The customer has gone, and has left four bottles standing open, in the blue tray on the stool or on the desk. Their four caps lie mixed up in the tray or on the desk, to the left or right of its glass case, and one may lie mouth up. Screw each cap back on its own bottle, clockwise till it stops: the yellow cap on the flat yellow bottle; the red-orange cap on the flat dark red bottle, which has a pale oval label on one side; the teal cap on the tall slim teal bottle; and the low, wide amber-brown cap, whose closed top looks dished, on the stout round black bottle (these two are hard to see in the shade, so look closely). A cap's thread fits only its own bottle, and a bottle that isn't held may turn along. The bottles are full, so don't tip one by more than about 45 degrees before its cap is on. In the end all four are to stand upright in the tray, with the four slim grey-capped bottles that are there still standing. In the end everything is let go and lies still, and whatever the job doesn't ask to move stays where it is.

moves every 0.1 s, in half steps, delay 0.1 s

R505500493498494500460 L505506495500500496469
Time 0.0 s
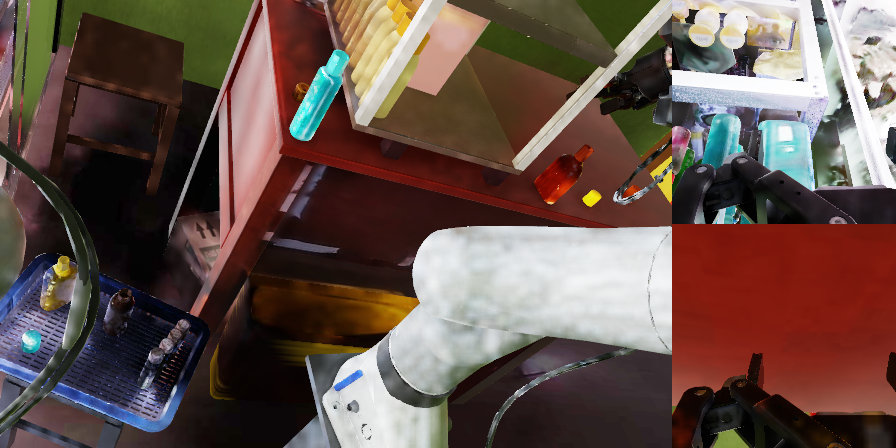C541 R658591457487589544404499473088e622527316 L375587376487587547404501472088e460537252

R508502485498488498460 L512514487501502494469
R515502464493474493460 L527534479504502484472
R515502447488464486467 L539548477507500479481
R519502424480452479477 L553572478506498468491
R521504410477442473486 L565584482505496460500
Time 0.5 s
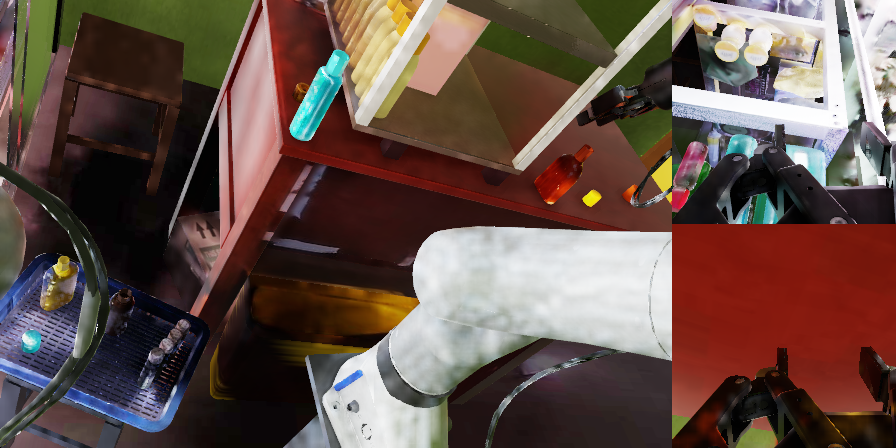C541 R662593445486594531416506447045e623528313 L383598371502587549406518471056e460540249

R518504399473438473500 L569594492506494454500
R517504397473438473500 L570596503506490452500
R513504415474450479500 L573600509502490452500
R511504431480458485500 L569600513500490454500
R505504456485472492500 L569598513498490451500
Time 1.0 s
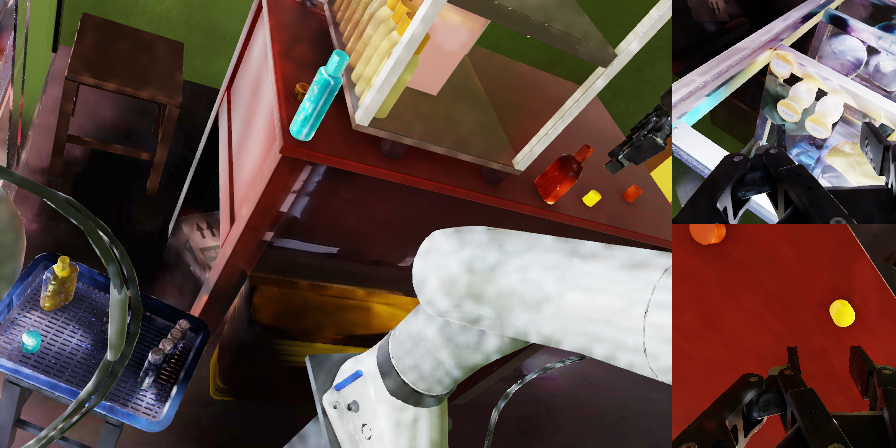C541 R666595422498600504456502410040e623531308 L402624370535578553427557464057e452540249

R503500472491484495500 L569600513498490451500
R501500488496492498500 L567600512494490451500
R500500496 L567600512492490453500
L567600512486488454500
L569600513478482453500
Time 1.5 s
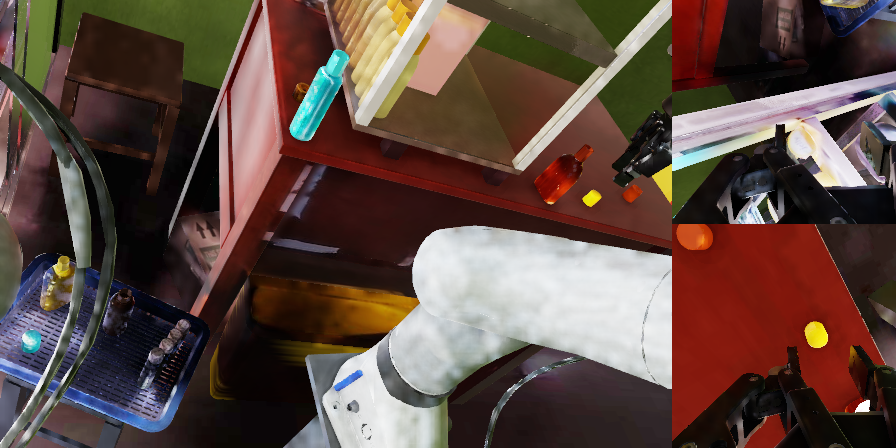C541 R667595418500600500462499408040e623532307 L422650372561559553465580451057e429533263

L571598513469480456500
L573598513463478457500
L579602510455476456500e363552600
L586610509448472451500e352586593
L592616509442472450500e348618592
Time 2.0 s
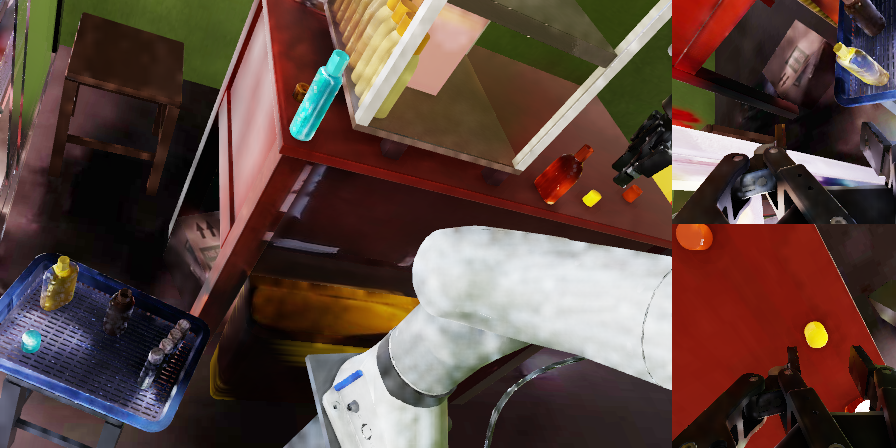C541 R667595418500600500462500408040e623532307 L438670375571550549502569427057e401538283

L596622508440474450500e356646593
L588616507445478455500e384652592
L573602509452480462500
L551574508461484471500
L548562504468490478500
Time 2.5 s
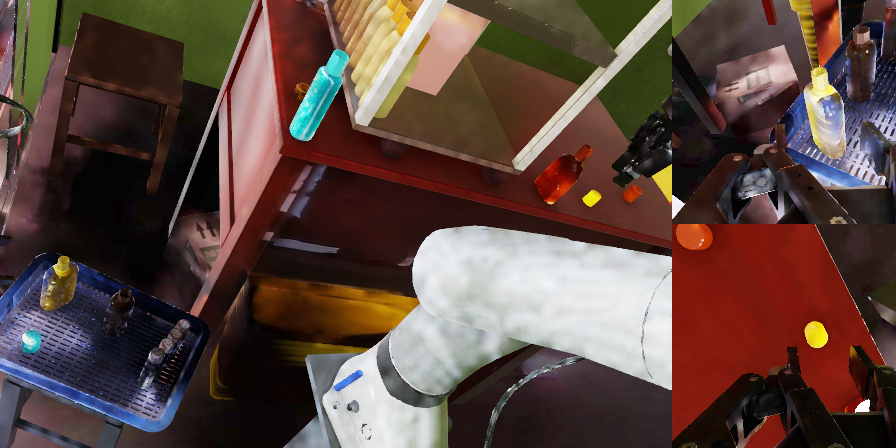C541 R667595418500600500462500408040e623532307 L461697376580541543539518410057e373569304

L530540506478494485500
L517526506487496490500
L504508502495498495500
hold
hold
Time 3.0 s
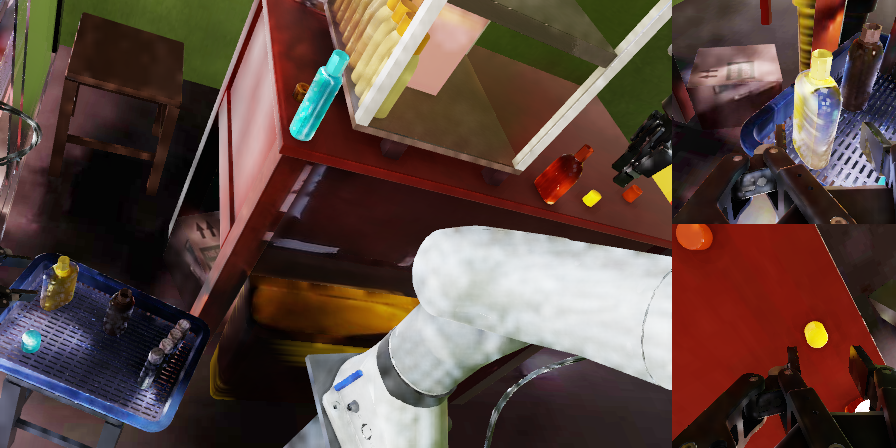C541 R667595418500600500462500408040e623532306 L467705377583539540544499410057e370582312

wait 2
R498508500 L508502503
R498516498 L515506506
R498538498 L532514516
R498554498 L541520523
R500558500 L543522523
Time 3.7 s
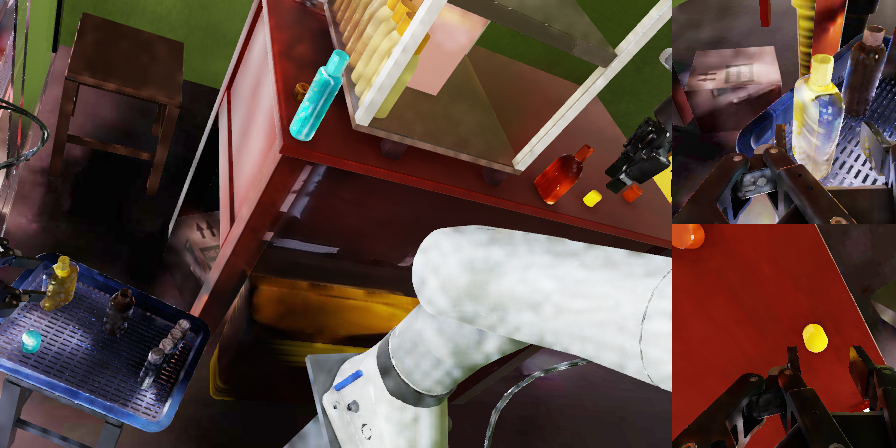C541 R666600418500600500462499408040e623532306 L471706379583538540544500410057e369586312

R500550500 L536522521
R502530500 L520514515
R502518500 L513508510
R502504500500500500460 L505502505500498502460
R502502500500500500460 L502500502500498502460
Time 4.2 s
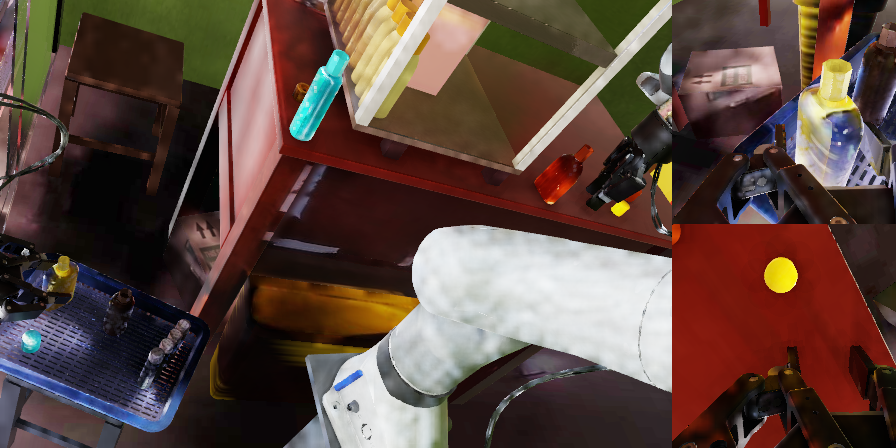C541 R666609418500600500462500408037e624533305 L478710382583539540544500410054e369597314

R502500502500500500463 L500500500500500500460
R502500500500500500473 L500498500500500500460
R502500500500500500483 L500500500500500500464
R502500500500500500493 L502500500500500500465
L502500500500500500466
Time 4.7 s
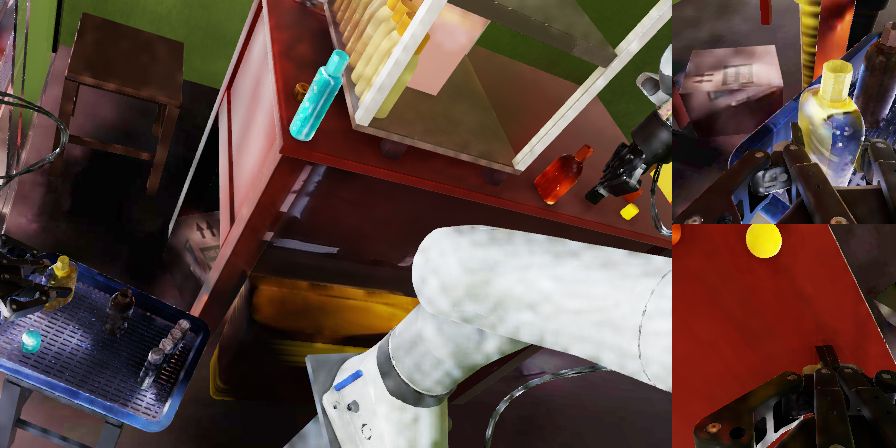C541 R666609418500600500462500408000e624533305 L478710382583539541544500410035e369598314

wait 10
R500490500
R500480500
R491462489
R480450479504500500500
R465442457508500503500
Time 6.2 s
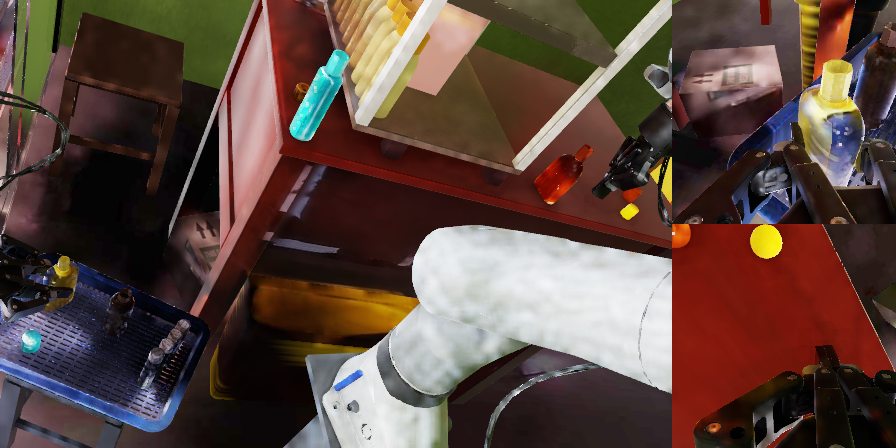C541 R665602417500600501462501407000e622536301 L478710382583539541544500410035e369598314

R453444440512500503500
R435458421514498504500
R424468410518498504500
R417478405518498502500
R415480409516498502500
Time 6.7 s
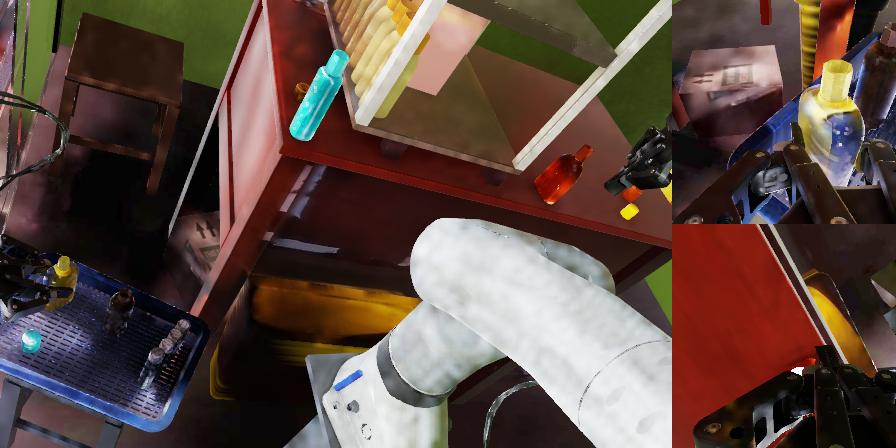C541 R649591397496599515464513408000e614555281 L478710382583539541544500410035e369598314

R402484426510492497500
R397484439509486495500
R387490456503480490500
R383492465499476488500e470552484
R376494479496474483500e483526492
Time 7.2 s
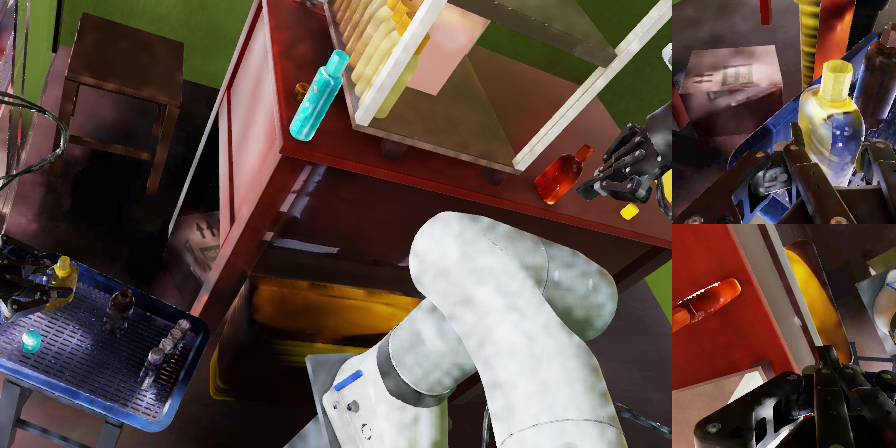C541 R624587383498598521477520405000e604578268 L478710382583539541544500410035e369598314

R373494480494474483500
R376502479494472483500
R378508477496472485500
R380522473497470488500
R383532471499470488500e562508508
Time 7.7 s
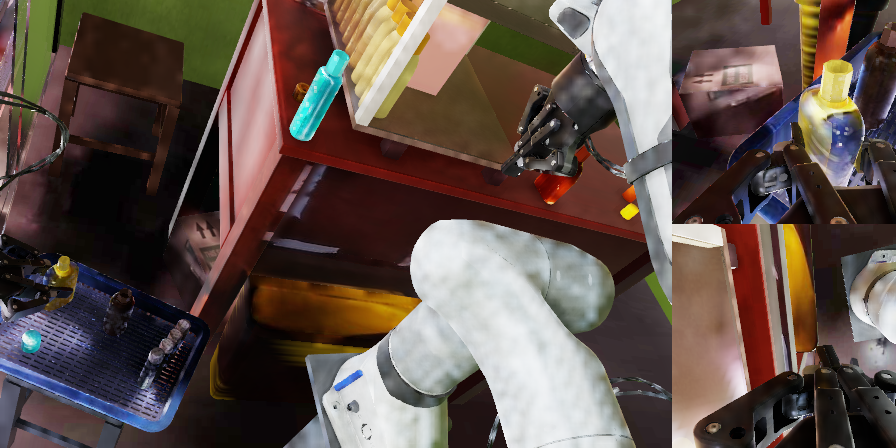C541 R592587378507598517508517402000e607581268 L478710382583539541544500410035e369598314

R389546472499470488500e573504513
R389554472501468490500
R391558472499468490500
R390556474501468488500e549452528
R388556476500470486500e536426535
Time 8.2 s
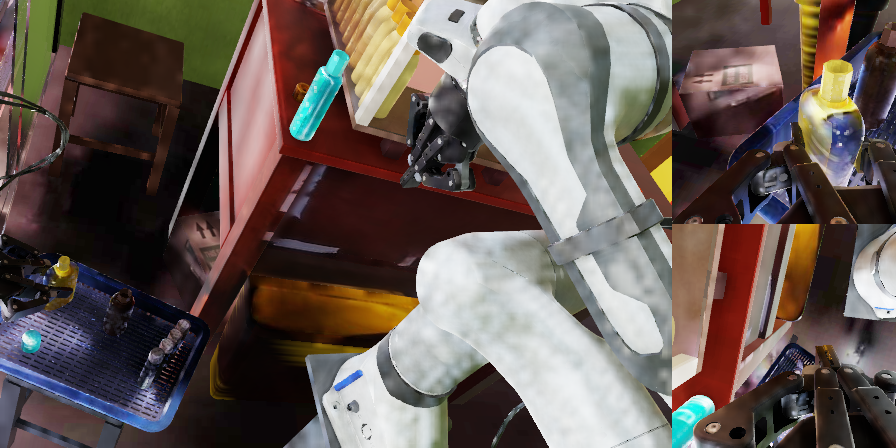C541 R559600369512597521543514411000e622577272 L478710382583539541544500410035e369598314

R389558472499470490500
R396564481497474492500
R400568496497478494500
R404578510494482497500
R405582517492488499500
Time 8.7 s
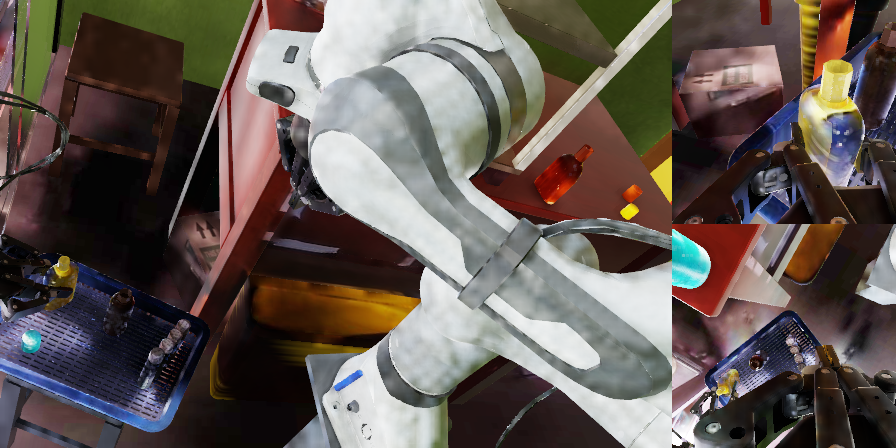C541 R534615365514597521564508423000e620560279 L478710382583539541544500410035e369598314

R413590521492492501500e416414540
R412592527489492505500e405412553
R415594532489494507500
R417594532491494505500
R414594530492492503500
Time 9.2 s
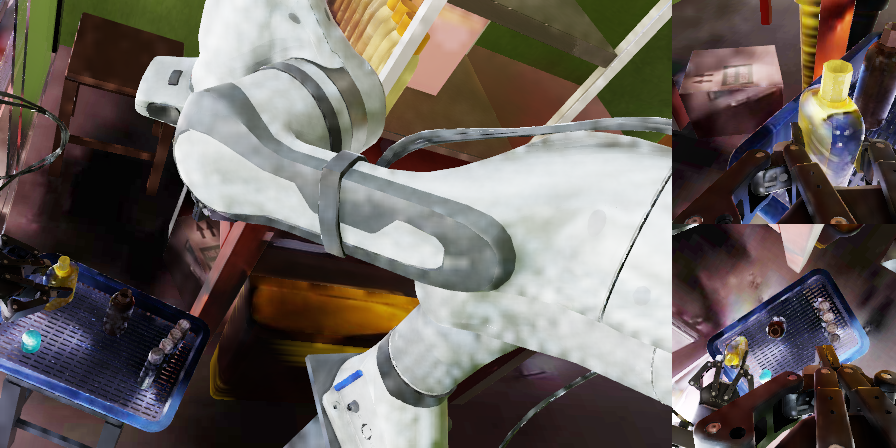C541 R509641371508599513571503430000e594538295 L478710382583539541544500410035e369598314

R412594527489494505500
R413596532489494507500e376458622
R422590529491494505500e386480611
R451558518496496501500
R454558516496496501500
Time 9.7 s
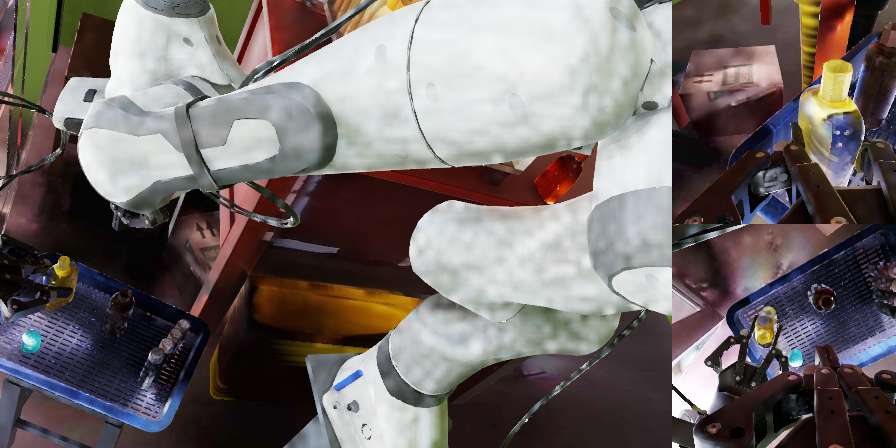C541 R490661377503600505575501433000e568530316 L478710382583539541544500410035e369598314

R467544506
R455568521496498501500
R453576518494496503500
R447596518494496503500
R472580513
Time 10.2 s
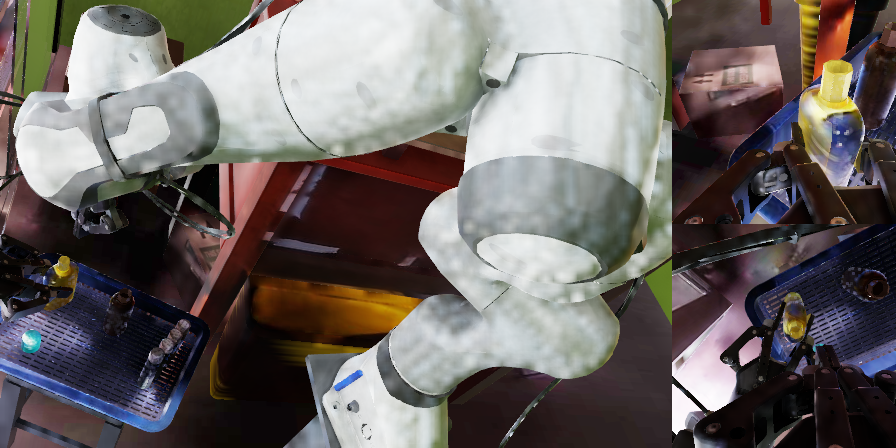C541 R478679381500600501578500437000e550538322 L478710382583539541544500410035e369598314

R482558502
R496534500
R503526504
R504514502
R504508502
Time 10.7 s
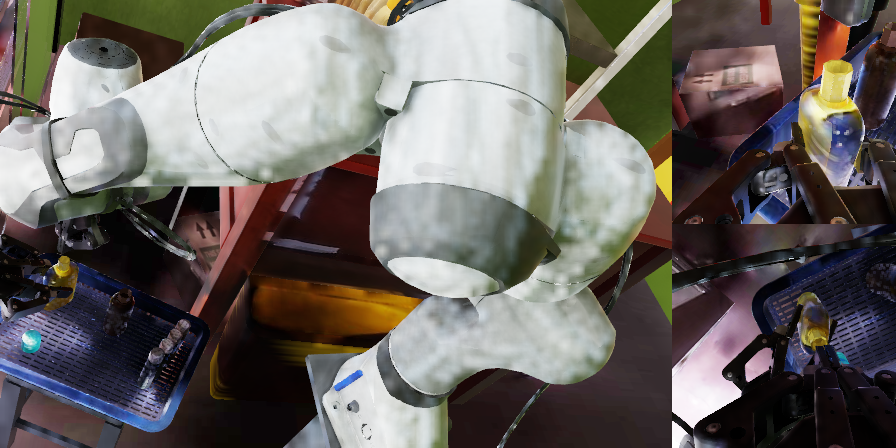C541 R475687381500600500578500437000e542546322 L478710382583539541544500410035e369598314

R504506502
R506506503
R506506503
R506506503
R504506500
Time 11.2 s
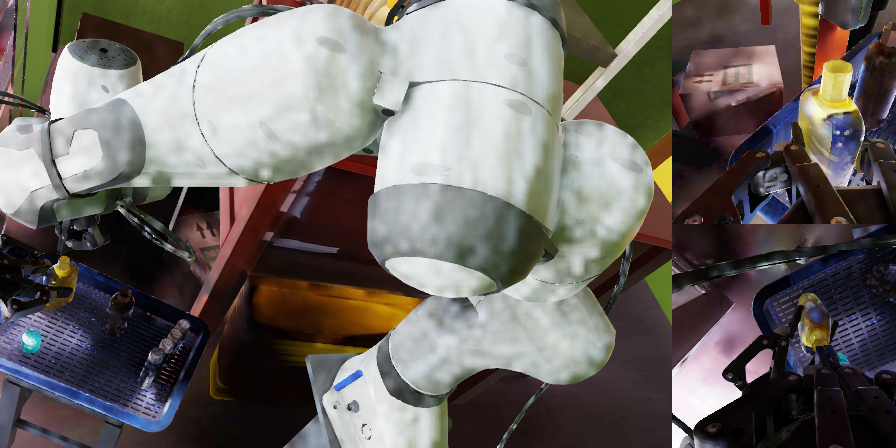C541 R475688382500600500578500437000e541546322 L478710382583539541544500410035e369598314

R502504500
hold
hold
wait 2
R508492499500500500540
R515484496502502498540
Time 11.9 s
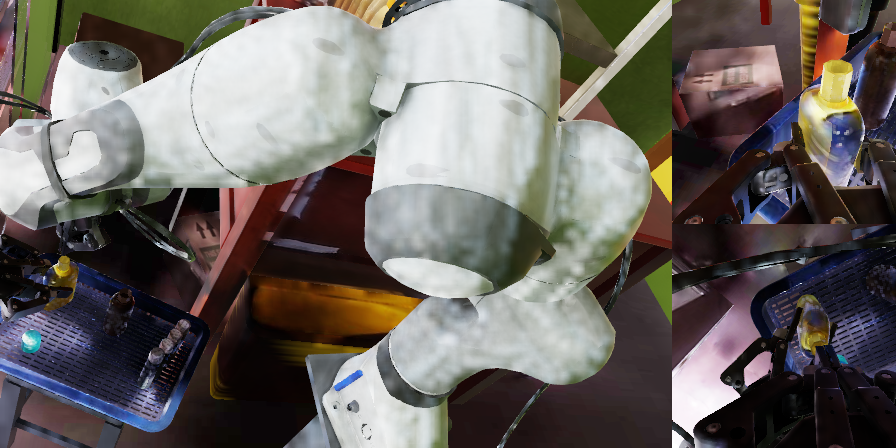C541 R475688382500600500578500437002e542545322 L478710382583539541544500410035e369598314

R536462488505506495537
R551446482505510493528
R572424475507514491519
R584410476509516489510
R588404471509516489500
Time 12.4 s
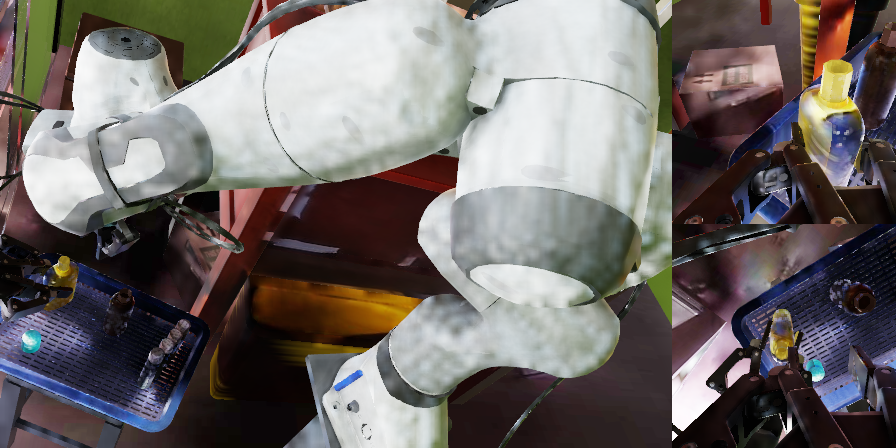C541 R489673378507600506571499429041e556536317 L478710382583539541544500410035e369598314

R557442481507510493500
R554446485507510493500
R541464495505510495500
R561436479507512493500
R579420480511516489500
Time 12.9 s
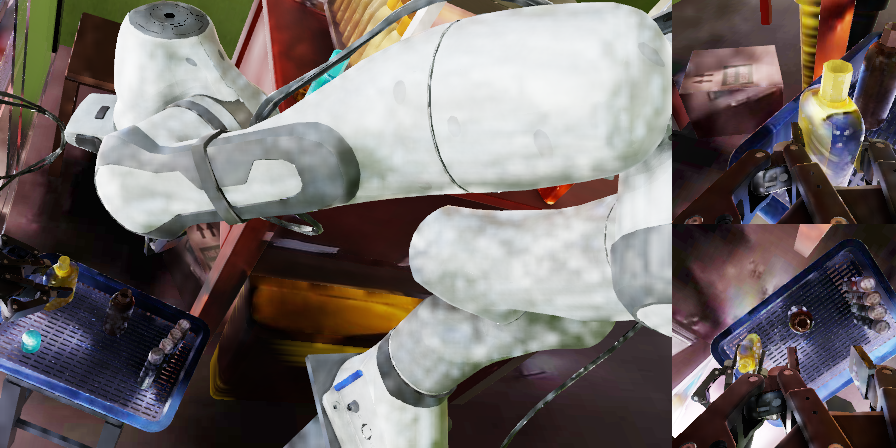C541 R502658374513599510563500422041e579531308 L478710382583539541544500410035e369598314

R594398469514516488500
R593402465515518490500
R595408478513518492500
R593406479511518491500
R595410481511518493500
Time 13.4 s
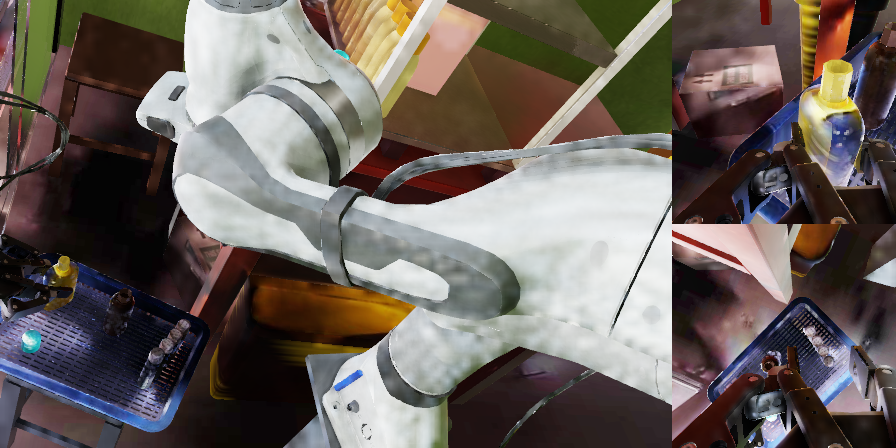C541 R526632367524595520550506413041e607544288 L478710382583539541544500410035e369598314

R598416488511518495500e598560474
R605424499506518501500e597562484
R608430505503516504500
R613436518501516510500
R616440524499516512500
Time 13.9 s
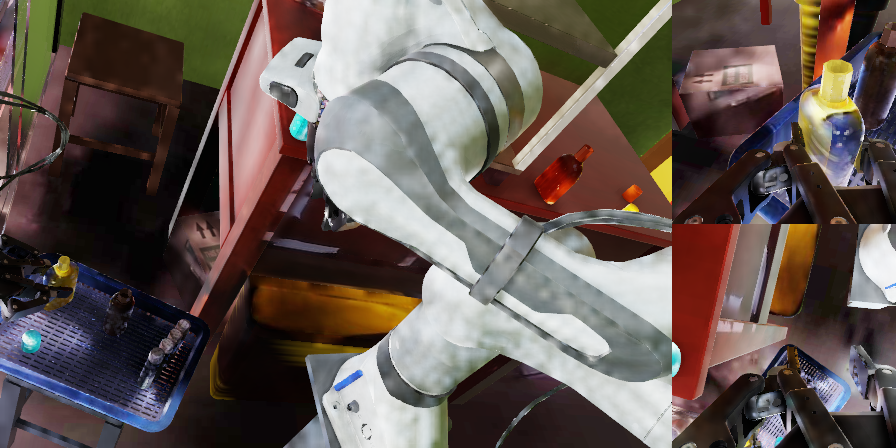C541 R552612367525594522535513407041e628562281 L478710382583539541544500410035e369598314

R618442527497516512500
R616442526497518512500
R616442526497518512500e528536501
R615442528495516509500e524520505
R616446526495514509500
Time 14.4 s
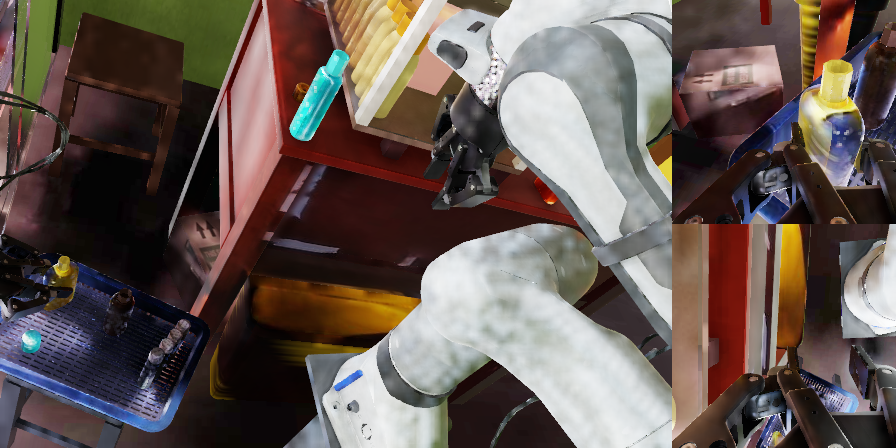C541 R582596374516597516518513403041e635578277 L478710382583539541544500410035e369598314

R618450525497514512500
R624462521497510512500
R625472519497506510500
R626486522499502510500
R629492520501498510500
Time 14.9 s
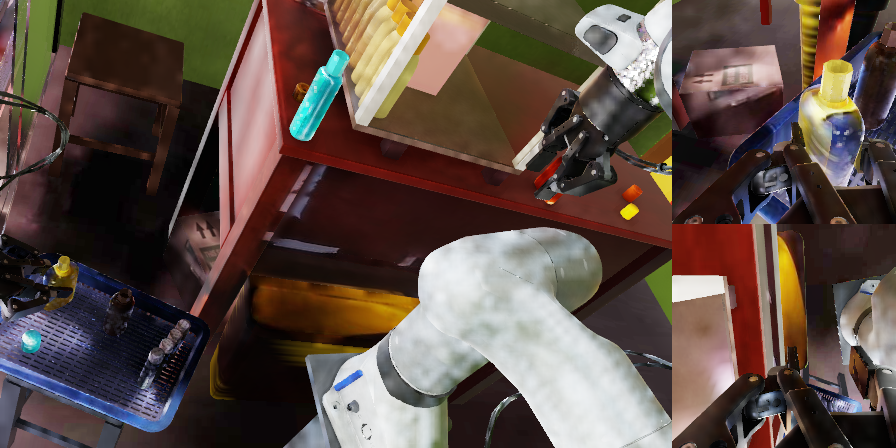C541 R610586380508599514509513401041e637581277 L478710382583539541544500410035e369598314

R631498520501498510500
R628498524499498510500e492488497
R620504537495494505500e486458502
R619506545494494503500
R610514560492494499500
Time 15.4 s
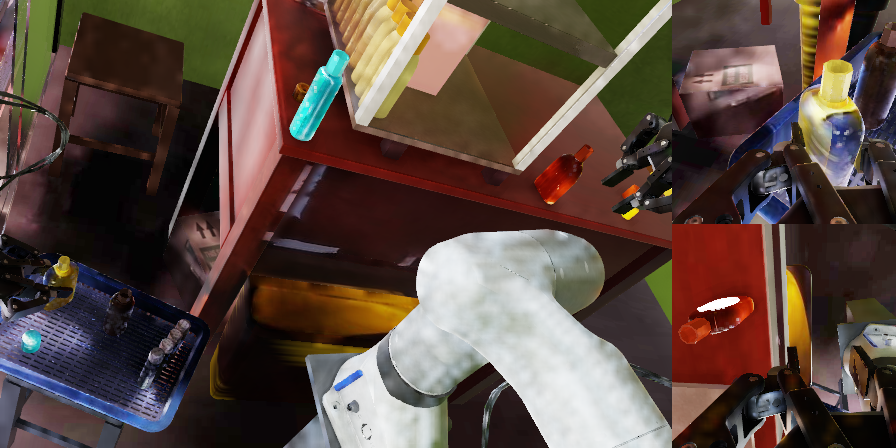C541 R646586388499599513512513402041e641579281 L478710382583539541544500410035e369598314

R608518574492492501500e542434552
R605522583490490499500e545428562
R605520577488490497500
R600520573488490497500
R597524578490490499500
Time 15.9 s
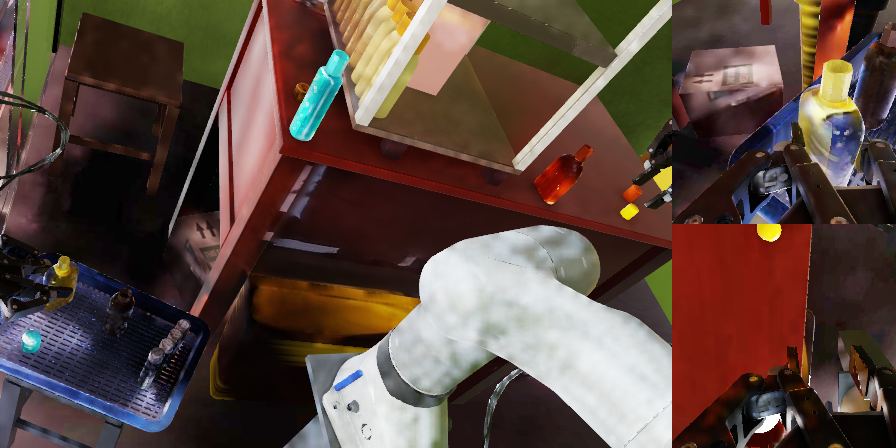C541 R670590405499600506520506402041e649565292 L478710382583539541544500410035e369598314

R584520567492492499500
R568512551492494497500
R543508527494496497500e509472537
R528506520496496498500
R511504509
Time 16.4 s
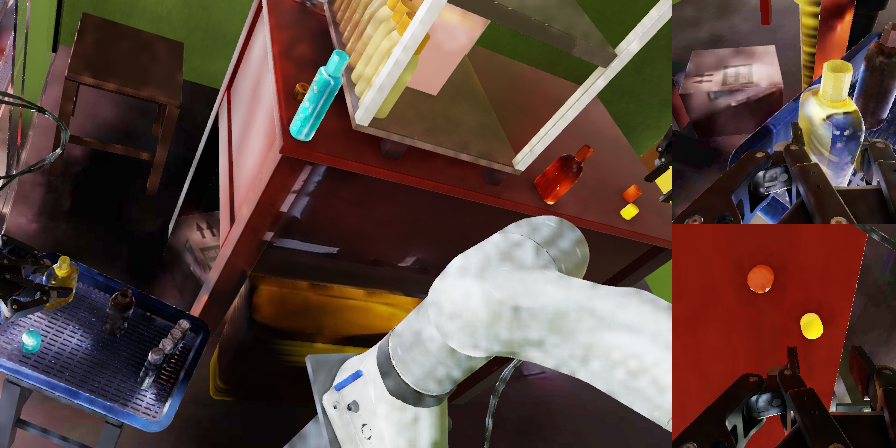C541 R688594419500600501526501404041e658558308 L478710382583539541544500410035e369598314

R504504502
R502504500
R500504500
hold
hold
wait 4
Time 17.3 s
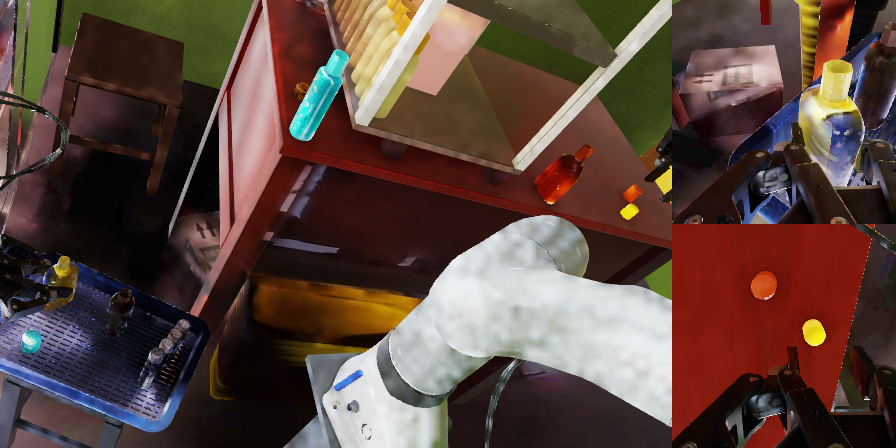C541 R688594419500600501527501404041e658557309 L478710382583539541544500410035e369598314

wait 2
R502510500
R502518500
R502540502
R500554502
R500558500
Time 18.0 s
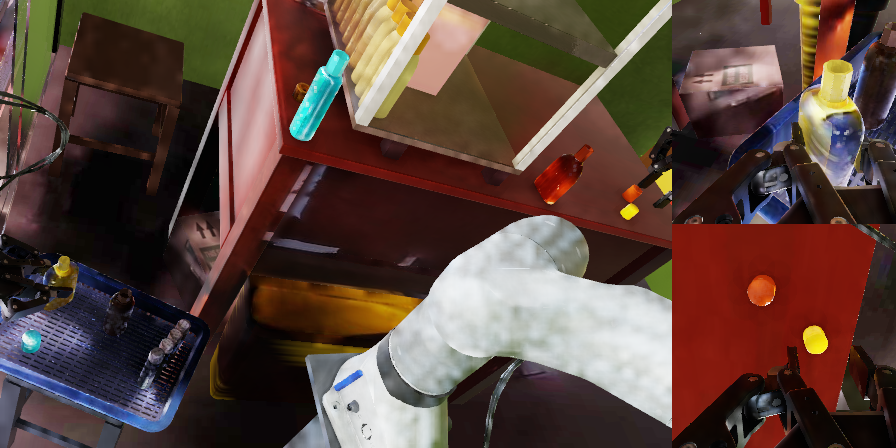C541 R689602419500600499527499404041e658559308 L478710382583539541544500410035e369598314

R500550500
R500530500
R500518500
R500506500500500500460
R500502500500500500460
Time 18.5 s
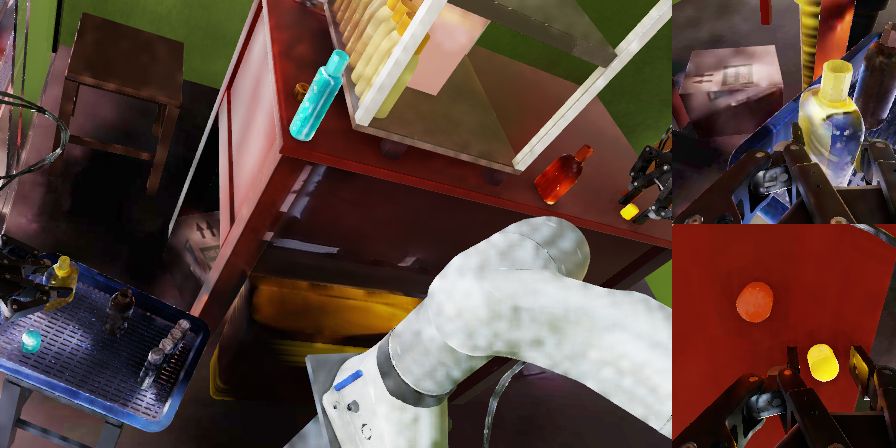C541 R689609419500600499527499404037e659562306 L478710382583539541544500410035e369598314

R498500500500500500463
R500500500502500500473
R500500500502500500480
R500500500502500500480
R498500500500500500480
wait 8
R500488500
R500478500
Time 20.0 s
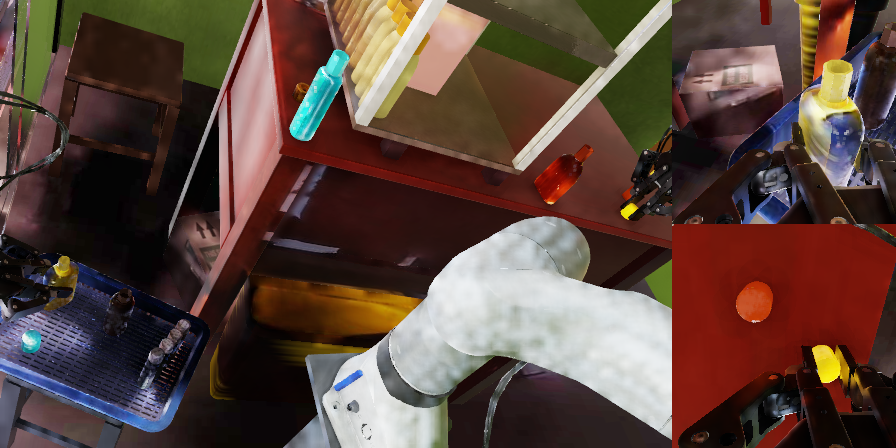C541 R689609419500600500526500404020e659562306 L478710382583539541544500410035e369598314

R489462493
R481452488502502500490
R459446471504504500490
R443448455506504501490
R419464438508504499490
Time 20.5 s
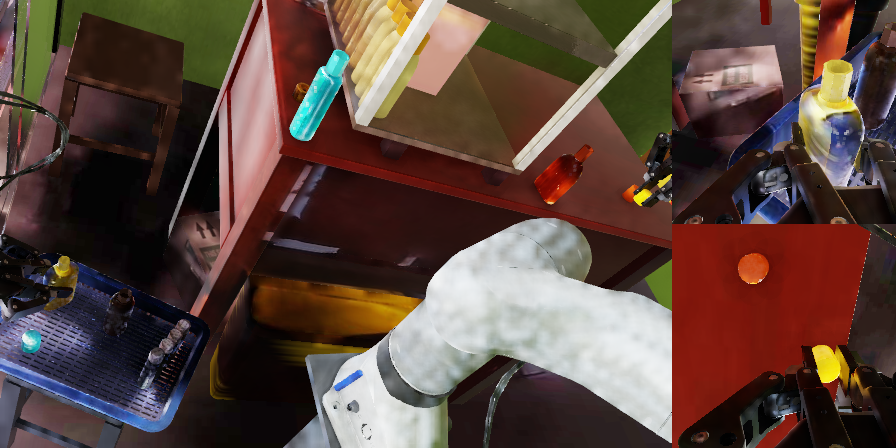C541 R681597414500600502524502403020e654562300 L478710382583539541544500410035e369598314

R406476430510506497490
R398486425510506497490e432542413
R396486427510506497490e425542420
R396486429508506499490
R394486430508504499490
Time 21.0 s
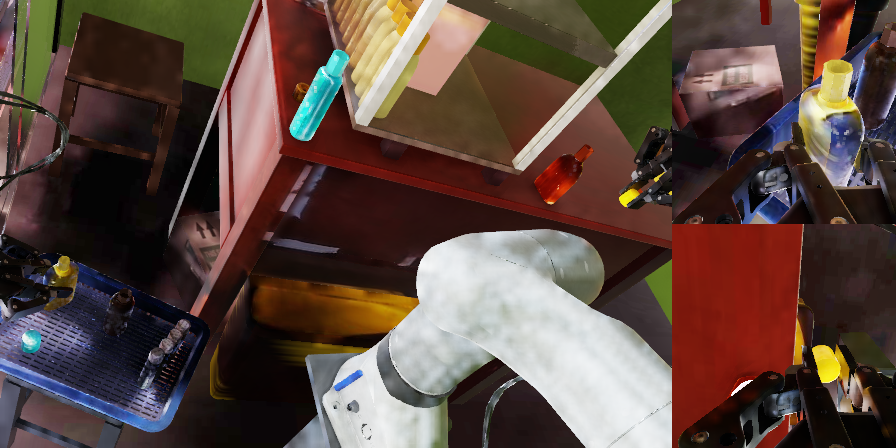C541 R655591395503599511519510402020e638571282 L478710382583539541544500410035e369598314

R390488440508504499490
R387490450506504499490e417532454
R380494461e412510463
R379496467500504498490
R374498474
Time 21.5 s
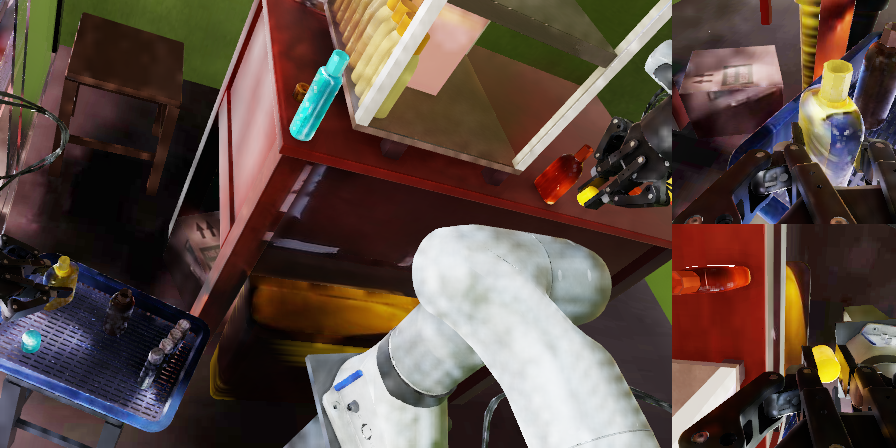C541 R625589383505599515516514402020e622580271 L478710382583539541544500410035e369598314

R372498478
R374502478498500500490e486504496
R376508479e484498496
R380522477499498496490
R382530475500492496490
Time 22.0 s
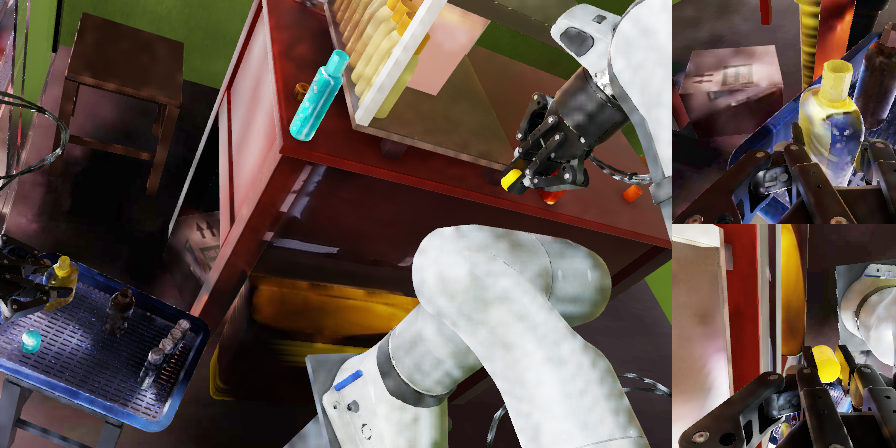C541 R595590377506599514516513402020e617582269 L478710382583539541544500410035e369598314

R384544474502490496490
R386552474502488496490e555504513
R388560474503488494490e564484522
R387560472501486494490
R387560472501486494490
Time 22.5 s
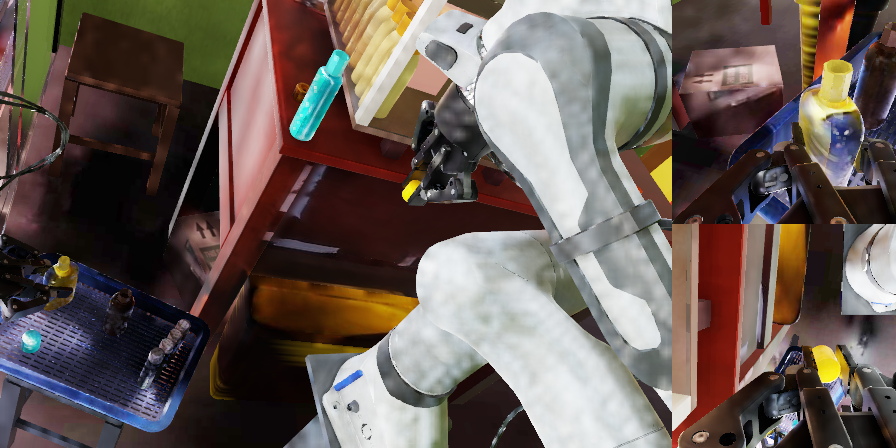C541 R563605368510598516528513405020e623580272 L478710382583539541544500410035e369598314

R388558476501488494490e502432520
R388560480501490494490e485418522
R386560476499488496490
R391566487498490500490
R395570499496492500490
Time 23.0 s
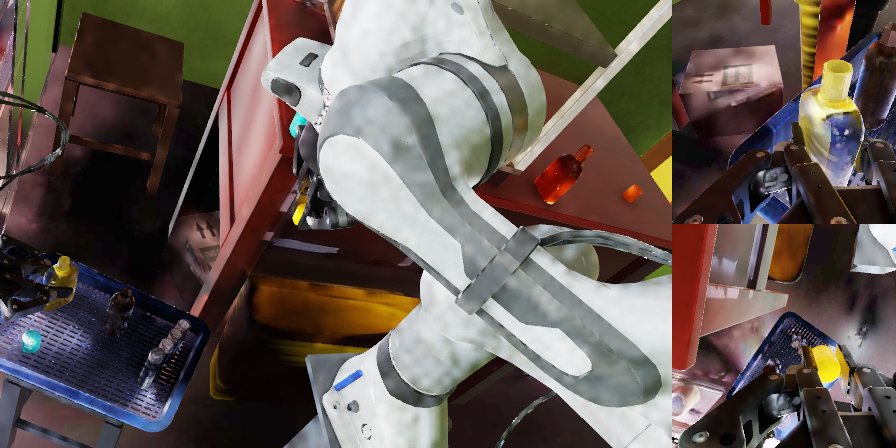C541 R535621363513598518539512408020e619563278 L478710382583539541544500410035e369598314

R399578516494494501490
R401580522491496505490
R406584531491498507490
R407586533491498507490e384428560
R403588532491496507490e376432575
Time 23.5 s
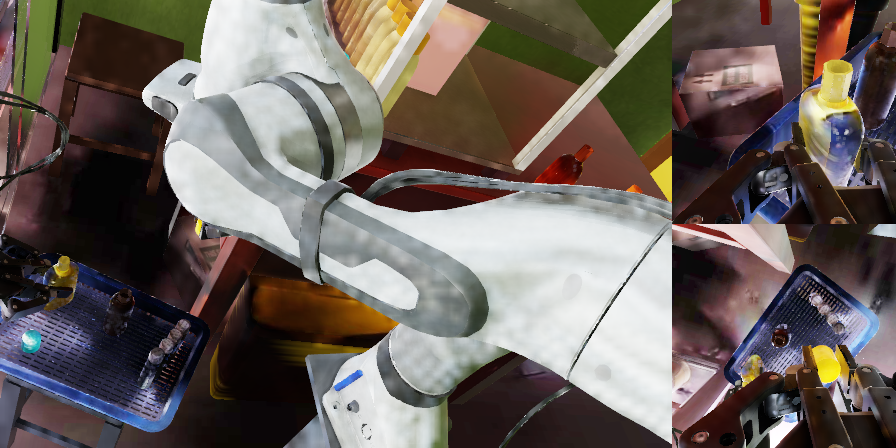C541 R511643368510599512541507409020e593547286 L478710382583539541544500410035e369598314

R403588532491496507490
R403588534491498507490
R403590534493498507490
R407588533491498509490
R412588529491498507490e387530563
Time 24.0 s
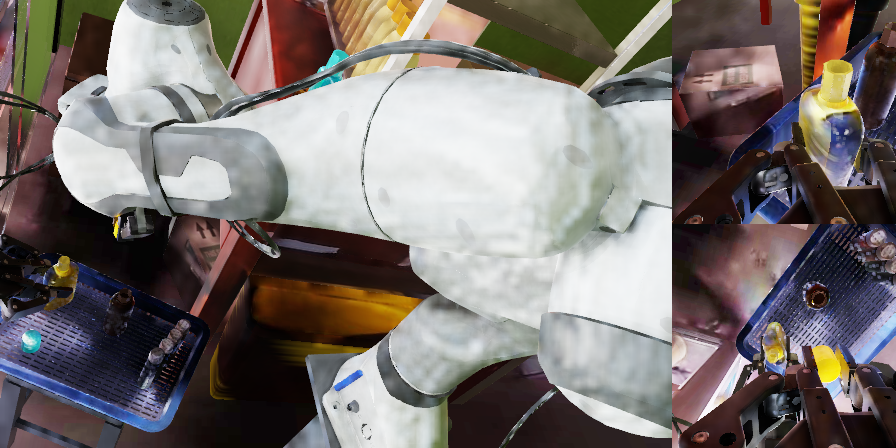C541 R488666377504600504542502409020e562541304 L478710382583539541544500410035e369598314

R427584521493498507490
R439582519495498505490
R462568511
R471552507
R484528502
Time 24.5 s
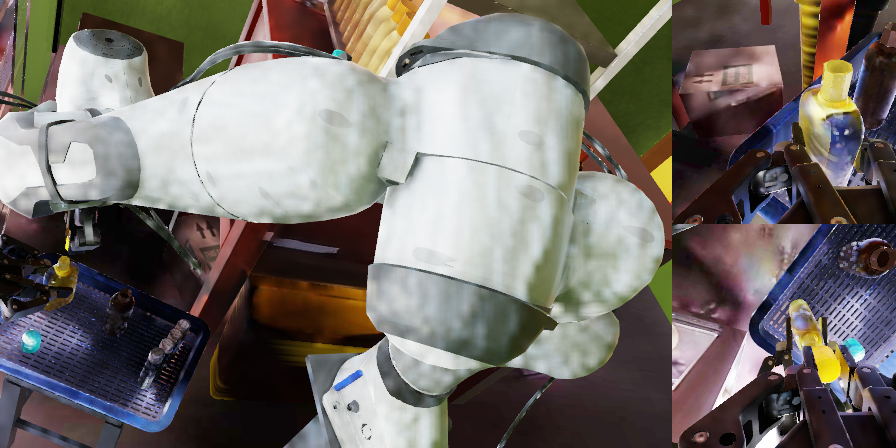C541 R477686381502600500543499410020e543550313 L478710382583539541544500410035e369598314

R492516501
R494506501
R492500501
R492498503
R494498503
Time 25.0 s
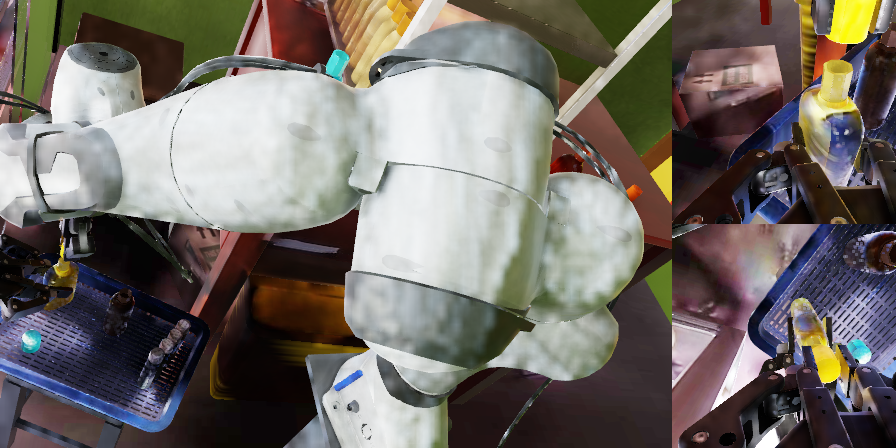C541 R476688381501600500543500410020e541552313 L478710382583539541544500410035e369598314

R494498501
R494498501
R494498501
R494496501
R494496501
R496498501
R496498501
R496498501
R496498501
R496498501
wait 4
R502504500
R502506500
R502512498
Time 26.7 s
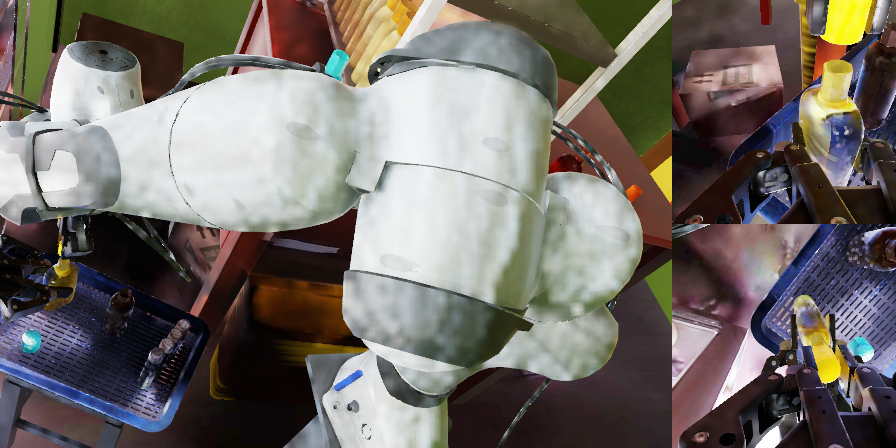C541 R476689381500600500543500410020e540553313 L478710382583539541544500410035e369598314

R502514498
R502514500
R500512500
R498514500
R498514500
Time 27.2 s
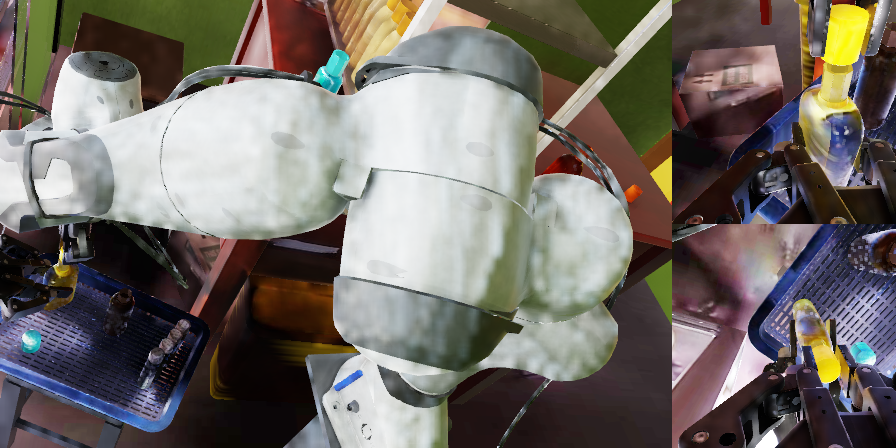C541 R476692381500600500543500410020e539555313 L478710382583539541544500410035e369598314

R500514500
R502514500
R502514502
R502516502
R502516502
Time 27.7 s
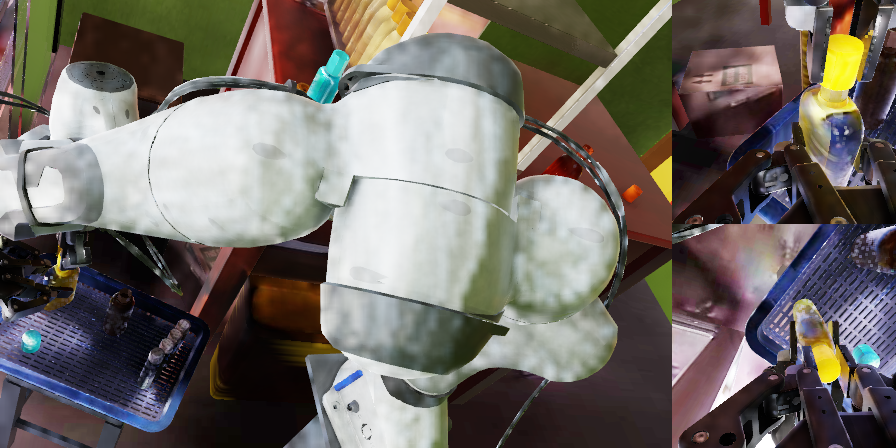C541 R476695381500600500543500410020e537556313 L478710382583539541544500410035e369598314

R502514502
R502510502
R500500500
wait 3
R500502500500530500490
R500504500500560500490
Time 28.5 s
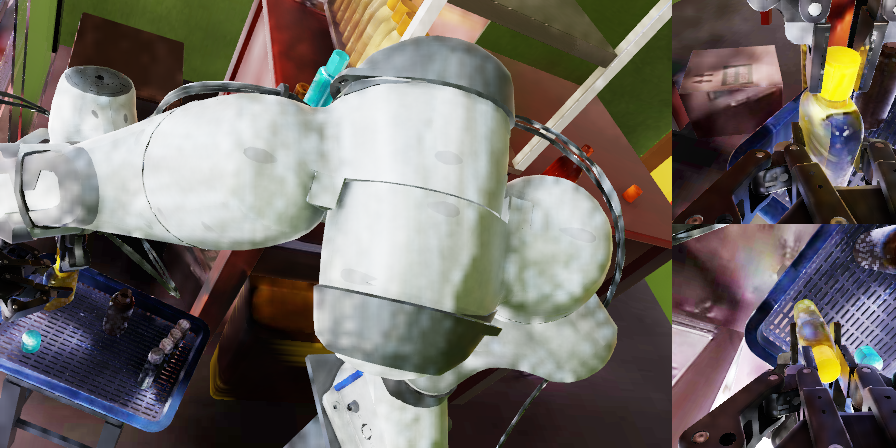C541 R475696381500600499534500406020e537558313 L478710382583539541544500410034e369598314

R502506498500568500490
R502506498502566498490
R502508500502566498490
R502508498500568498490
R502508500500568500490
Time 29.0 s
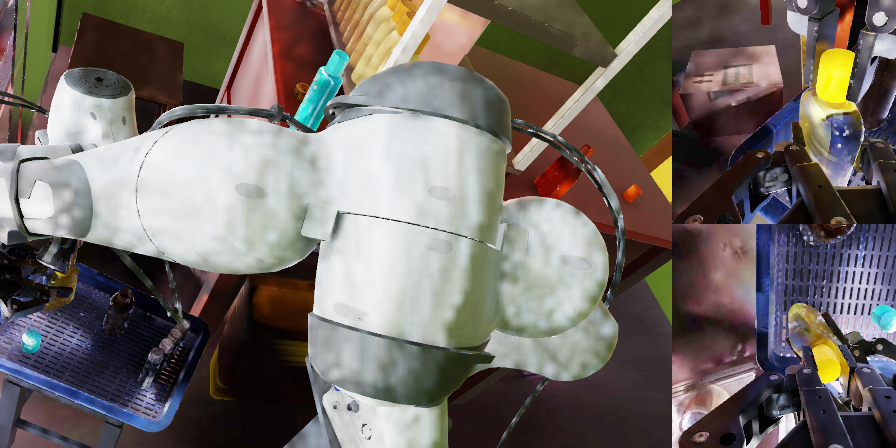C541 R475697381500600500469500405020e537561309 L478710382583539541544500410034e369598314

R502506500500566500490
R502504500500566498490e501524476
R502502500500566498490e501526474
R502502500502566498490
R502502500502568500490
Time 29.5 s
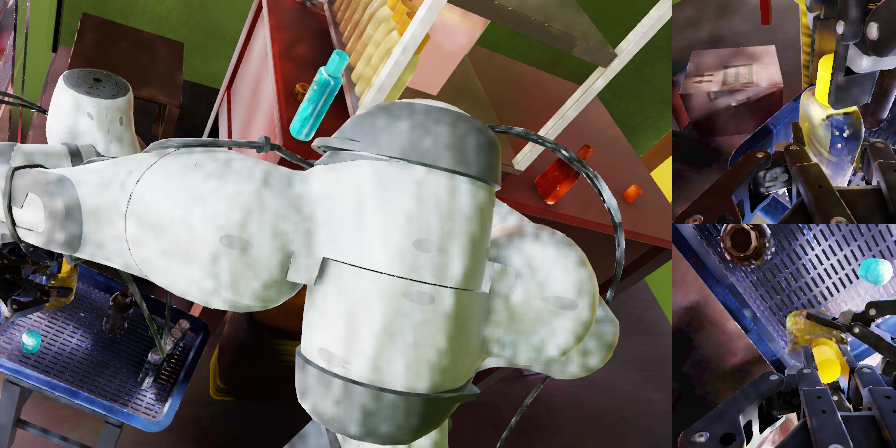C541 R475697381500600500422500438020e537565305 L478710382583539541544500410034e369598314

R502502498500568500490
R502502498500566500490
R502502500500566498490
R502502498500568498490
R502502500500568498490
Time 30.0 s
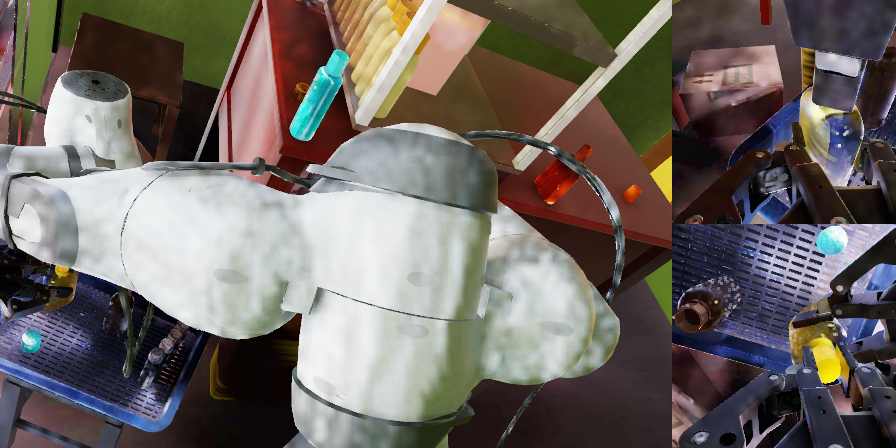C541 R475697381500600501400500498020e538568303 L478710382583539541544500410034e369598314

R502502500500566500490
R500502498500566500490
R502502498500568500490 L500500500500500500470
R502502498500568498490 L500500500500500500471
R500500500500500500490 L500500500498500500471
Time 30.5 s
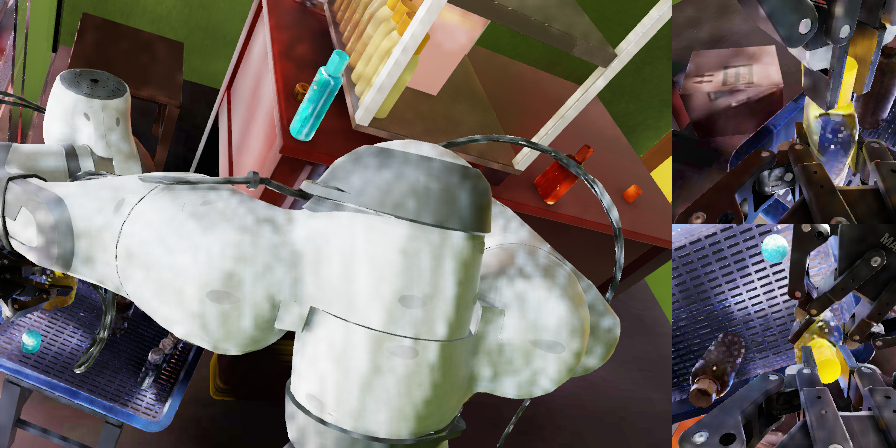C541 R475697381500600501419500559020e537570301 L478710383583539541544500410030e369598314

R500500500500500500490 L500500500498500500471
R500500500500520502490
R500500498500508500490
hold
hold
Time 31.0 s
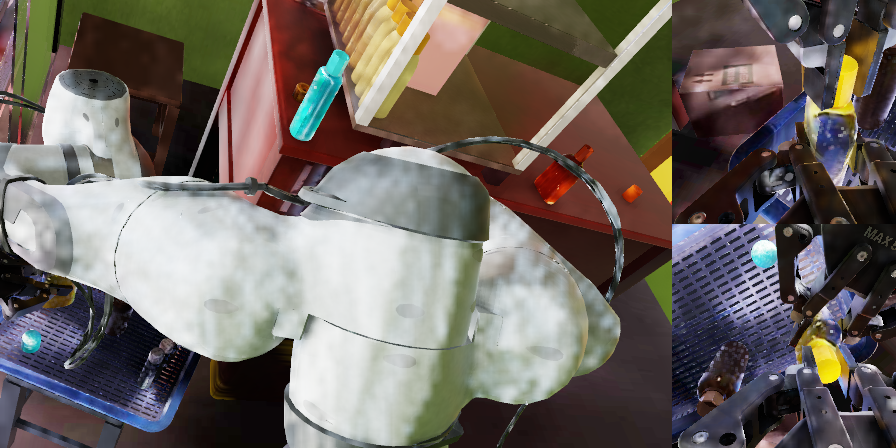C541 R475697381500600501423499564020e538571300 L478710383583539540544500410029e369598314

R500500500500528500490
R500500500500556500490
R500500500500564498490
R500500500500564498490
R502500500500564500490
R502500500500564500490
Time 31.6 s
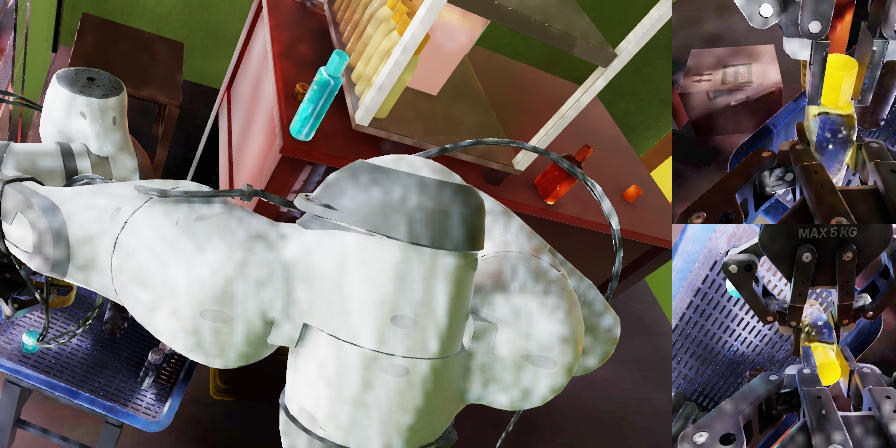C541 R474697381501600501465500594020e537572300 L478710383583539540544500410029e369597315

R502500500500536498490
R504500500500508498490
hold
hold
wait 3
R502500500500500500521 L500500500500500500521
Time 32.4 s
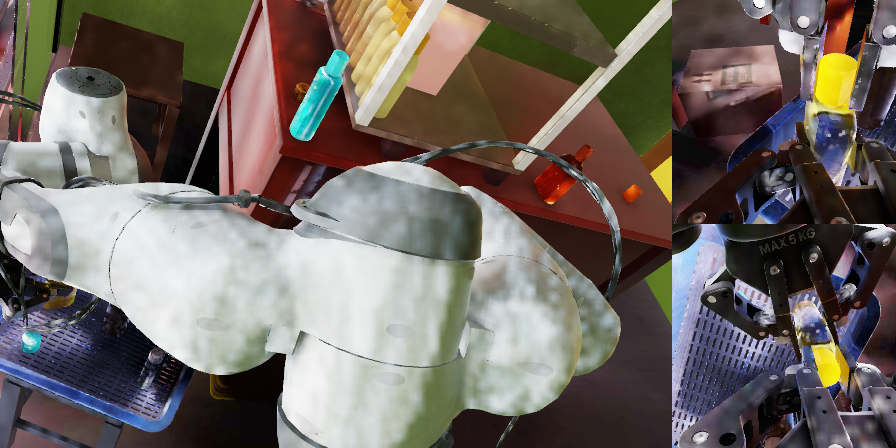C541 R474697381501600501485499599020e537573299 L478710382583539540544499410029e369598314

R502500500500500500521 L498500500500500500521
R502500500500500500520 L498500500500500500521
R496498498500500500512 L502498500500500500513
R494490497 L504498499500500500505
R496484498 L504498499
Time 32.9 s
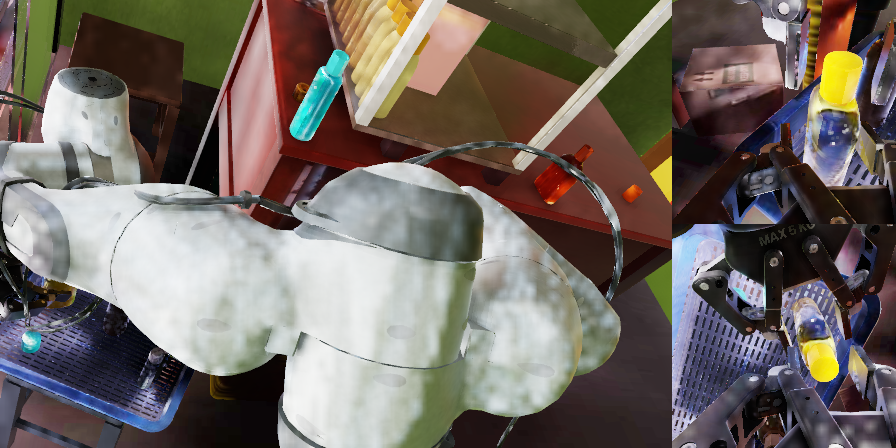C541 R475697381501600501486499599040e538572299 L478710383582539541545499410050e369597314

R504466497500498500500 L498492498
R511450493500496500500 L493486495
R530430488500488500500 L487468492504504500500
R544420485500482500500 L485454488506504503500
R569414480500476500500 L499436492513510508500
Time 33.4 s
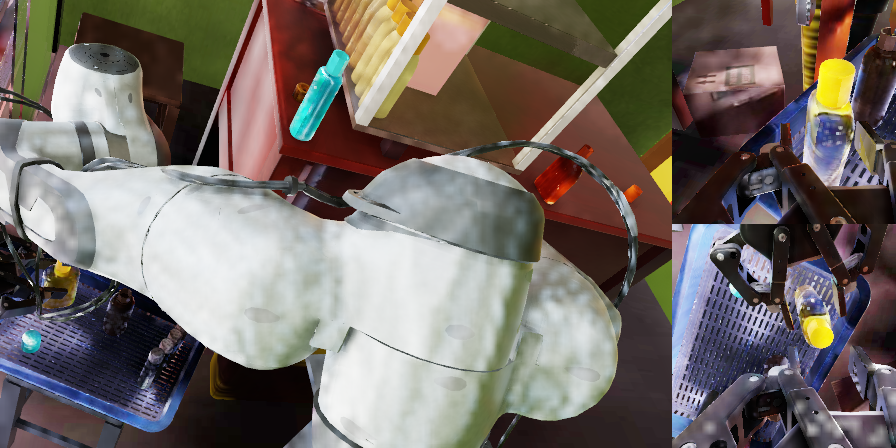C541 R478685380501600502479499598040e545565296 L476707382582539541544501410050e369593313

R584414476500470500500 L515426496521514513500
R594416473502466498500 L544418503530522520500
R596416474502466498500 L563416512537528525500
R596414474502466500500 L580412518541530525500
R598414474500464500500 L584416522545532526500
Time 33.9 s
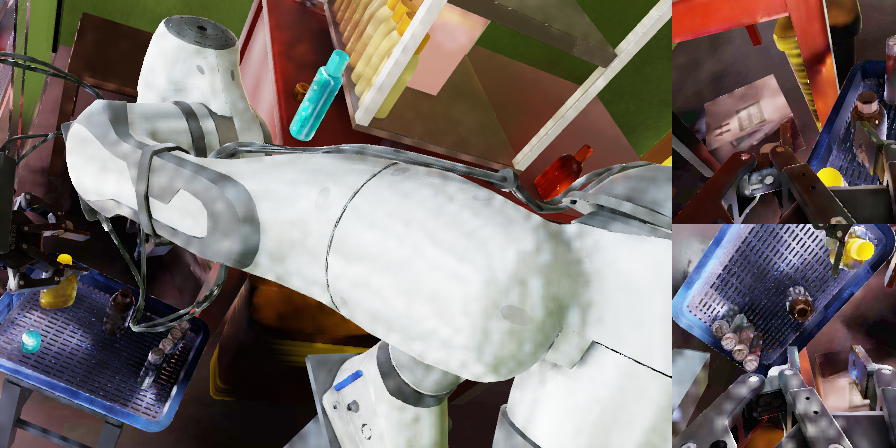C541 R503661374501600504449497586040e574551288 L487684384583543536520537409050e369587311

R598414474502464498500 L588414523545532526500
R596416476504466499500 L588416521545534526500
R596416476502466498500 L590418521545536526500
R600416476502464498500 L588418521543536525500
R598418486502468498500 L582418520541536523500
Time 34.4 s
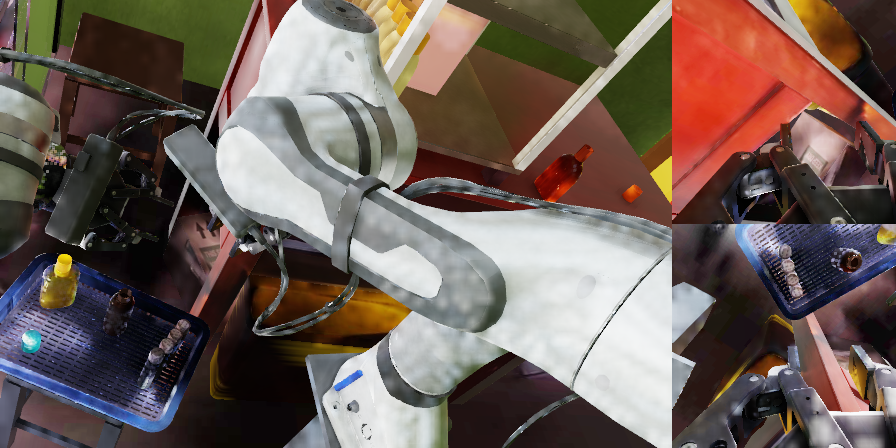C541 R528639368501600506423497564040e609557279 L509661390583547530482574435050e373589327

R600420490502472498500 L576420517539536523500
R604426505500476498500 L543438509527532526500
R605426513500480498500 L516450498515528528500
R608432523500484498500e546560500 L470470482498524532500
R609432528500486500500e536546502 L441484471486518535500
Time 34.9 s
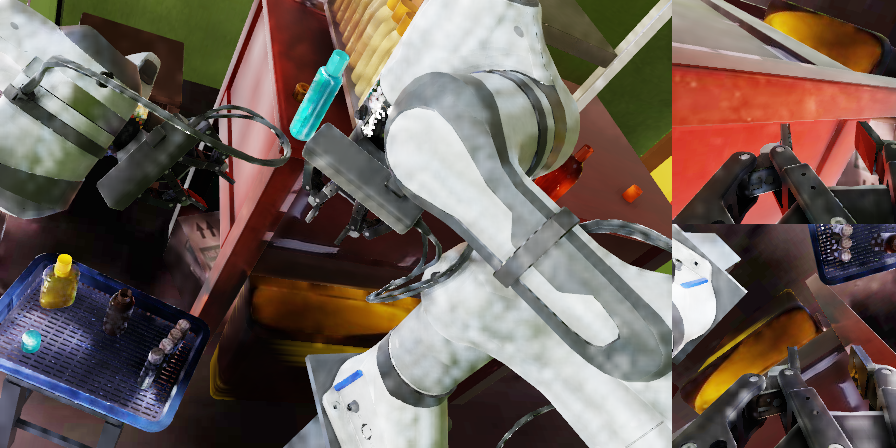C541 R555620369500600507411497545040e630576275 L518646393577561520449577462050e393555335

R611434532500486500500 L419502458478514546500e701294293
R613434532502488500500 L412514445471512555500e688366314
R613432530502488498500 L426522443472508567500e665418357
R613432530500486500500e498496500 L432528443472504577500e646448391
R611436532502482500500 L450528449477500588500e641462423
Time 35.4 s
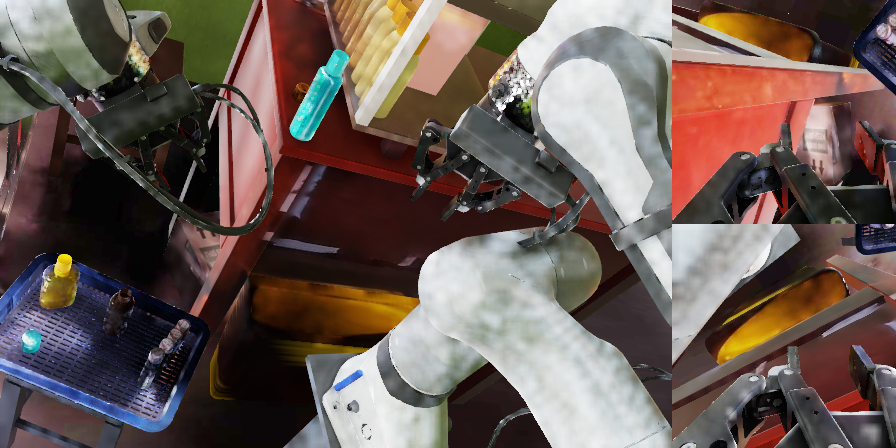C541 R584603376499600508406497533040e635583276 L505643388554584507425552459050e424522305

R613438532502478500500 L466522462484498595500e629474453
R615444532502472500500 L479512473487498589500e611482485
R617446535504466500500e516480514 L486504480490500581500e595488514
R616452537506462503500e516482514 L497496488481504552500
R619454535506462501500 L504492486471504527500
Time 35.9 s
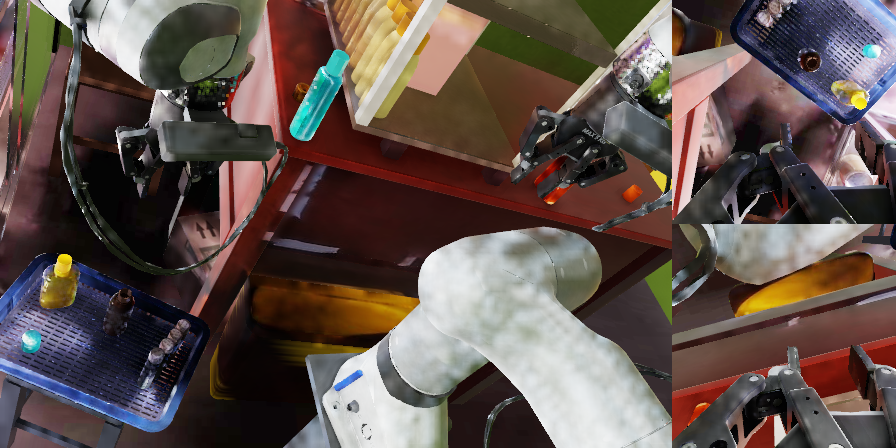C541 R613589385494599510400494502040e642579281 L502644382495600496410493458050e446517301

R609454544502464498500 L500494486457506503500
R598452556499466496500e535436547 L510490481449508490500
R575454576493474493500e525404559 L512488481442506477500
R566454583491482491500 L514488482441506475500
R543462578491486491500 L516486482441506473500
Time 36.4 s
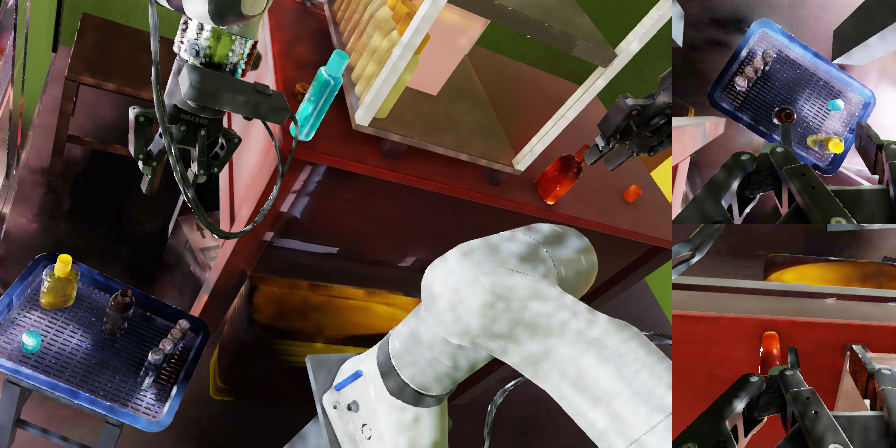C541 R636579400495600506404497474040e649566292 L503641378504588452406487468050e456519319

R529468572491492491500 L514486482441506475500
R518478549493496493500 L514486484443504473500
R515482528495498495500 L514486486445502473500
R511490507 L512488487454502478500
R508496503 L509488489462502481500
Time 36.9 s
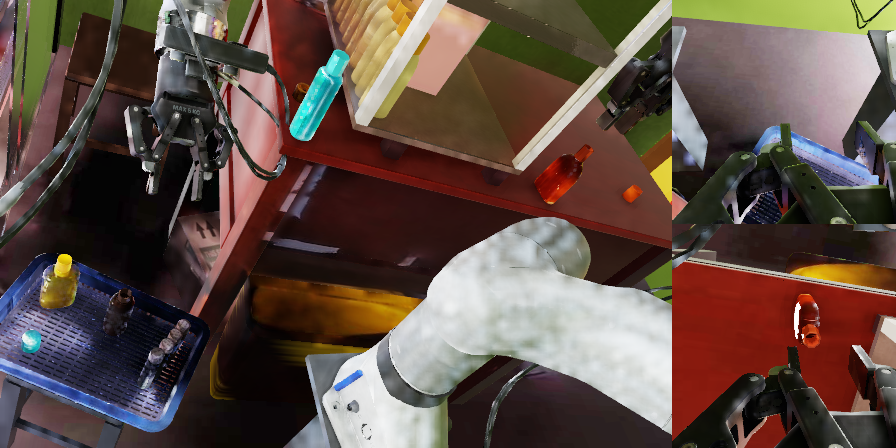C541 R640574411499600499405499469040e651552304 L505637375520551416403497475050e464527340

R504498500 L509490491475502487500
R502496502 L505496493485502494500
R504496502 L505498493494502499500
R504496502 L505500493
R504496500 L503502494
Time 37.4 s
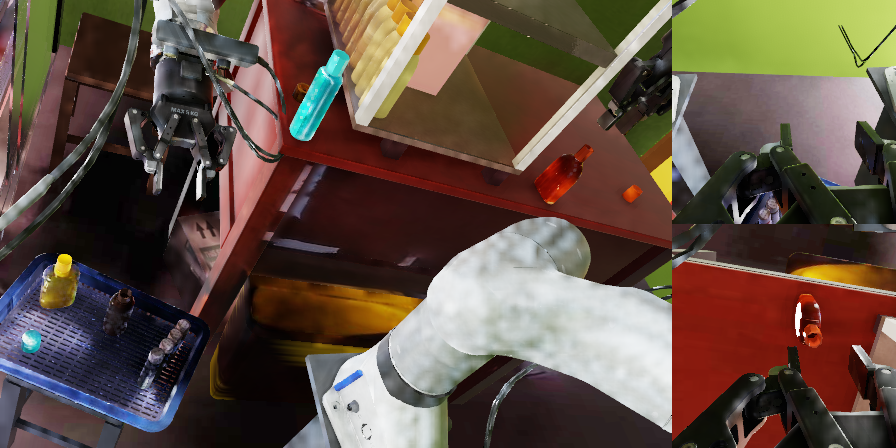C541 R640575411499600499405499469040e651552305 L506636374523540411403500476050e466532348

R504496500 L503502494
R504496500 L503502494
R504496500 L503502494
R504496500
hold
hold
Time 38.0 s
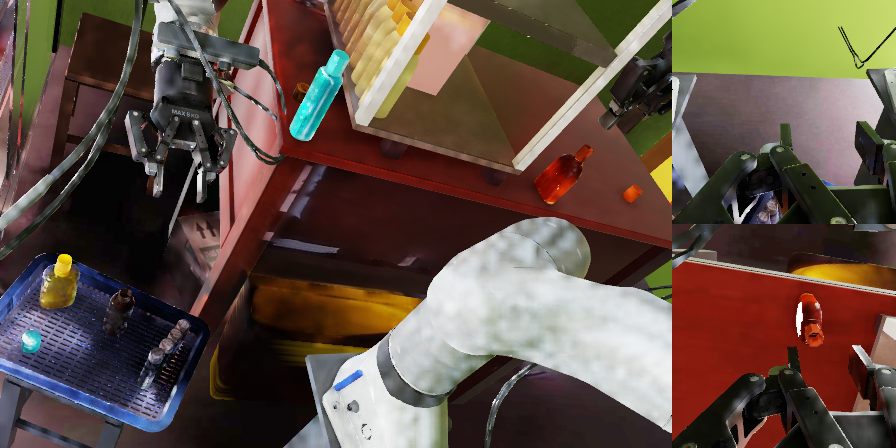C541 R640574411500600500405500469040e651553304 L506636373522539411403500476050e467532348

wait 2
R500508502
R498518502
R498542502
R498558504
R500562502
R500552502
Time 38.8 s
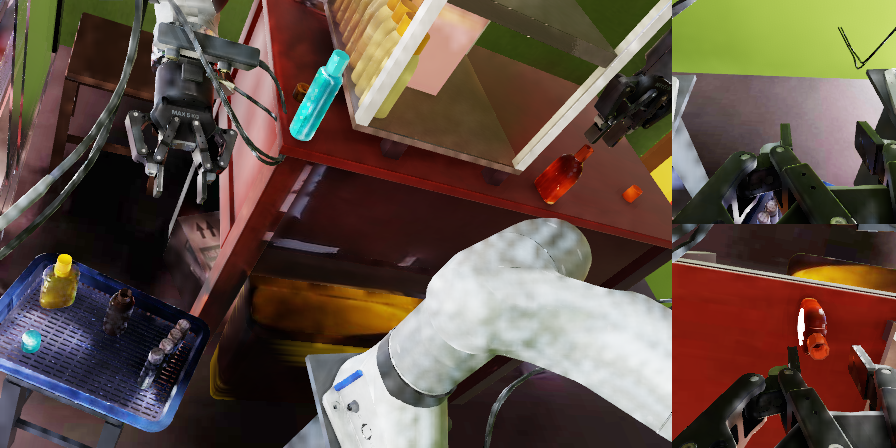C541 R640584412500600499405500469040e651555302 L506636373522539411403500476050e467532348

R500532502
R498520502
R498508502502500500460
R498504502502500500460
R500502502502500500463e495498495
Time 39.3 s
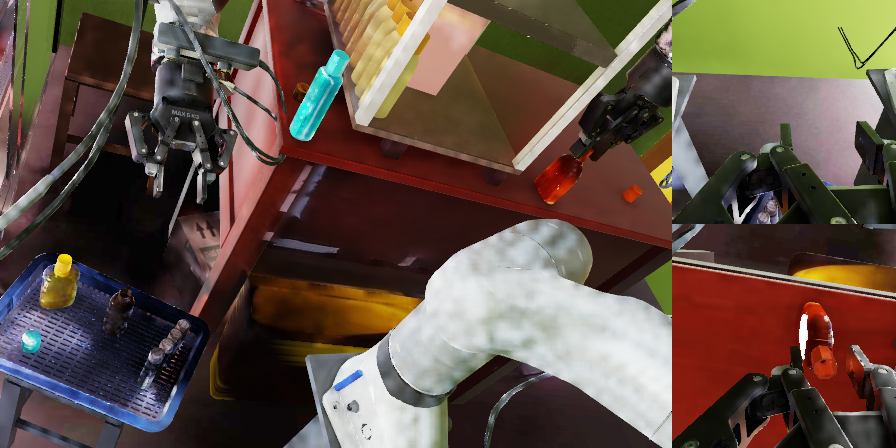C541 R640589412500600500405500469032e652558301 L506636373522539411403500476050e467532348

R500502500500500500473e493496495
R500502500500500500483
R500502500500500500483
R498502500500500500483
hold
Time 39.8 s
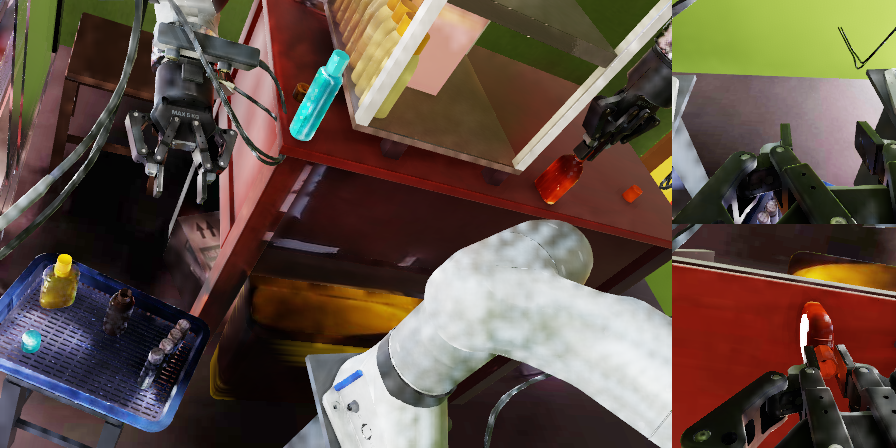C541 R640589412500600500405500470017e651558299 L506636373522539411403500476050e467532348

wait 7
R500492500
R498482500
R496468483504500502490
R496458465505500505490
R488462436507502509490
R479468423509502509490
R454484414511504509490
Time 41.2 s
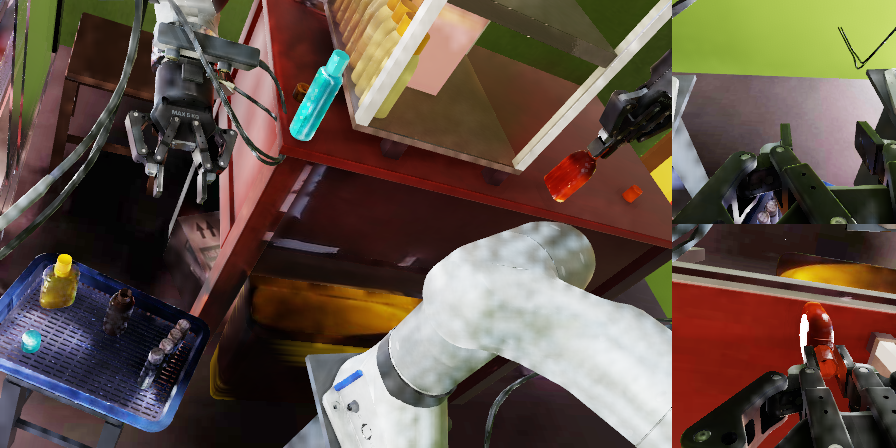C541 R637581401494600505405496470017e647563292 L506636373522539411403500476050e467532348

R435498409509508509490
R411510419503510504490e430548429
R400508431502512500490e417526437
R390514446498510498490
R387522452500508498490
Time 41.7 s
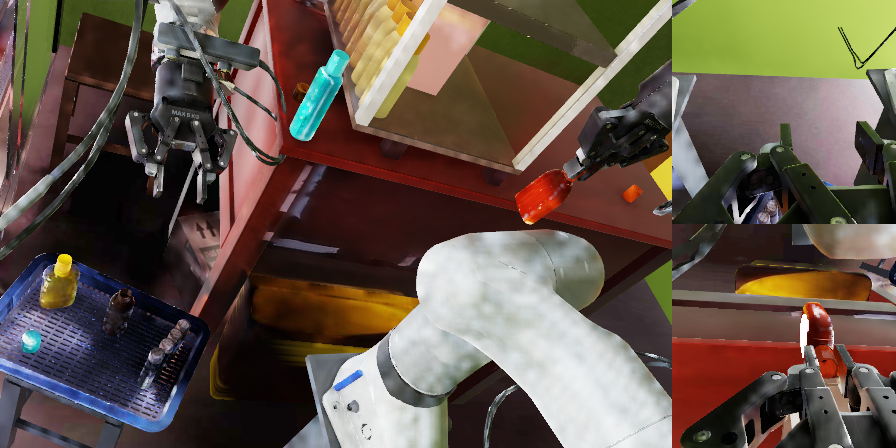C541 R613583381492599508403493478017e634575278 L506636373522539411403500476050e467532348

R386534460498504498490e463530475
R385540466e466524480
R387544470497500496490
R385544470499500494490
R383546469497500494490
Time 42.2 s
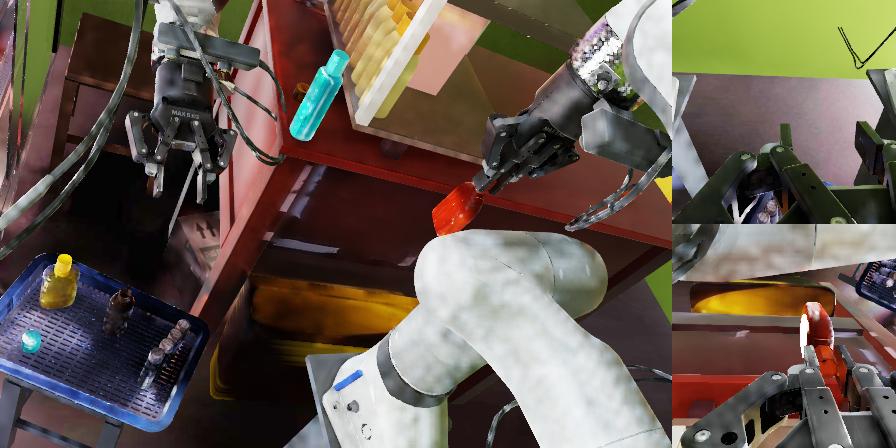C541 R583594372495600504402496480017e625578272 L506636373522539411403500476050e467532348

R383546469499500496490
R385546470497498496490
R383546469497498494490
R383550467497498496490e505446521
R383550465499496496490e501442522
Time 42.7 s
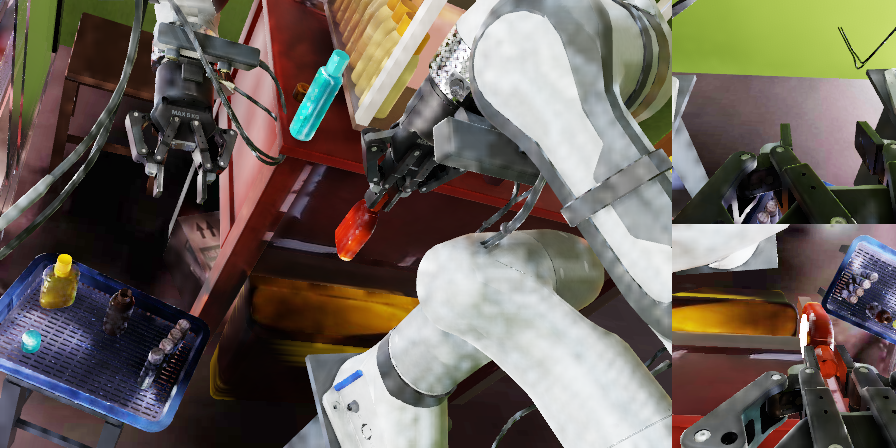C541 R552609365499600500402499479017e622572274 L506636373522539411403500476050e467532348

R388552460500492498490 L503500492
R388556458502492498490 L504500484
R394558463502492500490 L510498467
R396558461500492498490 L513496457
R411544467500492500490 L514496451
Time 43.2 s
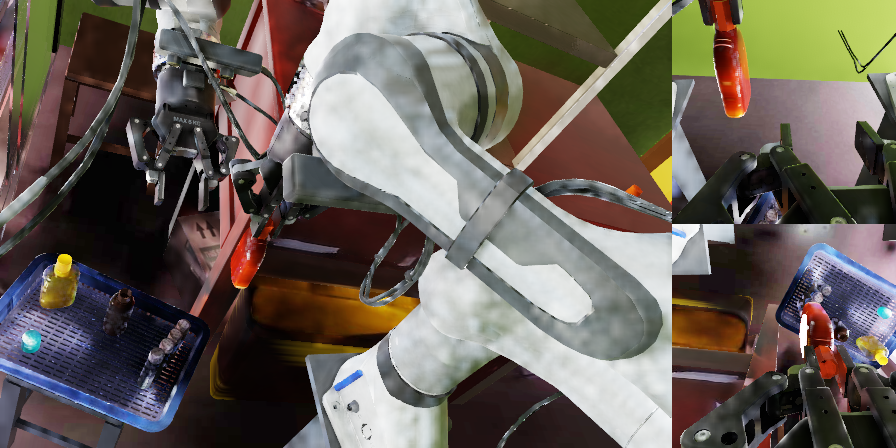C541 R524625355500600500404500473017e617559278 L508635368522539410403500476050e466530346

R425536471502494500490 L512498453
R452522480502496500490 L508498465
R470514482 L507498475
R485502490 L503500490
R493496493 L500502496
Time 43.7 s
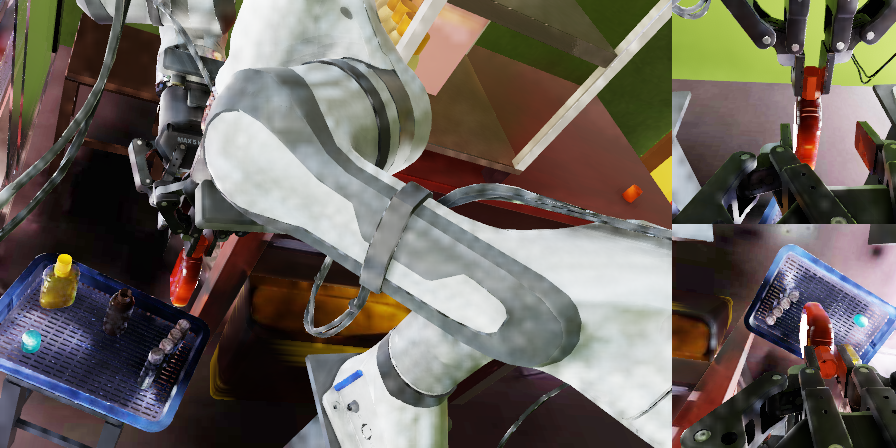C541 R513631352500600500404500471017e609554280 L510635360522539411403500476050e465527340

R497496494
R499496494
R499496494
R499496494
R499496494
R499496494
R499496494
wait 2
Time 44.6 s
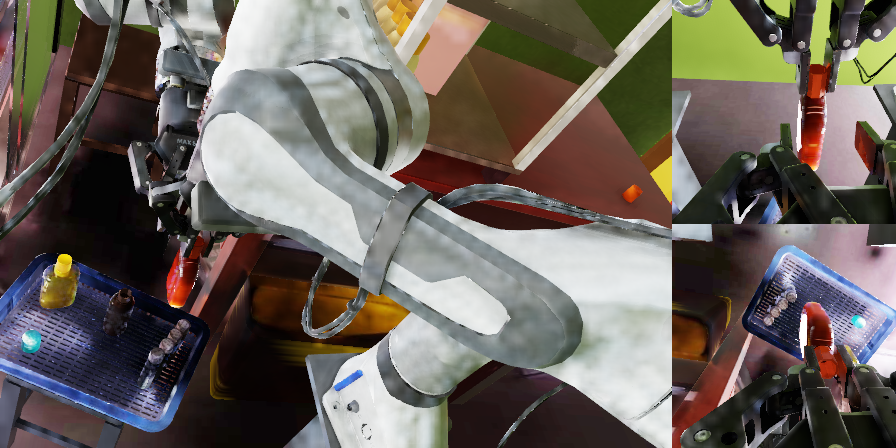C541 R513631351500600500405500470017e609554280 L510635360522539411403500476050e465527340

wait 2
L503504494
L506508487
L510516469
L513522457
L514522455
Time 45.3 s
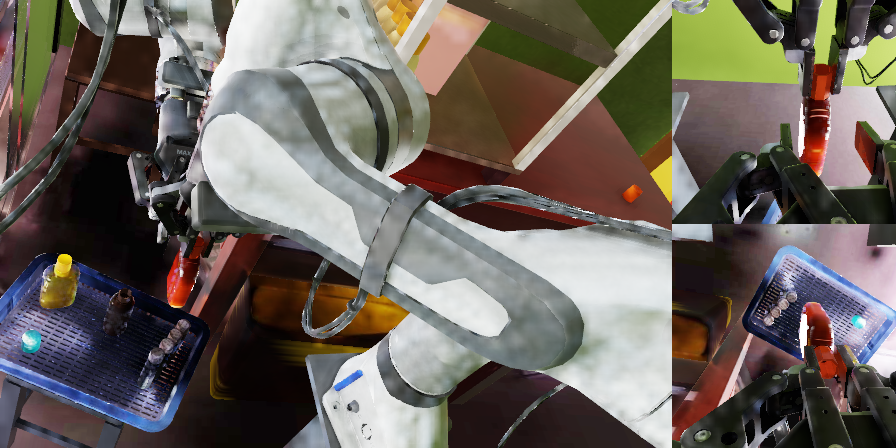C541 R513630351500600500405500470017e609554280 L512638354522539411403500476050e465526339

L513520461
L507510477
L504506484
L500500496500498498460
L500500498500500500460
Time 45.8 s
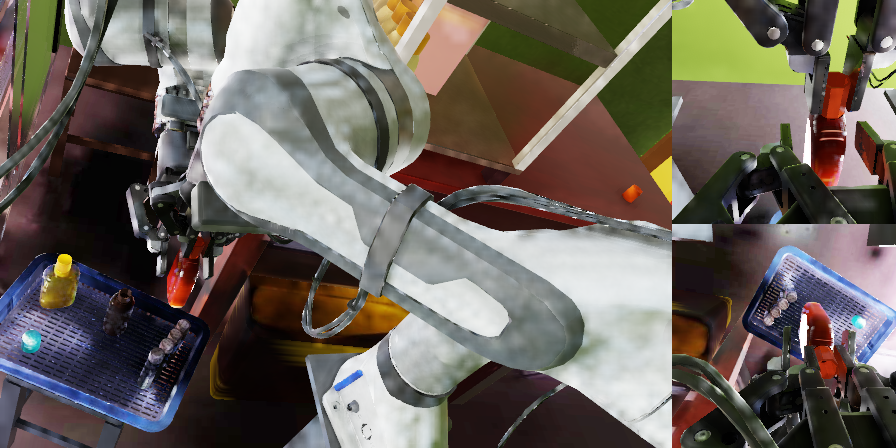C541 R513630351500600500405500470017e609554280 L514641348523539411403500475047e465525336

L500500500500500500460
L500500502500500500463
L500500502500500500473
L500500500500500500477
L500500500500500500477
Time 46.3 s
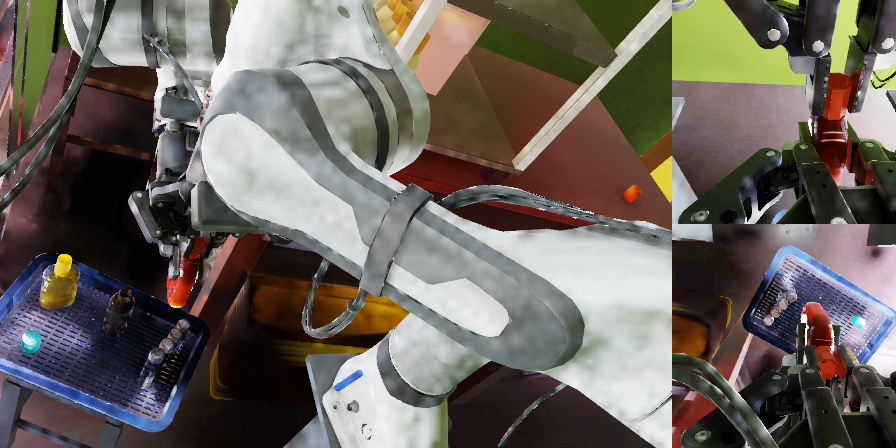C541 R513630351500600500405500470017e609554280 L514641348523539411403500475024e465525336

L500500500500500500477
hold
L498500500
L498500500
L498500500
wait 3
L500502500
R500500502500498500521 L500502500
R500500502500498500521
R500500502500498500521
R500502500500500500512
R500494500
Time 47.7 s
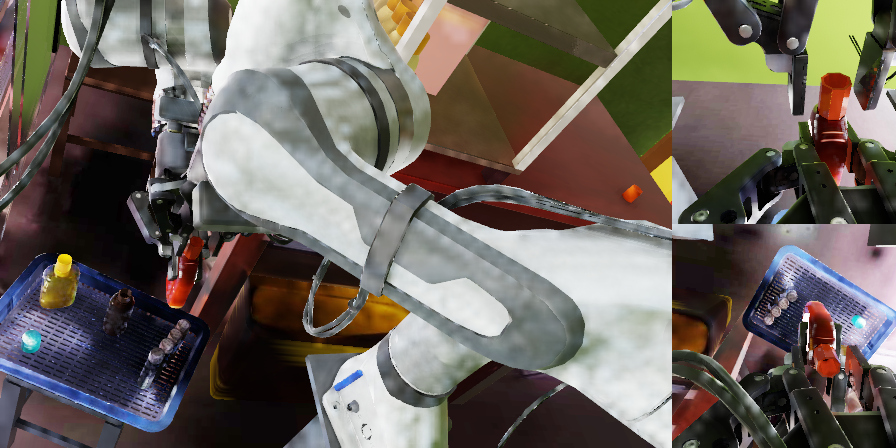C541 R513630351500600501405500469037e610554280 L514641348523539411403500475024e465525336

R498486500
R506466501
R514452504
R539440509
R559436515
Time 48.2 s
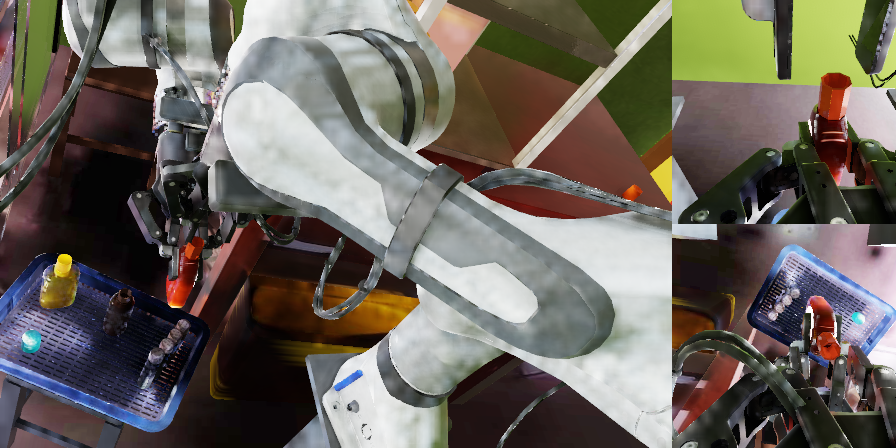C541 R515623352500600501405500469038e612555279 L514641348523539411403500475024e465525336

R588440525
R603446531498498500500
R615452534498498502505
R615450534500498502505
R619452533
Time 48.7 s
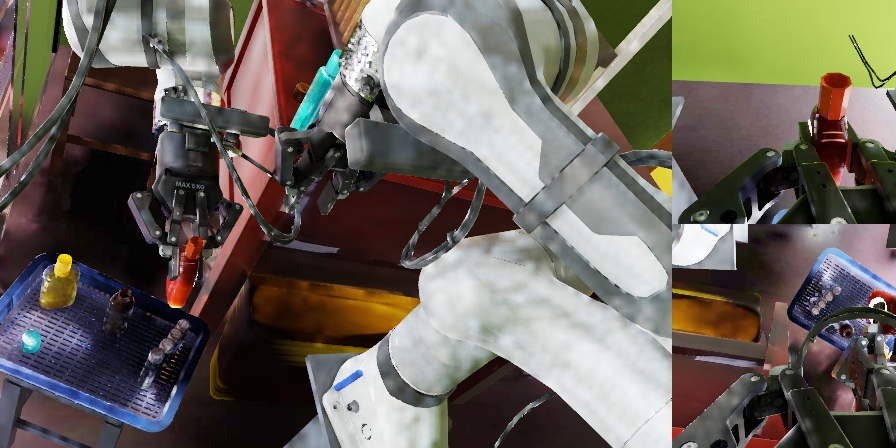C541 R540608360500600500405500469041e623563278 L514641348523539411403500475024e465525336

R619454533
R619456531e534534500
R621458529500498500500e532532502
R624462523
R625464519502498500500
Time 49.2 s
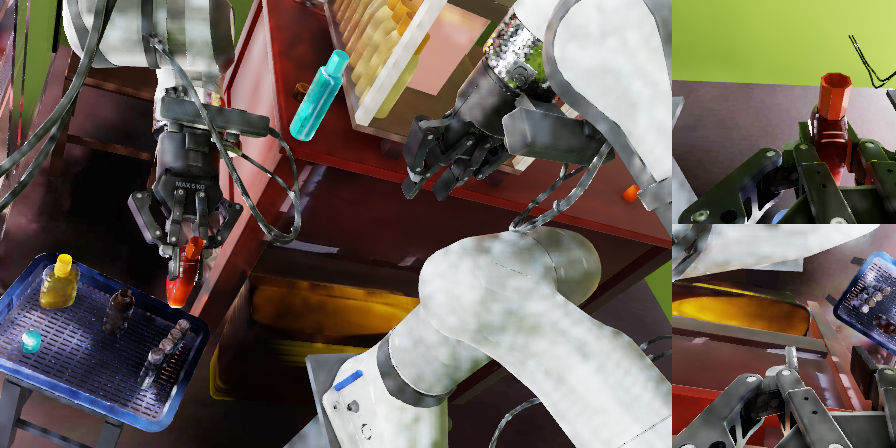C541 R576595368500600500405500468043e632574277 L514641348523539411403500475024e465525336

R627466518504500500500
R627464518
R626468522502498502500
R624472525502496502500
R623484533502490500500e505490505
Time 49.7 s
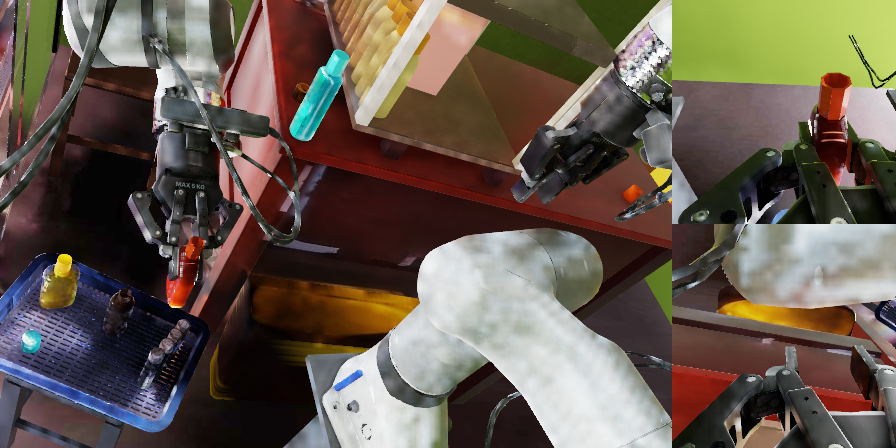C541 R609587374498600502406499466043e637579278 L514641348523539411403500475024e465525336

R620490539500484498500e503482506
R616498553500472498500
R611502564500462498500
R606506575500452498500e557472547
R601508581498446498500e552466553
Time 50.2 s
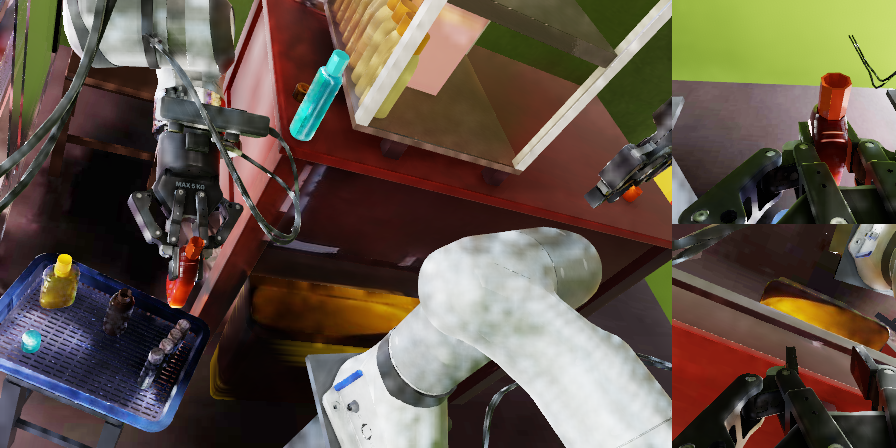C541 R639588388499600503421501439043e646577285 L514641348523539411403500475024e465525336

R603506581498444498500
R601506579500440498500
R600508585500440500500e558484570
R600508585498440500500e549476573
R603502579498442498500
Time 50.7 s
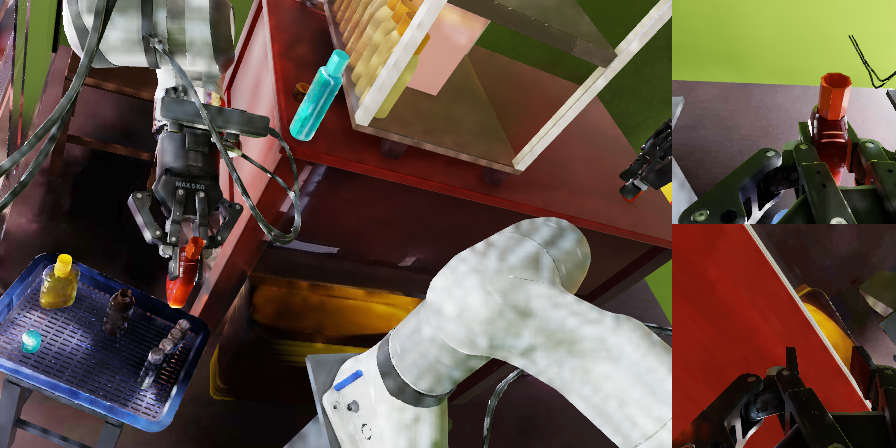C541 R663591407499600501462501408043e660573300 L514641348523539411403500475024e465525336

R601502577500442498500
R597508580500442500500
R597508578498442500500
R583500565498452498500e520482567
R568498551500462498500e510478554
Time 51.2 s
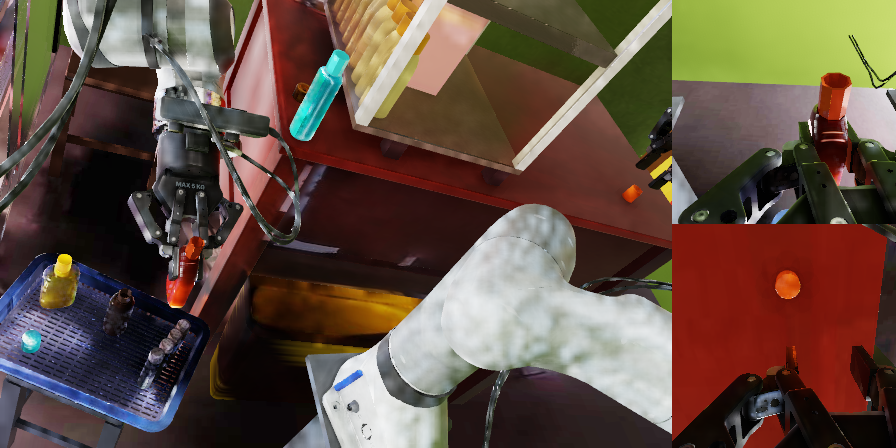C541 R688594427499600500516500401043e670571320 L514641348523539411403500475024e465525336

R544496532500476498500
R530498520500486500500
R513496510500494500500
R504494502
R500494498
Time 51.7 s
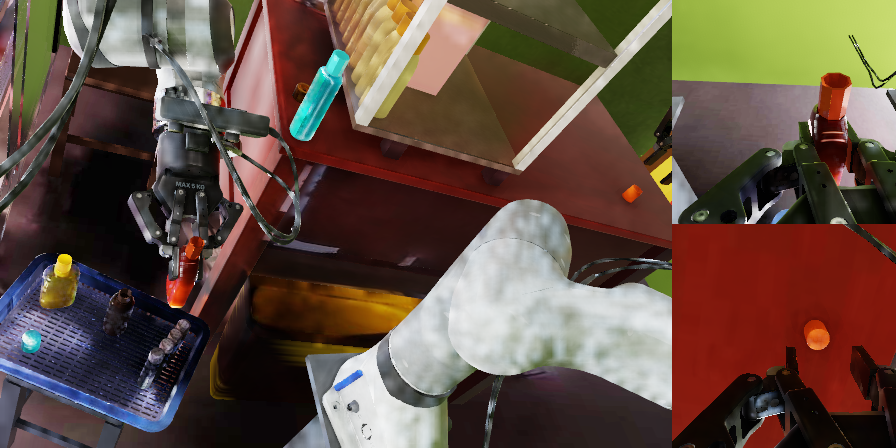C541 R696595434500600500532500405043e672569328 L514641348523539411403500475024e465525336

R500494498
R500494500
R500494500
R500494500
R500494500
R500496500
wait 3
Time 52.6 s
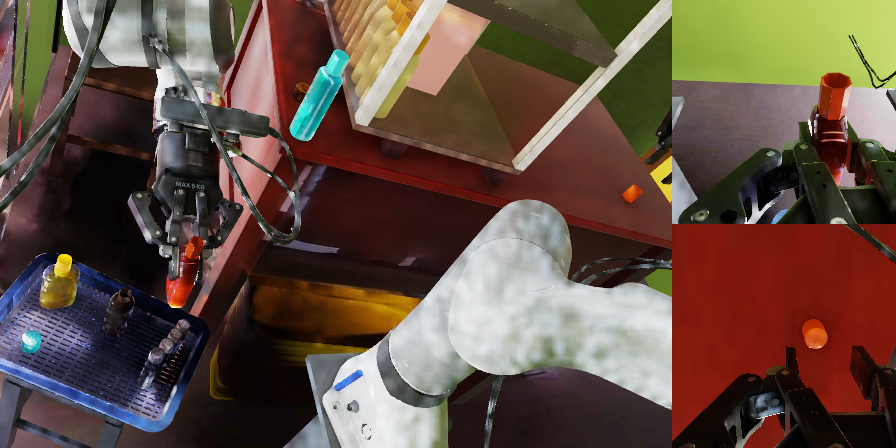C541 R696594434500600500532500405043e672569327 L514641348523539411403500475024e465525336

R500508500
R500516500
R500538500
R500554500
R500560500
R500550500
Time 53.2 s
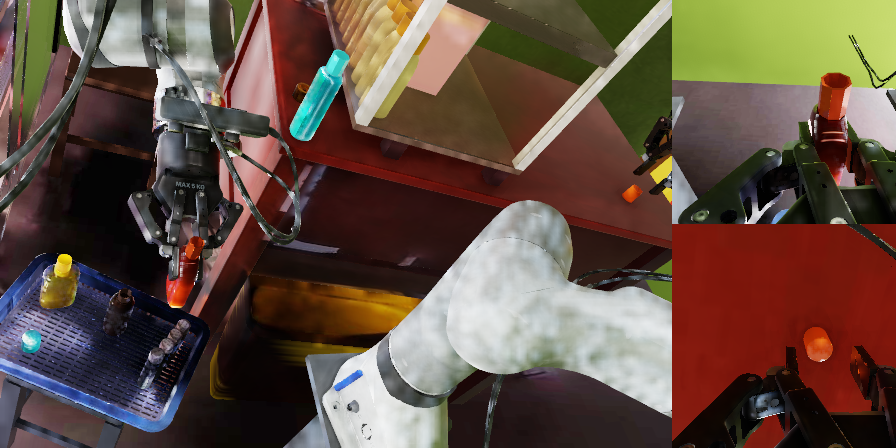C541 R696603434500600499532499405043e673572325 L514641348523539411403500475024e465525336

R502528500
R500516502
R500506502502500500460
R500504502502500500460e497494496
R502502500500500500461e497492496
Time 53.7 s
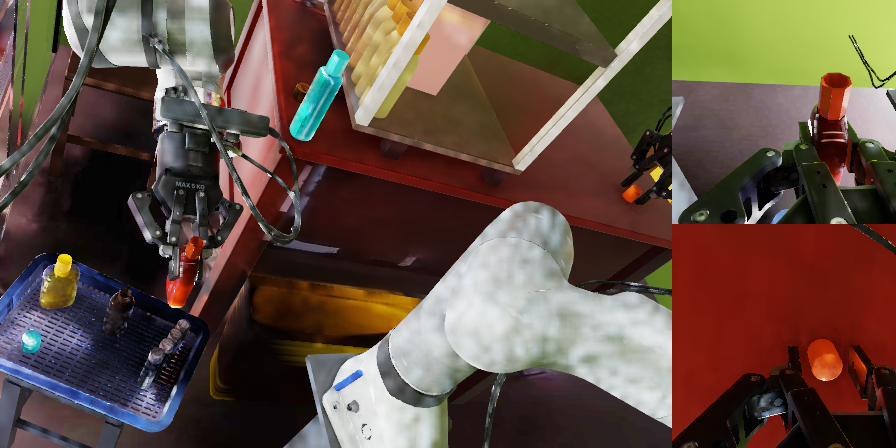C541 R696609434499600500532500405029e673575323 L514641348523539411403500475024e465525336

R500500498500498500471
R500498500500498500478
R500500500500500500479
R500500500500500500479
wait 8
R500488500
R500478500
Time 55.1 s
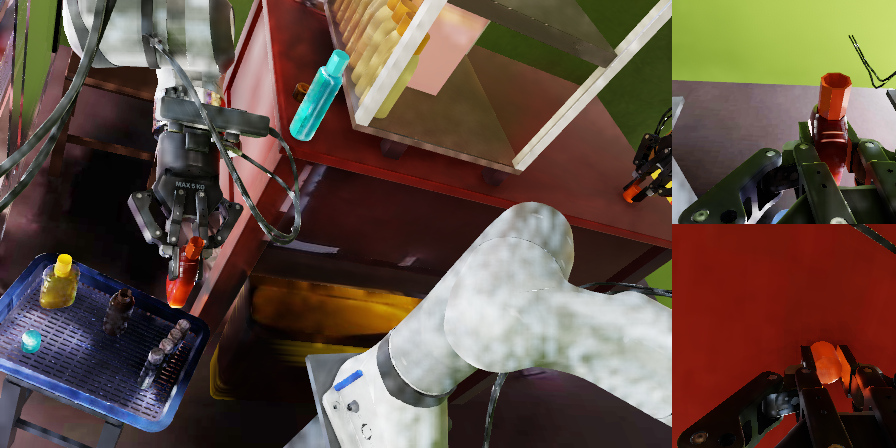C541 R697608434500600500532500405021e672573323 L514641348523539411403500475024e465525336

R491460493
R482450484
R460442465
R446442449502502500490
R424456430502504500490
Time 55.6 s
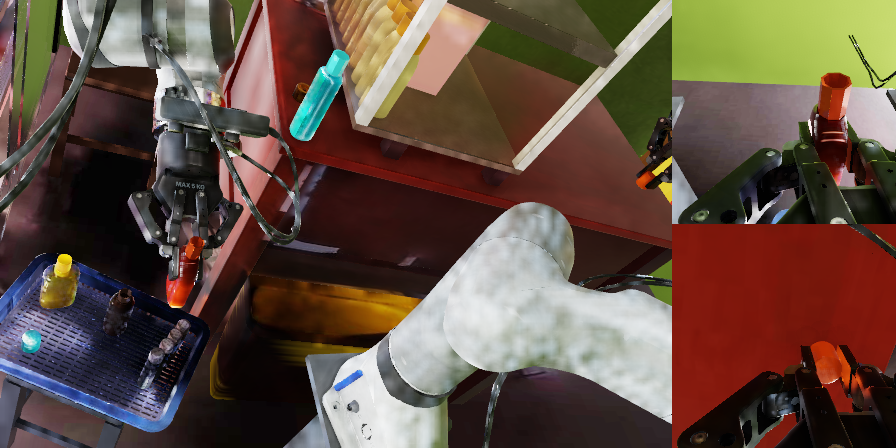C541 R691597429499600500532500405021e670571320 L514641348523539411403500475024e465525336

R411468419504504502490e460498418
R404478416e456506414
R404478414504504500490
R404478416
R403478418504502502490
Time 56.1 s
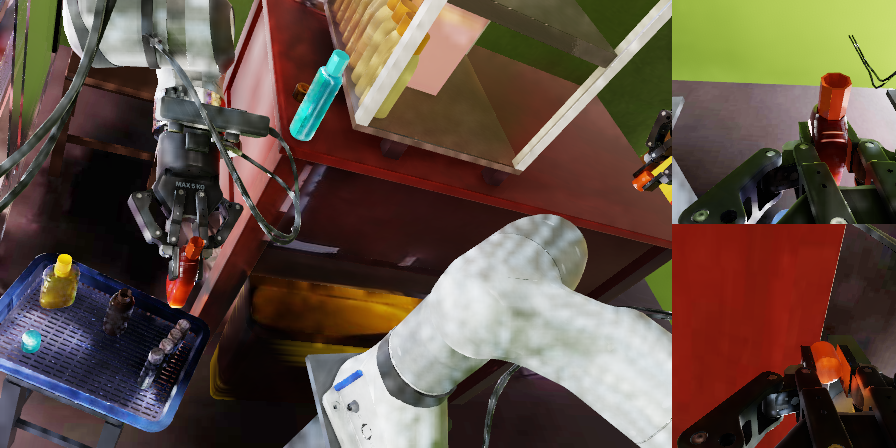C541 R667588408499600502530503405021e660571301 L514641348523539411403500475024e465525336

R403478418e436508428
R404476416502504502490e425502424
R399482421
R394484430504502500490
R388496446502502502490e443518455
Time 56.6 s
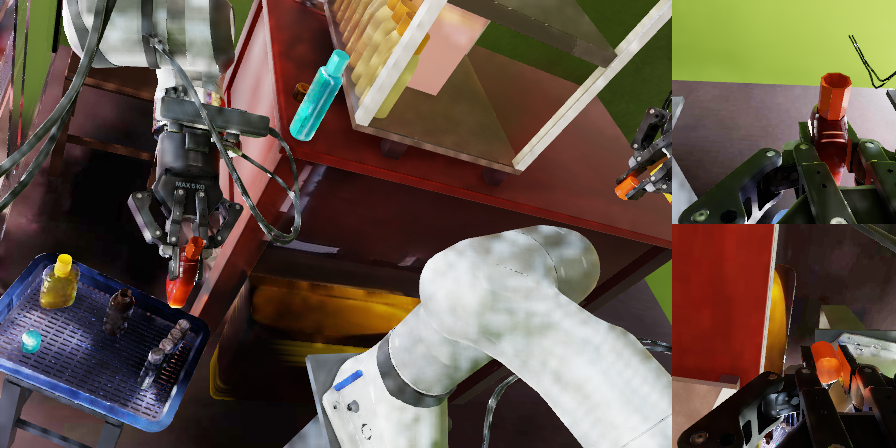C541 R638582385497600505528505404021e643574284 L514641348523539411403500475024e465525336

R385500452e437508458
R378506461500504500490
R373506466
R373510470502502500490
R374512472e467502486
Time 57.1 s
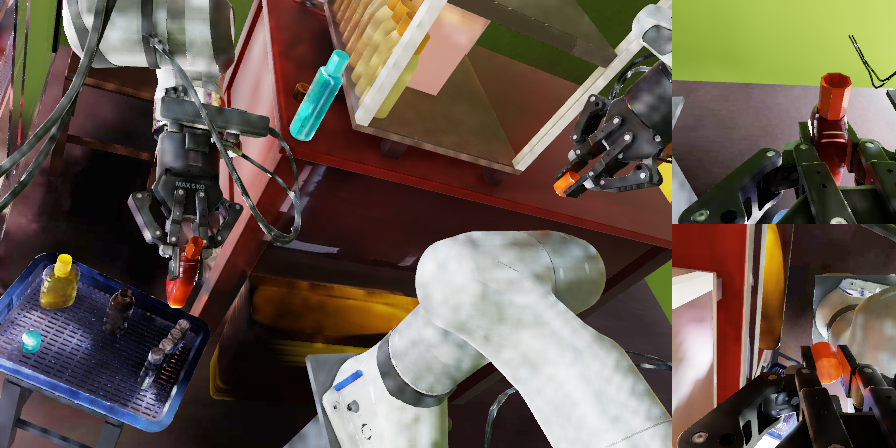C541 R607583374497600505526506404021e631577276 L514641348523539411403500475024e465525336

R374518472e467498486
R377524471500498500490
R379532471500494500490
R379536471500492500490
R376540473498492500490
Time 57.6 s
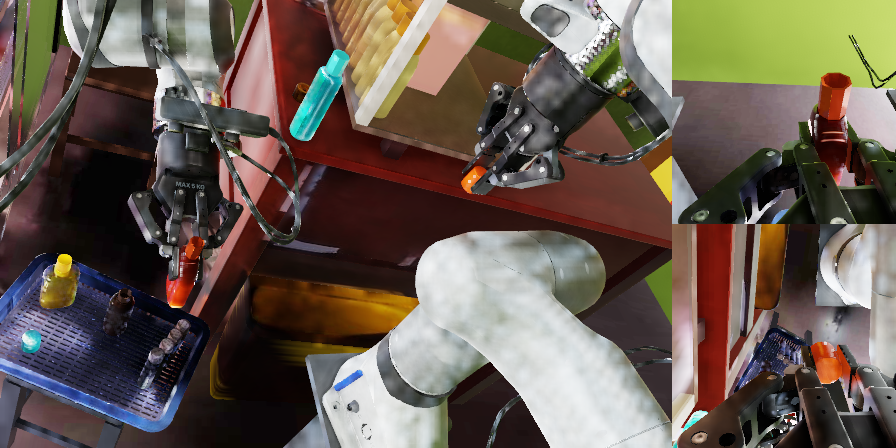C541 R574589366497600505530506405021e627576274 L514641348523539411403500475024e465525336

R376542473498492500490e522464521
R378542475498492498490e519448527
R379542471498490498490
R377540471498492500490
R376540475498496500490
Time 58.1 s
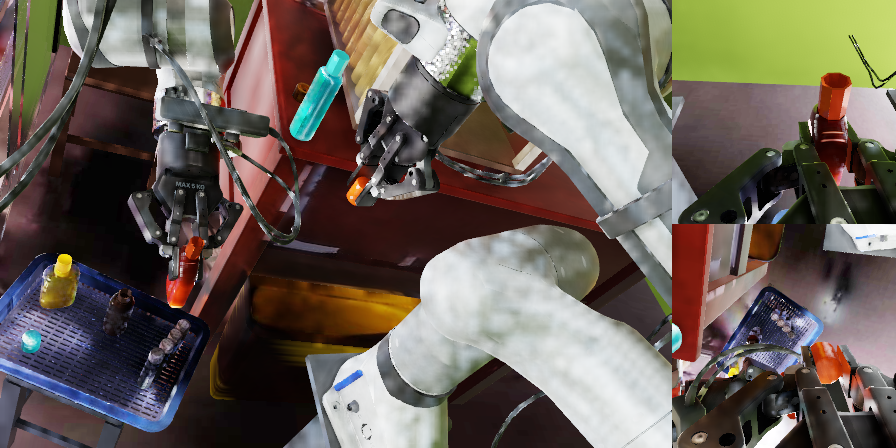C541 R543601358498600503538504408021e627565279 L514641348523539411403500475024e465525336

R382542475496496498490
R386542474496496498490e448426528
R406546480496496500490e458436527
R426554483
R457552491
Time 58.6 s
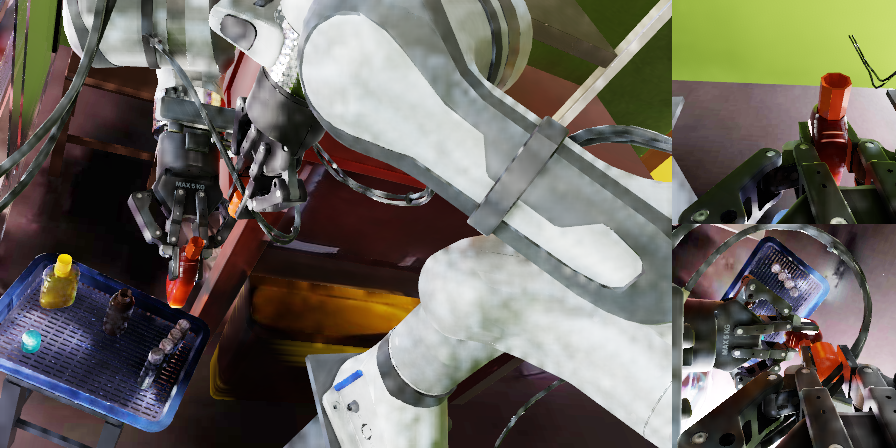C541 R517613352500600500542500409021e616552283 L514641348523539411403500475024e465525336

R472546495500500500490
R488530499
R494522501
R498508502
R498504502
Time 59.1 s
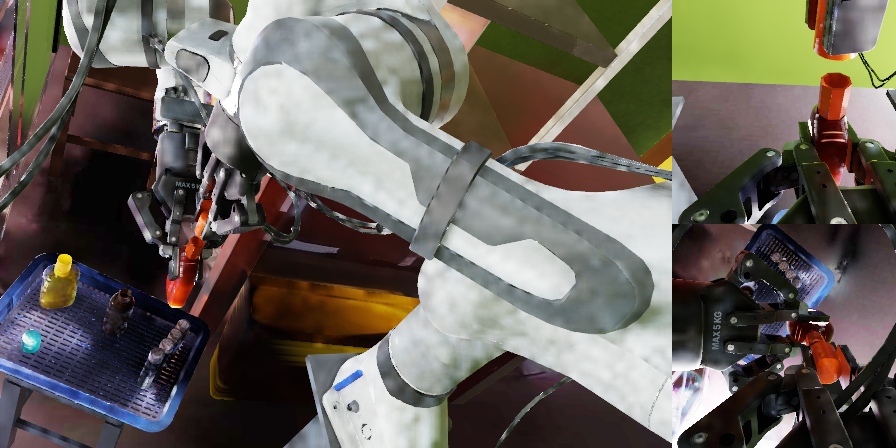C541 R514621351500600500541500409021e613550283 L514641348523539411403500475024e465525336

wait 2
R498504500
R496508500
R496512500
R496514500502498502490
R496514500
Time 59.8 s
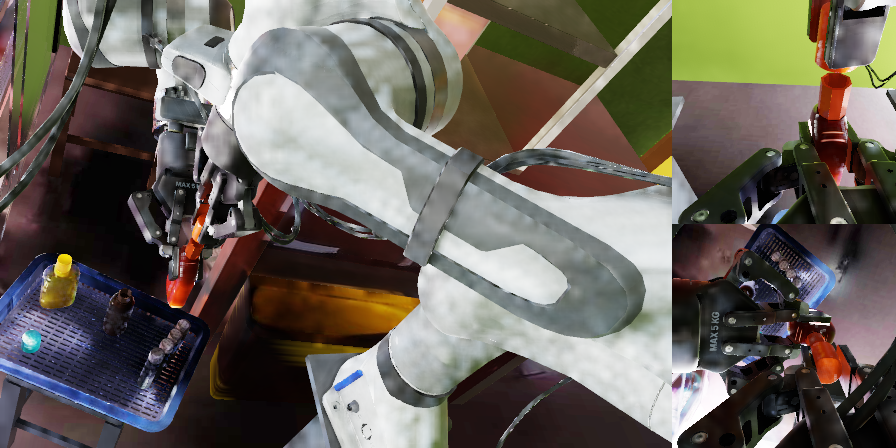C541 R513622351499600500542500409021e613550283 L514641348523539411403500475024e465525336

R498516500
R500516500
R500516502
R500516500
R500516500
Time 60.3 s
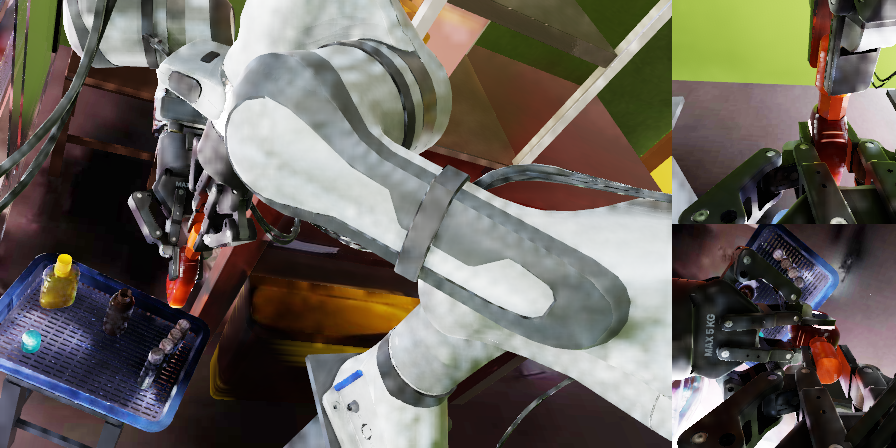C541 R513626351499600501542501409021e613550283 L514641348523539411403500475024e465525336

R500516500
R500516500
R500516500
R500516500
R500512500
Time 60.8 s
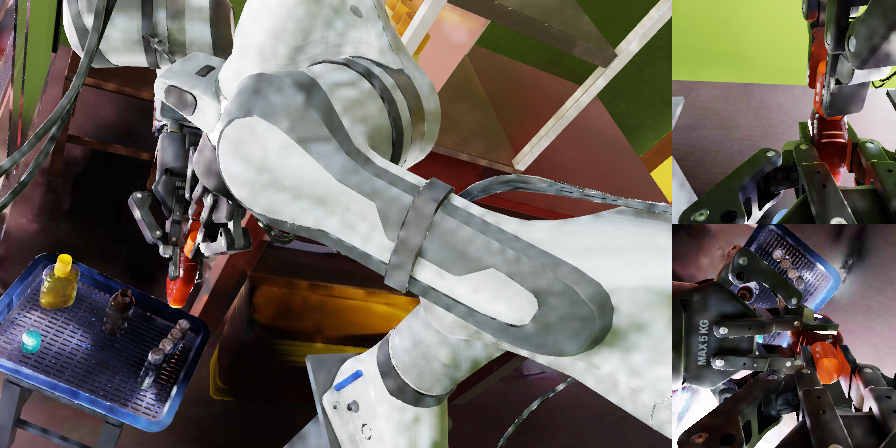C541 R513630351499600501542501409021e613550283 L514641348523539411403500475024e465525336

R500512500
R500510500 L500496500
R500510500 L500494500
R500500500 L500494500
L500494500
L502494500
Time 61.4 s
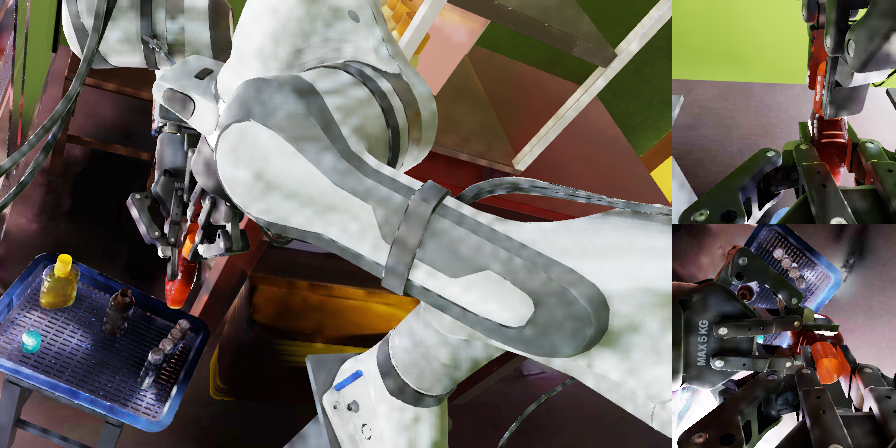C541 R513630351498600501542501409021e613550283 L514641348523539411403500475024e465525336

hold
R500504500
R500504500
R500506500500530500490
R500508500500560500490
R502510498502568498490
R500510498502568498490
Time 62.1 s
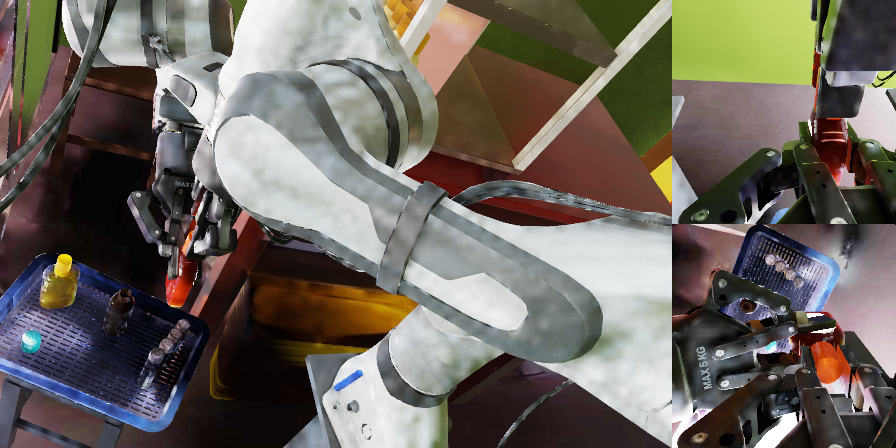C541 R513630351498600501514501401021e611553281 L514641348523539411403500475024e465525336

R500512498500568500490
R500512500500566500490e486522484
R500510500500566500490e488520486
R500510500500568500490
R500510500500568500490
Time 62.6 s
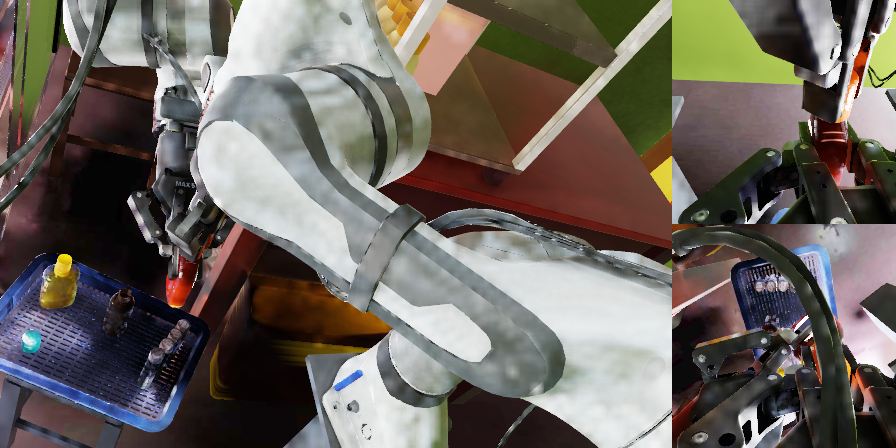C541 R513630351499600502445501417021e607561275 L514641348523539411403500475024e465525336

R500510500502566498490
R500508500500568498490
R500508500500568498490
R500508500500568498490
R500510500500568500490e485522490
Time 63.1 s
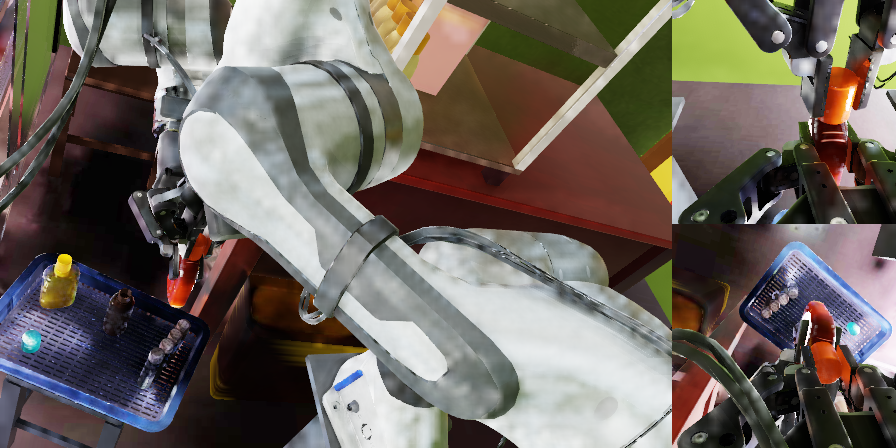C541 R513630351501600502408502461021e603568271 L514641348523539411403500475024e465525336

R500510500500566500490e487520492
R500508500500568500490
R500500500500500500490
R500500500500500500490 L498506502
R502498500500526502490 L498504502
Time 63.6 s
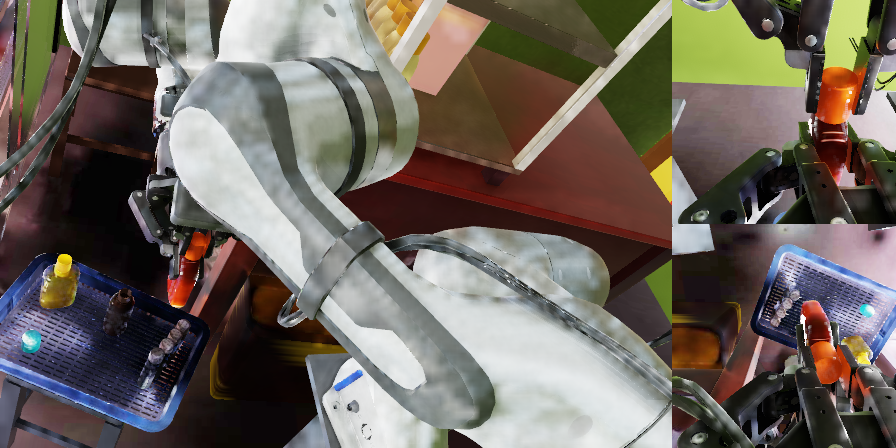C541 R513630351501600502400501490021e601572270 L514640348523538411403500475024e465525336

R500498500500510500490 L498506502
R500502500498520502490 L496512501
L496512501
L496512501
L498510502
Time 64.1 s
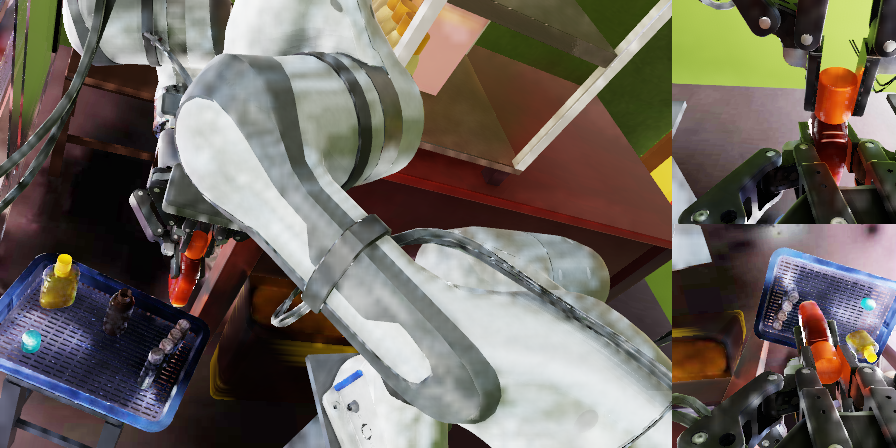C541 R513629351501600501400501495021e601572270 L514639348524538410403500475024e465525336

L498510502
L498510502
L498510502
L498510502
L496510501
L496508501
R500498500502528498490 L496508501
R500498500502556498490 L496508501
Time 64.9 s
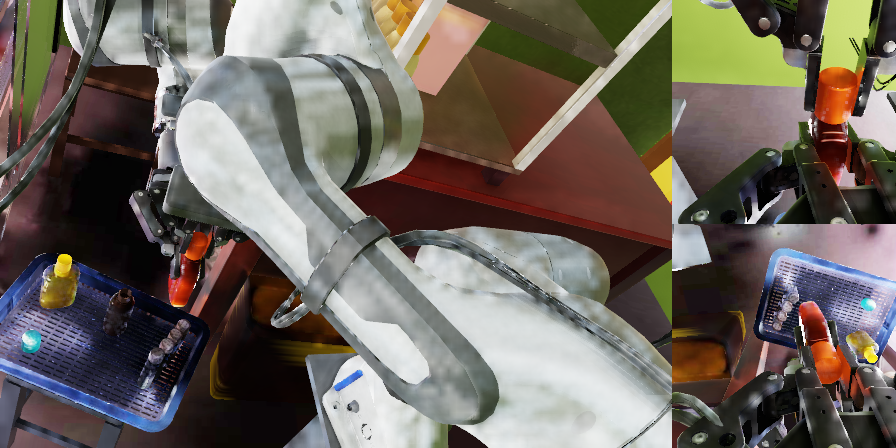C541 R513630351501600501400501499021e600573270 L514640348523539411403500475024e465525336

R498498500502564498490 L496508501
R498498500500564500490 L496508501
R500496500500564500490e496498501 L498506502
R502496500502564500490e502492502 L498504500
R502494500502536500490
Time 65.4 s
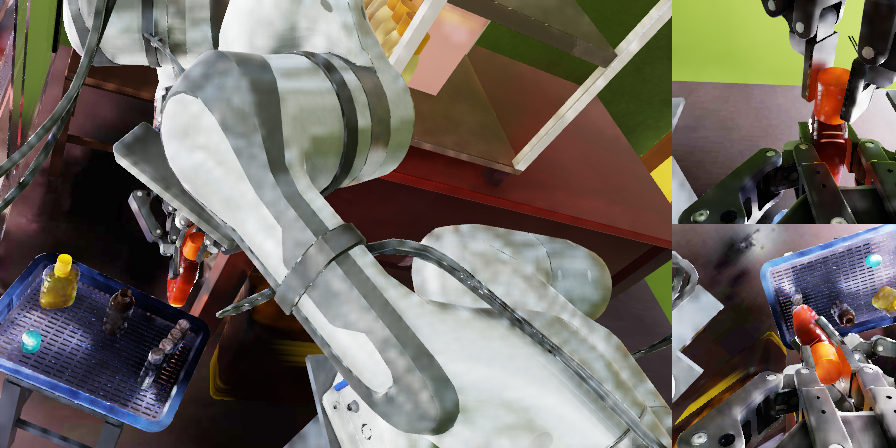C541 R512630351502600501420501560022e597578268 L514640348523539411403500475024e465525336

R502494500500508498490
R504496500
R504496502
R504496502
R504496500
R504494500
R504494500
R502494502500530500490
R502494502500558500490
R502496502500566498490
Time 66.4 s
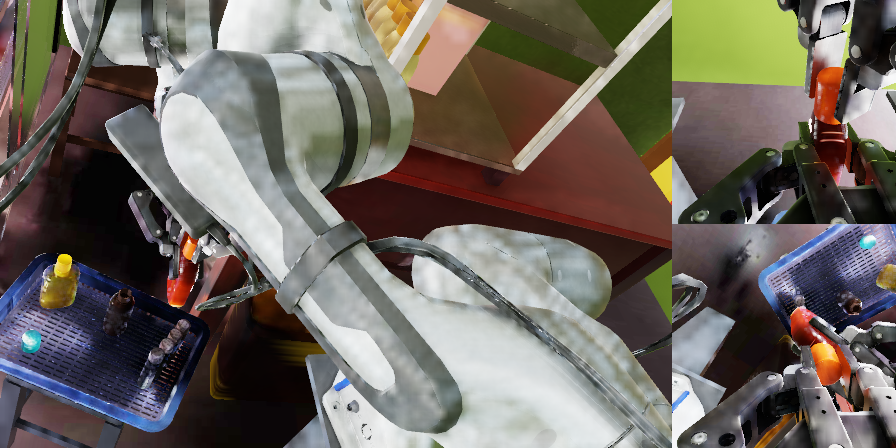C541 R512630351502600501437501578022e597577268 L514640348523539411403500475024e465525336

R502496502502564498490e496494501
R504496502502536498490e507480505
R504494502500508500490
R504494502
R504494502
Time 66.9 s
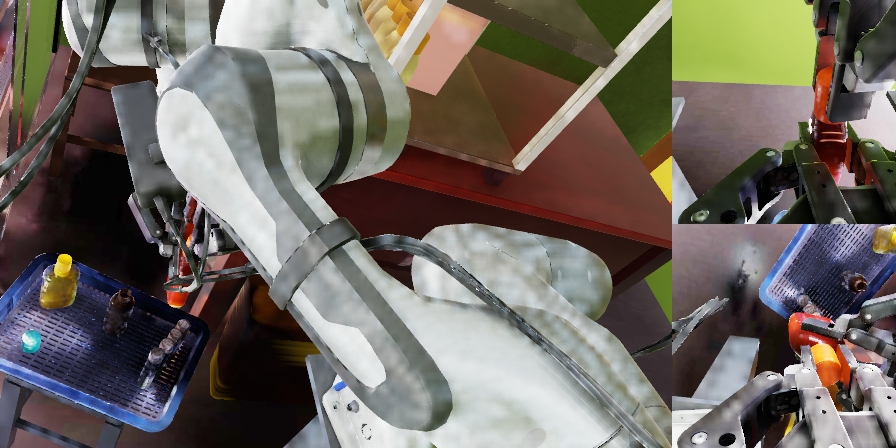C541 R512630351502600500461500592021e595578268 L514640348523539411403500475024e465525336

R504494502
R504494502
R504494502
R504496502
R504496502 L498502500500502500521
R504496502 L498502500500502500521
R504496502 L498502500500502500521
Re511478505 L502500500500500500513
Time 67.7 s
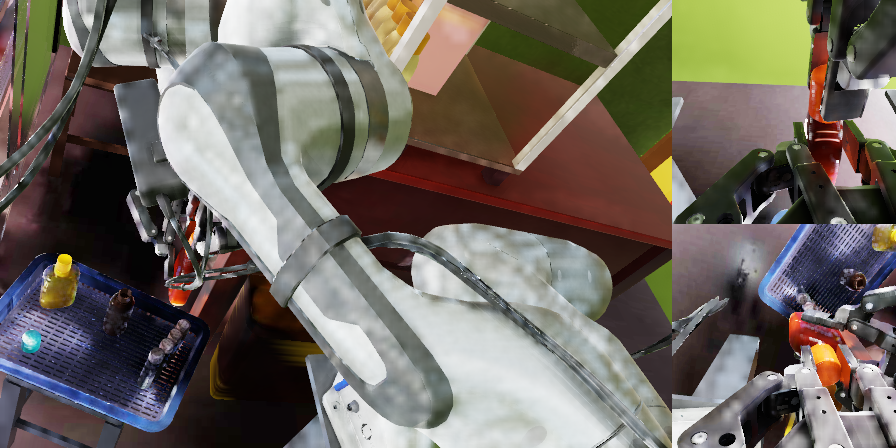C541 R513629351502600501461500592021e596577268 L513641348523539411403500475040e465525336

Re513474508 L501492506
L501486512
L495472528
L491462539
L486450563498496500500
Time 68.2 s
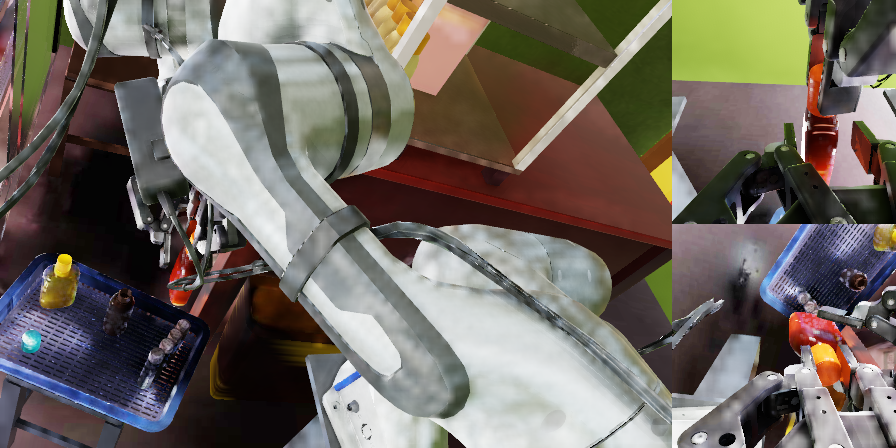C541 R513629351503600500461501592021e597574269 L513637353523539411403500475045e465525337

L483444576498494500500
R496510501502494500490 L485436593496492501500
R492518501500488500490e505488505 L492432596494492503500
R485542504500476500490e497480508 L507422594494492503509
R479558507498464502490 L515414591493490505509
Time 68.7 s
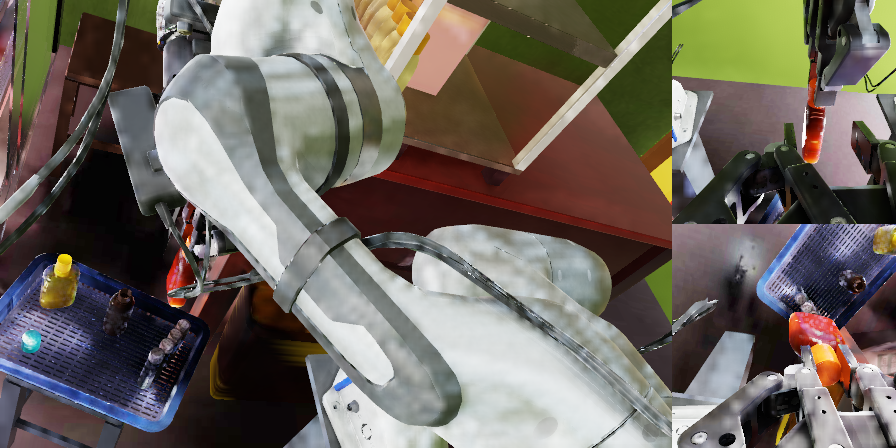C541 R511633351503600501452500587021e596573270 L510620376530537412406498467047e463528343

R470584512498452502490 L530408584492490503506
R462600515498442500490 L541408580492490501500
R455610519498436500490 L556418569491488495500
R453610518498434500490 L565420562493486491500
R456610517498434502490 L563436548493486491500
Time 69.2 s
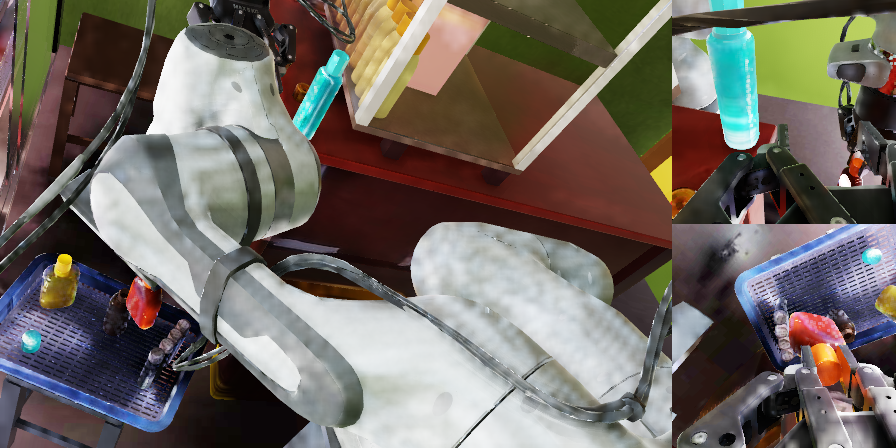C541 R503659355502600502412501548021e586569272 L521598395540531414410497457053e464533351

R456612515498436502490e421496520 L558448539493488491500
R460608513498444502490e421506520 L539466523495494493500
R462604511498450502490 L524476515497496496500
R471594508500464502490 L509486505
R479588505500476500490 L504492500
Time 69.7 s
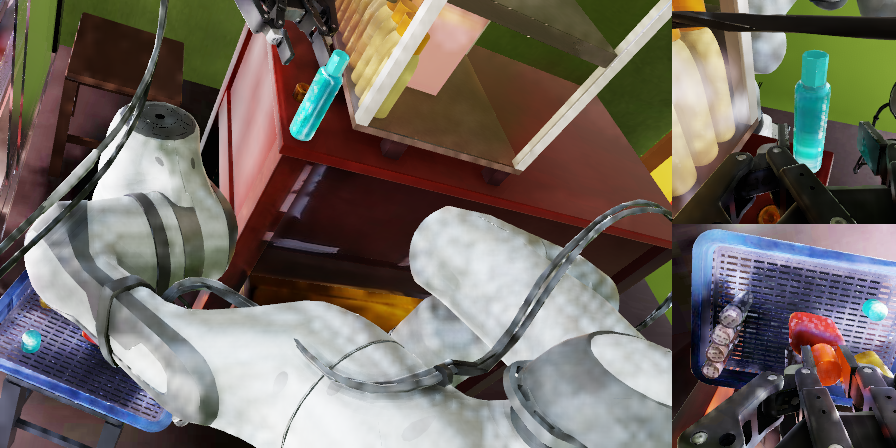C541 R494687358501600502400501501021e569573276 L530591402547526416413499451053e465536355

R488568501500486500490
R492554499 L502496498
R494534499 L500496500
R494524497
R494512499
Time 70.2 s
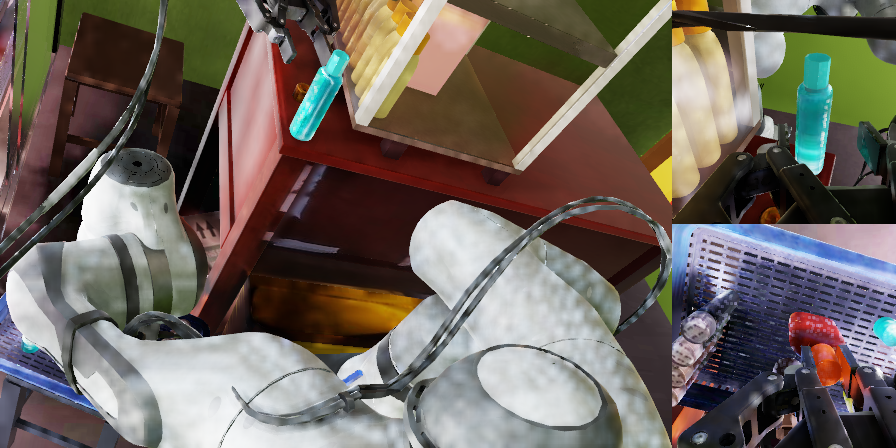C541 R493699358502600502400502495021e562580276 L530590402547526416413500451053e465536355

R496508500
R496502500
R496502500
hold
hold
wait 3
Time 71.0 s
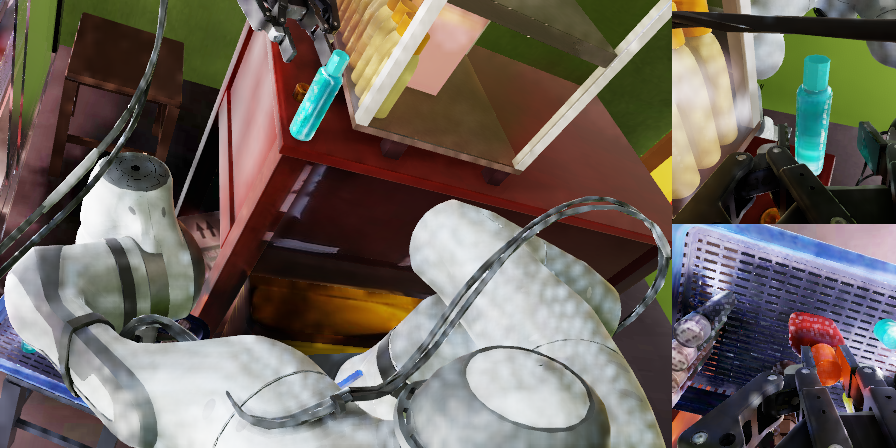C541 R493701358501600502400501495021e562581277 L530590401547526416413500451053e465536355

hold
hold
hold
R500500500500500500521
R500500500500500500521
R500500500500500500521
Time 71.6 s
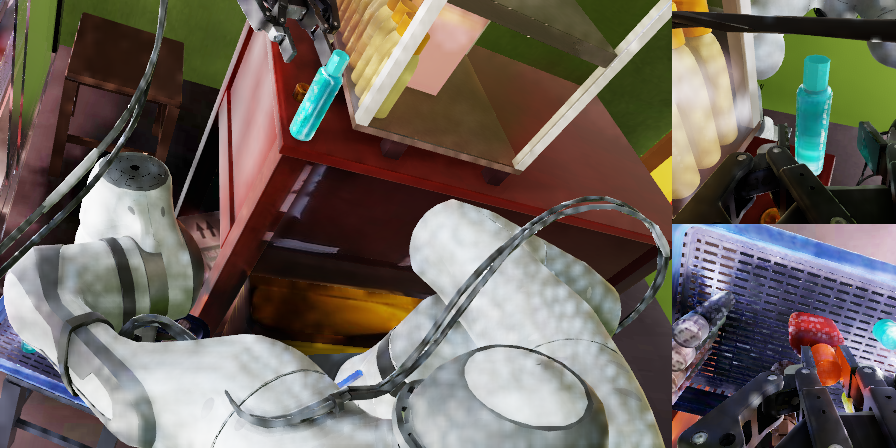C541 R493701358501600502400501495029e561581277 L530590401547526416413500451053e465536355

R500500500500500500513
R500492500
R500484500
R500468500500492502500
R502460498500486504500
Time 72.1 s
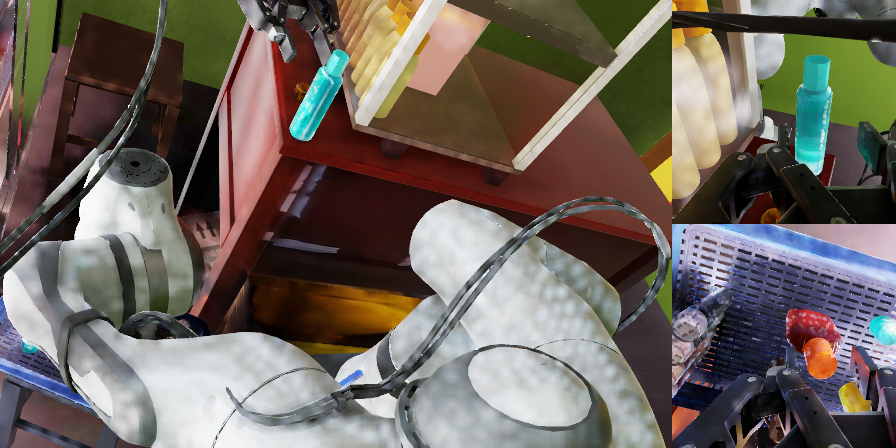C541 R492698359500600502400500492042e562580277 L530590401547526416413500451053e465536355

R500460504499468508500
R499468510499452512500
R492490515502432516500
R490506513504420517500
R493510507505448511500
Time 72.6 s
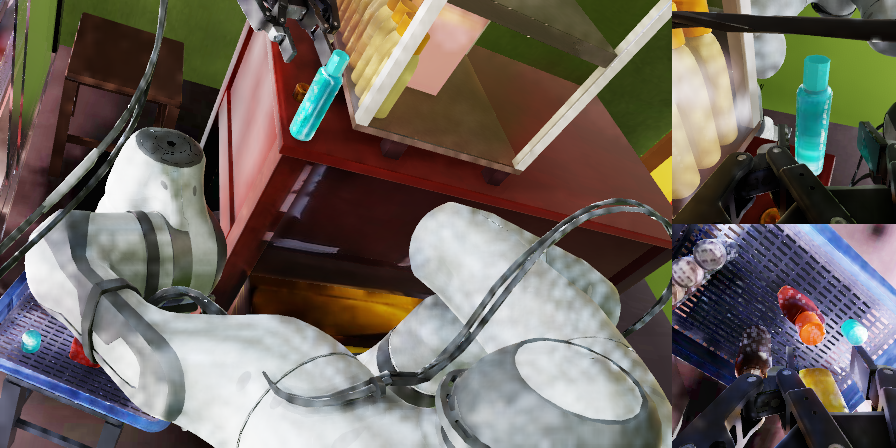C541 R490692361490599501414491449042e564577276 L530590401547526416413500451053e465536355

R489514511507442507500
R481518508511412505500
R471528505512402503500
R468532502512400497500
R456534495509404495500e462538513
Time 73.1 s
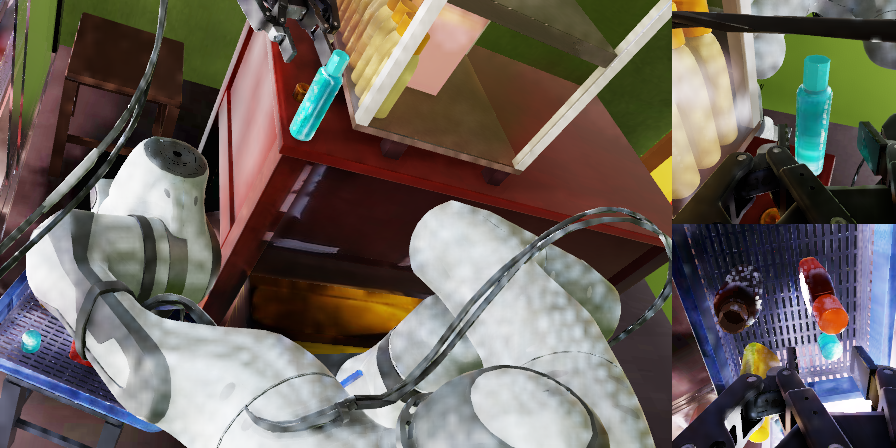C541 R484698362485599499484497401042e561586276 L530590401547526416413500451053e465536355

R456536495507408495500e457532519
R458532497502424496500
R464528496502438496500
R479520493502458496500
R487512494500476498500e485496510
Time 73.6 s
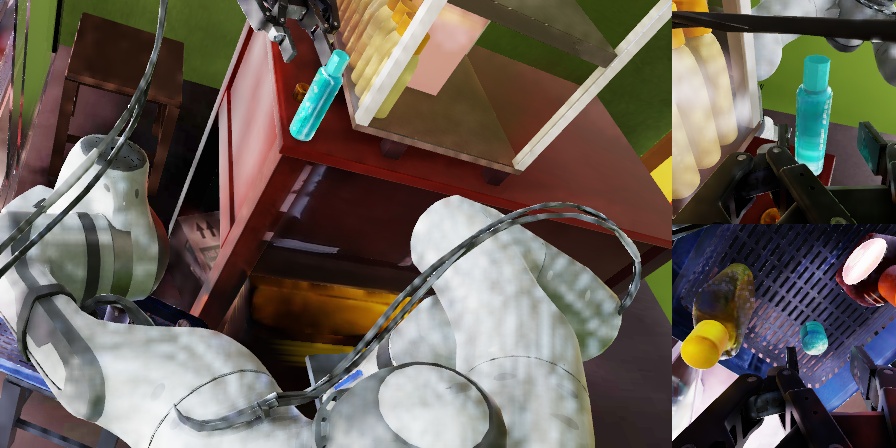C541 R475706361490599495548501412042e553594280 L530590401547526416413500451053e465536355

R496502498498490498500e489484509
hold
hold
R502500496
hold
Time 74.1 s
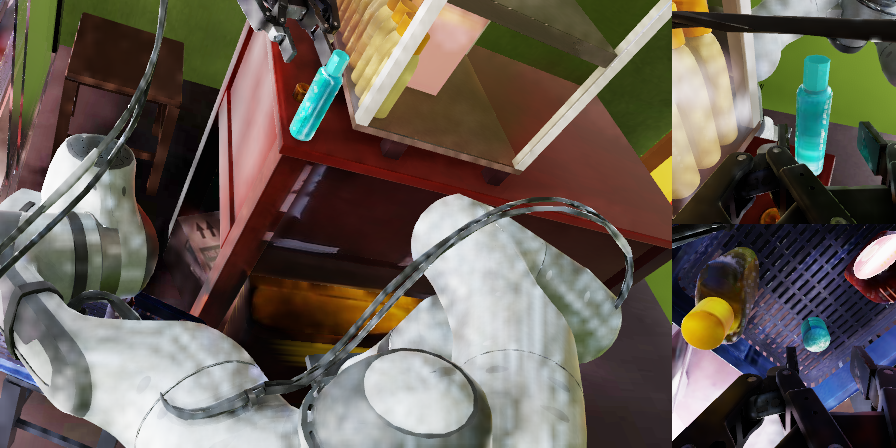C541 R474706360491599494552499415042e551593281 L530590401547526416413500451053e465536355

hold
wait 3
R498506498500496500500 L505502493
R498516498500492500500 L510504485
R494540497500488502500 L520510470
R490558499502488502500 L527516459
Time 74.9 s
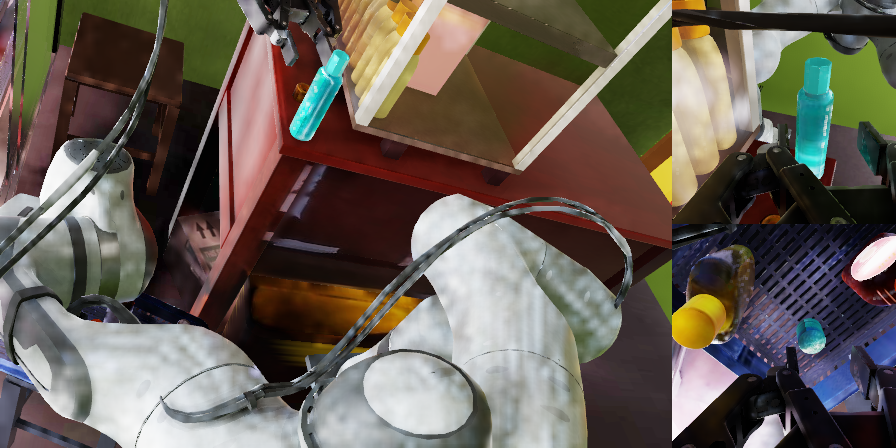C541 R474708359492599494555499417042e551594281 L532590399547526416413499451053e465535354

R490562501502494500500e473518519 L528516455
R490554499e473506521 L523514459
R490530499 L511510475
R496516503 L506508487
R498508502500498500460 L502504496500500498460
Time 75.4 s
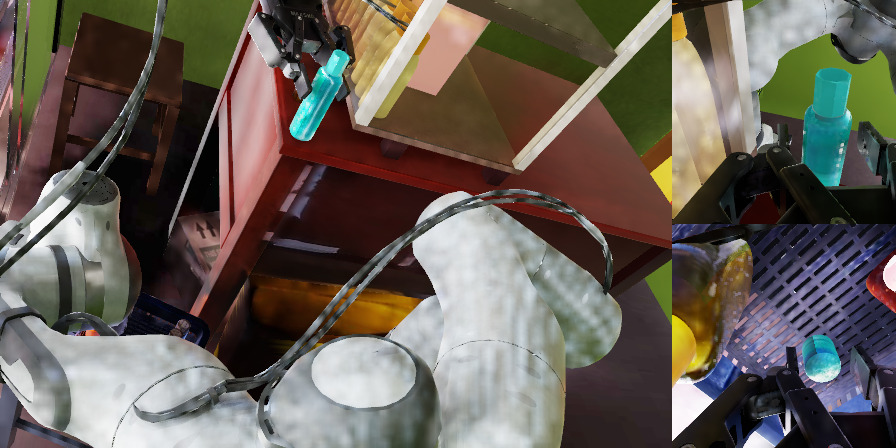C541 R473720359492600494558500419042e546597284 L537593390547526416413499451053e466531348

R498506500500498500460e496498503 L502502498500500498460
R498504502500498502461e495496505 L502502500500500500460
R498502502500500502471 L500502500500500500460
R498500502500500500475 L500502500500500500469
R500502500500500500475 L500502500500500500470
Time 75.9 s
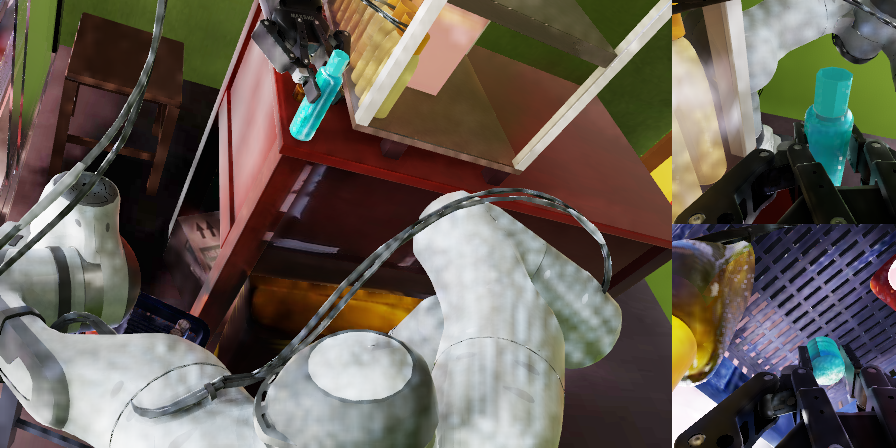C541 R472720359492599494559500419026e546597285 L537593390547525416413500451031e466531348

R500502500498500500475 L500502500500500500470
hold
hold
hold
hold
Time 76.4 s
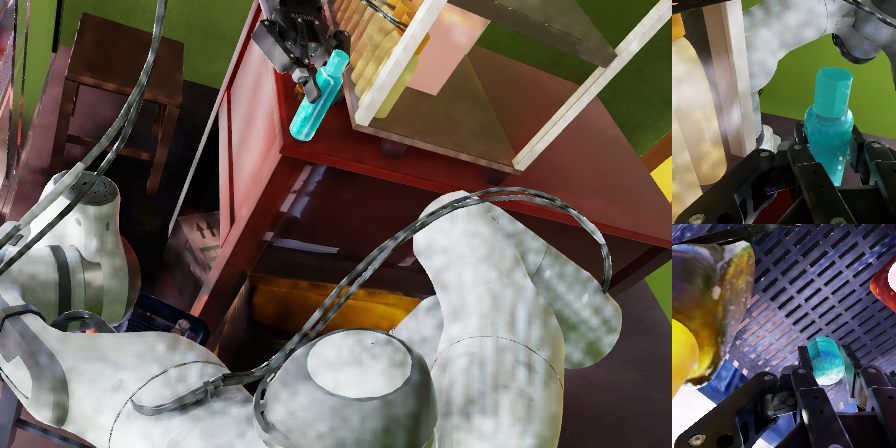C541 R473720359492599494559500419026e546597285 L537593390547525416413500451030e466531348

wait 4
Re495488505
Re495488505
hold
hold
hold
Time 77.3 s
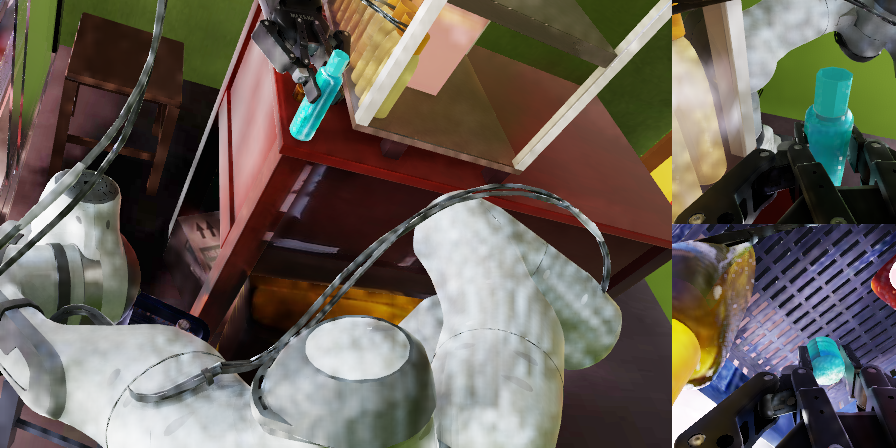C541 R472720359491599493559500419026e545595286 L537593390547525416413500451030e466531348

hold
R500490498 L500492500
R500480498 L500484500
R507450493503504504490 L489474491500502502490
R515430490505506507490 L478468481
R531406476508510515490 L460478463499504506490
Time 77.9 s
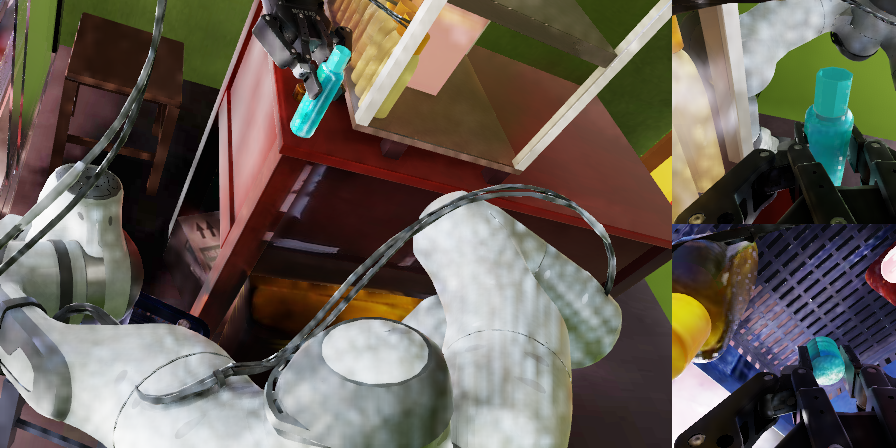C541 R473712359489599496557503418026e552590282 L535590388546526415412499452030e465530345

R539400464509516521490 L448492449497504508490
R554398454514522532490 L441522436497506506490
R561400449515524538490 L440548432500506504490
R563402447514522536490 L452574430
R559400449510520531490 L464582433500502502490
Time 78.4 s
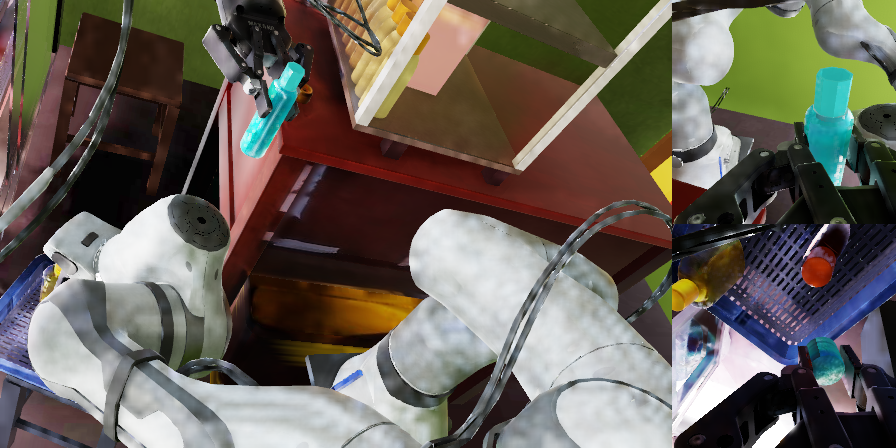C541 R485686347462592512537527411026e583572274 L521599373540526412410494457030e461525338

R548392456505514523490 L478594435500502500490
R548388457504510515490 L487600440502502496490
R543382461502506502490 L495600441505502495490
R541378461502504496490 L495594441503502494490
R542380473501498490490 L498574449503502494490
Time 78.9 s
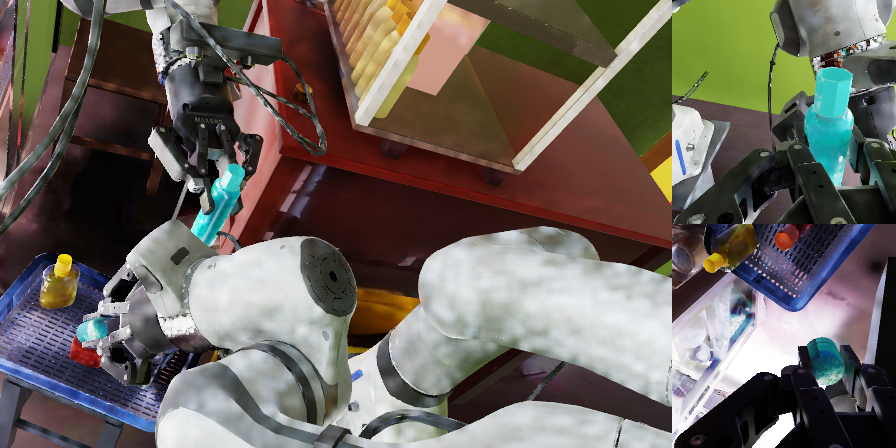C541 R494660336452585520526535410026e615555281 L518623358540526412409496458030e461524336

R547380482504492486490e656516560 L499558460
R553382498501482478490e634540541 L503532476502500496490
R550390518499474472490 L504518484
R542404550494462465490 L505506495
R537404561493452461490
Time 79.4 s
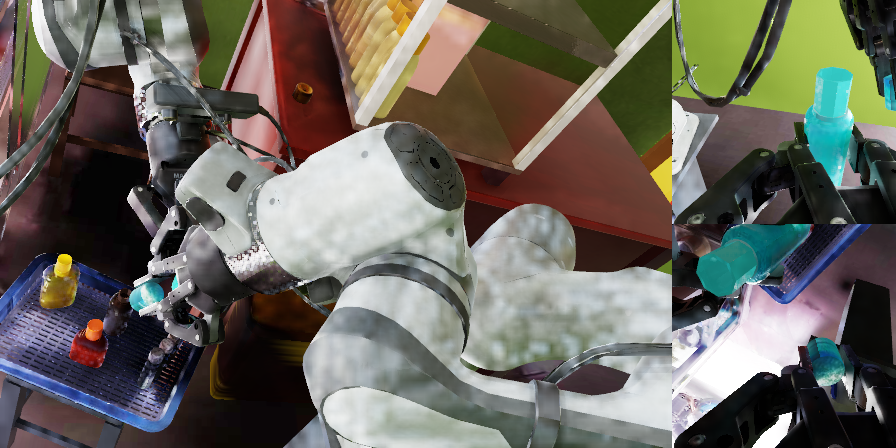C541 R506628336466593513551529419026e640550297 L517635349539526412409500459030e463525338

R541412561489448462490 L502494502
R539418559488446466490 L502494502
R534450549487456474490 L502496500
R530474538487466478490 L502496500
R519506523492478487490 L502496500
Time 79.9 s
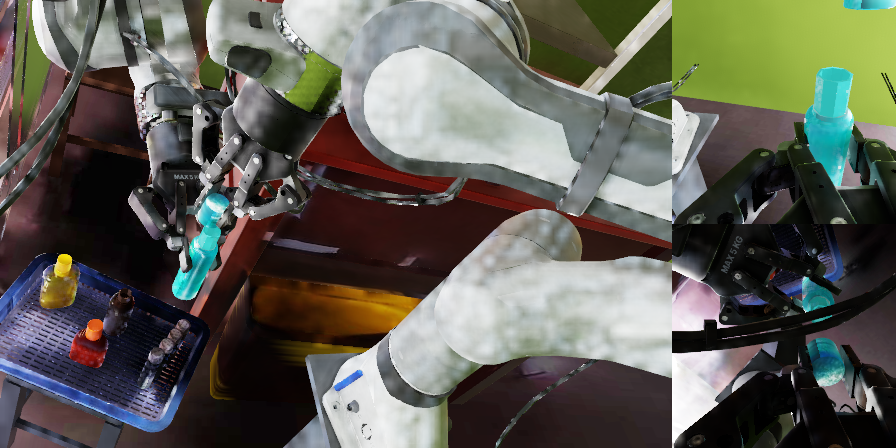C541 R514611349490599494584506446026e632537304 L517635349539526412409500459030e463526338

R510518515495488493490 L502496500
R507524505498494498490 L502496500
R504524500
R502514498
R502508498
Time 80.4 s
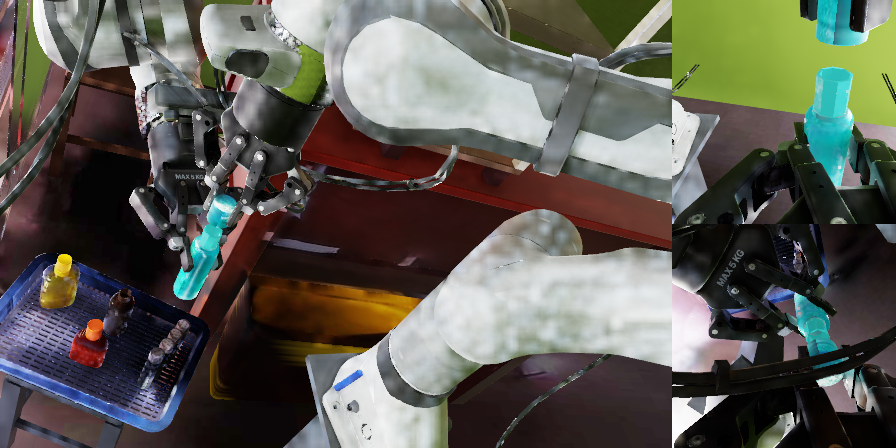C541 R516614352495599491588501453026e628533308 L517635349540526412409500459030e463525338

hold
hold
R502506500
R502510500502500498490
R500514500
R500516500
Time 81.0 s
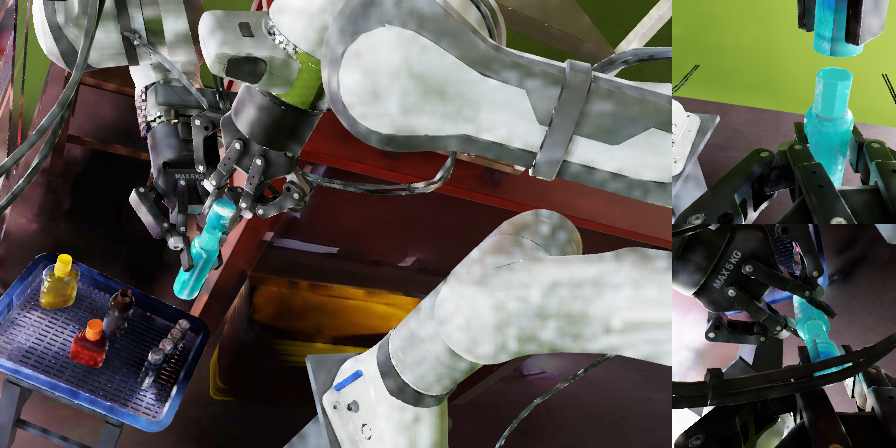C541 R516615352495600492588501453026e628533308 L517635349540526412409500459030e463525338

R502516502
R500516502
R498516500
R498516498
R500516500
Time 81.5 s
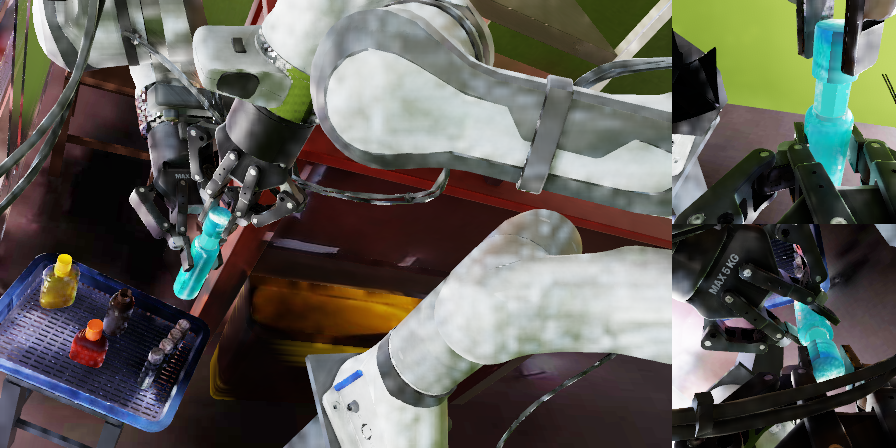C541 R516619352495600492588501453026e627533308 L518635349540526412409500459030e463525338

R500516500
R500518500
R500518498
R500516500
R500516500
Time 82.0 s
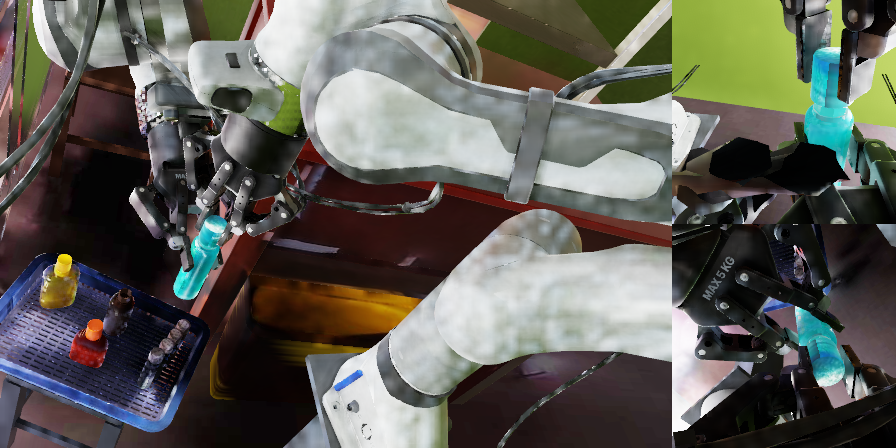C541 R516623352495600492588501453026e627532309 L518635349540526412409500459030e463525338

R500514500
R500514498
R502512498 L500496500
R500500500 L500494500
L500494500
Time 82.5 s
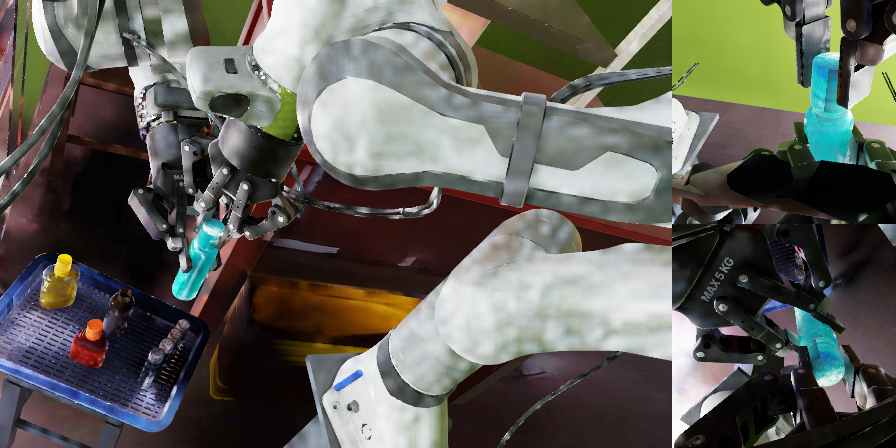C541 R516624352495600492588501453026e626532309 L517635349540526412409500459030e463525338

L502496500
R502504500
R502504500
R502506500500530500490
R502508500500560500490
R502510500502568500490
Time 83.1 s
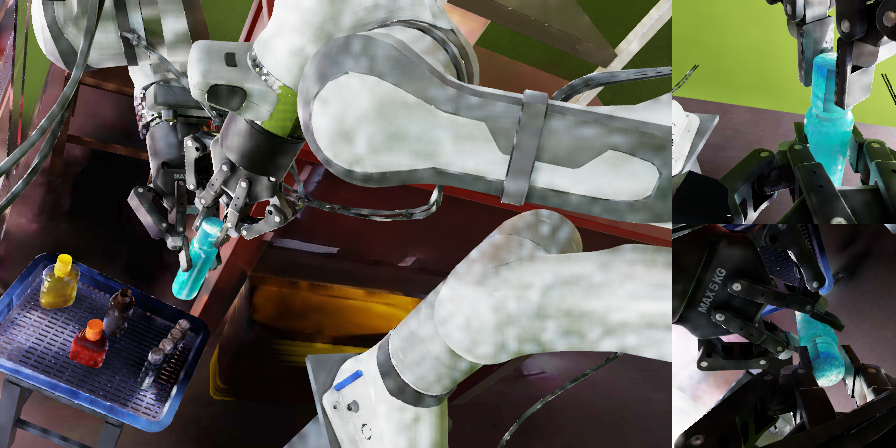C541 R515624352493600493575501434025e626534306 L517635349540526412409500459030e463525338

R502510500502568500490
R502510500500568500490
R500510500500568500490
R500510500500566500490 L500496500
R502510500500566500490 L502496500
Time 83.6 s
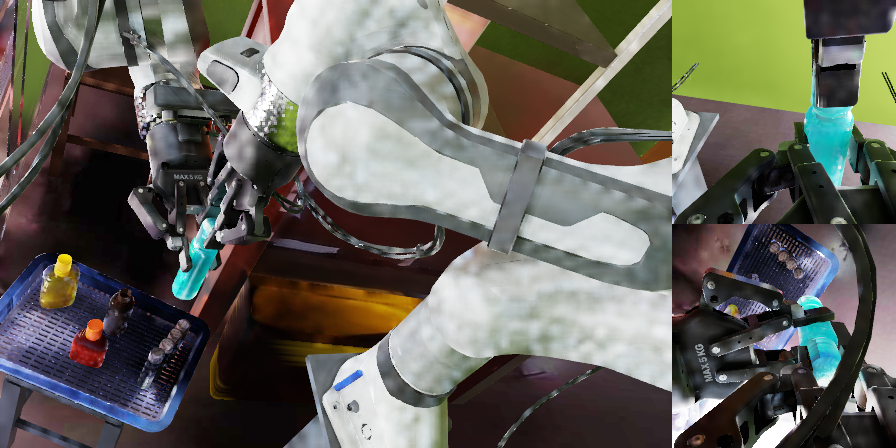C541 R515624352490599498526501403025e627542296 L517635349539527412409500459030e463525338

R502510500500568500490 L502494500
R502510500500568500490 L502494500
R502508500500568498490e488530468 L502496498
R502506500500568498490e485528472 L502496498
R500504500500568500490
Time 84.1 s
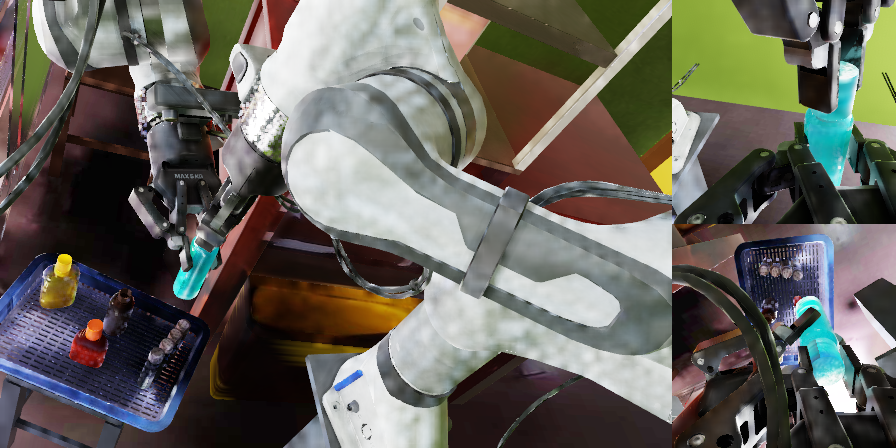C541 R516625352491599505456500410025e625550287 L517635349540526412409500459030e463525338

R500504500500566500490
R500500500500500500490
R500500500500500500490
R500500500493526505490
R500500502498510500490
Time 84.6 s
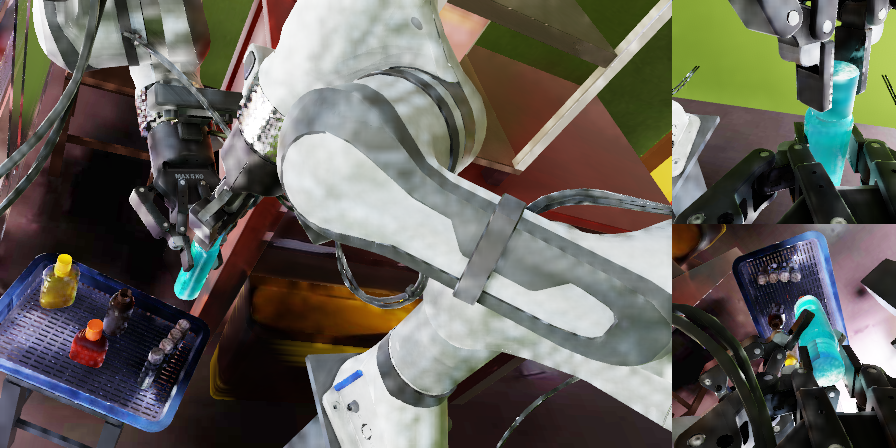C541 R516625352491599504445499416026e624551286 L518635349540526412409500459030e463526338

hold
Re501492506
hold
Re500502498
Re499508494
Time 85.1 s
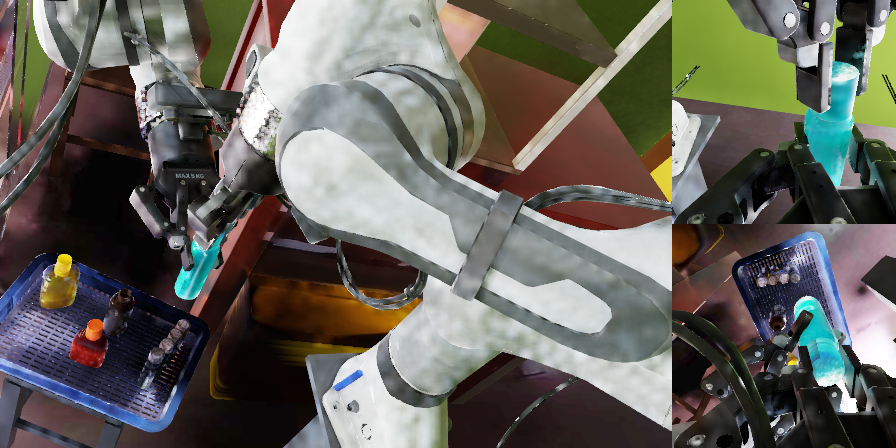C541 R516625352491600504445499416025e623551285 L518635349540526412409500459030e463526338

hold
hold
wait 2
R500500500500528500490
R500500500500556500490
R498500498502562500490
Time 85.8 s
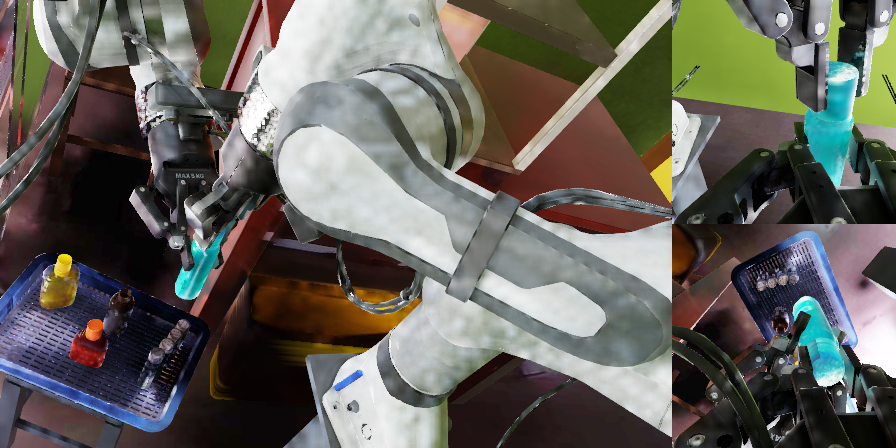C541 R516625352492600506429498430025e621554283 L518635349540526412409500459030e463526338

R498500498502562500490
R498500498500564500490
R498500498500564500490
R498500500500534500490
R498500500500506500490
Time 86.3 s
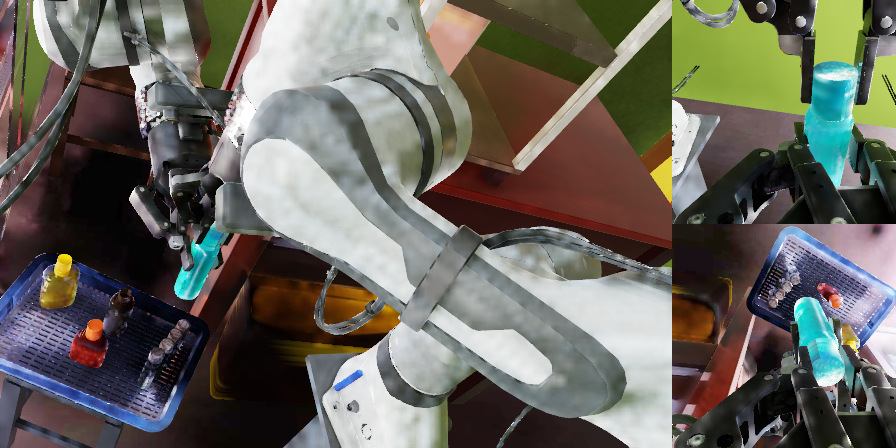C541 R516625352496599510403499474025e616561277 L517635349540526412409500459030e463526338

hold
hold
hold
hold
R498500500500528500490
R498500500500556500490
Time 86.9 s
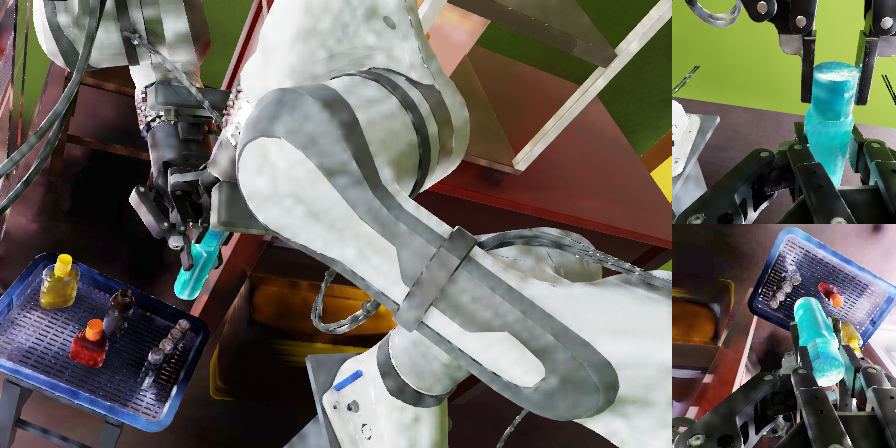C541 R515625352496600509402498482026e614563275 L517635349540526412409500459030e463526338

R498500500500566500490
R498500500500566500490
R498500500500564500490
R498500498500564498490
R500500500500538498490
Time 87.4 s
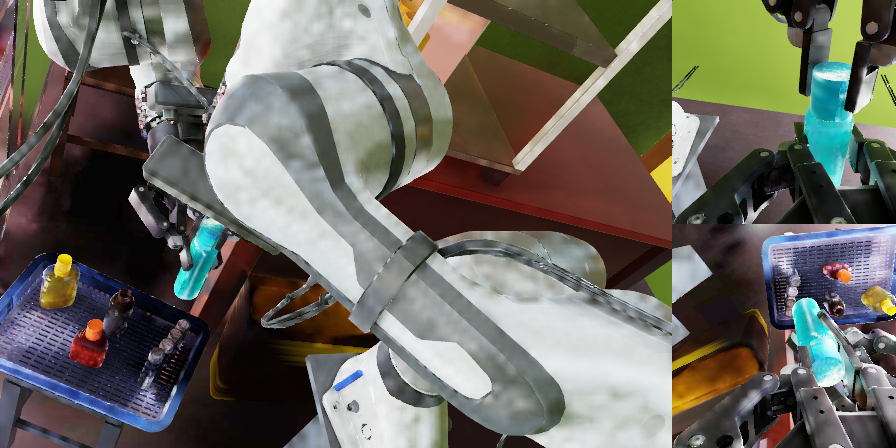C541 R515625352502600509409498542026e608568272 L517635349539526412409500459030e463526338

R500500500502510498490
hold
hold
hold
hold
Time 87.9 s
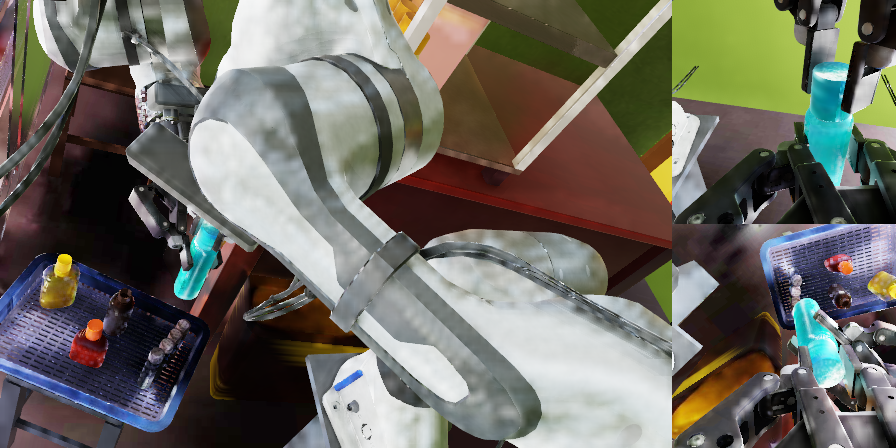C541 R515625352503600510411498545026e606570271 L517635349539526412409500459030e463526338

L500500500500500500521
L500500500500500500521
L500502500500500500521
L498508500502500500514
L494504503502500500505
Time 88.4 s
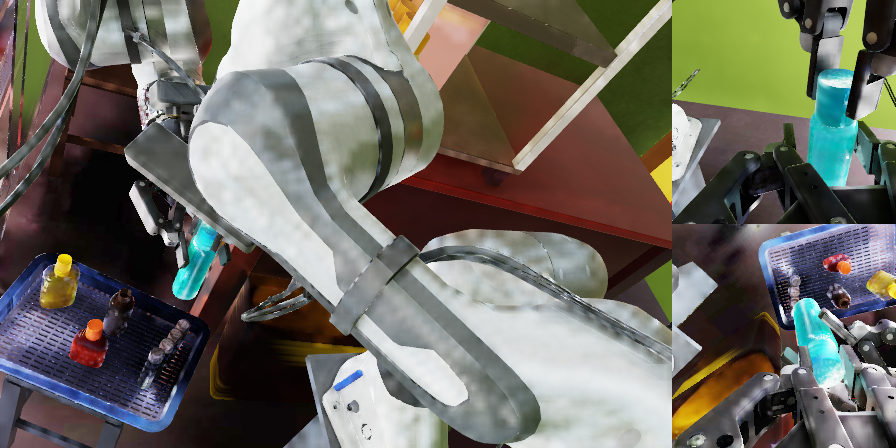C541 R515625352503599510411498546026e606570271 L518634349539525412409500459052e463526338

L491498509
L483490526502502502500
L477484537500504504500
R498510500 L471478553500508504500
R494520499498498500490 L466478560500510504500
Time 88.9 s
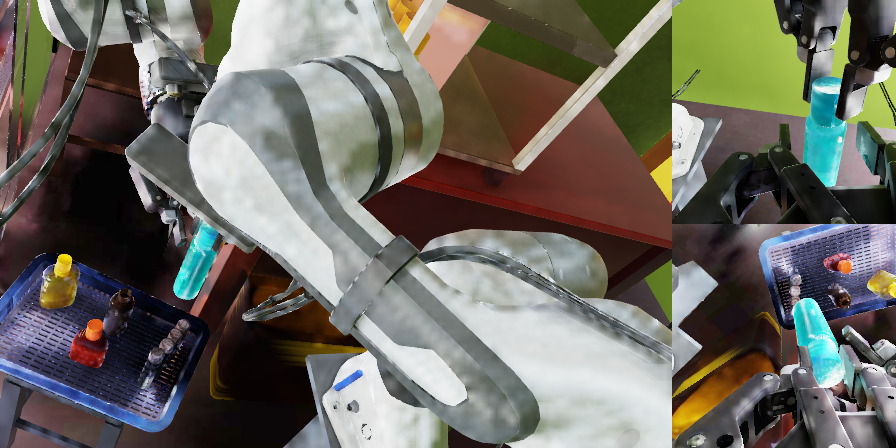C541 R515625352503599510411498546026e605570271 L515629356537525411408499461052e463526340

R484552496498494500490 L467482558502512502500
R476574497500490502490 L470486549500512500500
R466604496502488500490 L480494532500508500500
R463618491500486500490 L485498524502504498500
R463630491498486500490 L487502510
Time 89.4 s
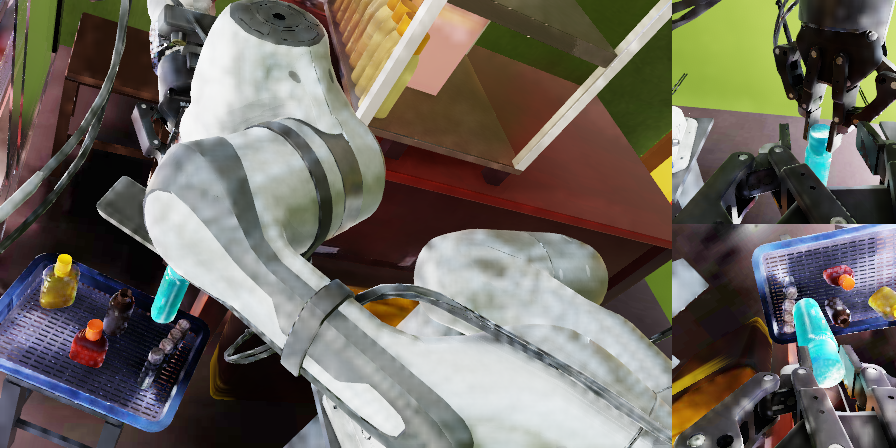C541 R510647350503599510407499537026e601572270 L510623368531525408405500468052e463529346

R464628498500488502490 L490506503
R472628497500492502490 L494510499
R478626495500494502490e443506501 L494510499
R486614496e447508504 L494510499
R490604499 L494510499
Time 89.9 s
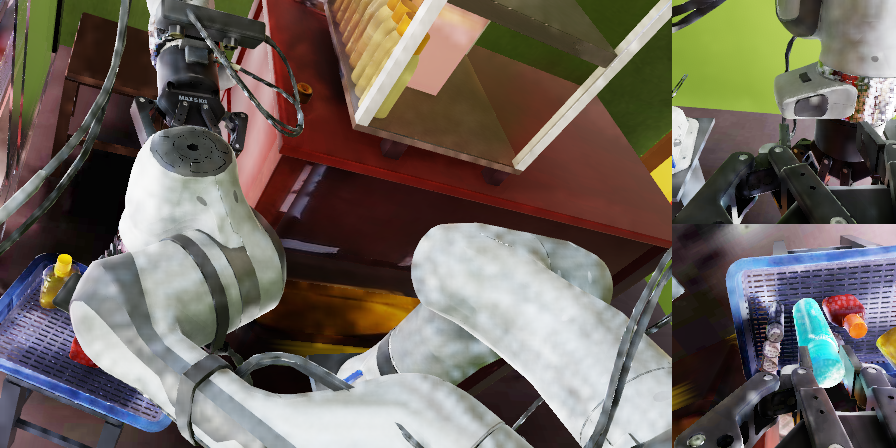C541 R505676350502599510405499530026e591575269 L509622368530525408405500469052e463529346

R494582499 L494510499
R496566500 L494510499
R495540495 L496508501
R497528496 L498504502
R496514500
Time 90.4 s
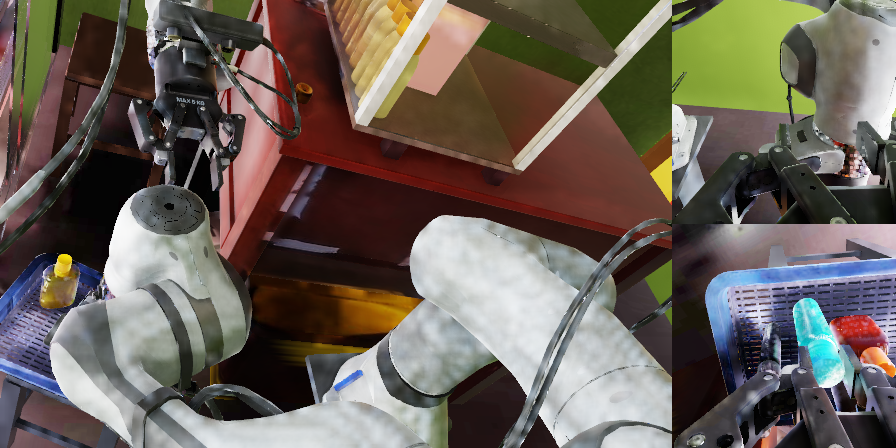C541 R504695350502600510405499530026e582580269 L509623368530526408405500469052e463529346

R496508500
R496502498
R499502496
R499502496
R499502496
R499502496
R499502496
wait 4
R500502498500500500521 L500510502500502498508
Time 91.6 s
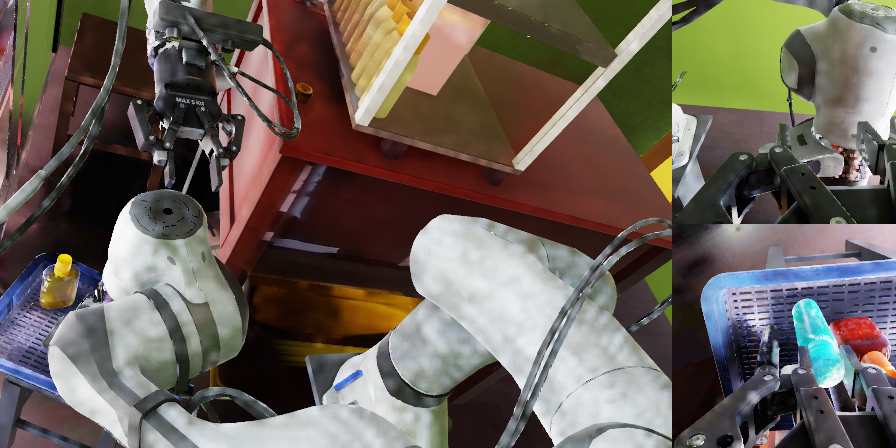C541 R504695350501600510404498530026e582581269 L509624368530526408405500469052e463530346

R500500498500500500521 L498520504500502498508
R500500498500500500521 L495546507500504496506
R500500500500500500513 L495562511503508492500
R500492500 L490588515503510492500
R500484500 L487604521503512492500
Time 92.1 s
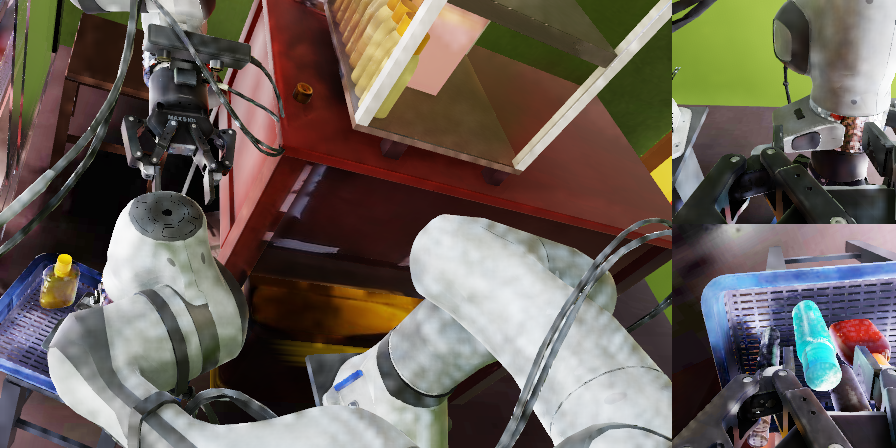C541 R503696349501600510404498529047e582581269 L507635370527526407404504473060e466535353

R504458499 L483616522500512496500
R510440497502502500500 L485618524500510500500
R522412499504506502500 L485616524500510504500
R532398502507508505500 L483614524499510508500
R546384506509510509500 L485616526497510508500
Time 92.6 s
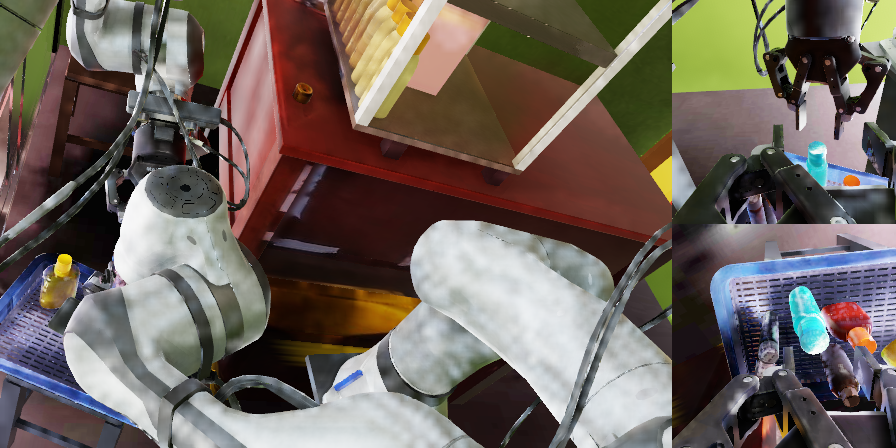C541 R505678350498599513406494532047e594576270 L502669376517527405401504484060e472558370

R551380508511512509500 L488616529497510506500
R557378515511514509500 L490612531498510504500
R554378517511518511500e627514520 L492606533500510502500
R549380526509524511500e597526518 L496584530500508502500
R545380530505528511500 L499568524498506500500
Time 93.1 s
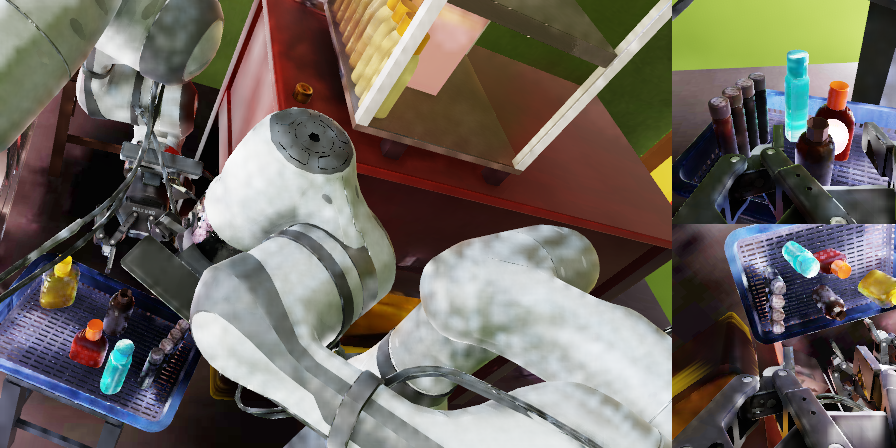C541 R517647355489596524413479545047e620574272 L499699382507526404400500493060e475583380

R535378541499536510500 L500540518
R531378546497540510500 L499524512
R525388558493544505500e443472489 L501506506
R522396563490546503500e422446492 L504498502
R520414579484548500500 L502496500
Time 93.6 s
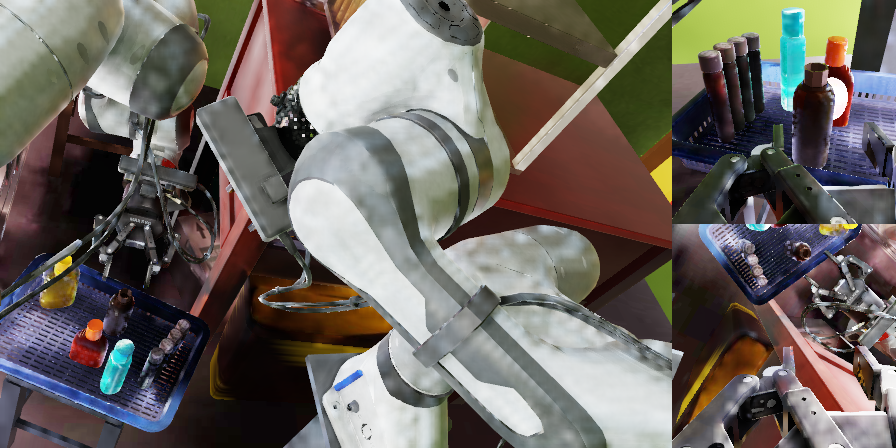C541 R524617368490596525439474575047e616574273 L499706385506526404400500494060e475594382

R521426591482548496500 L500498500
R521444605481550488500
R518450613480552485500
R518454613480552483500
R517454611482550482500
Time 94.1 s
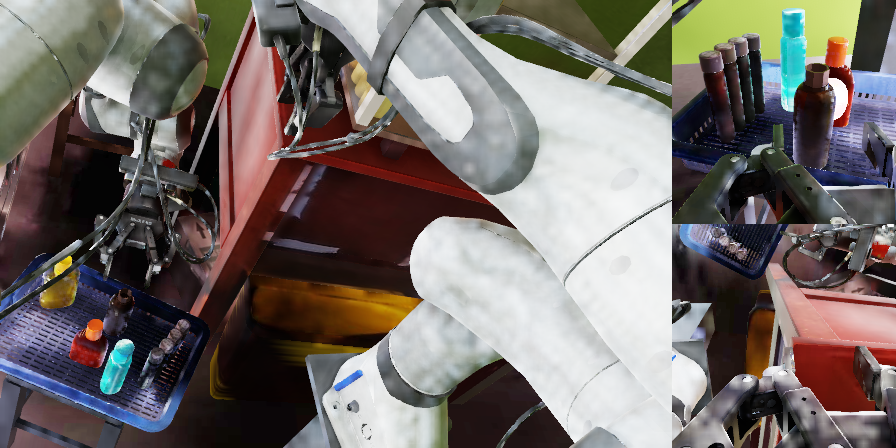C541 R529602396506599510481492598047e584552284 L499706385506526404400500494060e475594382

R513464588488540482500
R511470574492532485500
R511482544496522487500
R505488527495514491500
R505494509497506496500
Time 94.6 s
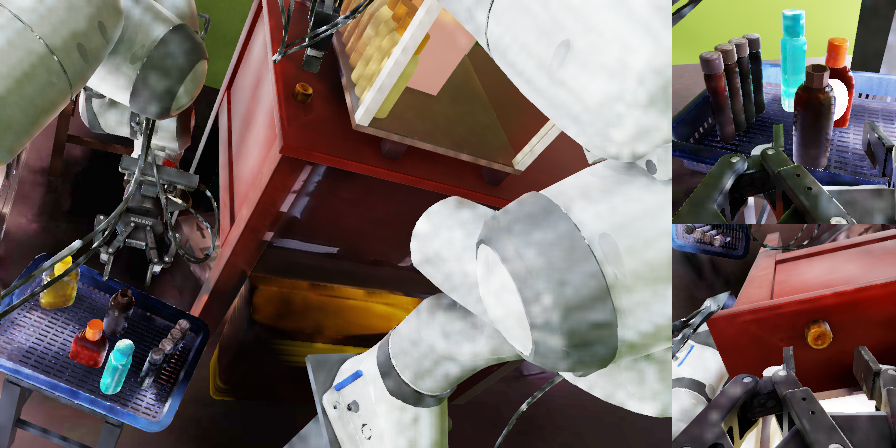C541 R531595412518598500506499600047e566538302 L499705385506526404400500494060e475594382

R506498503
R506500501
R506500501
R506500501
R506500501
R506500501
hold
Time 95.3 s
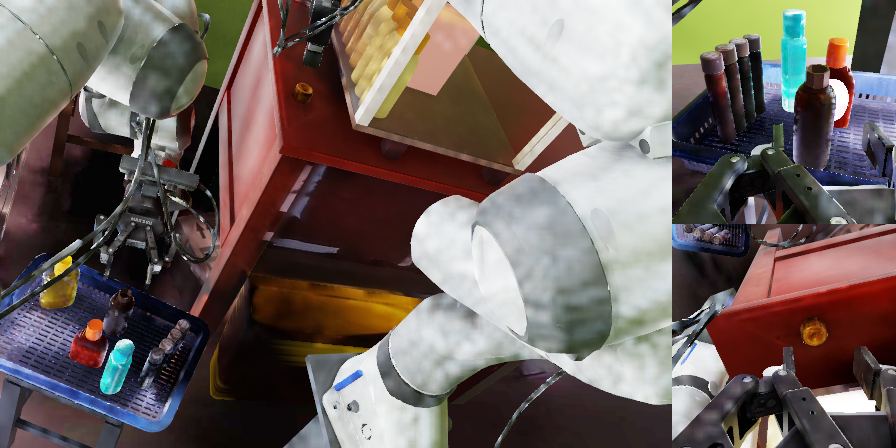C541 R532595413519598498508500600047e565537305 L499705385506526404400500494060e475594382

hold
hold
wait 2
R502508500 L501502492
R502518498 L502504484
R506540501 L502510466
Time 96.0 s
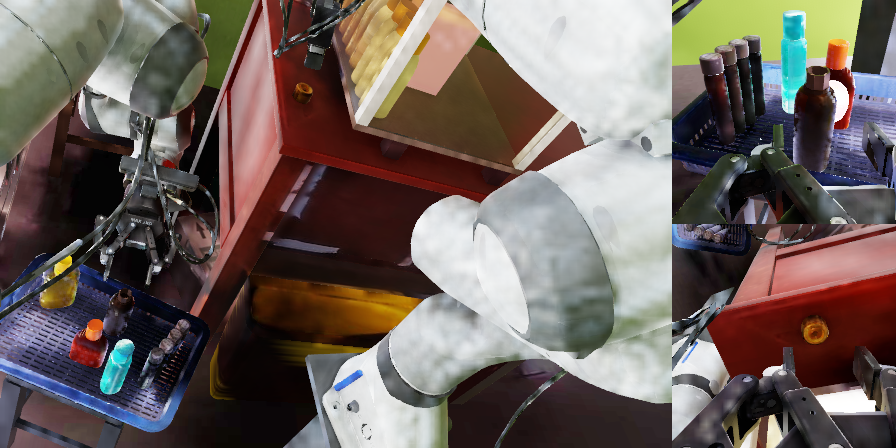C541 R533596413519598498508501600047e565537304 L499705383506525403400500494060e475593382

R508556501 L504514452
R510558501 L504516450
R508550501 L503514456
R504530500 L501508474
R502518502 L500504486
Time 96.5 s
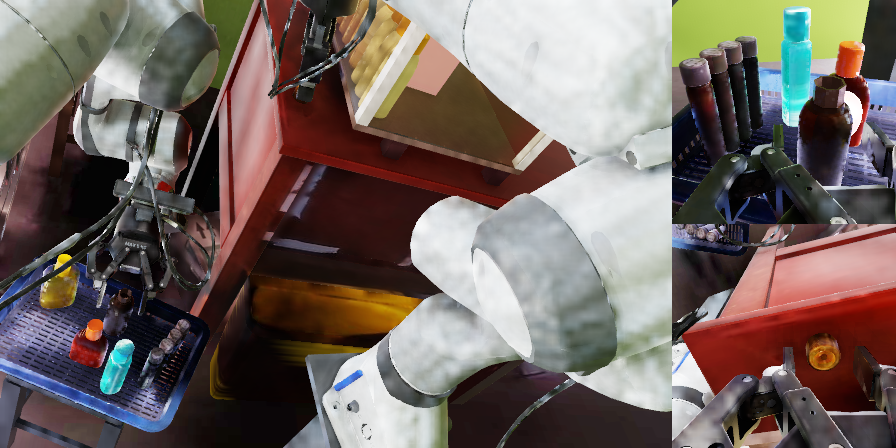C541 R535609412520598498508501600047e565539303 L500709372506525403400500494060e477589381

R498506502502500500460 L500502498500502500460
R498502500502500500460 L502502500500502500460
R500502500502500500460 L500502500500500500460
R500500500502500500467 L498502502500500500460
R500500502502500502476 L498502502500500500463
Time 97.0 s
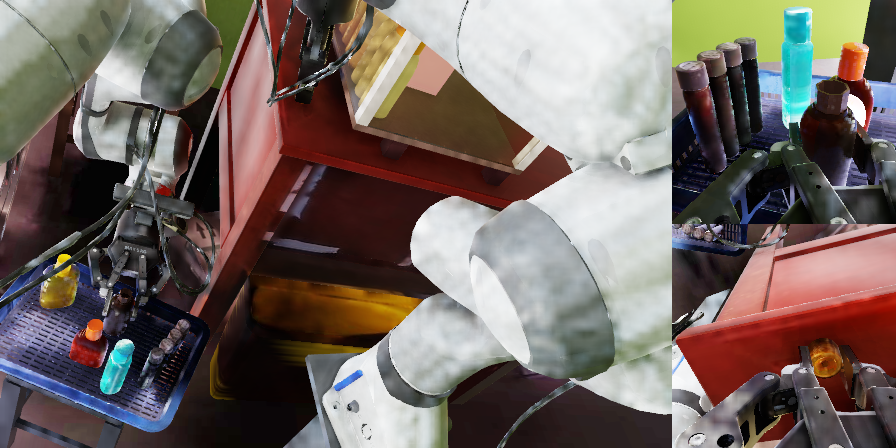C541 R535609412520598498508500600024e565539302 L500708372506525403400500494037e477588381

R500500502502500502476 L500502500500500500464
R500500500500500500476 L500502500500500500464
L500502500500500500464
hold
hold
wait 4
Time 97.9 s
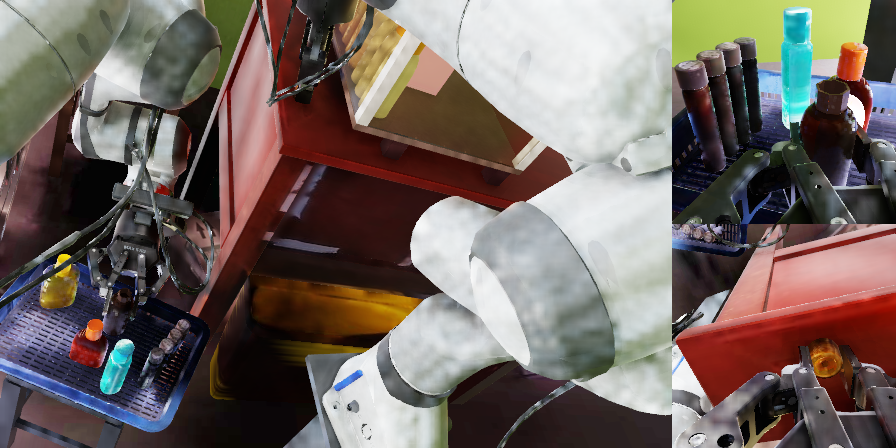C541 R535609413519598498508500600024e565539302 L500708372506525403400500494037e477588381

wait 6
R500490502
R500480502
R497464496498490500490
R493456489498482500490
R481454475494464497490
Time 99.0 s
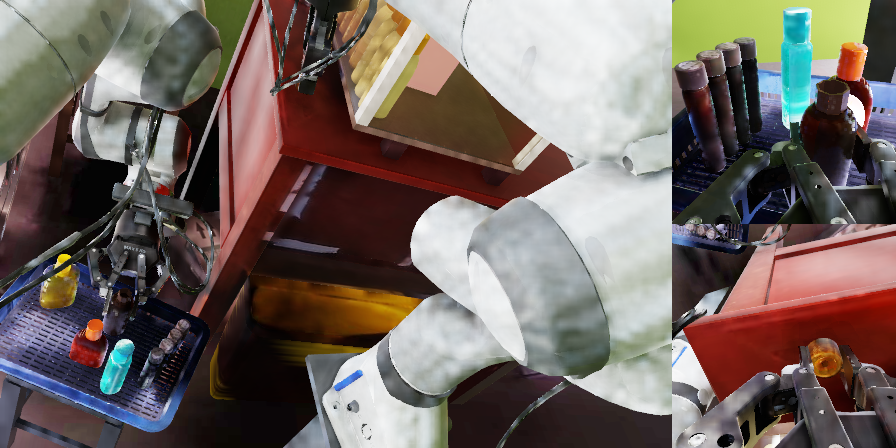C541 R533603412519598499501501600024e567538302 L500708372506525403400500494037e477588381

R474458467491446495490
R469476458487428494490
R473492454482416496490
R488504454480412500490
R499502458480410502490
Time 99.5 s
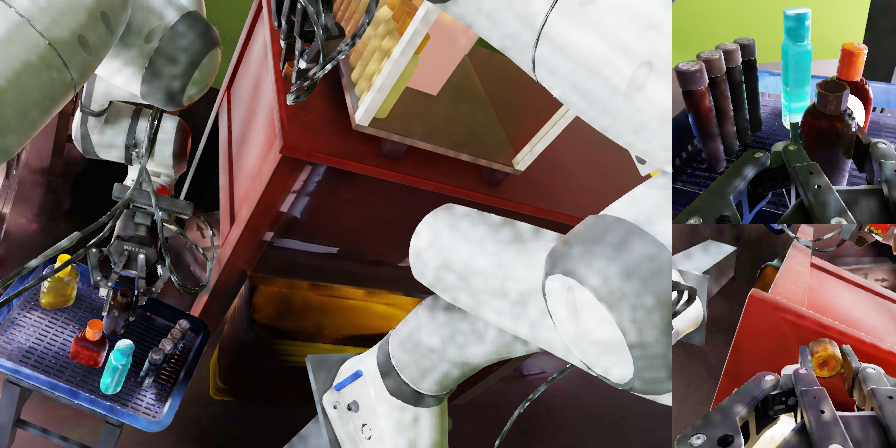C541 R526597402523597501442513580024e577535301 L500708372506525403400500494037e477588381

R517504460479408505490 L500492500
R523506459481406506490 L500482500
R527506459481406508490 L505454495502498500490
R525506457483406508490 L507428489502494498490
R516510456485408510490 L511402477502488498490
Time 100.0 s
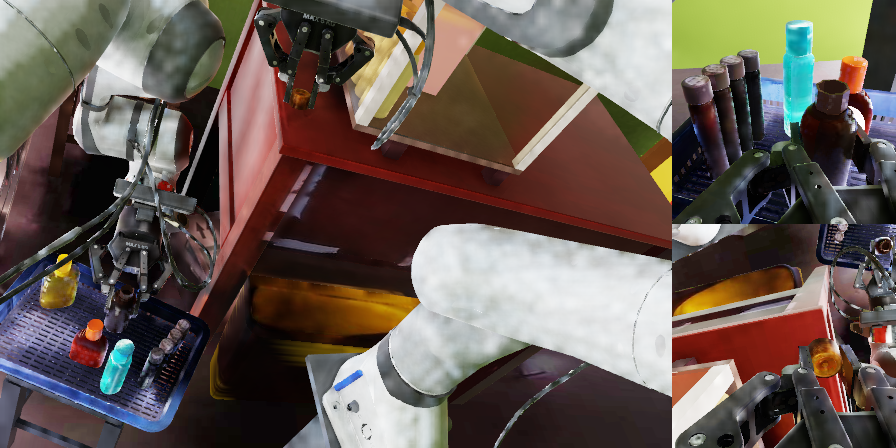C541 R531598388517599500402517491024e599532300 L501701371508526404400501492037e476580378

R506516452485408510490 L514390467502484496490
R490524446486410512490 L520384456502480496490
R481528445488410517490 L524380451502478496490
R469534440490410519490 L527384445500482498490
R464538435491412521490 L527384447500484500490
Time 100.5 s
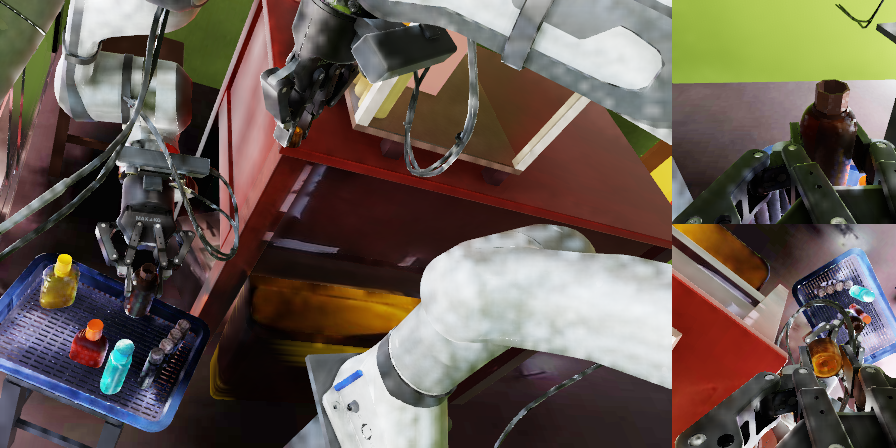C541 R527603373505600498445501417024e619533303 L507672361525527407403504475037e471552366

R457540436493412521490 L526388449498490502490
R459540437495412522490e562494554 L523388446498492504490
R461540439499416522490 L520410456497494506490
R461542439501418522490 L517426462498496504490
R469550454502434518490 L509454475
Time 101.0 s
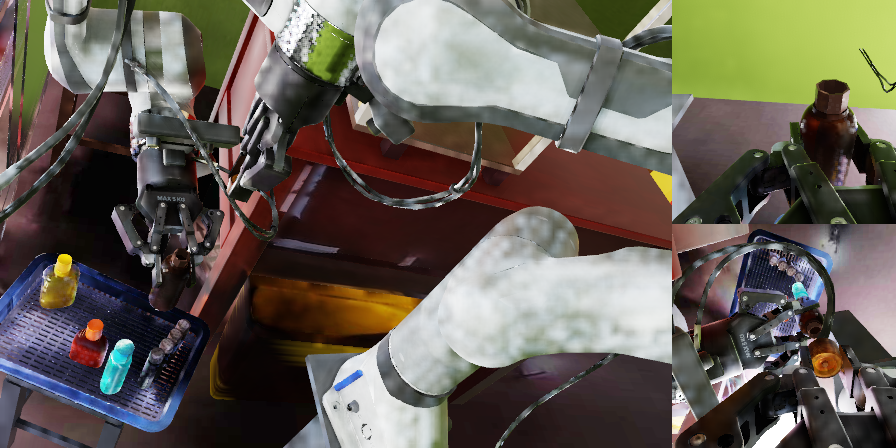C541 R516612356489599493526496404024e632532313 L513647350531526408405501468037e466533350

R474556465502450514490 L506470485498498502490
R482554480501470508490 L501486492
R490548487501484506490 L499492494
R495534493500492502490 L496494498
R499524496 L498496498
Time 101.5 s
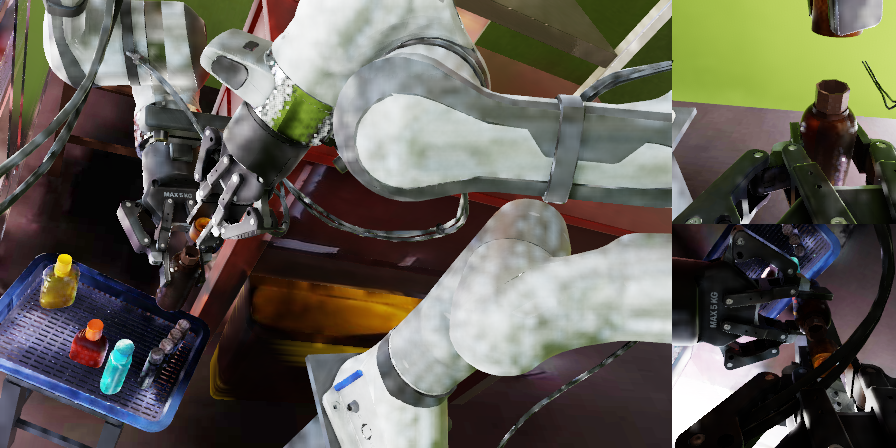C541 R513623351483598491550500414024e634530320 L514644348532526409405500467037e465530346

R498512498 L498496498
R498506500 L498496498
R500506498 L498496498
R500506498 L498496498
R500506500 L498496498
R500504500 L498496498
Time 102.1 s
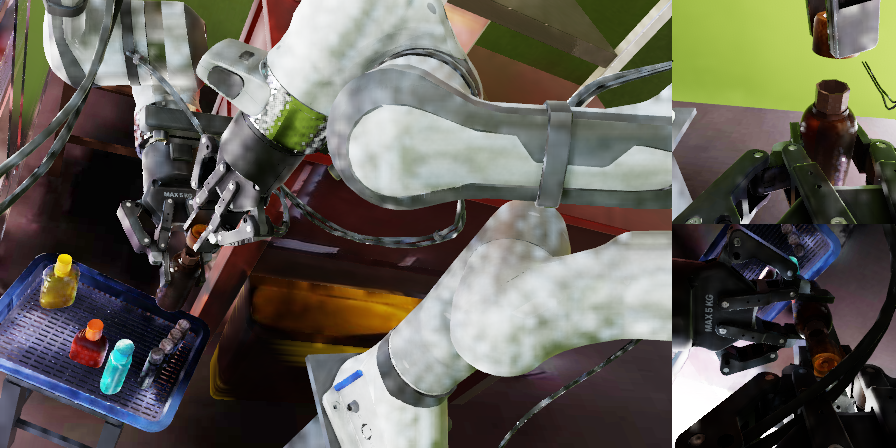C541 R512625351483598490551500414024e634530321 L514643348531526409405500467037e465530346

R500504500
R500504498
R500504498
R500504498
R500504498
R500504498
R500504500
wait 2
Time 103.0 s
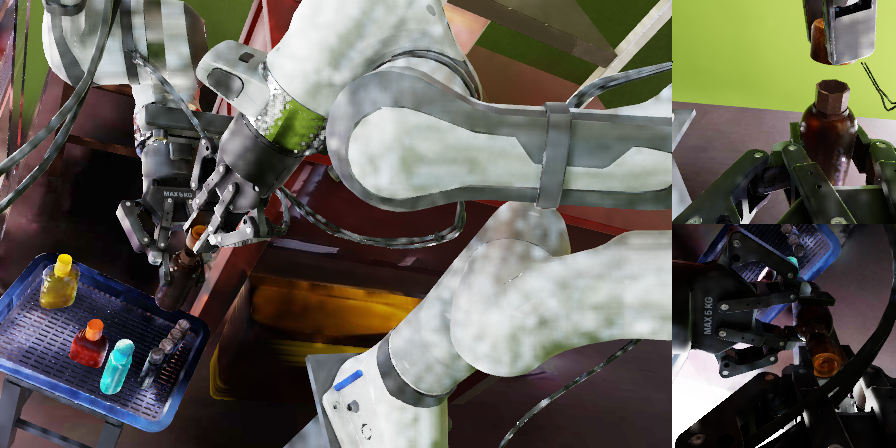C541 R512625350483598490551500414024e634529321 L514643348531526409405500468037e465529345

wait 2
R498504500
R498508500
R498512500502500500490
R498514500
R498514498
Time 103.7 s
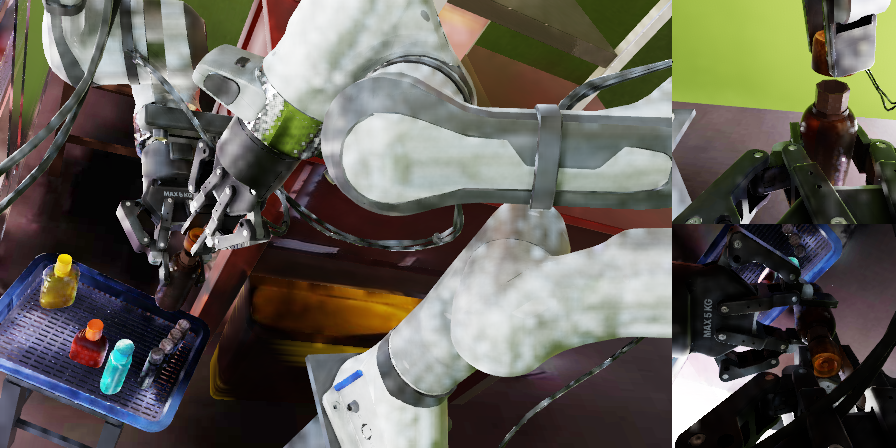C541 R512627351483598491551500414024e633529322 L514643348531526409405500468037e465529345

R498514500
R498514500
R500516498
R500516498
R500514500
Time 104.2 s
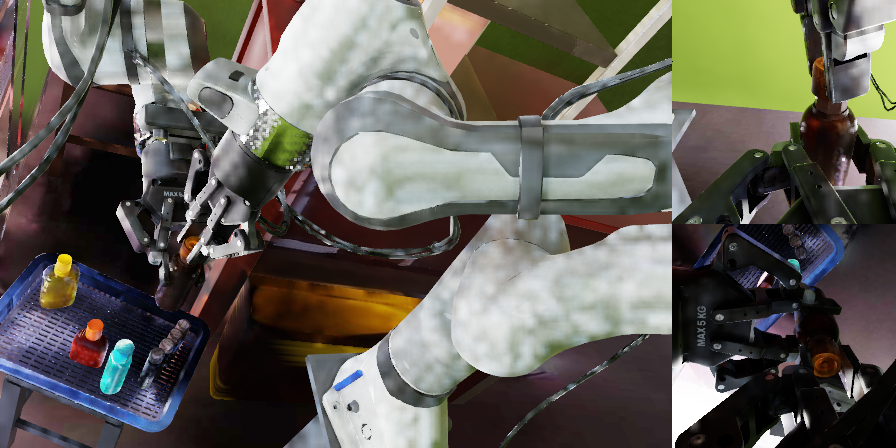C541 R512631350483598491551501414024e631528322 L514643348531525409405500468037e465529345

R498514500
R498512500e493500491
R500510500e495502489
R502508500
R502504500 L502496500
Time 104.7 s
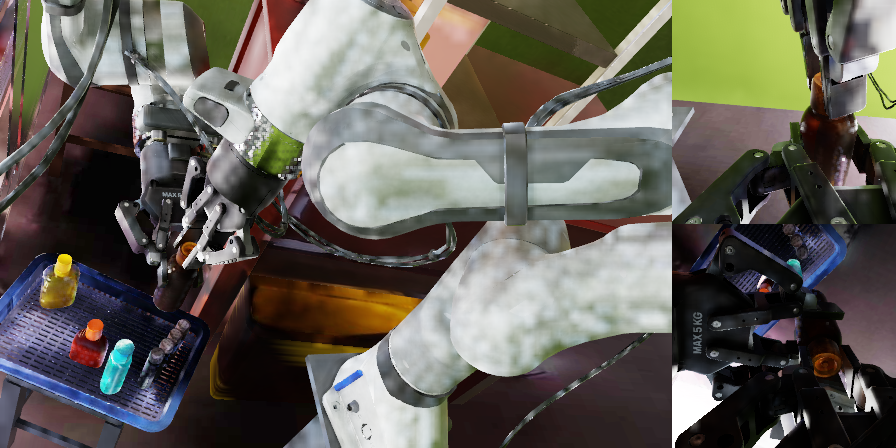C541 R512633351483598491551501414024e629527322 L513644348531526409405500468037e465529345

R502504500 L502496500
R502504500 L502496500
R500500500 L502496500
L502496500
L504496502
L504498502
hold
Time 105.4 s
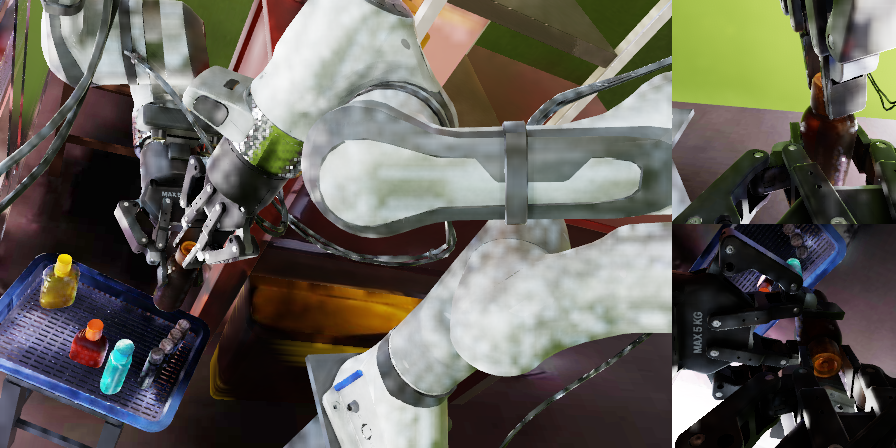C541 R511633350483598491551501414024e629527322 L513643347531526408405500468037e465529345

R500502500500500500515
R500502500500500500515
R500502500500500500515
R500502500500500500508 L498508502
L496510498
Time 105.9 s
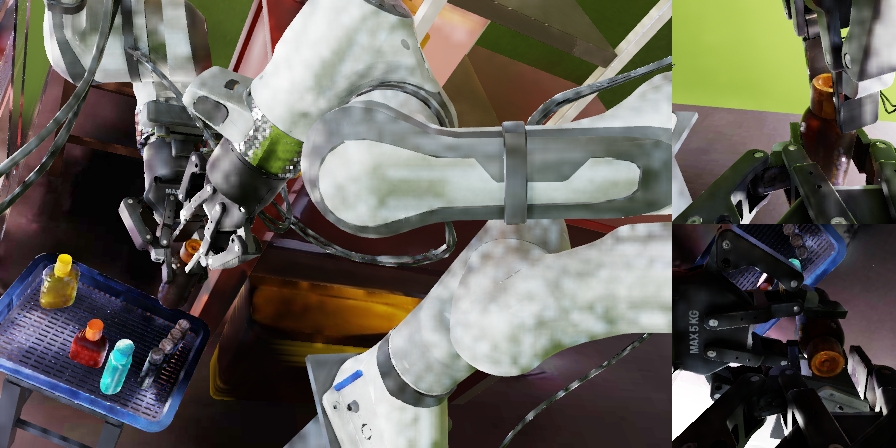C541 R511633350483598491551500414039e629527322 L514642348532525408405500467037e465529345

L498506498
L498504500
L498504500
L498504500
L498504500
L498504500
L498504500
L498504500
R502500500504488497500
R502500500509476493500
R502500500514454486500
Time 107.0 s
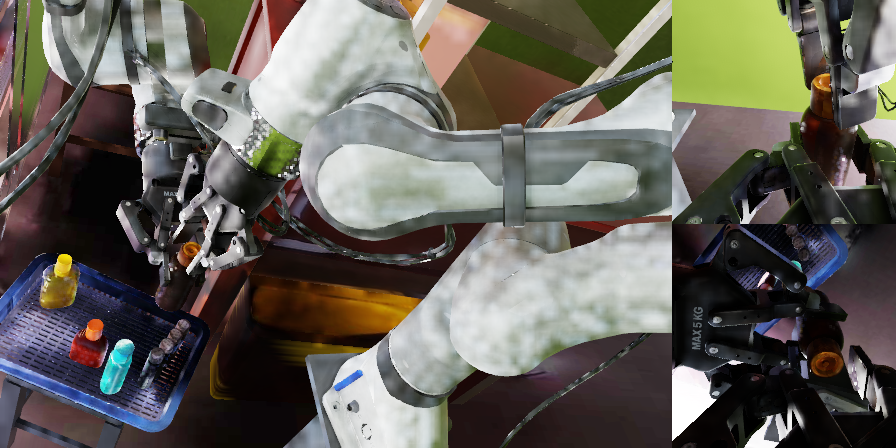C541 R512634350486599493559502419039e627526323 L514643348531525409405500468037e465529345

R502500502517434480500
R500498502512450481500
R498496502507470489500
R502498502505484495461
R502500500502496498461
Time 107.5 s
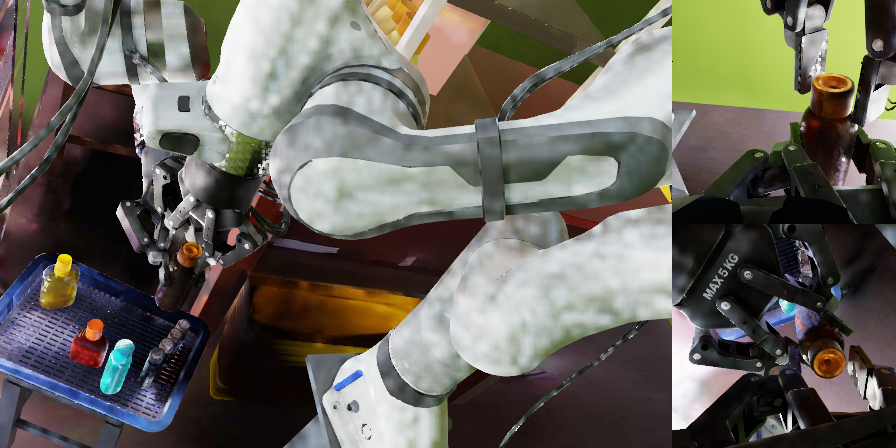C541 R512634351499600499585500447038e621523326 L514643348531525409405500468037e465529345

R502500500500500500464
R500498500500500500474
R500498500500500500475
R500498500500500500475
R500498500500500500475
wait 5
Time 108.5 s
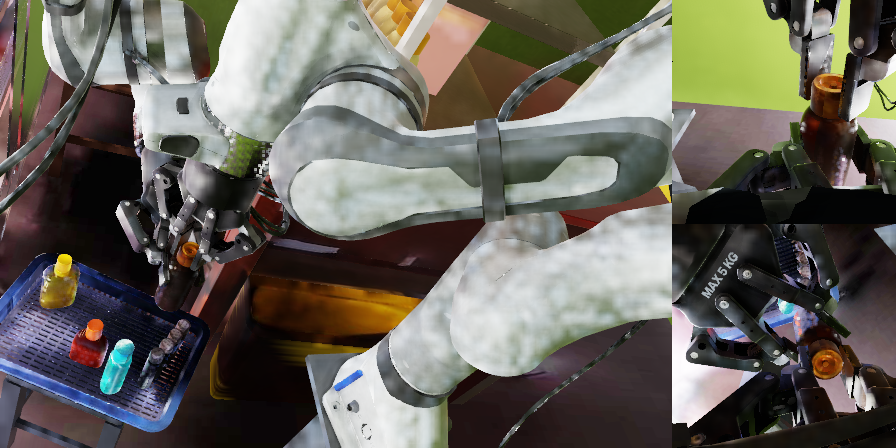C541 R512634351500600499586500448025e620523326 L514643348531525408405500468037e465529345

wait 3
R500500500500530500490
R500502500500560500490
R500502500502568500490
R500502500502568500490
R500502500500566500490
R500502500500566500490
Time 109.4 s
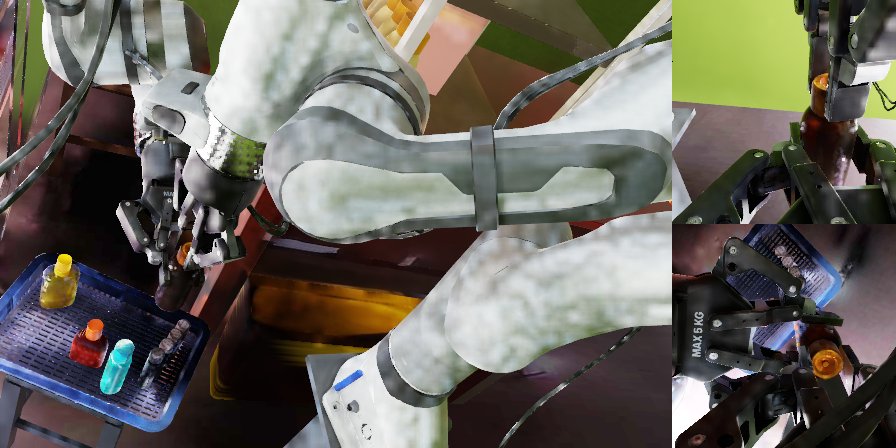C541 R512634351500600499539500408025e620525320 L514643348531526409405500468036e465529345

R500502500500568500490
R500502500502568500490
R500502500500566500490
R500502498500566498490
R500500500500500500490
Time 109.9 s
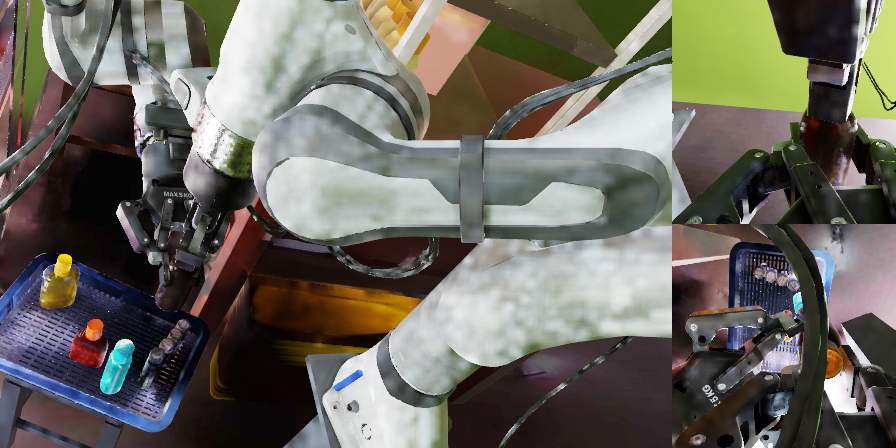C541 R512634351500600500476500403025e619527314 L514643347531525408405500468036e465529345

R500500500500500500490
R500500500498520502490
R500502500500508500490
hold
hold
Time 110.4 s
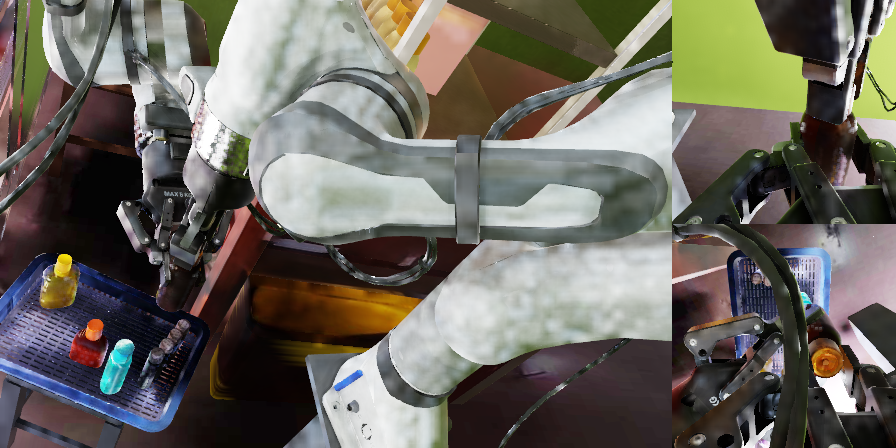C541 R512634351500600500476500403025e619527312 L514643348531525408405500468036e465529345

R500502500500528500490
R500502500500556500490
R502500500500564498490
R504500500500564498490
R504500499500564498490
R504502499500564498490
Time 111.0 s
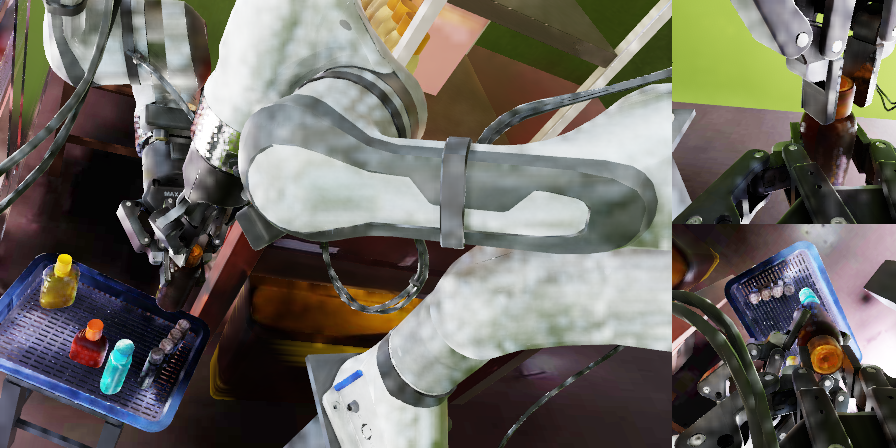C541 R512634352499600500431499428025e617530307 L514643348531525408405500468036e465529345

R504502497500536500490
R504502497500510500490
R504502497
R504502497
R504502497
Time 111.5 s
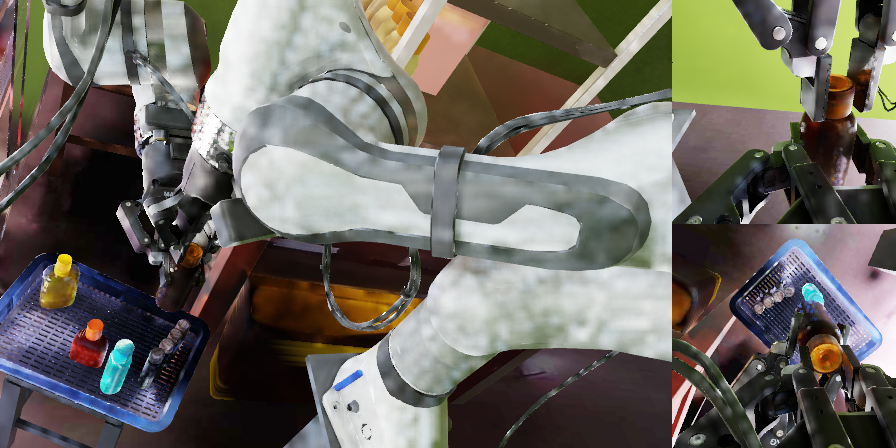C541 R512634352499600501417499444025e617532304 L514643348531525408405500468036e465529345

R504502497
R504502497
R504502497
R504502497498500498521
R504502497498500498521
R504502497498500498521
R498500500500498500512 L499496496
R498494502 L500498496
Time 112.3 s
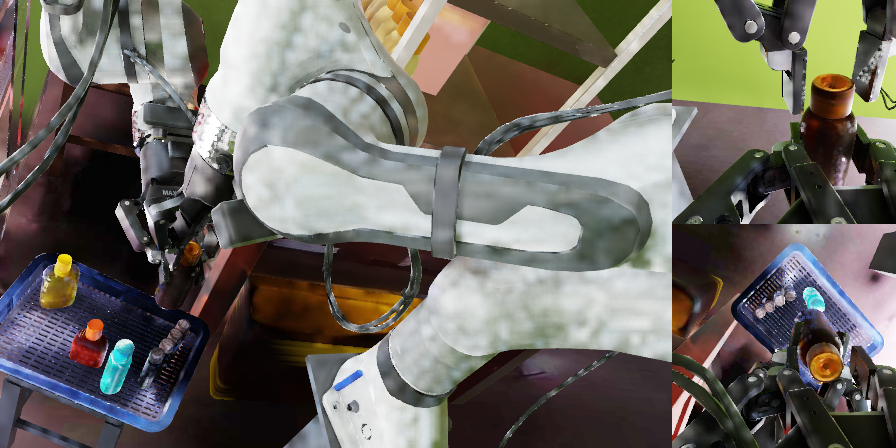C541 R512634351500600500417500445045e617532303 L514643348532526409406500467036e465530345

R498488502
R504472502 L500510502502502496490
R508460503 L499520506503504490490
R524442501 L496548516504506484490
R534434502 L493568525505508478490
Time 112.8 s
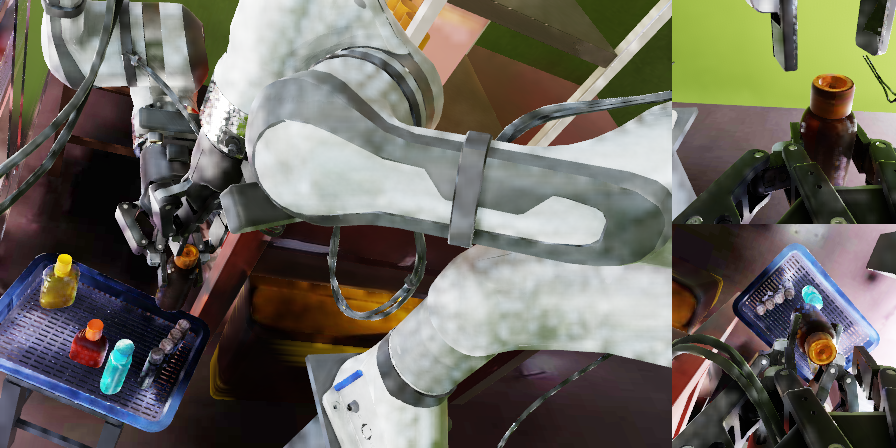C541 R513627351499600500417499445045e620534302 L513646349532526409405506469036e465532348

R548428502502500500500 L487594537507508479490
R554430503502502498500 L487608543506508481490
R552442502 L482616548500508496490
R546454502 L480618548497510508490
R530472504500500500500 L478612550496512516490
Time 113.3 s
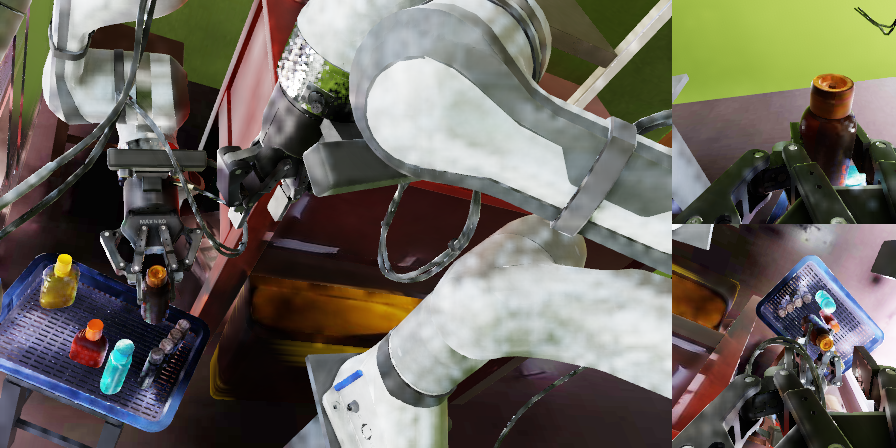C541 R526609351500600500416500446045e632544297 L509677360528526407404517476036e470553368

R520482502500502500500 L478604544493512521490
R508494503 L482596534493512521490
R503500504 L489590525496512518490
R501500504 L494570513497508510490
L499556506
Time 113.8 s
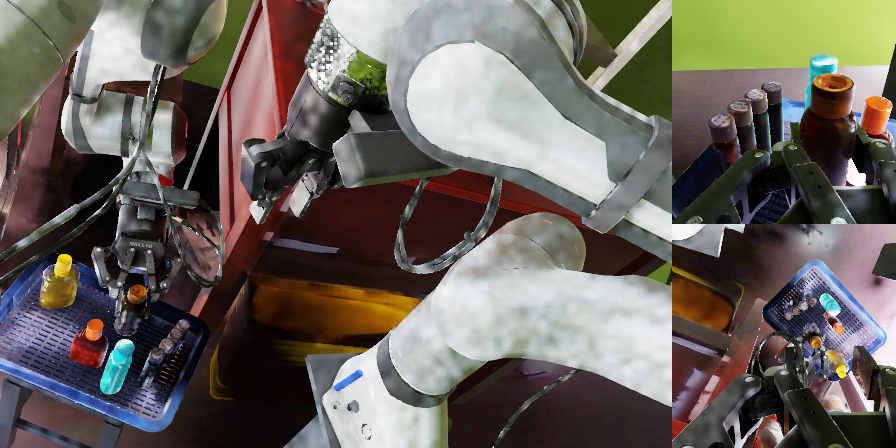C541 R528607351500600500416500447045e635546296 L504700368516526405401501484036e475576379

L498536504
L500526502
L502510502
L502506500
hold
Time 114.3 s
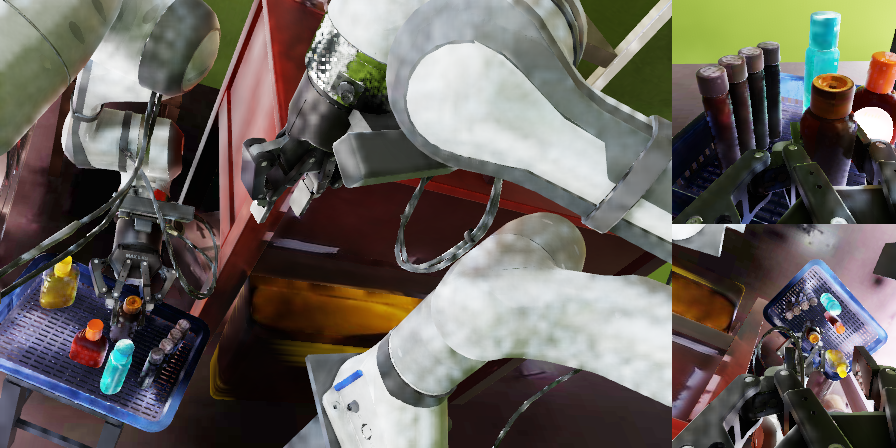C541 R529607351500600500415500447045e635546296 L504708368515526405401500484036e476585381

hold
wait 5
L500500500500500500521
L500500500500500500521
L500500500500500500521
L500500500500500500514
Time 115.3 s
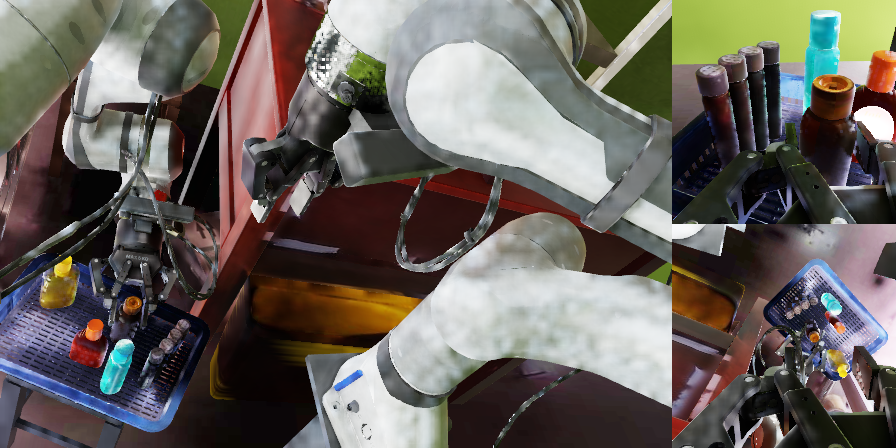C541 R529607352500600500416500446045e635546296 L504708368515525404401500485052e476585381

L500496504500500500505
L499492510
L498484518501500504500
L495478524503502506500
L495464524505502509500
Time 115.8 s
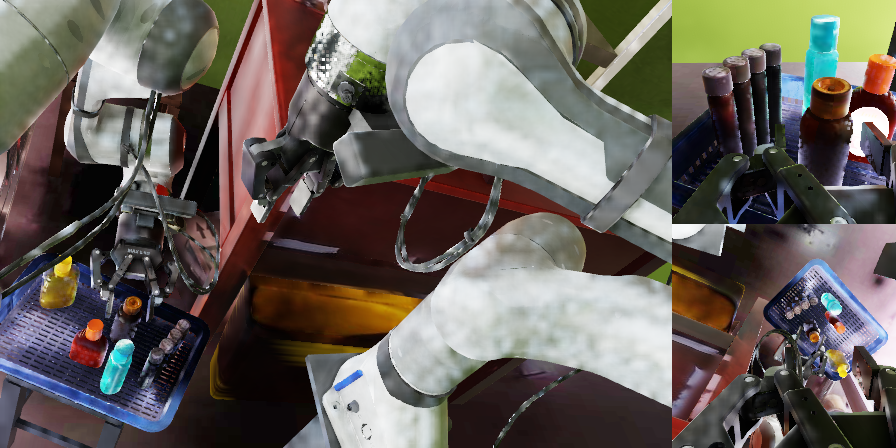C541 R529607352500600500416500446045e635546296 L504706372514527405401498485057e475583380

L495458522505502511500
L496448514503502506500
L497442508
L497442506499500496500
L497444506497498492500
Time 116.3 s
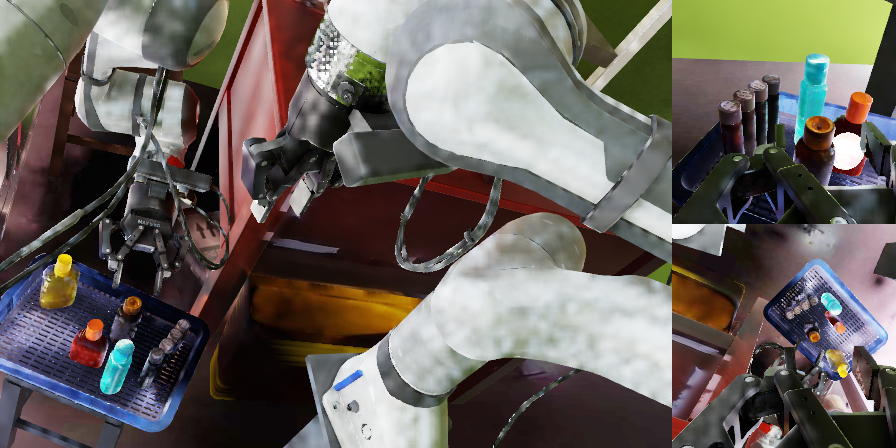C541 R529607352500600500416500446045e635546296 L503692376512529405401495486057e474574378

L498460504495498491500
L500474502497496492500
L502490500
hold
hold
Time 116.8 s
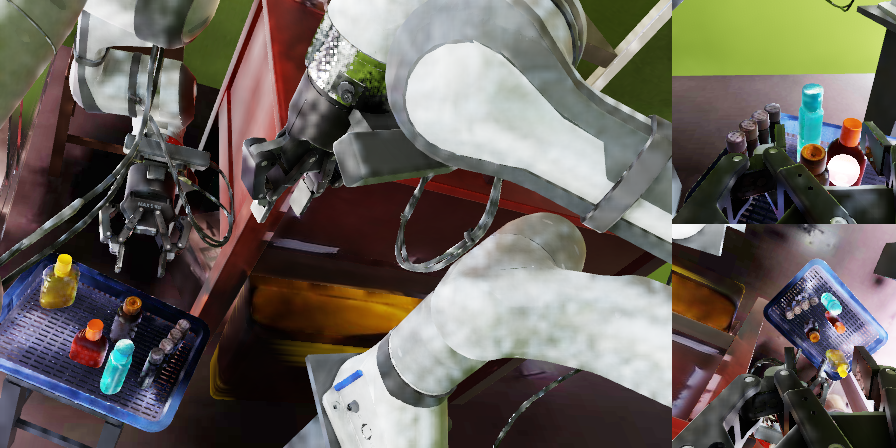C541 R529607352500600500416500446045e635546296 L503686377515526405401500485057e472570378

hold
hold
hold
hold
hold
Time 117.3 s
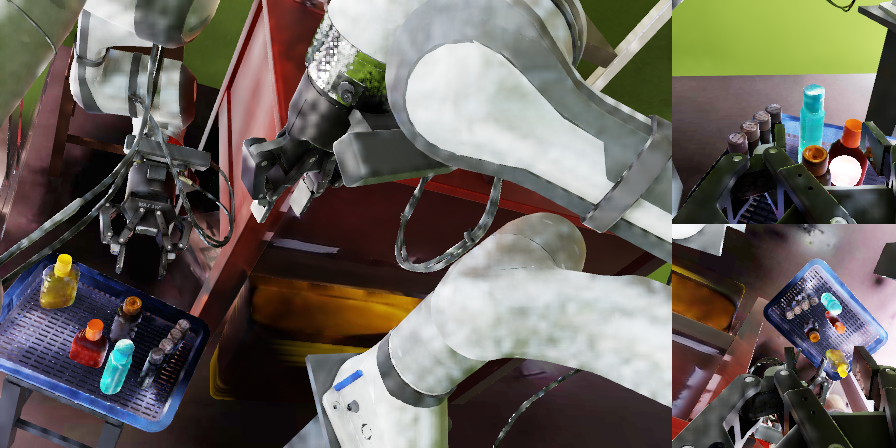C541 R529607352500600500416500446045e635546296 L503685377515526405401500484057e472570378

hold
hold
hold
hold
hold
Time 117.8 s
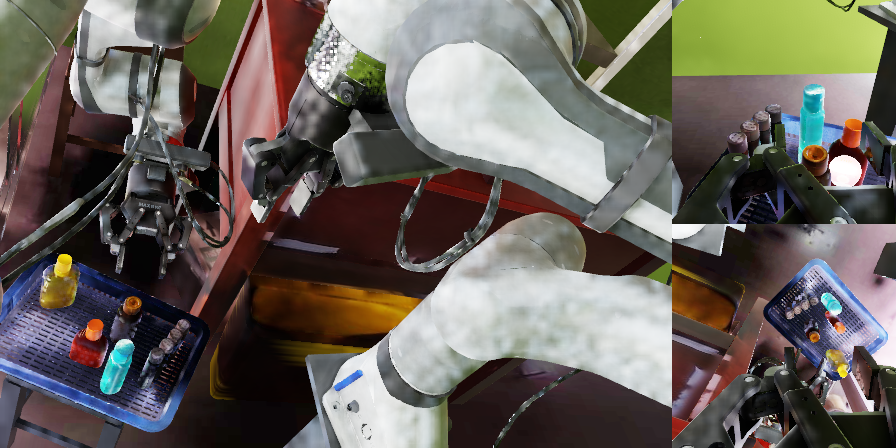C541 R529607352500600500416500446045e635546296 L503686377515526405401500484057e472570378

hold
hold
hold
hold
hold
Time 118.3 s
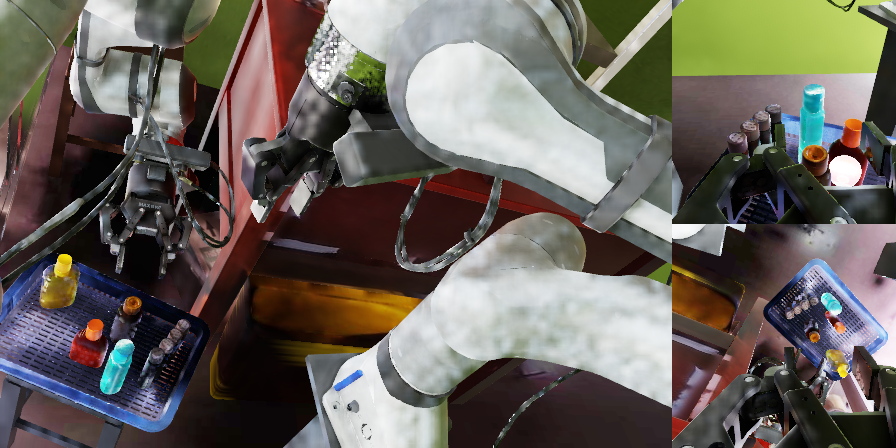C541 R529607352500600500416500446045e635546296 L503686377515526405401500484057e472570378

done
